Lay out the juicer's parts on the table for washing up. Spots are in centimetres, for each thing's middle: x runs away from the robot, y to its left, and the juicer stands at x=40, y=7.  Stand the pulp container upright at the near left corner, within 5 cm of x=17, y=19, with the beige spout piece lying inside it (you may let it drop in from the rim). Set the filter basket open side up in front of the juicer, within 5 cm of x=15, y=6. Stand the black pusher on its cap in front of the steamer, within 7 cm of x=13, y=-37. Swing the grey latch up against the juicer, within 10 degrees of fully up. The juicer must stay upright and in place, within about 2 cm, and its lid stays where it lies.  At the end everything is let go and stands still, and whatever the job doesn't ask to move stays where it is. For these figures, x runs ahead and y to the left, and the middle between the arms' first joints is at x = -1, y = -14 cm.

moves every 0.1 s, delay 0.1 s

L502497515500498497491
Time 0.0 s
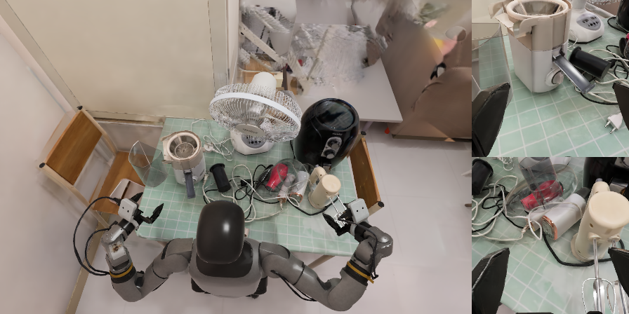C559 R584703326462555574590503544082e571695261 L429707333546529584588499452082e424721267

L505494529500496495491
L507494538500495493495
L507497539498494492490
L506498539497494492490
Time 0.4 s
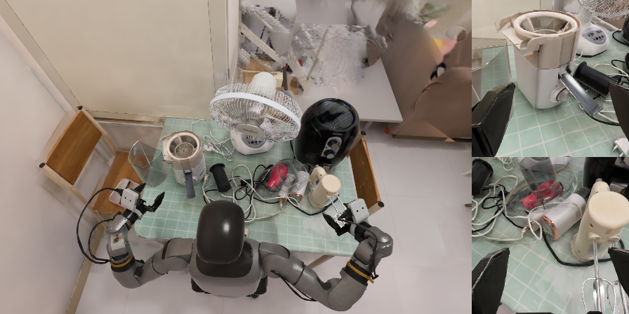C559 R584703326462555574590503544082e571695261 L430704343544524587590495456071e421721276

L507499539497495493494e493492526
L507500540497495493489e494490520
L508496541499495493490
L508492541501495492495
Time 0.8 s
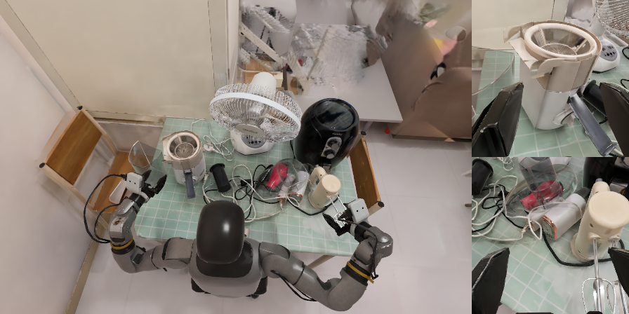C559 R584703326462555574590503544082e571695261 L432702359539521590592485464055e418720289

L508494541501494492489
L507495541500494493490
L507495542500494493494
L505499535492496498500
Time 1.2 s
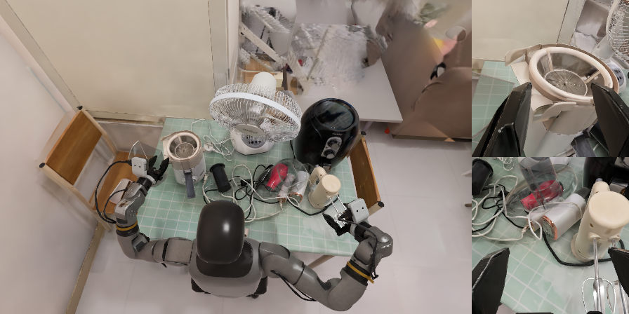C559 R584703326462555574590503544082e571695261 L434701372534517592593478470046e419718298

L504501529485498503500
L503505523479500506495
L503509520478500505495
L501510512484500503500
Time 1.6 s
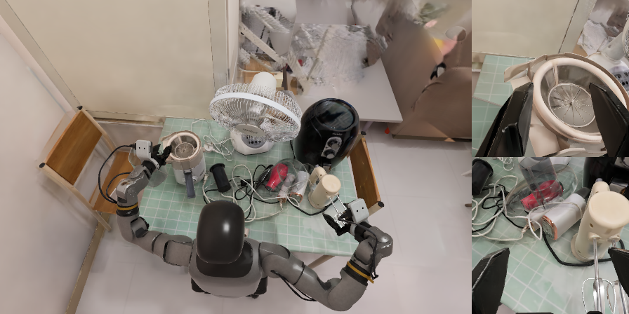C559 R584703326462555574590503544082e571695261 L435699382532532589594476476042e419708309

L500512510485500504500
L500507510487500504500
L499501512488500505500
L498506507490499504500
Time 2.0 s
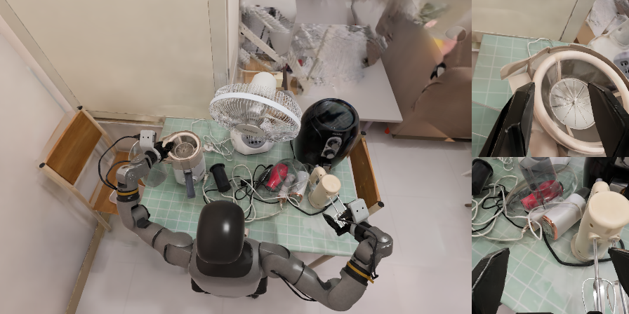C559 R584703326462555574590503544082e571695261 L436700387531548582594474479041e421699316

L498506505492500503494
L499502505493500503494e506483506
L500498507494500503500
L500499507494500503500
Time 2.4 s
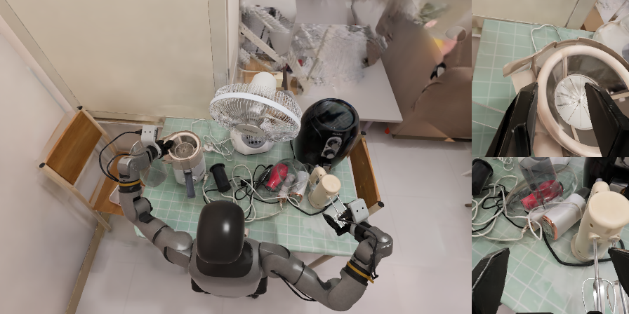C559 R584703326462555574590503544082e571695261 L436702389530558576595475482036e424693320

L499501507493500503500
L499499506494500503500
L498499504497499502500
L498499502
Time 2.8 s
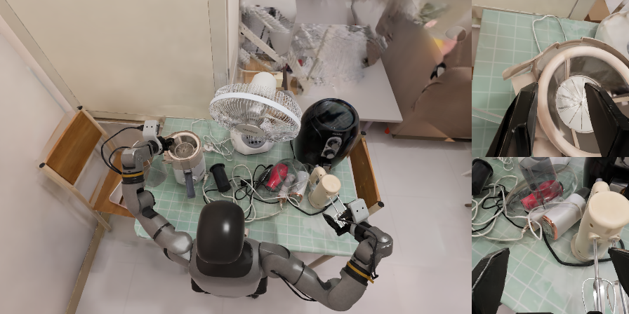C559 R584703326462555574590503544082e571695261 L436703391529565570596475484036e427688323

L501495501
L502493501
L503492501
L503491502
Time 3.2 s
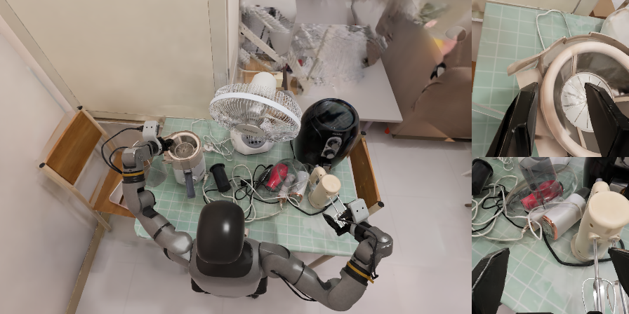C559 R584703326462555574590503544082e571695261 L435704391528566569596475486036e427688324

L503491501
L502495501
L501498500
hold
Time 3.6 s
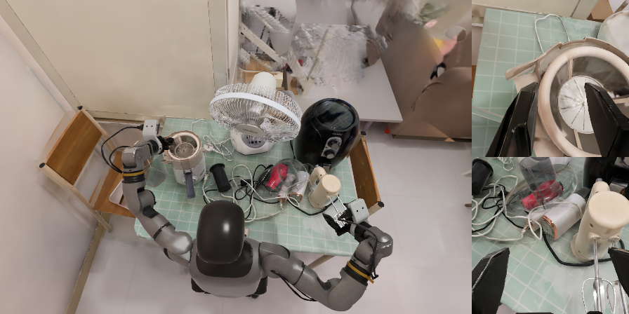C559 R584703326462555574590503544082e571695261 L436703391528565571596476484036e428687324

hold
hold
hold
L499508502
L499514503
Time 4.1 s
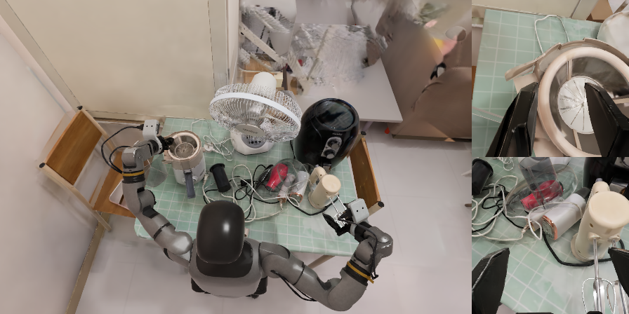C559 R584703326462555574590503544082e571695261 L436703391528565571596476484036e428688324

L499516504
L501508503
L501505502
L501506502
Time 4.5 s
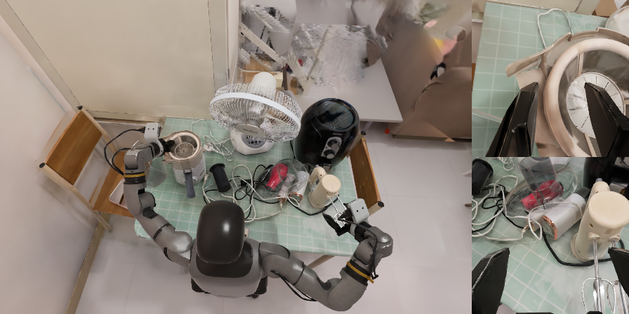C559 R584703326462555574590503544082e571695261 L435708392527566570596477485036e427691323

L500507502
L500506502
L500505502
L501505502
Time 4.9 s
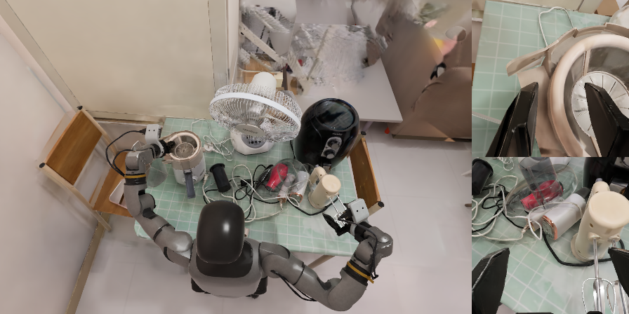C559 R584703326462555574590503544082e571695261 L435711393527566570596477485036e426692323

L501505502
L501504501e497498497
L502502501e498497497
L502501500
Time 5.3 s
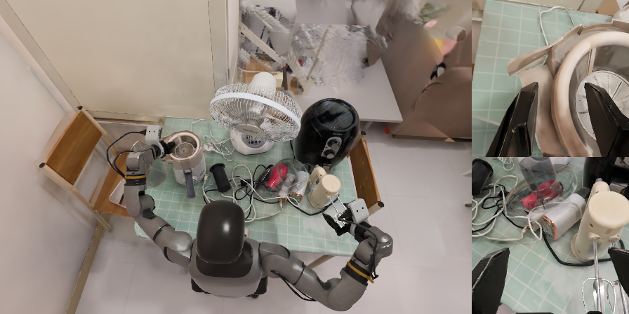C559 R584703326462555574590503544082e571695261 L435712393527565571596477485036e426693323

hold
hold
hold
L500499500500500500464
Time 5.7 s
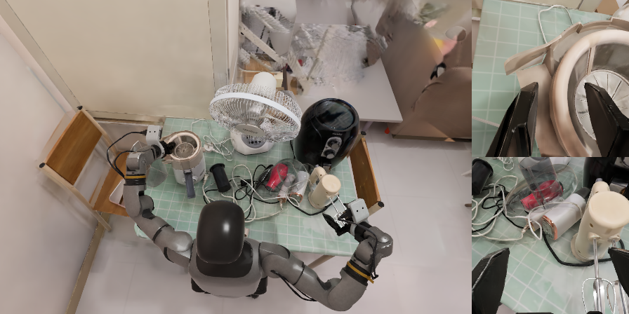C559 R584703326462555574590503544082e571695261 L435713393528565571596476484036e426692322

L500499500500500500464
L500500500500500500479
L499502500499499500488
L499501500499500500488
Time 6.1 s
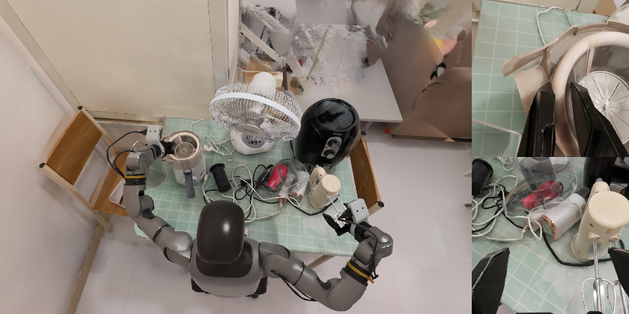C559 R584703326462555574590503544082e571695261 L435712393528565571596476484013e426692322

L499501500500500500488
hold
hold
hold
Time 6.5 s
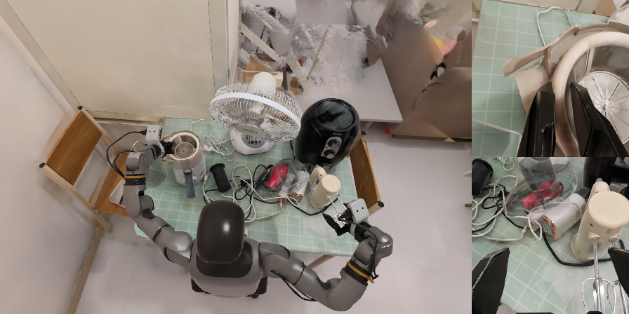C559 R584703326462555574590503544082e571695261 L435712393528565571596476484013e426692322

hold
L500478498501503500490
L500456496503506500490
L499450489503510499490
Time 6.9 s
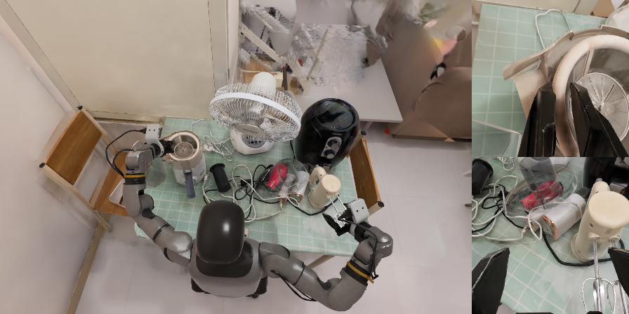C559 R584703326462555574590503544082e571695261 L436703393531562572595476479012e426688322

L497461483501511500490
L498482475498515501490
L501496470498519501490
L504504467498522501490
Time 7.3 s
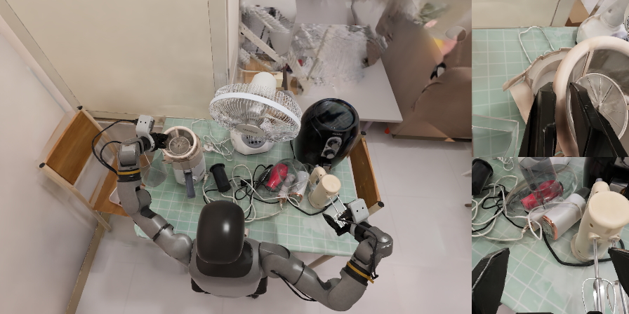C559 R584703326462555574590503544082e571695261 L435693387542560568591476466012e427680320

L510503467500524501490
L511507467500524501490
L511510466500524500490
L512517467499522500490
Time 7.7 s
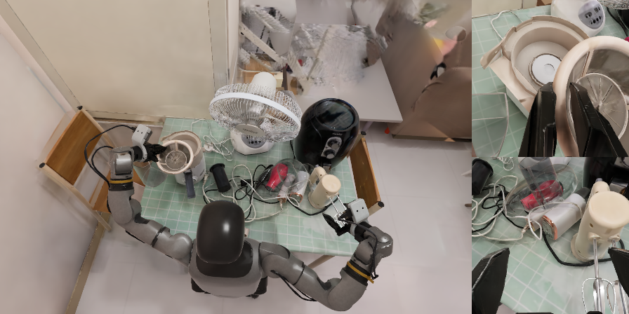C559 R584703326462555574590503544082e571695261 L436694376557561555579476444012e422681312

L513521468499519499490
L516523468499518498490
L516523469500518497490
L515523472501517497490
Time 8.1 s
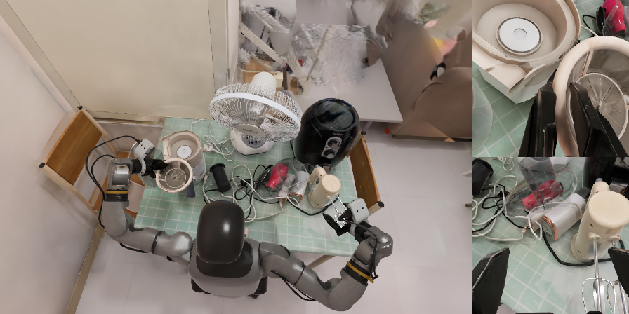C559 R584703326462555574590503544082e571695261 L438704364566563540567474430012e418683304

L514525473501517497490
L511514483501512497490
L509515484501508497490
L506520482500505498490
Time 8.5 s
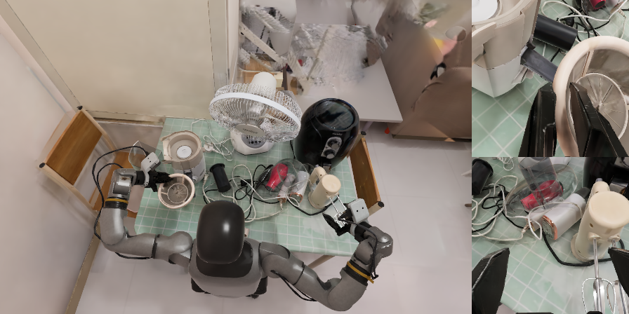C559 R584703326462555574590503544082e571695261 L441713356572563528555473421012e416684297

L505528477499504499490
L506530479499503500490
L504532480498501500490
L503534481498499500490
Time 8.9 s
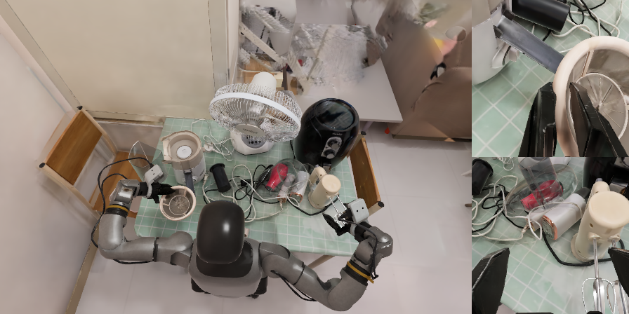C559 R584703326462555574590503544082e571695261 L442725347572565523552472419012e416682292

L502521489
L502522494499500500490
L500529496498500500490
L499538494497500501490
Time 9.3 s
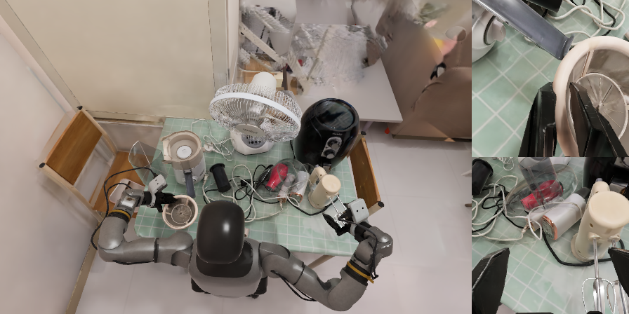C559 R584703326462555574590503544082e571695261 L443733344572566522552470420012e416682291

L497526497
L496522500
L496521501500499502490
L497523501
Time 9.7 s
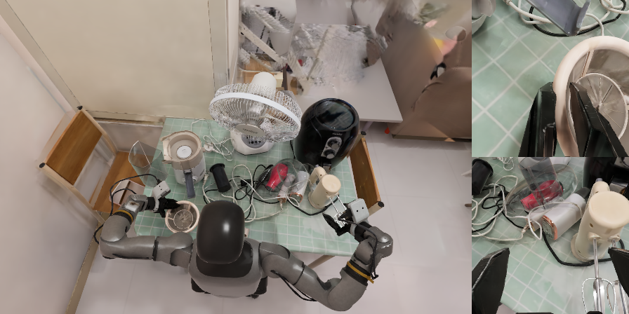C559 R584703326462555574590503544082e571695261 L444743342571567520552469420012e416685294

L496519501499499502490
L496514501
L496512501
L497510501
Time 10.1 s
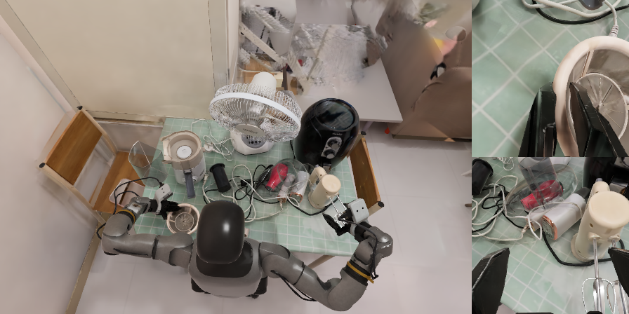C559 R584703326462555574590503544082e571695261 L444749342570569519552469420012e415687297

L497509501
L497508500
L497509500
L497509500
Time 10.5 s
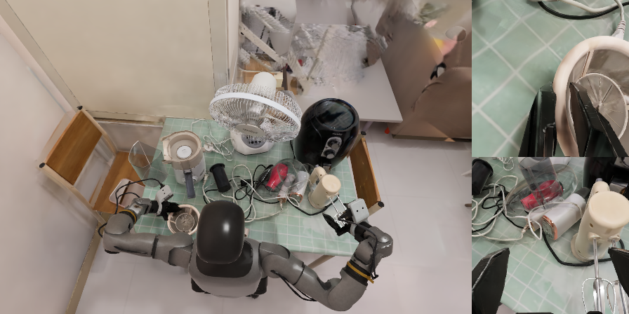C559 R584703326462555574590503544082e571695261 L444752342570569519552469421012e415689298

L497507501
L496504501
L496502500
L497502499
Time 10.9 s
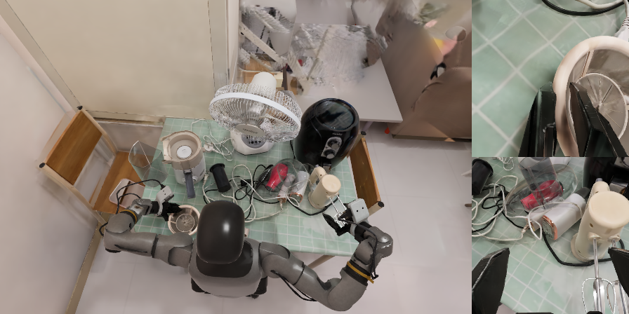C559 R584703326462555574590503544082e571695261 L444754343570569519552469421012e415690299

L497502499
L497502500
L498501500
hold
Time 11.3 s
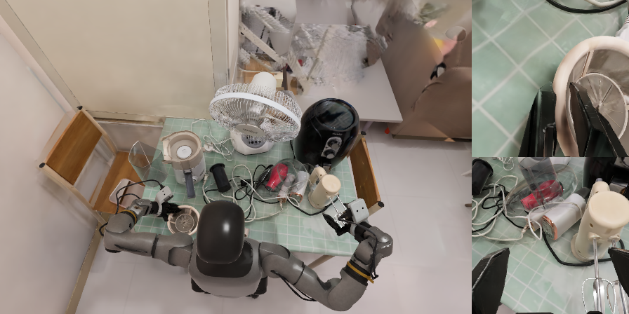C559 R584703326462555574590503544082e571695261 L443754343570569520553469421012e415690299

hold
L499500499499500500525
L499500499499500500525
L499500500500500500518
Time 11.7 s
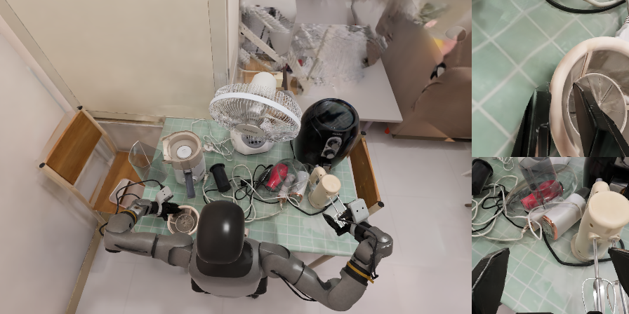C559 R584703326462555574590503544082e571695261 L443754342570569519552469421025e415690299

hold
hold
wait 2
L498481502502500500500
L496463503503499499500
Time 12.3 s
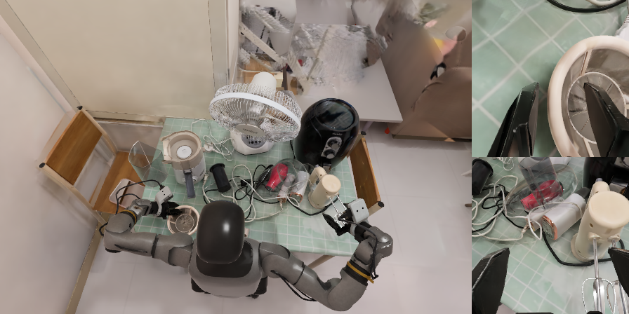C559 R584703326462555574590503544082e571695261 L442753343569569520553470421035e415689298

L502468506510498496487
L509483508516498493487
L512494510519498493482
L509495511518497494488
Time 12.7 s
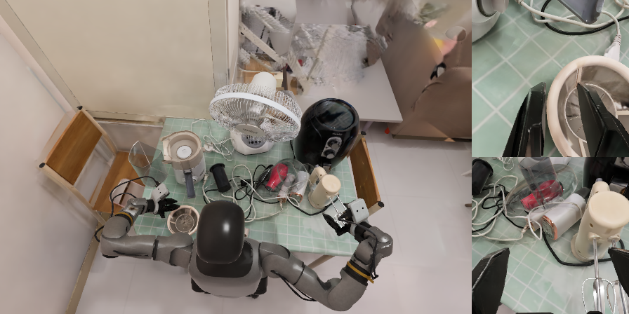C559 R584703326462555574590503544082e571695261 L442745344571564530554478419021e415686295

L508496510515497495493
L506497506510498496500
L505498505508498496488
L506499505509498496488
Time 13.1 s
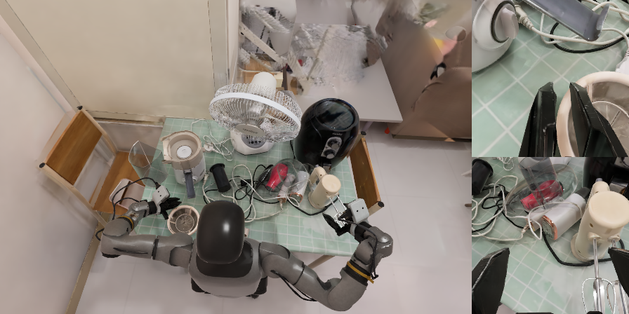C559 R584703326462555574590503544082e571695261 L444744347572555542556490418007e415687296

L506500506510498496500
L505499507511498497500
L503499504508499498500
L502499502504500499500
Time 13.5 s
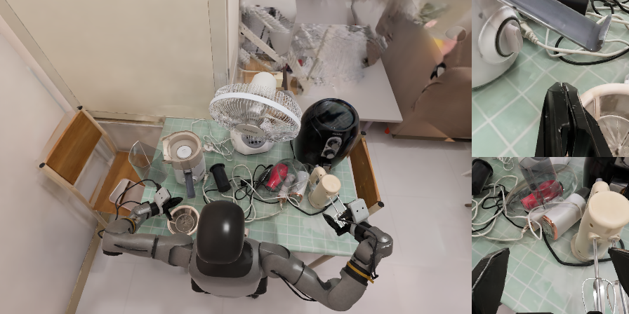C559 R584703326462555574590503544082e571695261 L446744350573546550557498418000e415690297

hold
hold
hold
L513500508
L525499516
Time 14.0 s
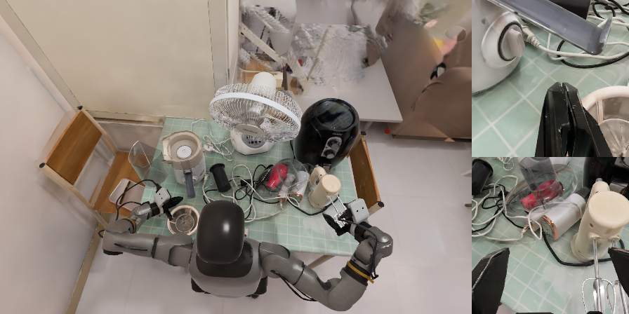C559 R584703326462555574590503544082e571695261 L447744350573545551558499418000e415690298

L532499519
L522485508500500499500
L512470497501500499500
L507458494503500497500
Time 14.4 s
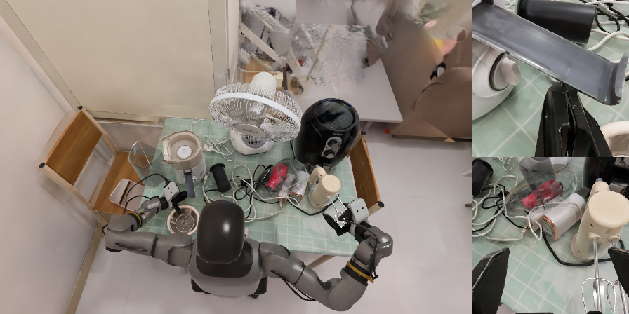C559 R584703326462555574590503544082e571695261 L454742355573546551558499419000e415690299

L509455496503501494500
L507456504503496493500
L504456510502490494500
L502460519502486494500
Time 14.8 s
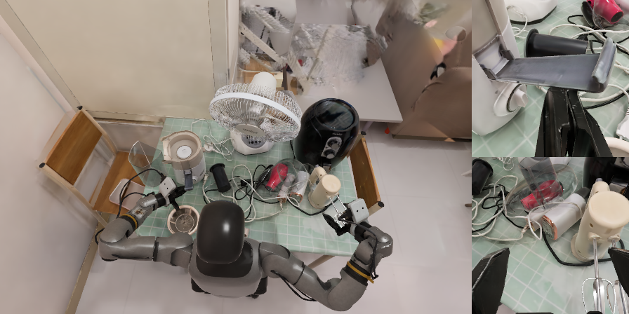C559 R584703326462555574590503544082e571695261 L454727355572541557562500421000e416683292

L501463525503484494500
L500474525503487495500
L498482520502490497500
L498489516502492498500
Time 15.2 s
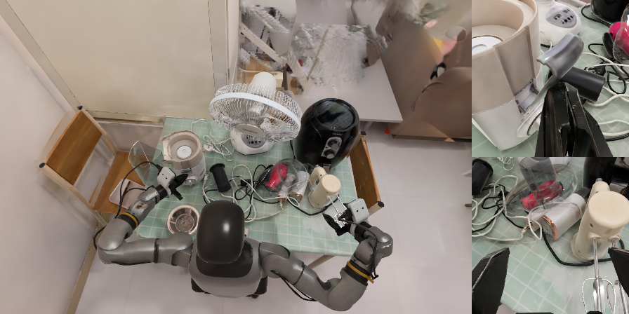C559 R584703326462555574590503544082e571695261 L454716362563535569574499433000e417682289

L498490514502493499500
L498492510501496499500
L499493508501497499500
L499494508501497499500
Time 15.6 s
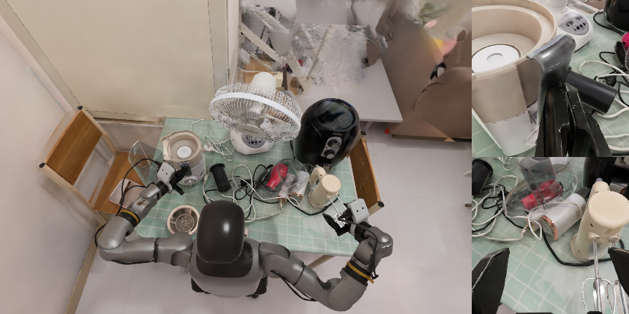C559 R584703326462555574590503544082e571695261 L453714366559534573578499438000e416682291

L499494509502497499500
L499494509502497499500
L499493509502497499500
L500494507502497499500
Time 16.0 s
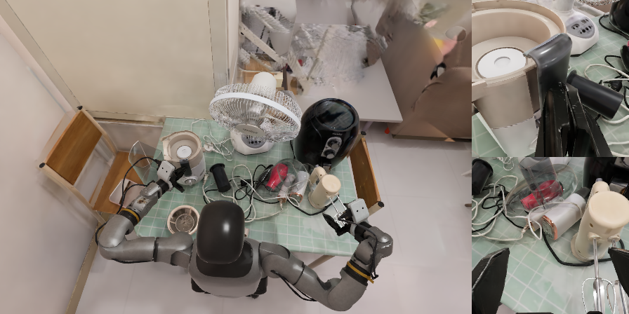C559 R584703326462555574590503544082e571695261 L453714368556533576581499441000e416683292

L500494505
L501495503
L501495502
L501495502
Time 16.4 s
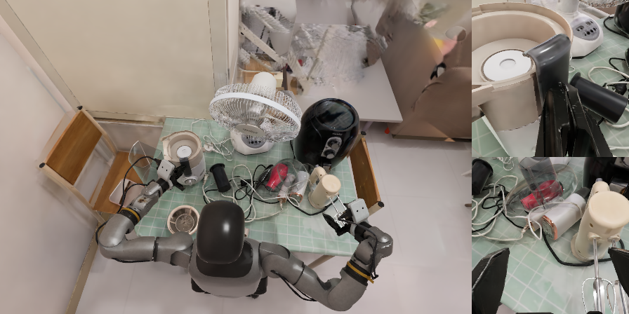C559 R584703326462555574590503544082e571695261 L452714369555533577582499442000e416683293

L502495502
L501496501
hold
hold
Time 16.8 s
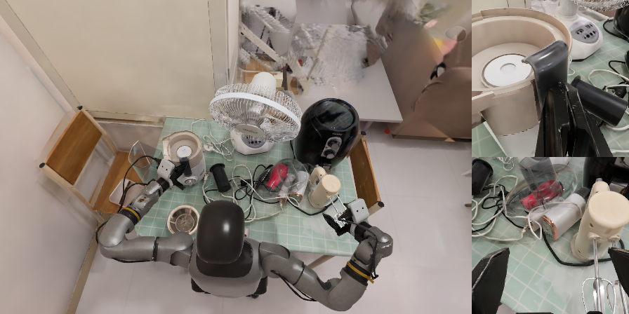C559 R584703326462555574590503544082e571695261 L453713370555531577582499442000e416683292

hold
L489486492499499500514
L478473484498498501506
L469479492495494501506
L469494504492492501500
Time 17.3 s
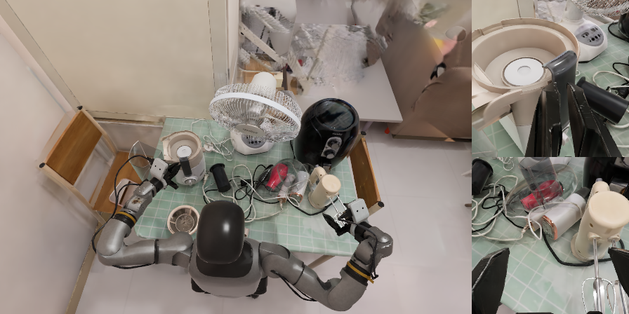C559 R584703326462555574590503544082e571695261 L445705366551533580584500446006e417680287

L467502512491490501500
L463502514492489502509
L461502515492489502508
L459502515492488503505
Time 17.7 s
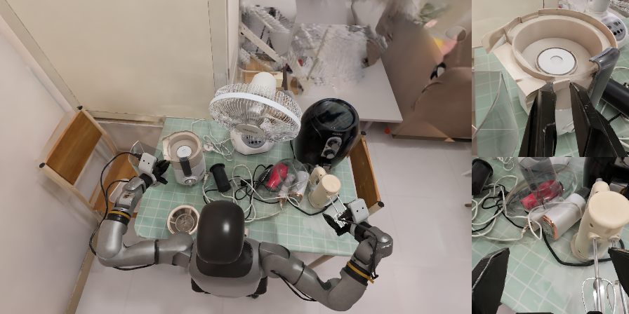C559 R584703326462555574590503544082e571695261 L435706370542540581589497455013e417680287

L458503515492488504509
L457504515492488504508
L458503515492488504505
L456502515492487504509
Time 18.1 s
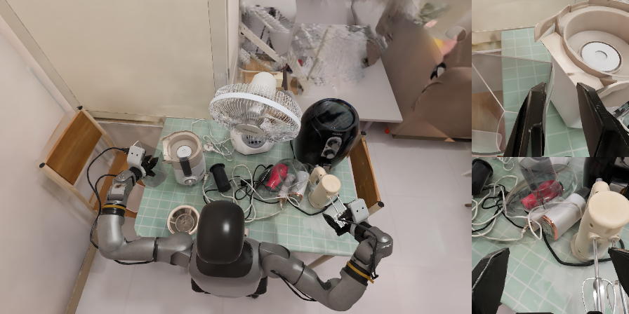C559 R584703326462555574590503544082e571695261 L422707375530549582595495468023e416682293

L456501514492487504508
L457502512493487504505
L468502507495490503500
L473502505495492503508
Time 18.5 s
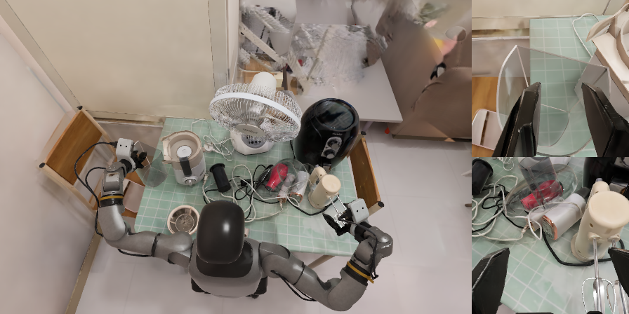C559 R584703326462555574590503544082e571695261 L410707379518557580598496481031e417685302

L477502505495494503508
L477503506495494503505
L478504503496494503500
L482505502496495502500
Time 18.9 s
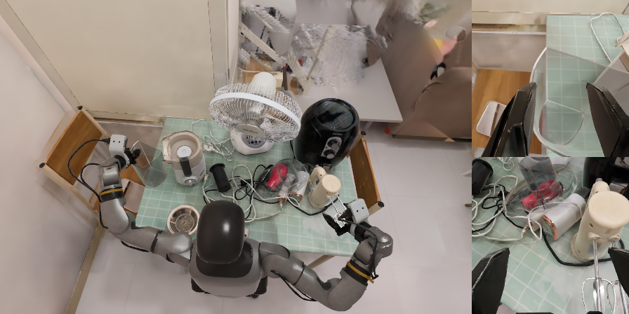C559 R584703326462555574590503544082e571695261 L403706382512560579599496488039e418686308

L486505501496496502500
L489504501496497502500
L490504501497497503500
L491504501497497503500
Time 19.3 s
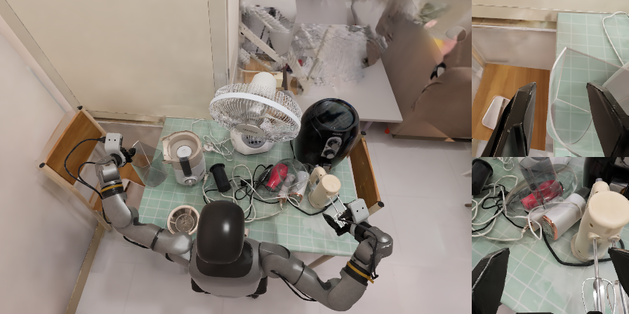C559 R584703326462555574590503544082e571695261 L399706383508562578600497493039e420685311

L492504502497498502500
L493503501497499502500
L494503500498499503500
L496503499498500503500
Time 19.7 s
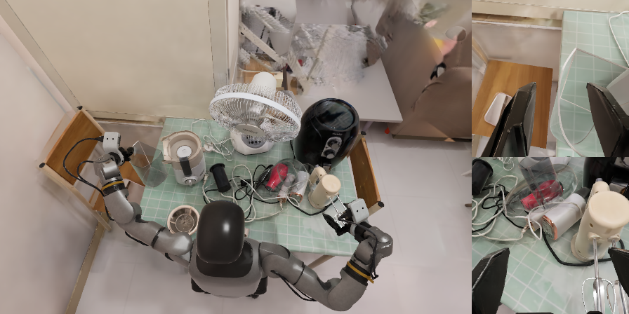C559 R584703326462555574590503544082e571695261 L396707383506563577600496496039e421685314

hold
L499502500
hold
hold
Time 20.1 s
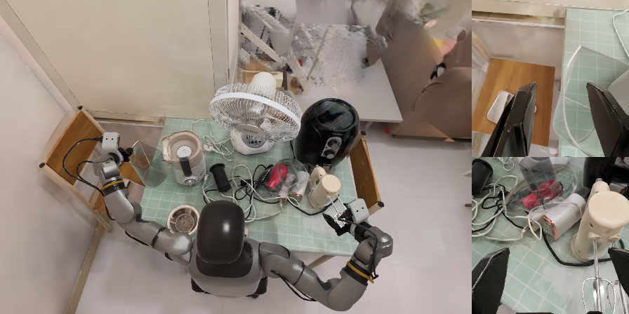C559 R584703326462555574590503544082e571695261 L396707383505564577600498496039e421685314

hold
hold
hold
L502509502
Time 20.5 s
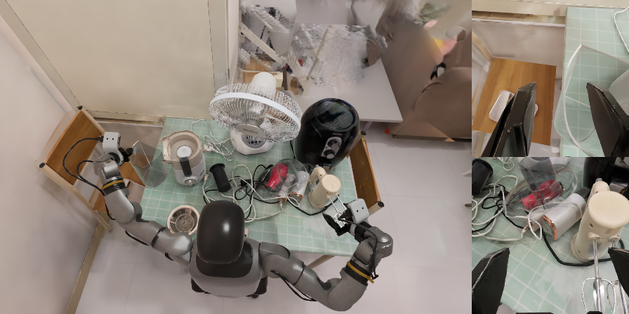C559 R584703326462555574590503544082e571695261 L396707383504565576600499496039e421685314

L503518505
L506521507
L505515507503500498500
L506511507503500498500
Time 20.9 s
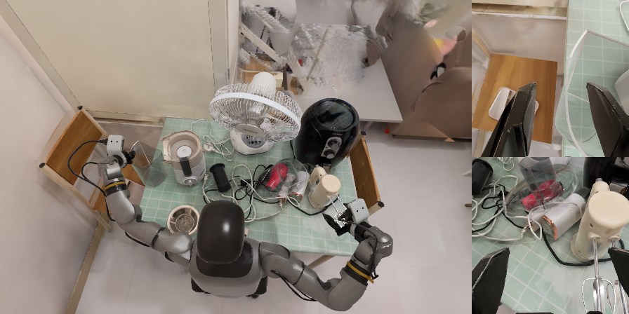C559 R584703326462555574590503544082e571695261 L396714384504566575600500495039e421688314

L503504505
L501503503
L502505503
L502506503
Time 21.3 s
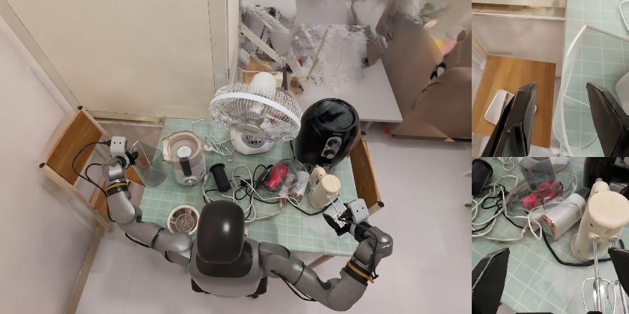C559 R584703326462555574590503544082e571695261 L397718385504565575600499495039e420689314

L501504503
L501504503
L500505502
L500504502
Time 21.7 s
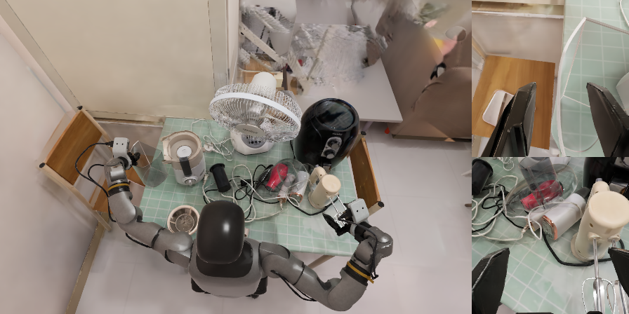C559 R584703326462555574590503544082e571695261 L398721386505565575600499495039e420691314

hold
hold
hold
hold
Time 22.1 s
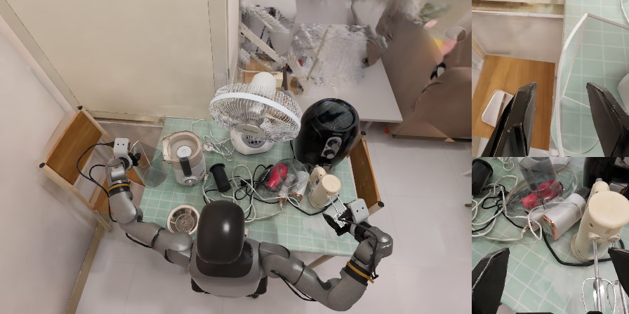C559 R584703326462555574590503544082e571695261 L398721387505565576600499495039e420691315

hold
hold
hold
hold
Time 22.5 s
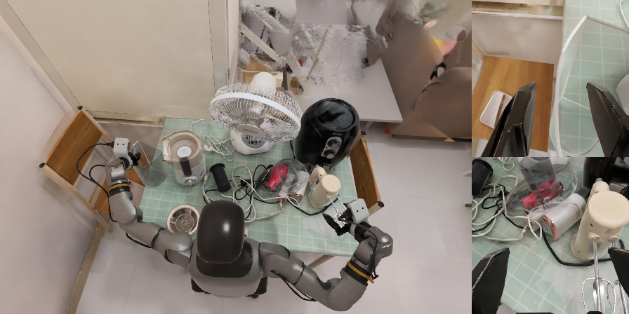C559 R584703326462555574590503544082e571695261 L398721387505565576600498495039e420691315

L499500499500500500460
L499500499500500500460
L500500500500500500475
L500500500500500500494
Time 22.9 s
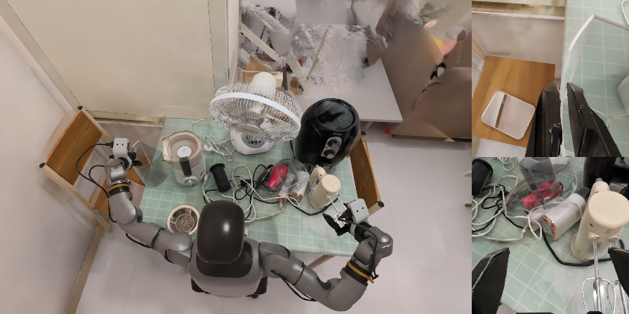C559 R584703326462555574590503544082e571695261 L398721387504564576600499496007e420691314

L501500500500500500494
L501500500500501500494
hold
hold
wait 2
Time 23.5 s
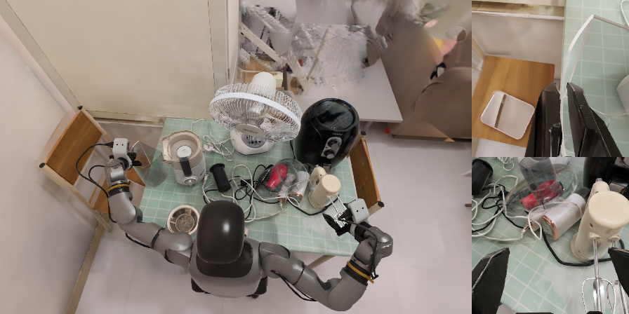C559 R584703326462555574590503544082e571695261 L398721387505564576600498495007e420691313

L497489486500504500494
L494477472500507501493
L496481461500512501494
L503492460499515501494
L508498467500516499494
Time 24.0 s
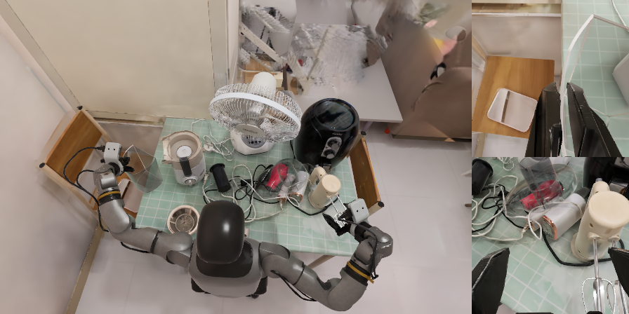C559 R584703326462555574590503544082e571695261 L395716376510565575599500488007e417688306

L516495474502519498494
L517496474503521499494
L518497471503522500494
L520497471502522500494
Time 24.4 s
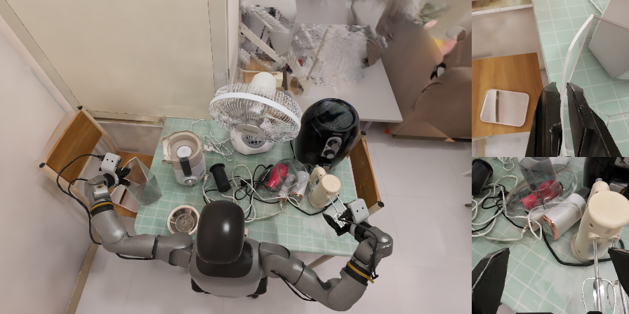C559 R584703326462555574590503544082e571695261 L399716365527566571594499465007e416684296

L521497471502522500494
L518498473502520500494
L512498481502514500494
L509500484501512500494
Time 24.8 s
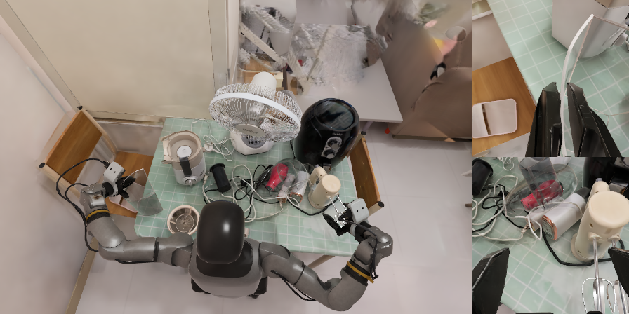C559 R584703326462555574590503544082e571695261 L406716356544565562582500442007e417681291

L506501485501510500494
L505502486501509500494
L502501491501505500494
L500503495
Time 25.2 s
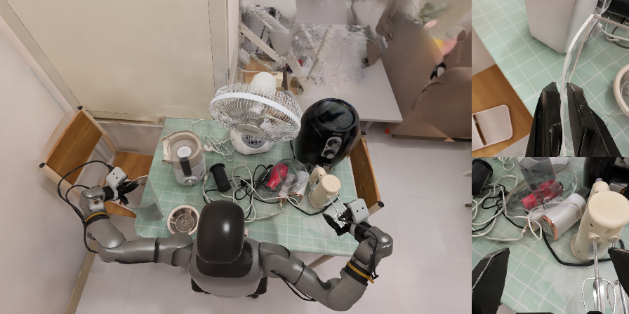C559 R584703326462555574590503544082e571695261 L409717352552564556573500431007e417681290

L498504497
L497505498
L496505499
L496505500
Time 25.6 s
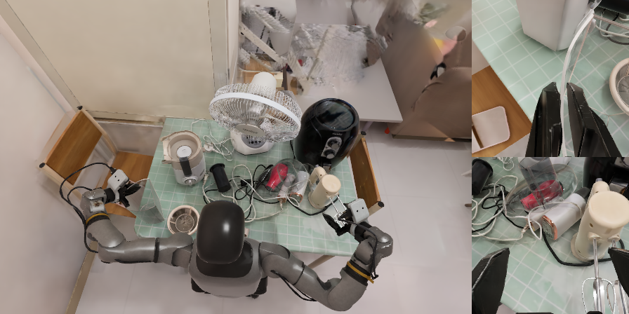C559 R584703326462555574590503544082e571695261 L410719351554564554571500429007e417681290

L497506500
L497504500
L497502500
L497501500
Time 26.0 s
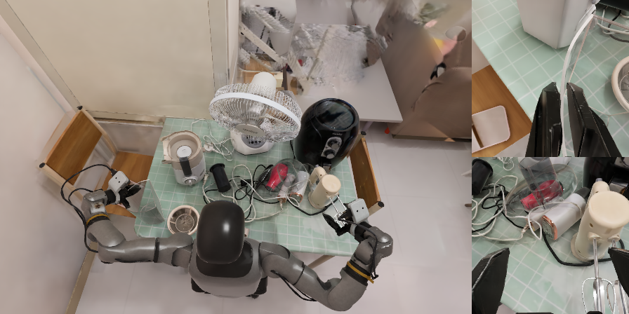C559 R584703326462555574590503544082e571695261 L410721350554564555571501430007e417681290

L497501501
L497501501
L497501501
L498501501
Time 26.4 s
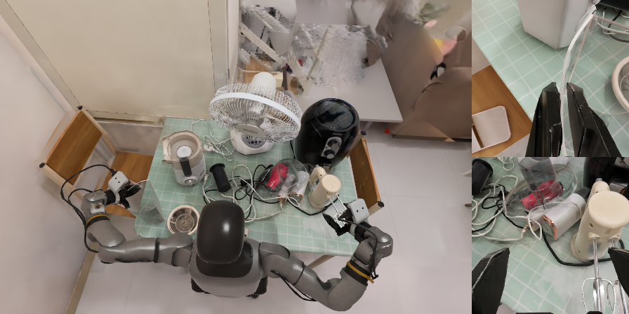C559 R584703326462555574590503544082e571695261 L410720350554564555571501430007e417681290

L498501500
hold
hold
hold
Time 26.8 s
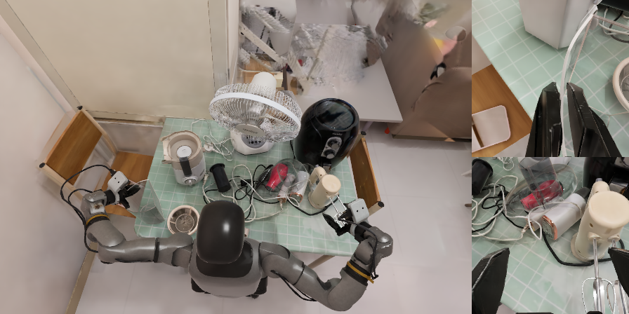C559 R584703326462555574590503544082e571695261 L409720350553564556572501430007e417681290

L499501500500500500534
L500501500500500500534
L500500499499500500525
L498500499499500501507
hold
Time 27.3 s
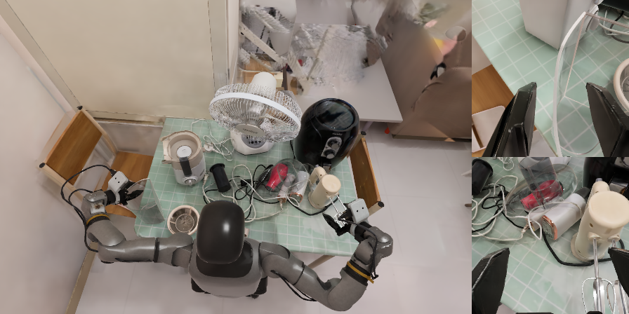C559 R584703326462555574590503544082e571695261 L409721351553564556572500431039e417681290

hold
hold
hold
hold
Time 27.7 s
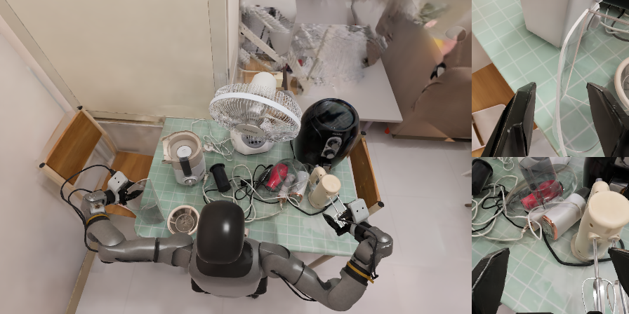C559 R584703326462555574590503544082e571695261 L409721350553564556572501431039e417681290

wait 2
R488509500501495500500 L500486502
R475518501502490501500 L499473504501499499500
R465524502502486501500 L497464504
R472516502501489501500e494504492 L497473503
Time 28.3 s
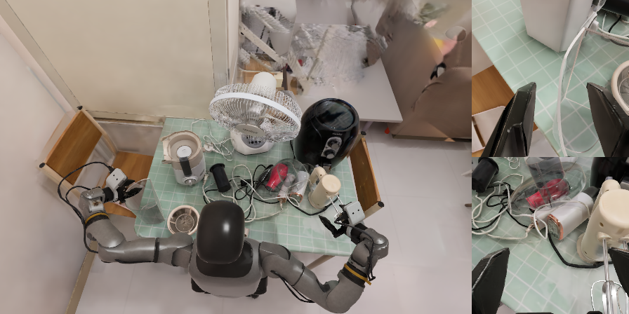C559 R580707326457554573587503549082e570698259 L409716351553564556572500431039e417681290

R472517502501489501494e494501491 L493482512501495499500
R469519502502487502494 L490487521502491497500
R462522503504485502500 L486486528503488496500
R472516502503489501500 L488489519503491498500
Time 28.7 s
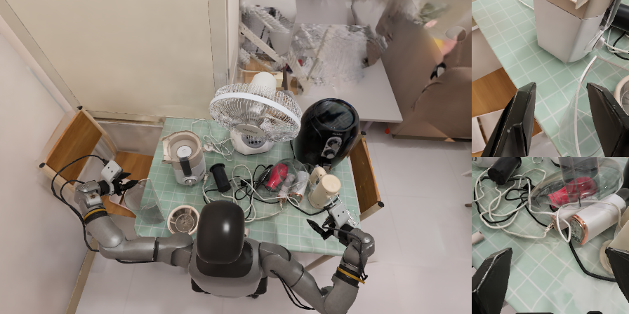C559 R570714326447553567580503560077e568700257 L407709356551562560576499435039e416682293

R472517501502489501500 L487491521503490498500
R470520501502488501500e497504497 L486491525503489498500
R465524501502486501500e497506498 L484490531503487496500
R474517500502489501500 L485492520502490498500
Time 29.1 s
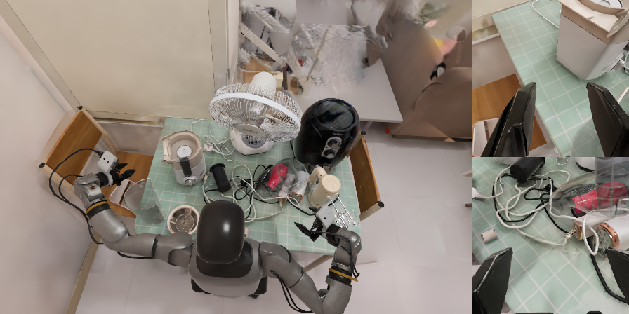C559 R559721326438550560571503571077e567704256 L403706365546556568583499444039e416686300

R473517500502489501492 L490498507500494500500
R470521500502488501492 L495501499
R464525500503486501500
R473518500502490501500 L502500501
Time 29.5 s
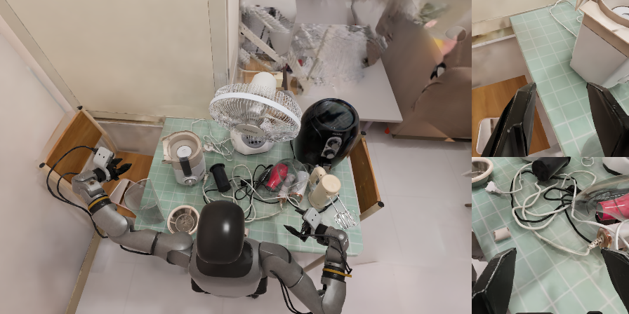C559 R549727326429547553560502580070e566707256 L399705368542555572587498451039e417687304

R472518499501489501500 L502500501
R469520498502487501500 L502500501
R463523498503485502500 L502500501
R473516498502489501500e501506506
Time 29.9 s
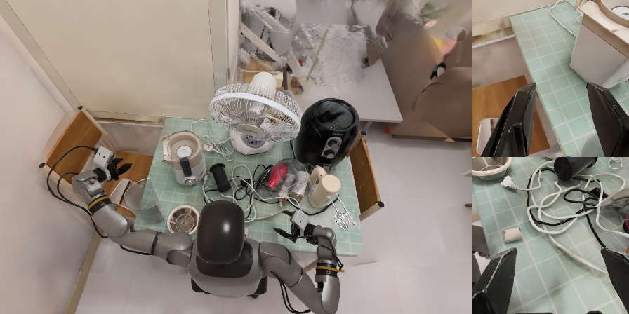C559 R540734326422545544549500587070e566711258 L400705368542556572587498451039e417687304

R472515495500491499492e501503504
R467516494499491498492
R462517494499491498495
R472512495500493499500
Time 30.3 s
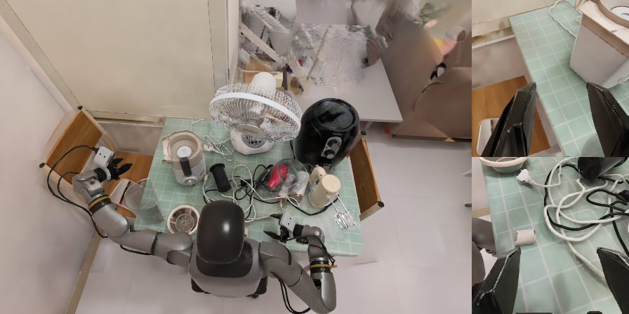C559 R530740325419546536540500592063e565713260 L400705368542556572587498451039e417687304

R475509493499495498493
R477507493499496498493
R476505493499495498500
R480504494499496498500
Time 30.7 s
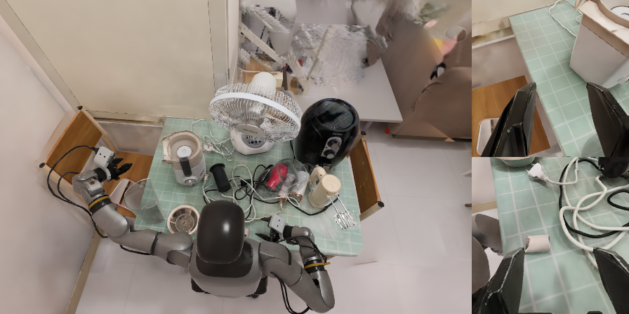C559 R522744323419549531535500594056e565715260 L400705368542556572587498451039e417687304

R482503495499496499500
R485503495499497499500
R487502496
R488501495
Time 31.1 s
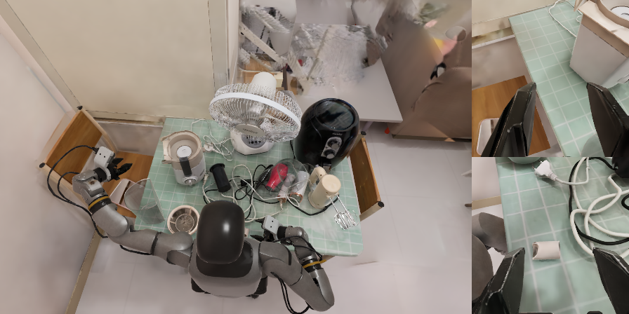C559 R518746322419552528533500594056e565715261 L400705368542556572587499450039e417687304

R489500496500497500500
R489500496500497500500
R489500496
R490500496
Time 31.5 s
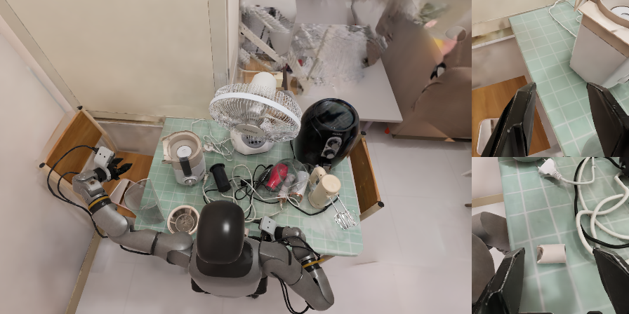C559 R516747321420553527532500595056e566715262 L400705368542556572587499450039e417687304

R492499497e504496503
R494498498e504496503
R494497498
R493496498
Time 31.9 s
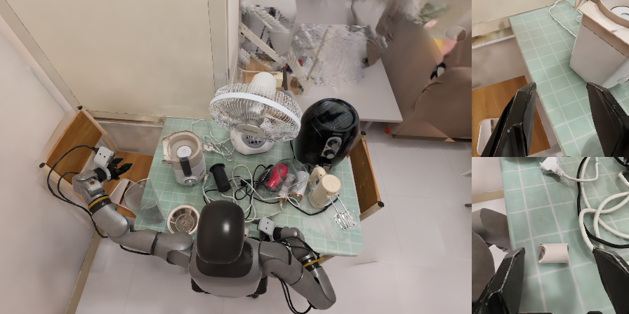C559 R515747321421554527532499595056e566714262 L400705368542556572587499450039e417687304

R494497498
R495497498
R497498499
R498498500
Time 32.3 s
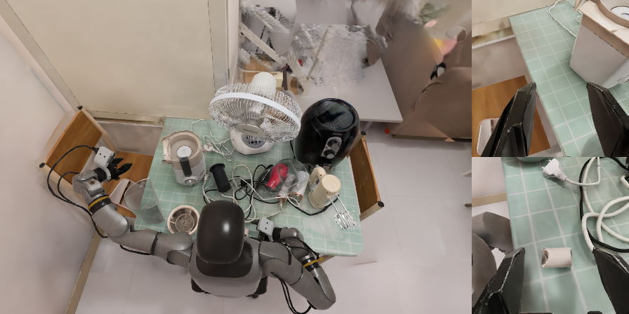C559 R514747320419553526531500595056e566715262 L400705368542556572587499450039e417687304

hold
hold
hold
hold
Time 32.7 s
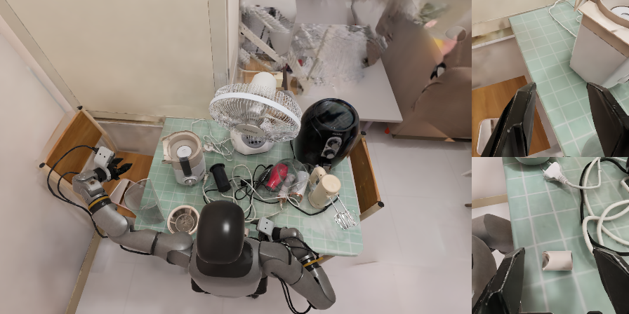C559 R514746320419552526531500595056e566715263 L400705368542556572587499450039e417687304

R498511501499500496500
R495518502498500494500
R495523501498499493500
R497517500498500495500
R499515500498501496500
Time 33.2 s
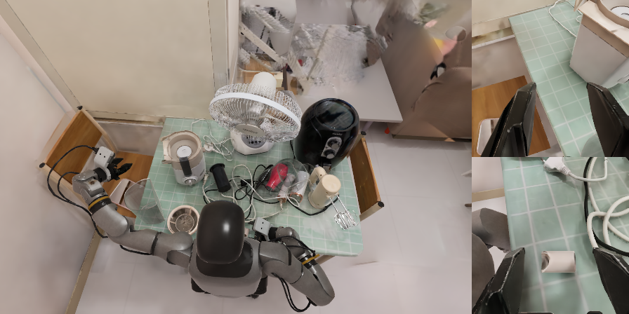C559 R512751321421556525530500595056e567717265 L400705368542556572587499450039e417687304

R499514501499501496500
R499514501499500496500
R499512501499500496500
R500510501499500497500
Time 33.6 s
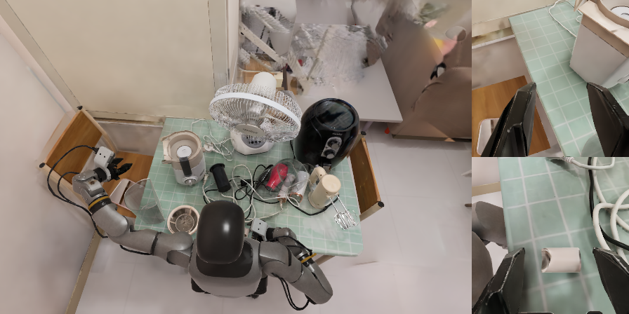C559 R511755321423559524530500595056e566718267 L400705368542556572587499450039e417687304

R500509501499501497500
R500509501500501497500
R499509501500500497500
R500508501
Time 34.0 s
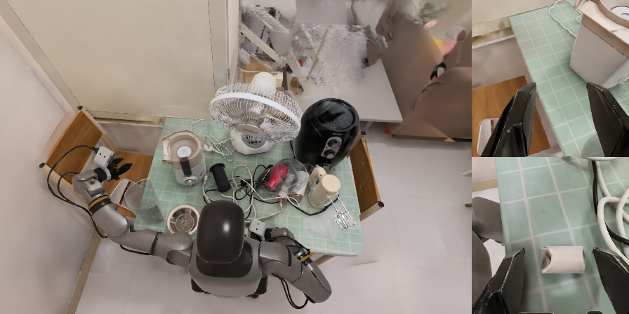C559 R510757321425561524530500595056e566720267 L400705368542556572587499450039e417687304

R501506501
R501503501
R501501501
R501501501
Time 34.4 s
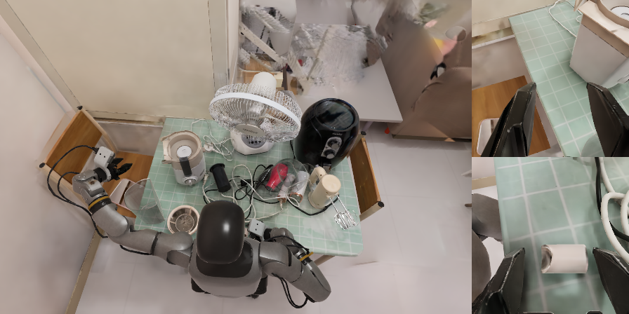C559 R510759321425562523530500595056e566720268 L400705368542556572587499450039e417687304

hold
hold
hold
hold
R500501500500500500460
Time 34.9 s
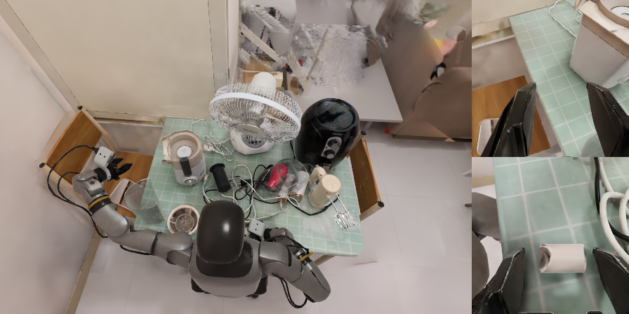C559 R510759321426562524530500595056e565720268 L400705368542556572587499450039e417687304

R500501500499500500460
R500500500499500500460
R500500500500500500468
R500500500500500500468
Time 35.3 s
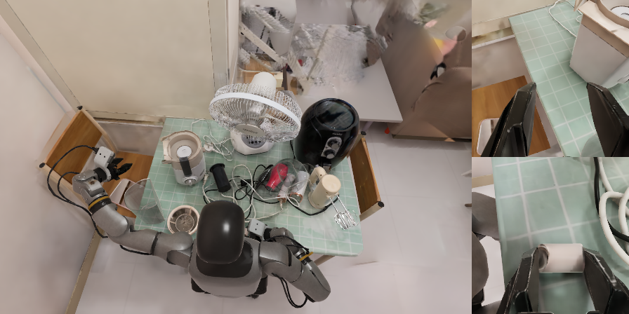C559 R510759321426563524530500595034e566720269 L400705368542556572587499450039e417687304

R500500500500500500468
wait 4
R492477503501495504490
R483455506502489508490
R470442511502487510490
R463445513500488509490
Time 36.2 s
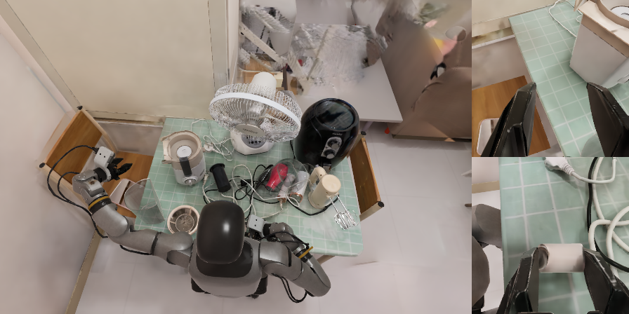C559 R506750324421558520523498597034e566722275 L400705368542556572587499450039e417687304

R459450513498489508490
R458456511496490507490
R457460510496490506490
R457463511496491505490
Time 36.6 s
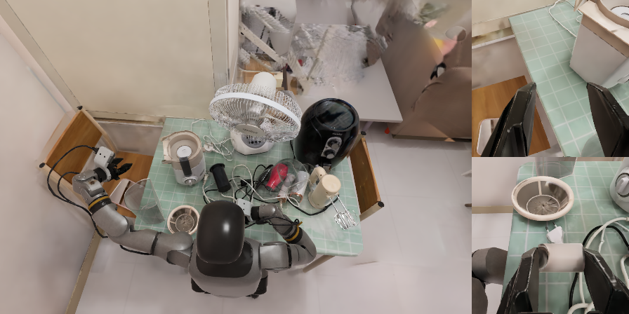C559 R490729330412547510509496600034e559727300 L400705368542556572587499450039e417687304

R455467514496496503490
R453468515496501503490e445484549
R458475512497504502490e449484534
R465481511498505501490
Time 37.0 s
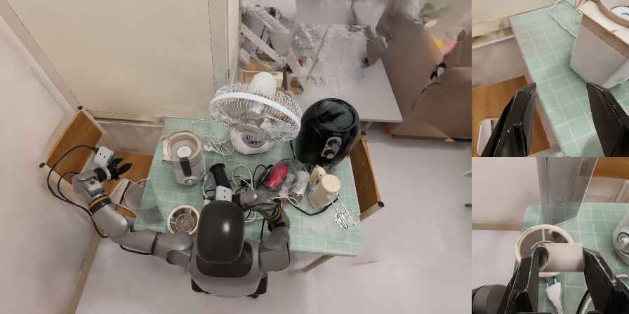C559 R472715334409540504503498600034e540724320 L400705368542556572587499450039e417687304

R467482510499505502490
R477487509500504501490
R475487507499503501490
R470484507500504502490
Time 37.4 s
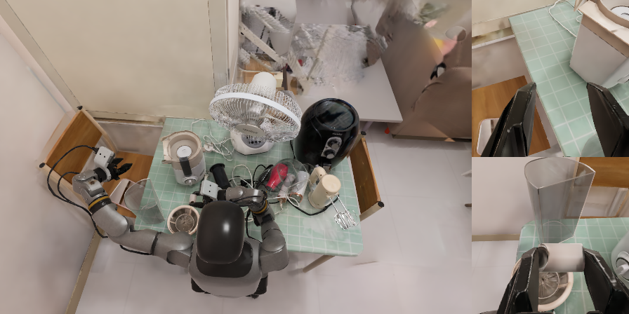C559 R461709336408538508509499600034e527720325 L400705368542556572587499450039e417687304

R463481506500503502490
R474487507500503501490e485485506
R472489510501505501490e490484506
R466489505500503503490
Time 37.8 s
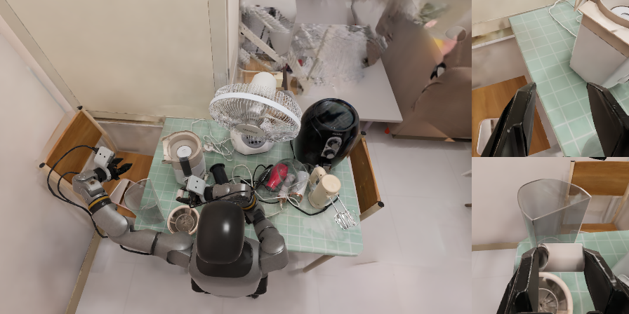C559 R451704338408536512513499599034e518715326 L400705368542556572587499450039e417687304

R458486503500502504490
R470490505501502502490
R470493509502504501490
R465495508502503502490
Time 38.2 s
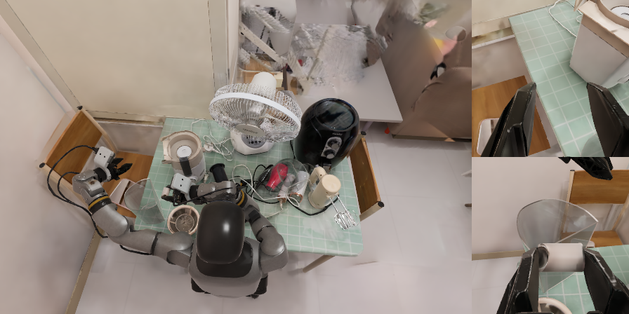C559 R439701339407534514515500599034e513711327 L400705368542556572587499450039e417687304

R458495508501503502490
R469496507
R470500508
R470502507502502501490
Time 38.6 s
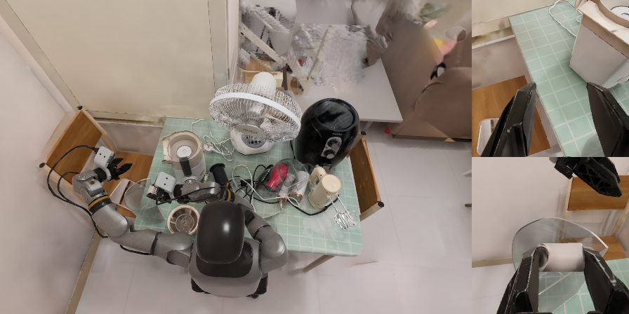C559 R427701340407533516517501599034e506706325 L400705368542556572587499450039e417687304

R469503507502502501490
R474502506
R484500506
R491504504
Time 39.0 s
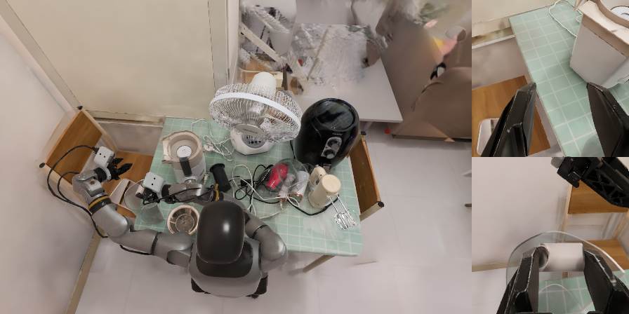C559 R417703341407533517518501598034e501703323 L400705368542556572587499450039e417687304

R495506502501501499490
R496508500
R497507501
R497504500502500499490
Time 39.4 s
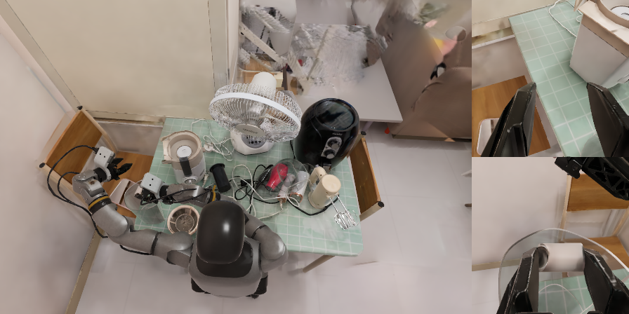C559 R416706341408534518519501598034e500703322 L400705368542556572587499450039e417687304

R496503500
R496503500
R496502500502499500490
R497502499
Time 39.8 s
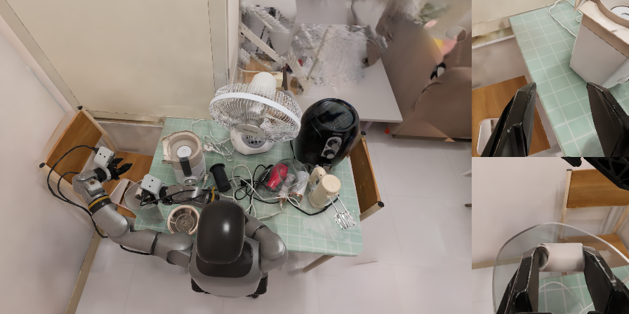C559 R415709342408535518520501598034e500703321 L400705368542556572587499450039e417687304

R498501500
R498498499
R498497499
R498496499
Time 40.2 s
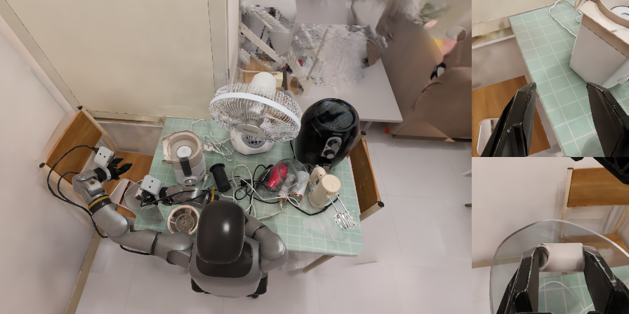C559 R415710342408536518519501598033e500704321 L400705368542556572587499450039e417687304

R498496499
R498496500
R499496500
R499497500
R500498500
hold
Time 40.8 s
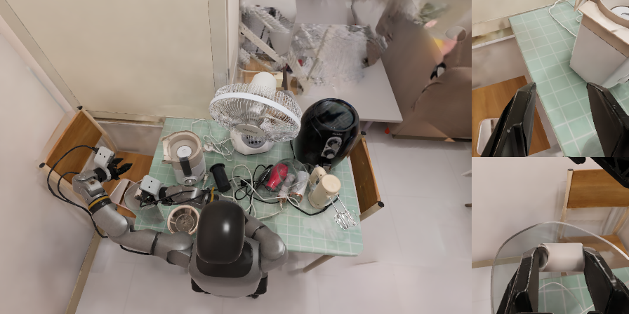C559 R415709342408535518519500598034e499703321 L400705368542556572587499450039e417687304

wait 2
R500500500500500499520
R500500500500500499520
R500500500500500499517
R500502500
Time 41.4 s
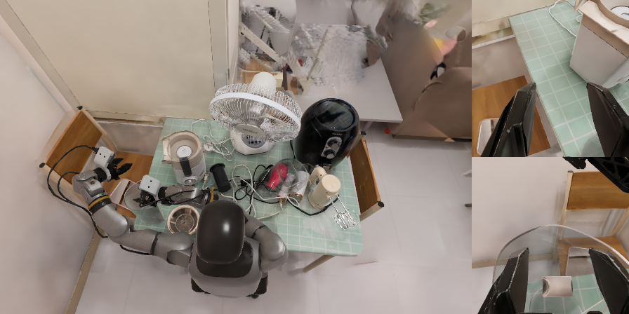C559 R414709341408535518519499598051e499703321 L400705368542556572587499450039e417687304

hold
hold
hold
hold
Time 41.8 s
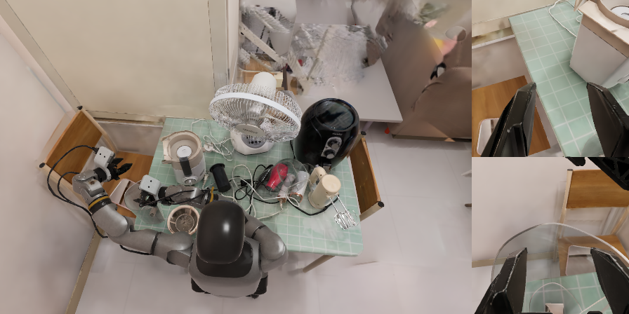C559 R414709342408536518519499598052e500703321 L400705368542556572587499450039e417687304

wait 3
R514494499504496497500
R528489497507492495500
R531487494509491494500
R531491490509488493500
R534492492510487492500
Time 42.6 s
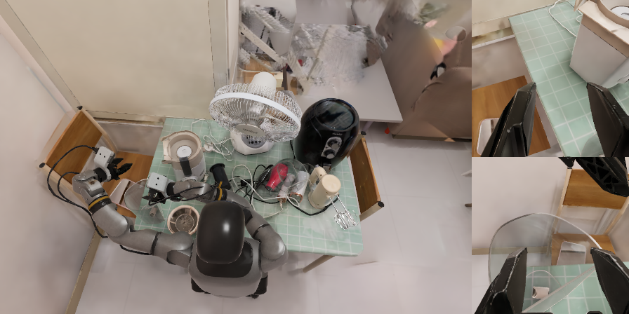C559 R423705343409539515512489599052e506702326 L400705368542556572587499450039e417687304

R530493495509490494500
R527498495509488493500
R527501498511486492500
R531505505514485491507
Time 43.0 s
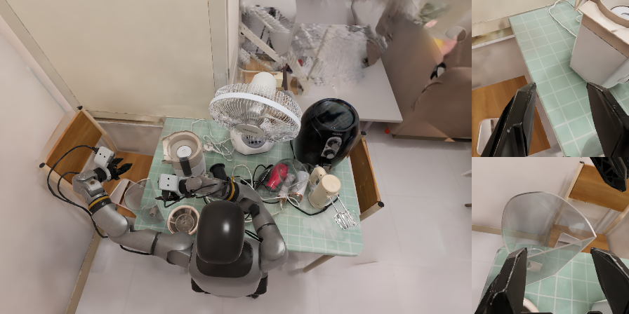C559 R434704342411546508497478597052e515699331 L400705368542556572587499450039e417687304

R530507505515484491507
R530508507515484491507
R530508508515484491500
R530508509516485491506
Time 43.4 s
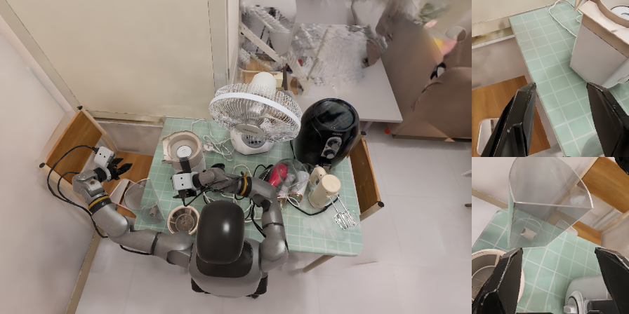C559 R446707345417555501477464590060e527695334 L400705368542556572587499450039e417687304

R531508511516485491500
R531508511516485491505
R531508511515485491500
R532509513515485491506
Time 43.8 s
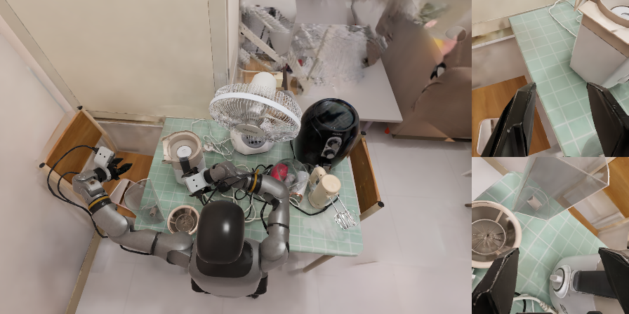C559 R457710348424565496456452575066e536692334 L400705368542556572587499450039e417687304

R533509514515486491505
R532509515516486491506
R531510515515486491500
R529511515515486491505
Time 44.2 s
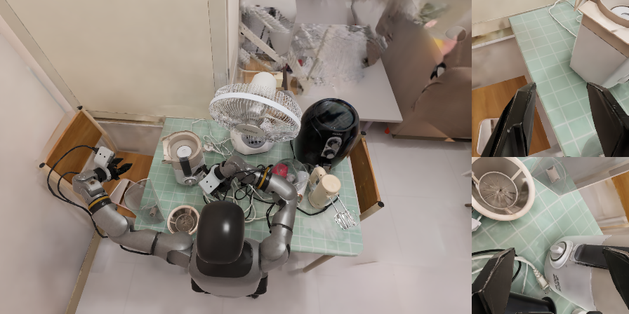C559 R468714352432574496437446556073e542691333 L400705368542556572587499450039e417687304

R529511515515486491500
R527511515515486490505
R526512515515486490500
R524515516515486491500
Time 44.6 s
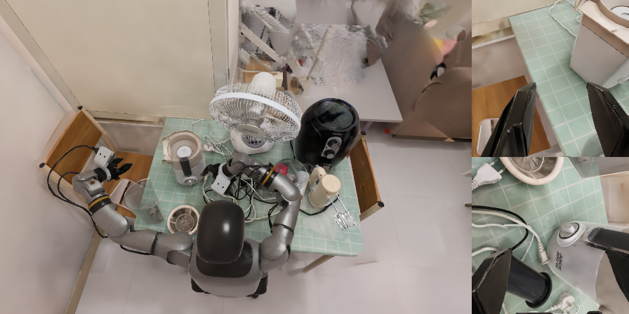C559 R478720356443582498421446530079e544692332 L400705368542556572587499450039e417687304

R524516517516486491500
R522518518515487491500
R518519517515487491500
R515520517515487491500
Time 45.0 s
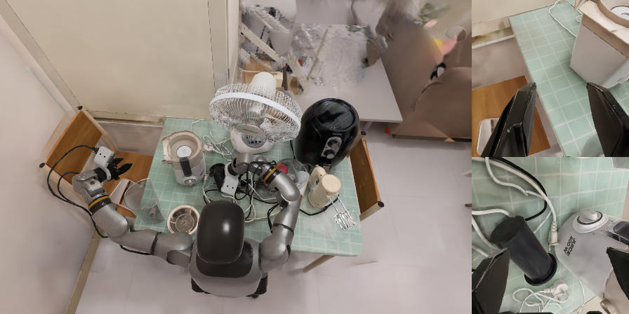C559 R484726361451587504413451509079e544692332 L400705368542556572587499450039e417687304

R513521517515486490500
R511521516513487491500
R510517514512490492500
R510512512510492494500
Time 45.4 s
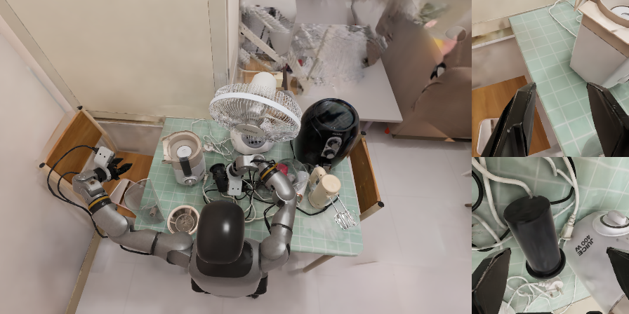C559 R488734365459591511409461485079e541693333 L400705368542556572587499450039e417687304

R506507508507495496500
R505506507505496497500
R504505507505497498500
R504505507504497498500
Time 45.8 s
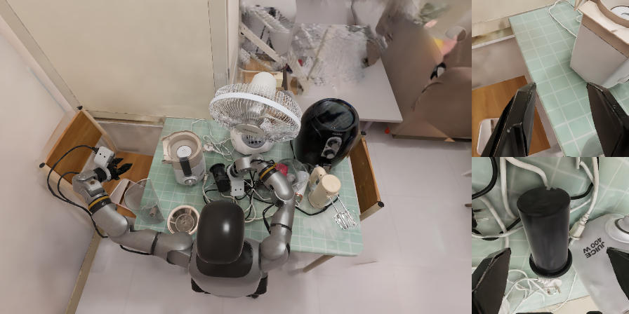C559 R490738367463592516409468474079e540694333 L400705368542556572587499450039e417687304

R504504506504497498500
R504504506504498498500
R504504506504498498500
R503504506504498498500
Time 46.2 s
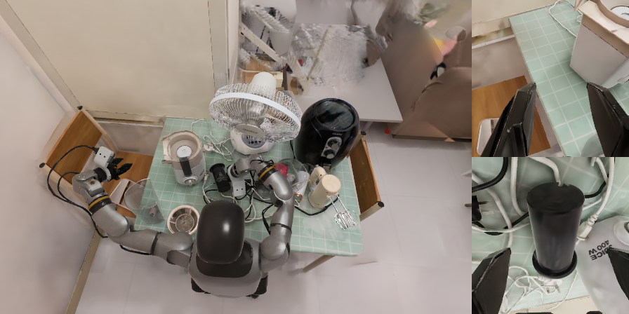C559 R491739369465592519409472470079e539694333 L400705368542556572587499450039e417687304

R502503504502498499500
R502502503
R502500502
R502499502
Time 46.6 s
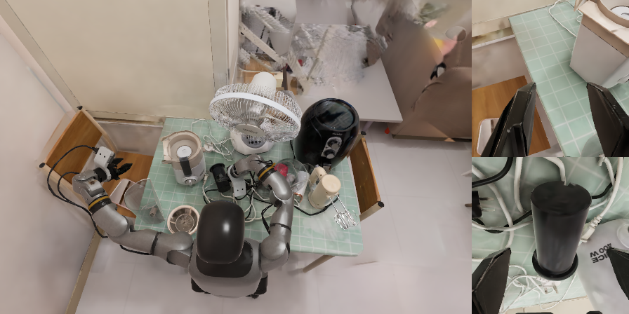C559 R491741369466592520410474466079e539694333 L400705368542556572587499450039e417687304

R502499502
R502498502
R502499502
R501499501
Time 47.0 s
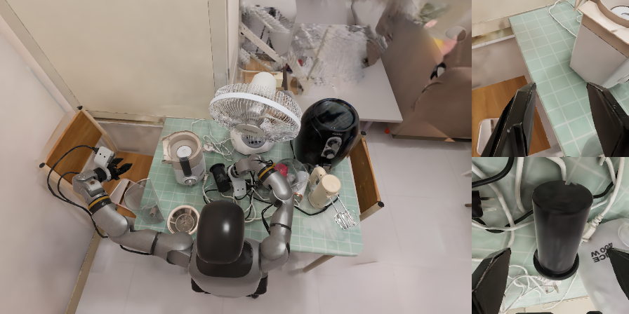C559 R491741370466592520410474466079e539694333 L400705368542556572587499450039e417687304

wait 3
R495511503
R490520505
R490525506
R496517504
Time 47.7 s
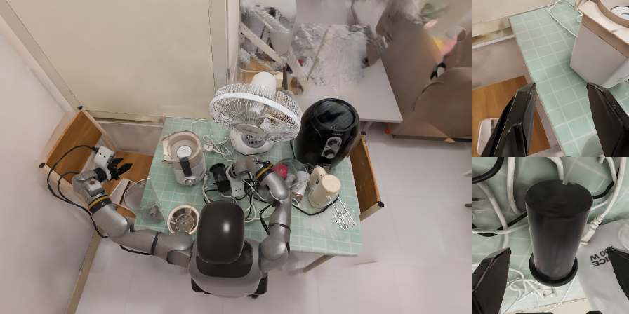C559 R488744370465591520410473466079e536695333 L400705368542556572587499450039e417687304

R498515504500502499500
R496514503
R496515502
R498513502
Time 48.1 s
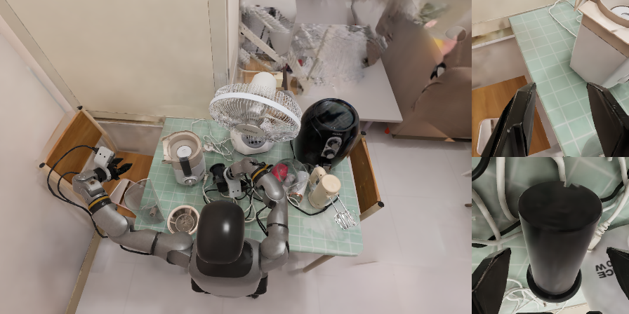C559 R486749372465591521410473467079e533697334 L400705368542556572587499450039e417687304

R498512501
R498510501
R498509501
R499509501
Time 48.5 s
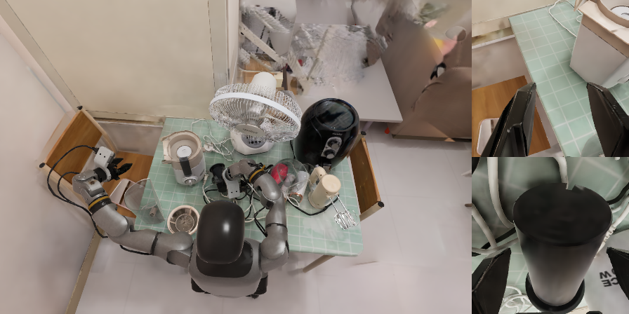C559 R485752372465591521409473467079e531698334 L400705368542556572587499450039e417687304

R499509501
R499507501
R499505500
R501503500
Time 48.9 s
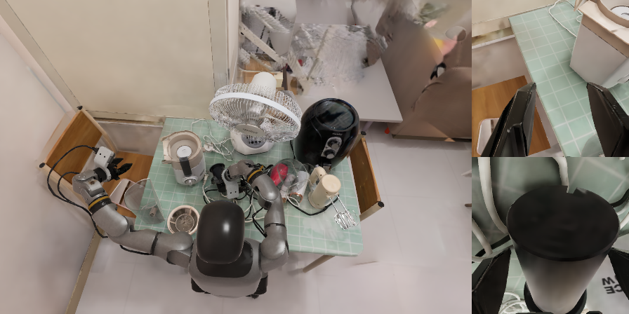C559 R484754373465591520409473468079e529699334 L400705368542556572587499450039e417687304

R501502500
R501502499
R501502499
R501502499
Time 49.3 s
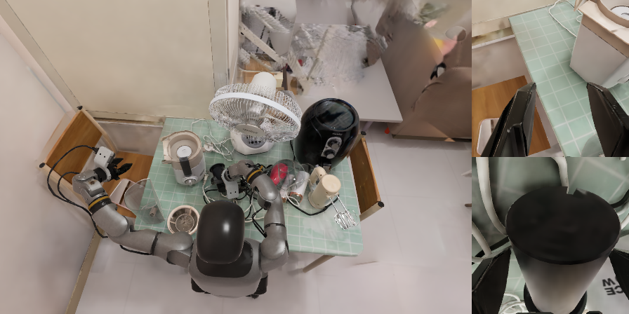C559 R484754373465591521409473468079e529699334 L400705368542556572587499450039e417687304

R502502500
hold
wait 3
R501501500500501500460
R500500500500501500460
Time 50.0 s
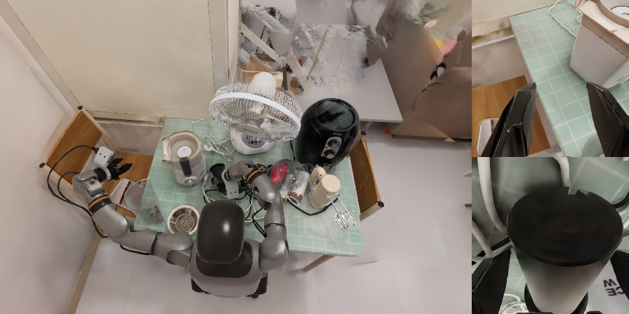C559 R485755373466592521409473468073e529699334 L400705368542556572587499450039e417687304

R498499499500500500460
R497498499500499501460
R497498499500499501460
R497498499500500501460
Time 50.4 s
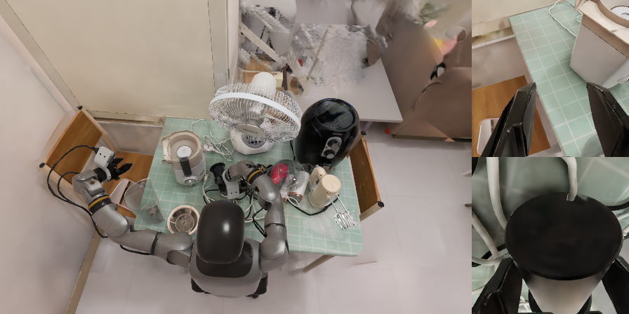C559 R485755373467592521409474469057e529699334 L400705368542556572587499450039e417687304

R498499499
R498499500
hold
hold
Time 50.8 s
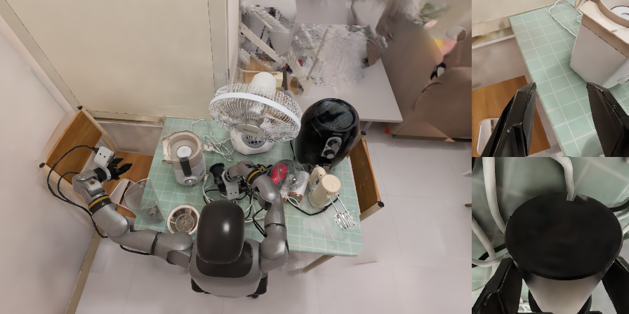C559 R485755373467592521409474468057e530699334 L400705368542556572587499450039e417687304

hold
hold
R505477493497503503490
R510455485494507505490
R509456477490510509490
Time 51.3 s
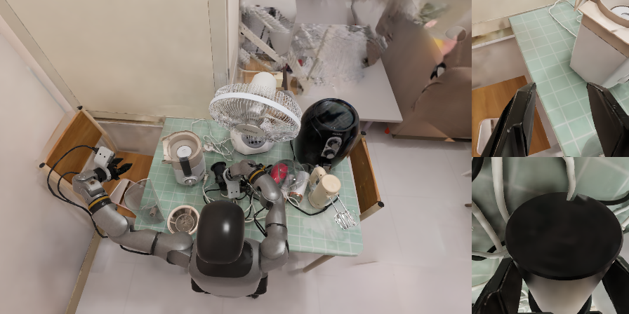C559 R488751373467592522407473473056e533699333 L400705368542556572587499450039e417687304

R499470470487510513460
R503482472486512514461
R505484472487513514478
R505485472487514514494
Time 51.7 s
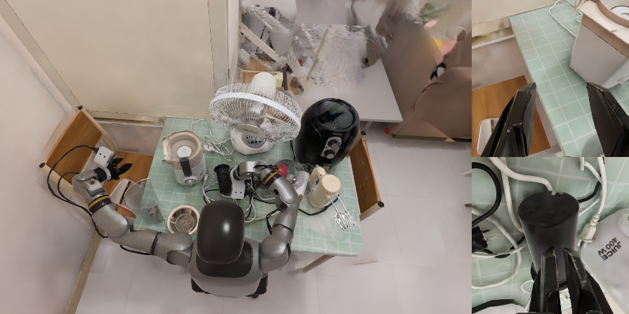C559 R493741364458589514409458496000e545699331 L400705368542556572587499450039e417687304

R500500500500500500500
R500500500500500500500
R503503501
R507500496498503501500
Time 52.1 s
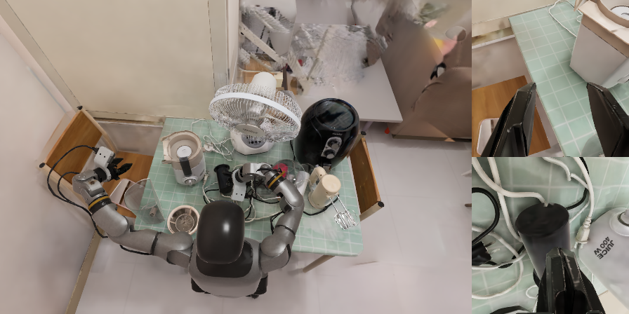C559 R493740363456589513411455500000e549700329 L400705368542556572587499450039e417687304

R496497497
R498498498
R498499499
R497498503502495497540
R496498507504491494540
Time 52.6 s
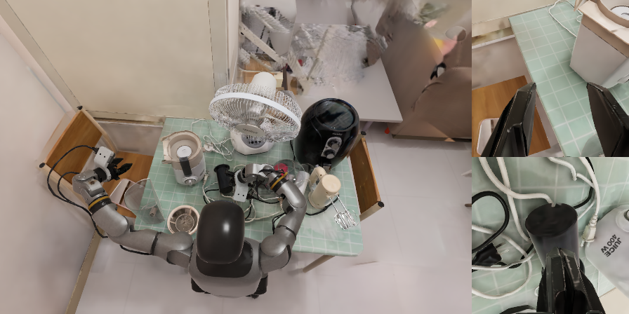C559 R494740363455589513411455501005e550700329 L400705368542556572587499450039e417687304

R499500510505490492540
R503503507503494494540
R503503506503495495537
R501502506503494495522
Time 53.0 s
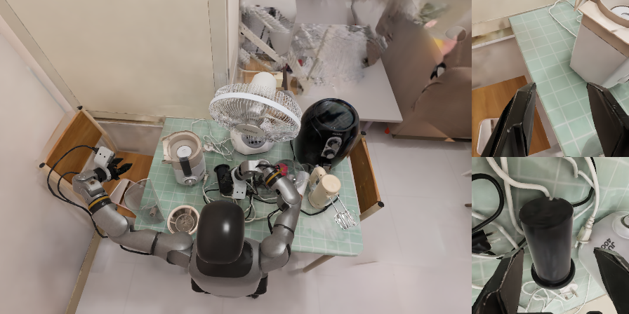C559 R492739364459590512409460490065e545698331 L400705368542556572587499450039e417687304

R500501507504493494508
R501501507503494493500
R502502508503494493500
R503502506502496495500
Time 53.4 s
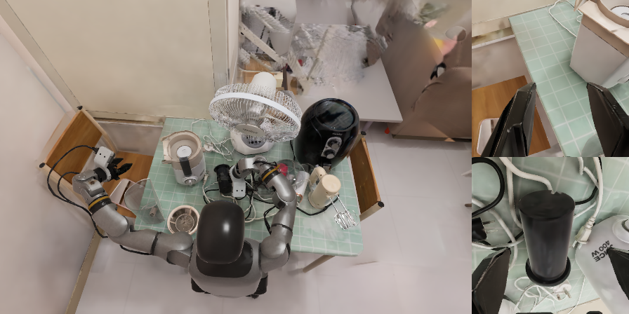C559 R491739366463592513408466480080e541696332 L400705368542556572587499450039e417687304

R504503503502498497500
R504502501
R503502501
R502502501
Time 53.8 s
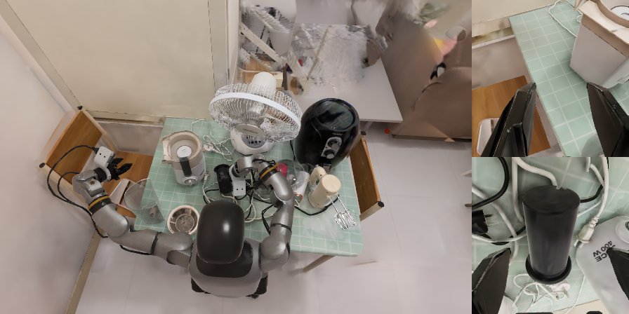C559 R492739367465593514408468478080e540695333 L400705368542556572587499450039e417687304

R502502501
R502502501
R501501500
hold
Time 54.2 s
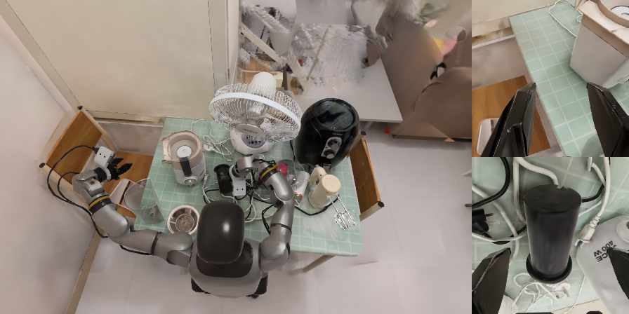C559 R492739367465593514408469478080e539695333 L400705368542556572587499450039e417687304

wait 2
R497513503500501498500
R494524506500502497500
R494528508501502496500
R499518507501502497500
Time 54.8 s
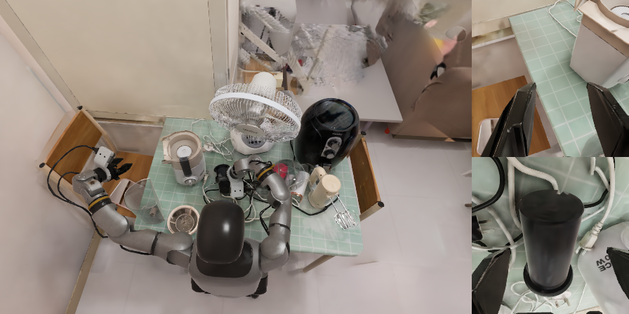C559 R490744368467593513407470478080e537697333 L400705368542556572587499450039e417687304

R500515506501502498500
R499514505501502498500
R498515505
R498512504501501498500
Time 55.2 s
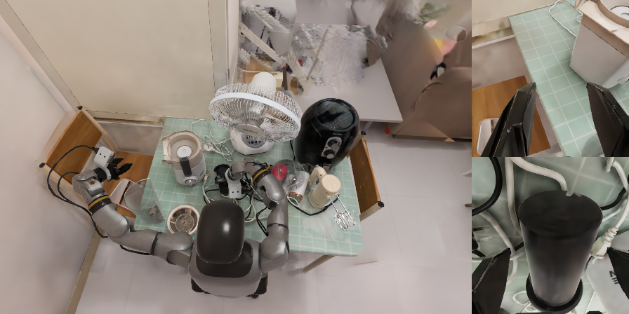C559 R489750369470594515406473480080e534699333 L400705368542556572587499450039e417687304

R499510504
R499508503
R500508503500500498500
R499506502
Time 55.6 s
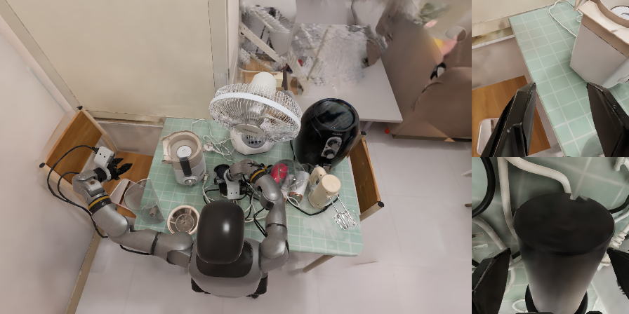C559 R488754370471594515405474481080e531700333 L400705368542556572587499450039e417687304

R500506503
R500505503501500498500
R500503502
hold
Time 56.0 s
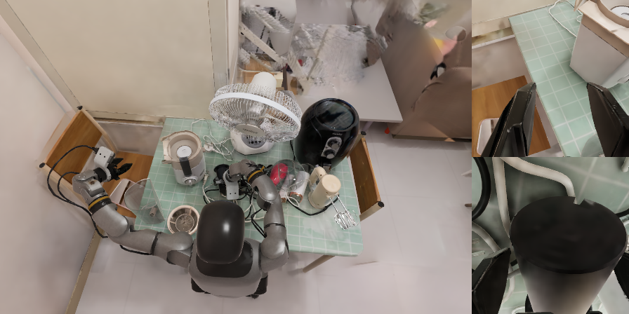C559 R488756370472595515405475481080e528700333 L400705368542556572587499450039e417687304

R500499502
hold
hold
hold
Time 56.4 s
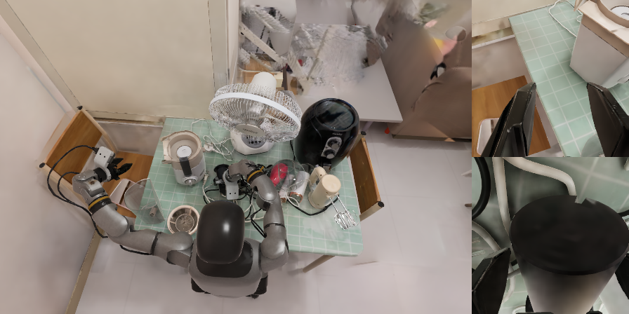C559 R488756371473595515405476481080e528700333 L400705368542556572587499450039e417687304

hold
hold
R500500500500500500460
R500500500500500500460
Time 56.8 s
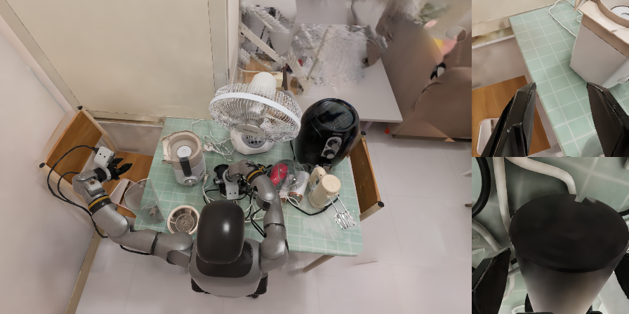C559 R488756371473595515405476481073e528700333 L400705368542556572587499450039e417687304

R500500500500500500460
R501500500500500500460
R500500500500500500460
R500500500500500500460
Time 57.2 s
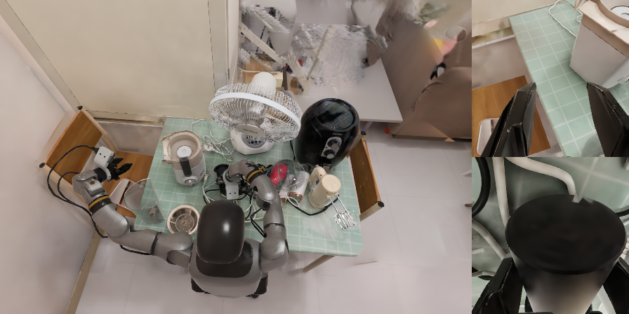C559 R488756371473595515405476481056e529700333 L400705368542556572587499450039e417687304

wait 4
R506478493497504503490
R511455485495508506490
R506455477491511512490
R495467473489511516490
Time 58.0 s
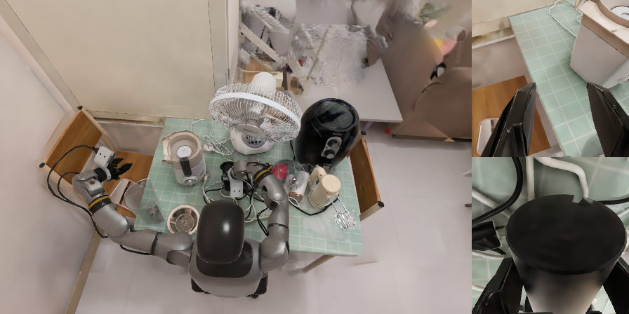C559 R494748370474595516404475490056e536699333 L400705368542556572587499450039e417687304

R497479474488513517490
R501481475489515517490
R501482474489515517490
R501482473489515517490
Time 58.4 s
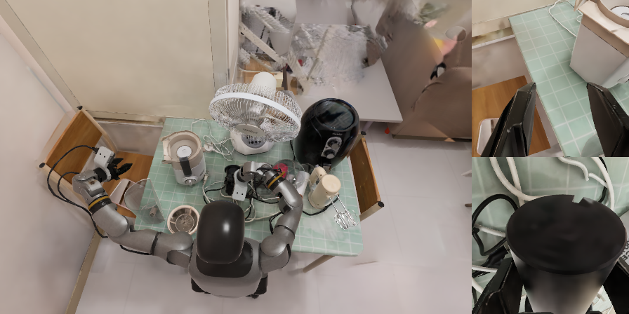C559 R497741361459591509410458514056e550702328 L400705368542556572587499450039e417687304

R502482474489515517490
R503482474490515517490
R504482475490515517490
R504482476490515517490
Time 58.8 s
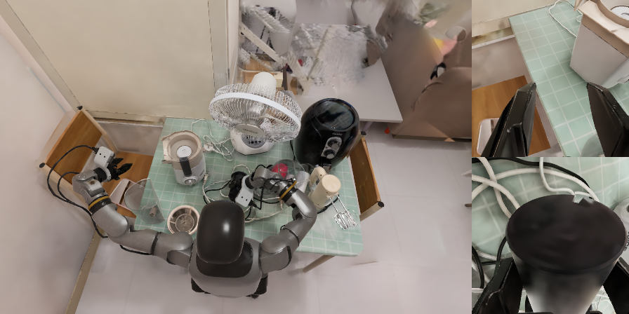C559 R500738354448585506421449535056e560704320 L400705368542556572587499450039e417687304

R506483477490516517490
R508484477490516517490e521504467
R510486478491516517490e519502464
R511485480492515517490
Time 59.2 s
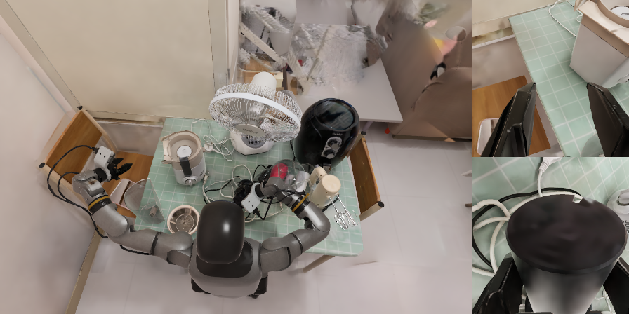C559 R504734346436576507440444557056e569704309 L400705368542556572587499450039e417687304

R513486482492515516490
R513488483491515517490
R514490484491515517490
R515490485492515517490
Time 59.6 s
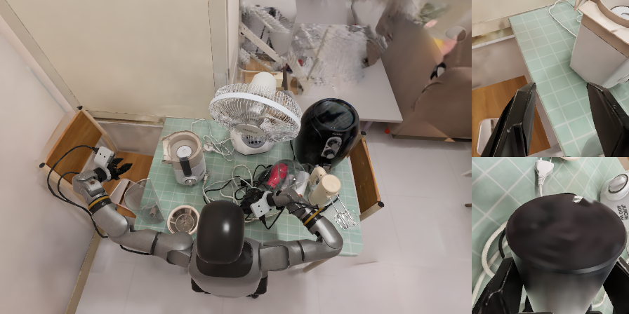C559 R511733340426566512463445575056e575701296 L400705368542556572587499450039e417687304

R517491486492515516490
R517491487492515516490
R520492490493516517490
R521493492493516517490e498487479
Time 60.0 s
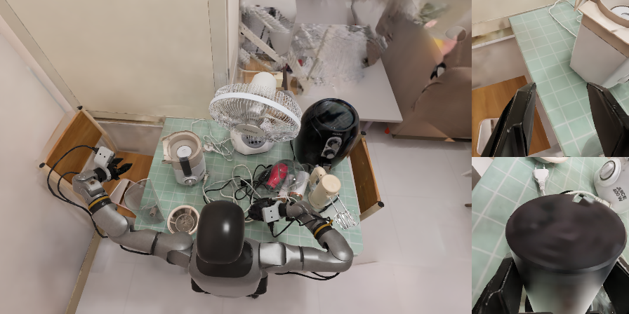C559 R519733334419556519488453587056e577694285 L400705368542556572587499450039e417687304

R523494493493516516490e498495480
R525495494494516515490
R528498493493516514490
R529500493492516515490
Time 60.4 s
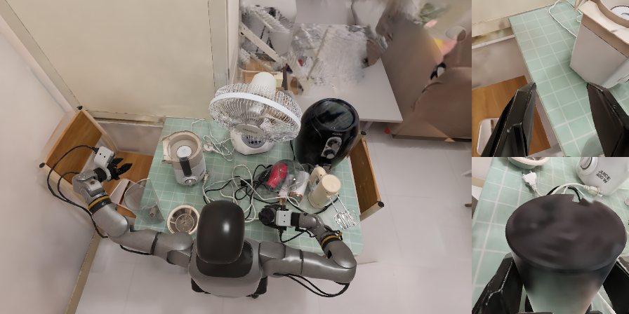C559 R530734330415543531516465592056e576691277 L400705368542556572587499450039e417687304

R529502492491517515490
R530503490490517515490
R530505488489517514490
R530505489489517514490
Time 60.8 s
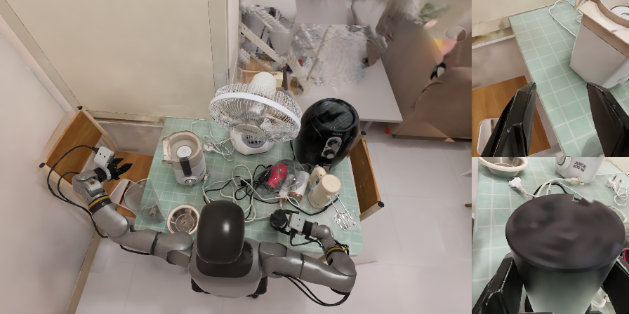C559 R539735328416535542536478591056e575693272 L400705368542556572587499450039e417687304

R520504492492512510490
R517505493493511509490
R516507492492511509490
R515508492492510508490
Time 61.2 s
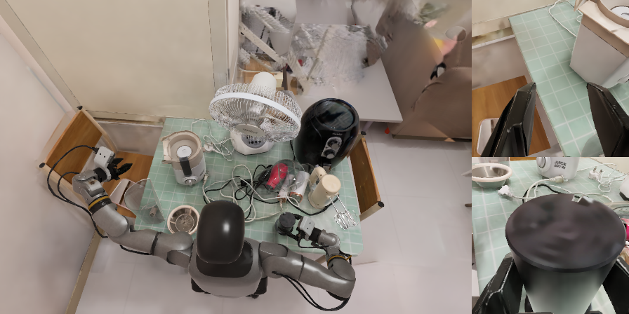C559 R546736326419528551550491586056e574695269 L400705368542556572587499450039e417687304

R511510494494507505490
R506511495497504502490
R505511495498502501490
R503511494497500500490
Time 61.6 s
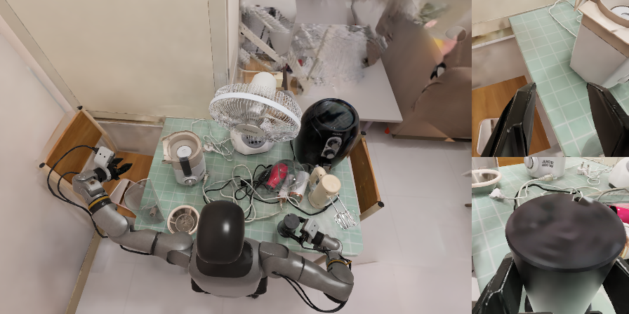C559 R549738326421525556557497582056e574698268 L400705368542556572587499450039e417687304

R503511493497500500490
R502511493497500500490
R503511493497500500490
R502510493497500499490
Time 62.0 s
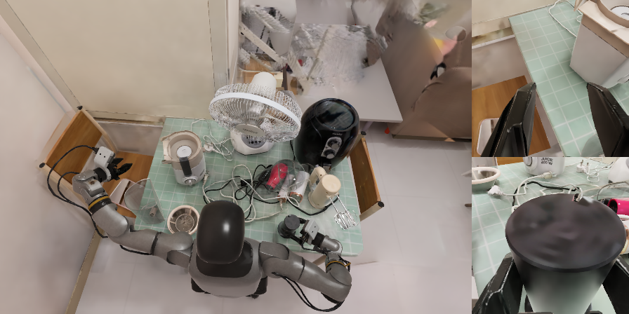C559 R550741326421525556557498582056e573701268 L400705368542556572587499450039e417687304

R502508494497501499490
R501505494497501499490
R501503495
R501502495
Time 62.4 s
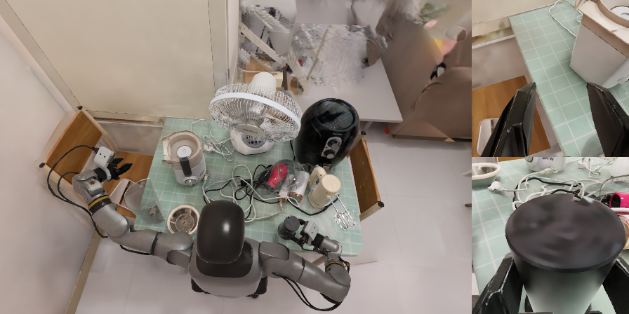C559 R550743326421526556557498582056e573702268 L400705368542556572587499450039e417687304

R501502495
R501502495
R500501497
R500500498
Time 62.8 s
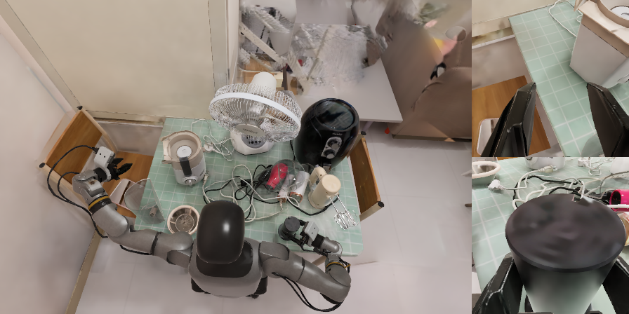C559 R551743325421527555557499582056e573702267 L400705368542556572587499450039e417687304

hold
hold
hold
hold
R500500500500500500527
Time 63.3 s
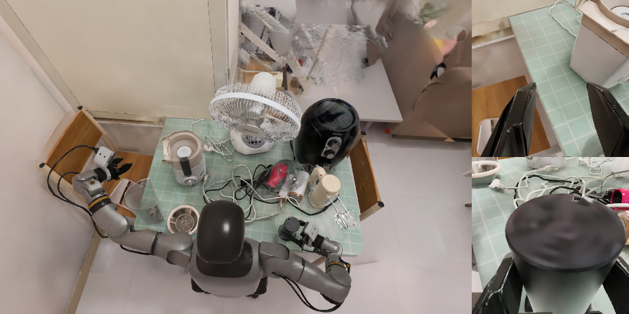C559 R551743324421527555557499582056e573702267 L400705368542556572587499450039e417687304

R500500500500500501527
R500500500500500501523
R501501500500500500506
hold
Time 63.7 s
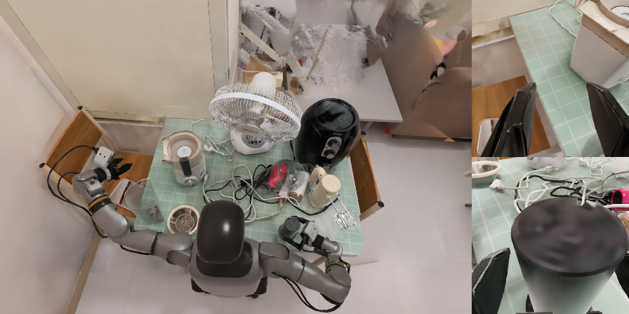C559 R550743324421527555557499582081e573701267 L400705368542556572587499450039e417687304

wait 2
R506481496503503505500
R512461491508506510500
R517445491512508513500
R517439494515509513500
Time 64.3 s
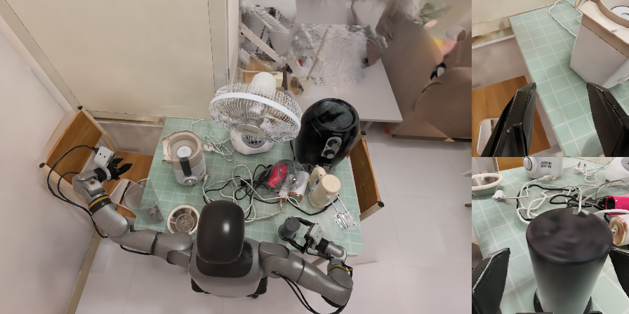C559 R554734321423518561562502579081e572697264 L400705368542556572587499450039e417687304

R511458499511506508500
R505477503507502503500
R501492503504500500500
R500497501
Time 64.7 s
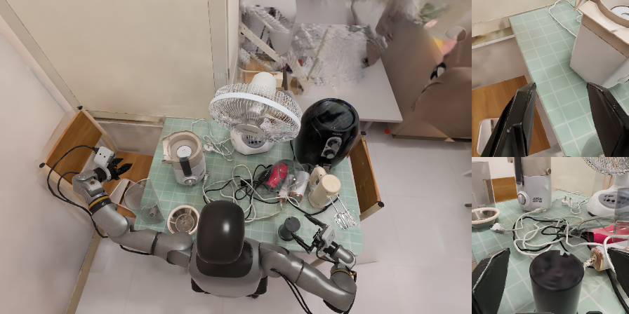C559 R557724320425507565566499575081e572693262 L400705368542556572587499450039e417687304

hold
hold
hold
hold
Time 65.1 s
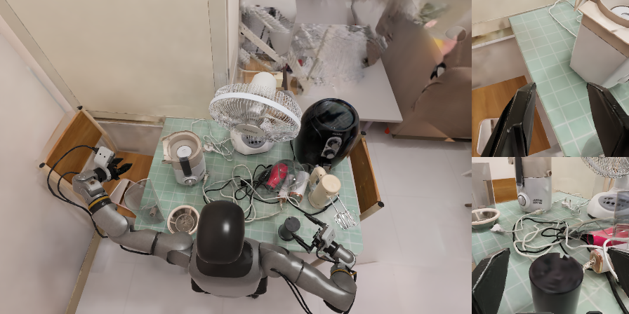C559 R557723320425507565565498576081e572690263 L400705368542556572587499450039e417687304

hold
R501493511497506496500
R502486522494513492500
R500481531494516489500
R499477537497516488500
R498480543498515488500
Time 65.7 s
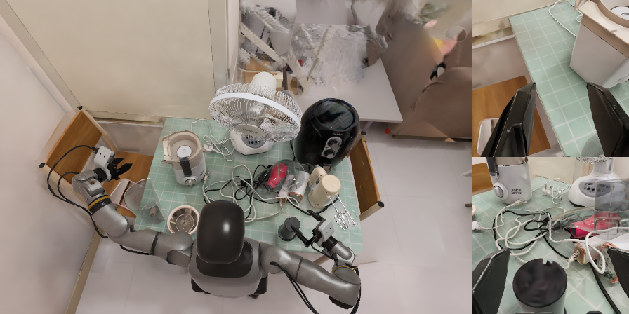C559 R559721326438521576577500563081e571681265 L400705368542556572587499450039e417687304

R497486546497514488500
R497492535498510490500
R498498533497510491500
R500502535496511491500
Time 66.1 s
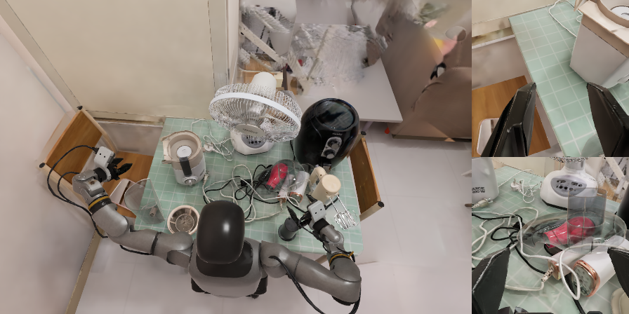C559 R557717340454530584586492550081e570674267 L400705368542556572587499450039e417687304

R499503535496511491500
R501501523497508493500
R503500519498507495500
R504499519499507495500
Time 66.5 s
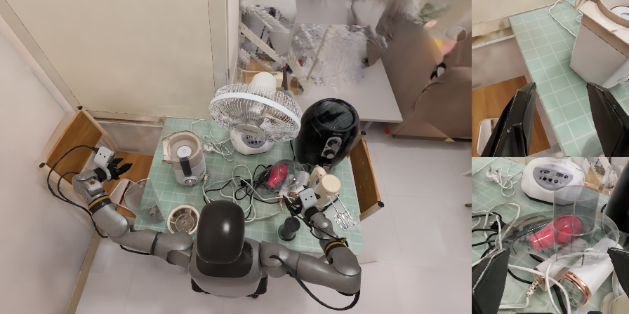C559 R556719350466538586590487541081e571674271 L400705368542556572587499450039e417687304

R503499519499507496500
R504498516499507496500
R504497513500505497500
R503497511500504497500
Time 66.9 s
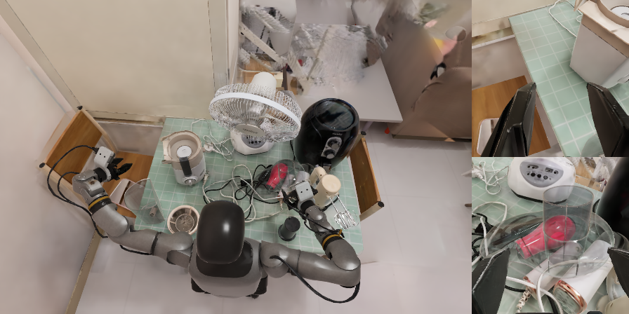C559 R556720356474542587592485536081e572675275 L400705368542556572587499450039e417687304

R503496510501504497500
R504496509501504497500
R503496509501503497500
R503495509501503498500
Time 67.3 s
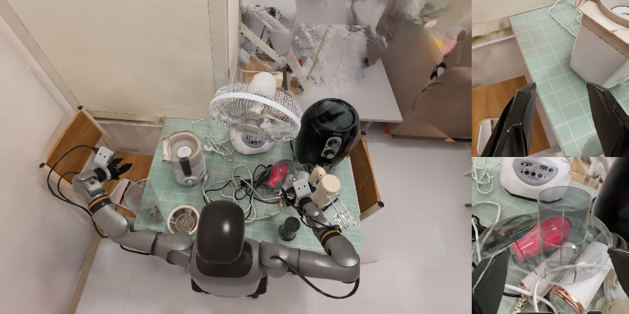C559 R556721358478544587593483533081e573676278 L400705368542556572587499450039e417687304

R503495508501503498500
R504495505501502498500
R504494504
R504494503
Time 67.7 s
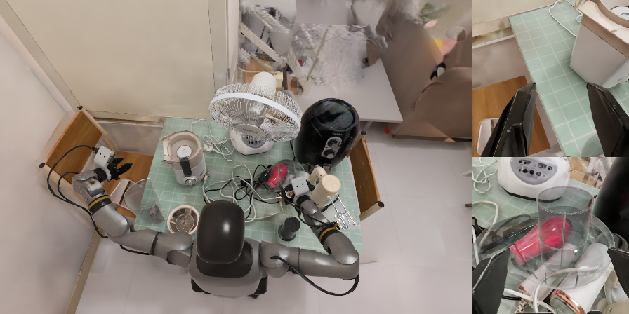C559 R555721360479545587593482532081e573676279 L400705368542556572587499450039e417687304

R504494503503501499500
R504494503503501499500
R503495502
R502498501
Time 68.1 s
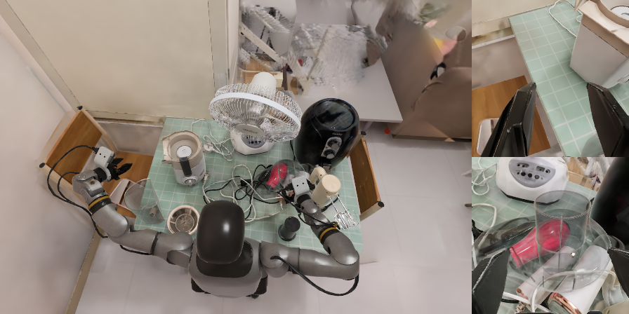C559 R556720360480544588593482531081e573676279 L400705368542556572587499450039e417687304

hold
hold
hold
hold
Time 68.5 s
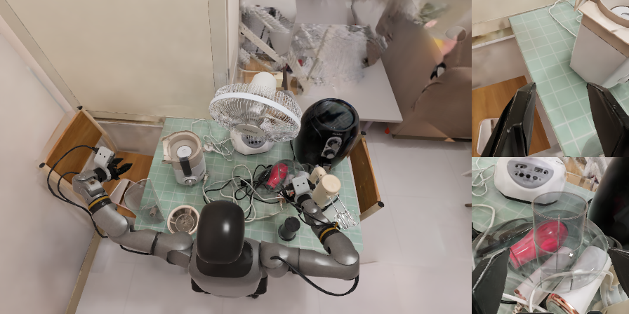C559 R556720361480543588593481530081e573677280 L400705368542556572587499450039e417687304

R500506513
R499512526500500501500
R499514530
R504510526500503502500
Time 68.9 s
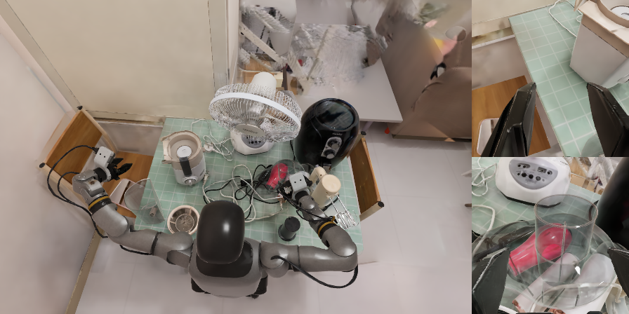C559 R554723366478544587593481532081e573678285 L400705368542556572587499450039e417687304

R503508522
R502506518
R502503511
R502503509
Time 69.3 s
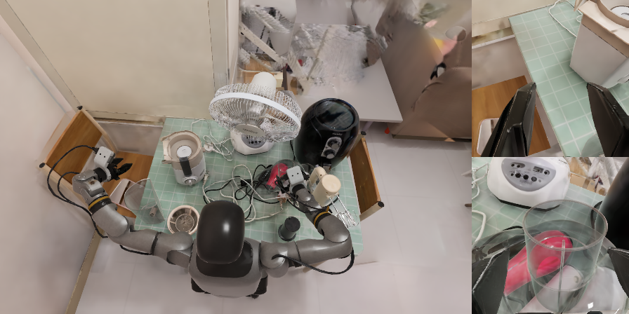C559 R554726373479544588593482531081e572680294 L400705368542556572587499450039e417687304

R500503509
R500504509
R502503507
R501503506
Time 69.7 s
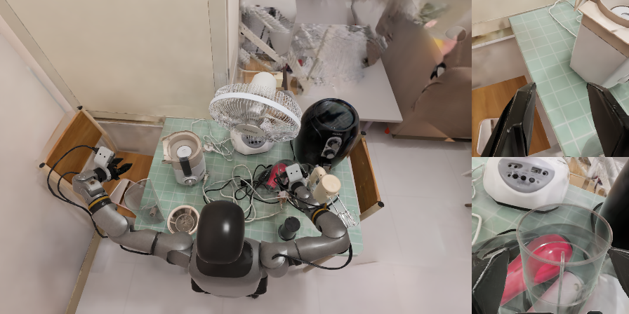C559 R553727376480543588593481531081e572681297 L400705368542556572587499450039e417687304

R500502506
R500502506
R500502506
R500501504
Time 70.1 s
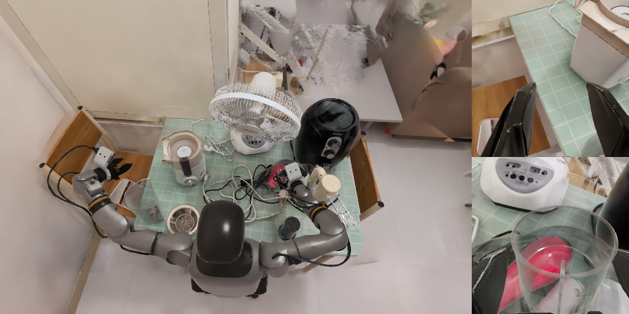C559 R553728378480543588593481531081e571682299 L400705368542556572587499450039e417687304

R500501502
hold
hold
hold
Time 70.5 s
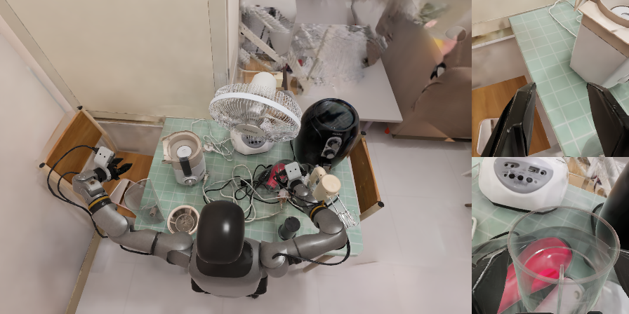C559 R553729379480543588593481530081e571683299 L400705368542556572587499450039e417687304

hold
R500499500500500500474
R500499500500500500474
R500499500500500500485
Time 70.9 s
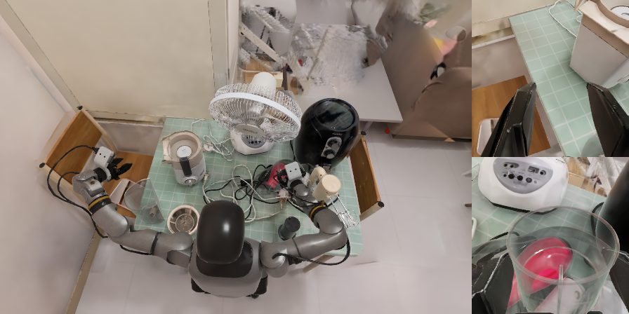C559 R553729379480543588594482530070e571683299 L400705368542556572587499450039e417687304

R500499500500500500488
R500499500500500500488
R500499500500500500488
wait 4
R498492496504500496490
R496484491508500492490
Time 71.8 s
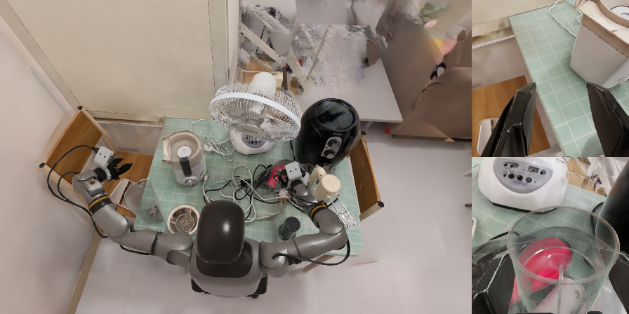C559 R554729378481544588594482530069e571682299 L400705368542556572587499450039e417687304

R495478488511500488490
R494476488512500488490
R496485492509499492490
R499495495504498496490
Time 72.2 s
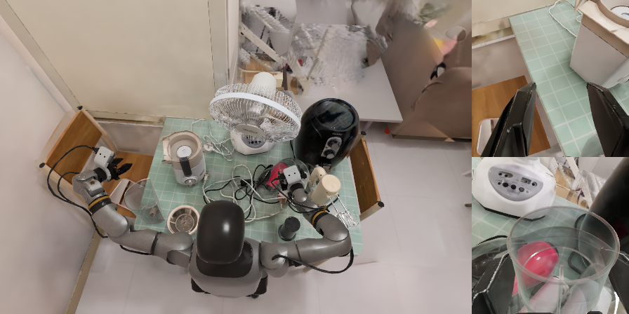C559 R553722374487535593591467525069e572680294 L400705368542556572587499450039e417687304

R502500498502498499490
R503500499
R502502500
R501503501
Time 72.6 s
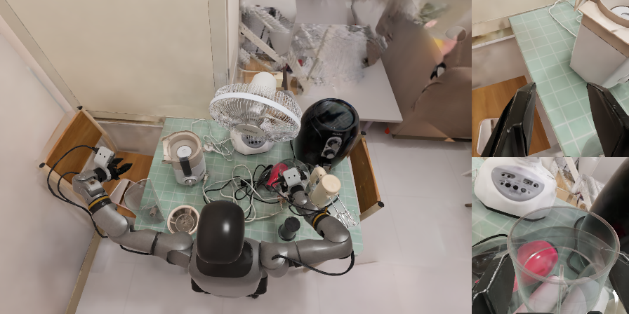C559 R554722373486535593591467526069e573680293 L400705368542556572587499450039e417687304

R500504501
R499503501
hold
hold
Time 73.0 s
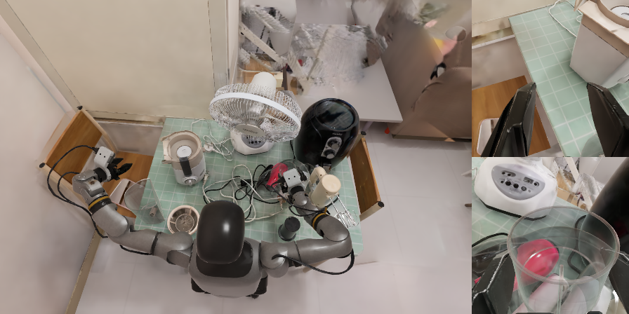C559 R554723373486534593591467526069e572681294 L400705368542556572587499450039e417687304

hold
hold
hold
hold
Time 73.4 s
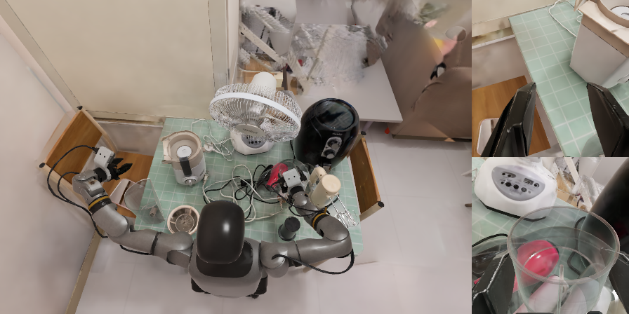C559 R554723373486533593590466526069e572681294 L400705368542556572587499450039e417687304

hold
R501502501499500501490
R502504501497500503490
R503506502495500505490
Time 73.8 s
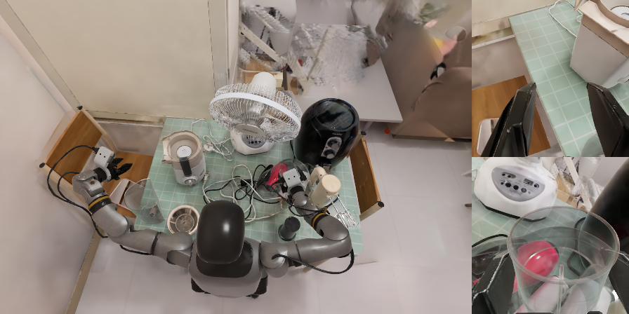C559 R554723374485533593590466526069e572681294 L400705368542556572587499450039e417687304

R504508502494501506490
R503508500495501504490
R503507499496501502490
R502506498497501500490
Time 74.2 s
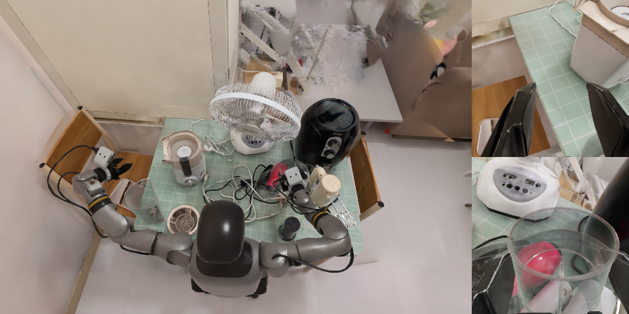C559 R554724375483535592592471528069e572681295 L400705368542556572587499450039e417687304

R502506498497501500490
R502506498497501500490
R502506497497501500490
R502505498497501500490
R502505498
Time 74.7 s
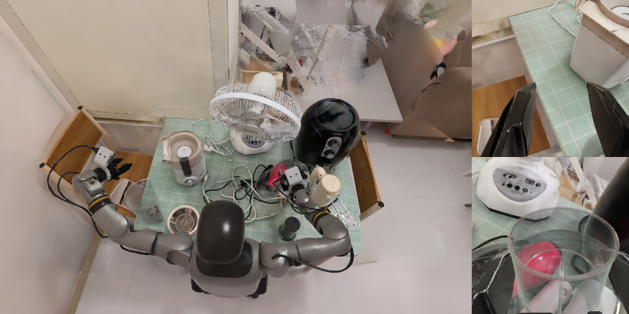C559 R554724375483535592592472528069e572681295 L400705368542556572587499450039e417687304

R502504498
R501504498
R501504498
R501503498
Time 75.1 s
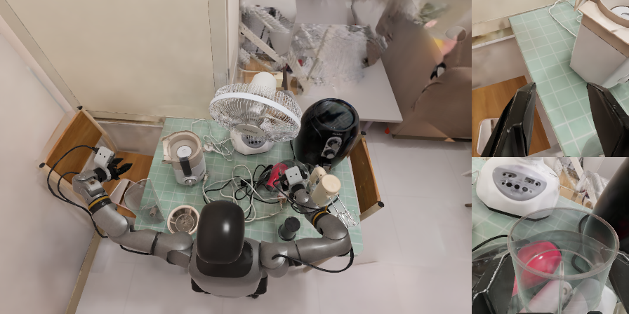C559 R554724375483536592592472528068e572681295 L400705368542556572587499450039e417687304

R501503498
R501502498
R501502499
R501502499
R501502499
hold
R498502500
R496502500
R494502500
R493502500
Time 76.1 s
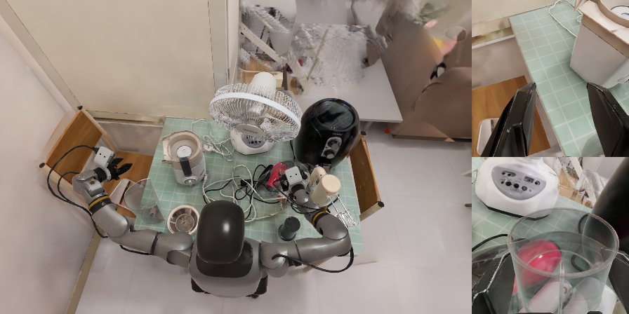C559 R555724375484536592592472527068e572681295 L400705368542556572587499450039e417687304

R494502500
R494502499
R494502499500498501515
R494502499500498501515
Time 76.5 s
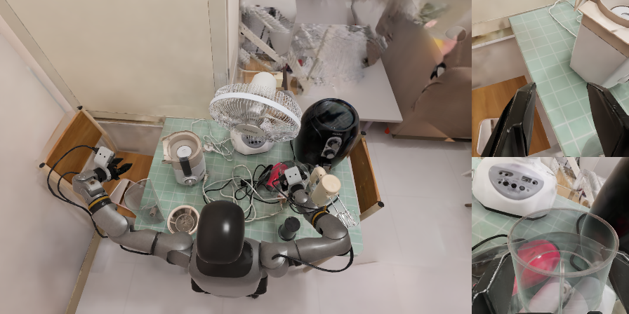C559 R555727374487539591592471526071e572681295 L400705368542556572587499450039e417687304

R493494503502498501511
R492489506504497501500
R494490505504498501500
R495490505504498501500
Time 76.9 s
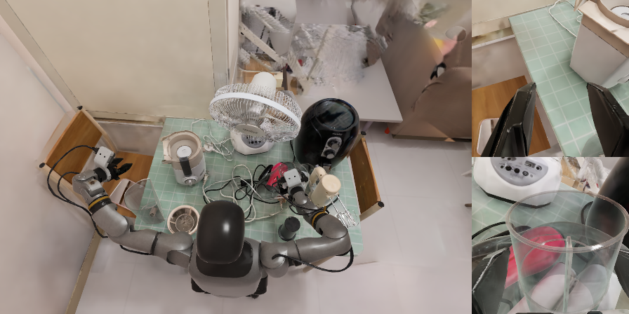C559 R555728373486541590592472527081e572681295 L400705368542556572587499450039e417687304

R496492504503499501500
R498495503
R499497501
hold
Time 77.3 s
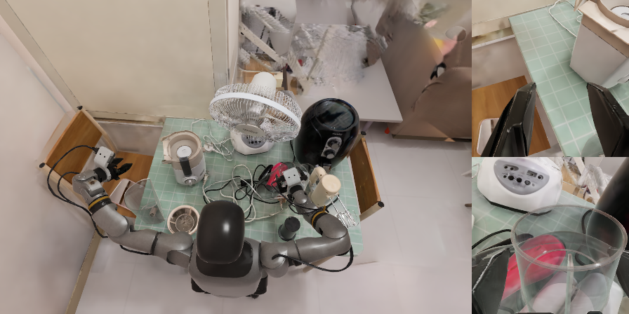C559 R553726374484538591592472528081e572681295 L400705368542556572587499450039e417687304

hold
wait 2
R500486492
R499472484
R497465479
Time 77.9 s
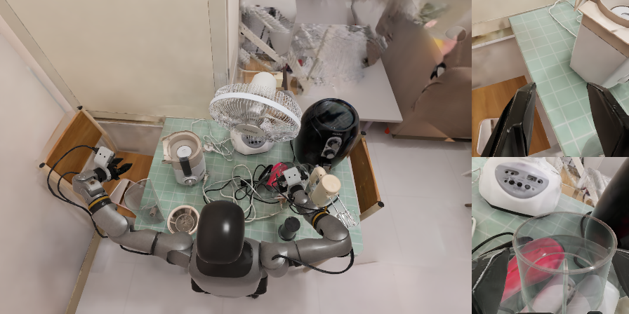C559 R554722373485537592592472527081e572680293 L400705368542556572587499450039e417687304

R493469477
R494483485
R494497492497498500500
R496504498
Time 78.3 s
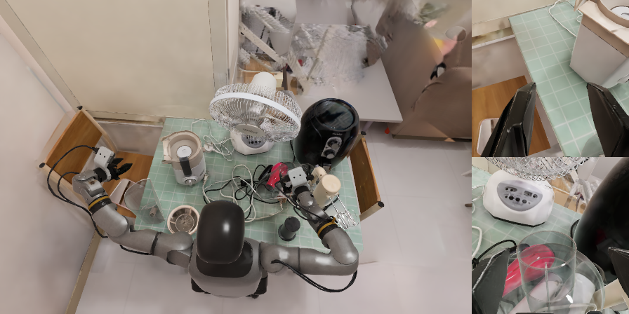C559 R554711367485536592592472526081e573677282 L400705368542556572587499450039e417687304

R499503499
R500502500
R501502500
R501502500
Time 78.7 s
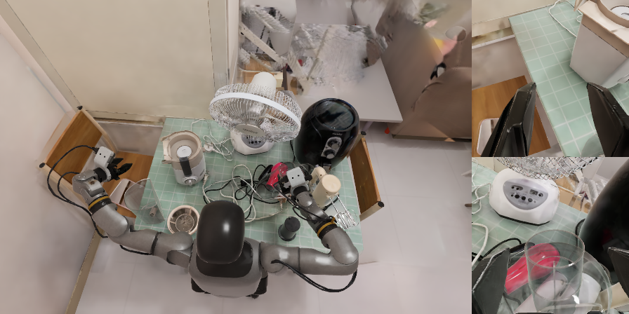C559 R553711366484537591592472528081e573677282 L400705368542556572587499450039e417687304

hold
hold
hold
hold
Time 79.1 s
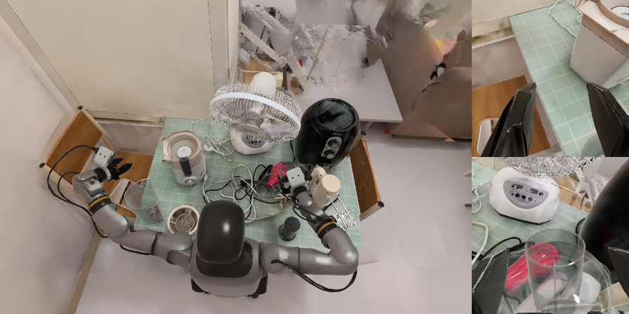C559 R553712366484538591592472528081e573677282 L400705368542556572587499450039e417687304

hold
hold
hold
hold
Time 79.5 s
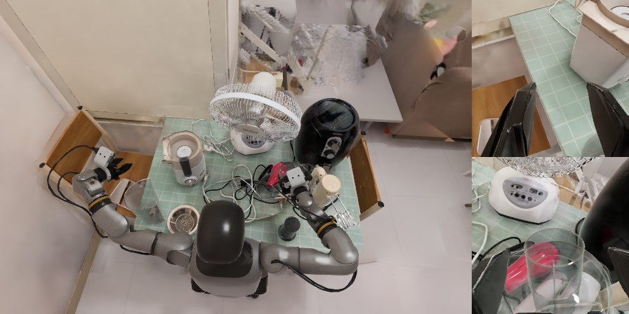C559 R553712366484538591592472528081e573677282 L400705368542556572587499450039e417687304

hold
hold
hold
hold
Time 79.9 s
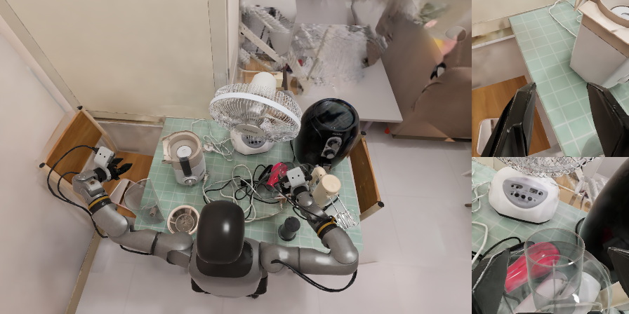C559 R553712366484538591592472528081e573677282 L400705368542556572587499450039e417687304

done
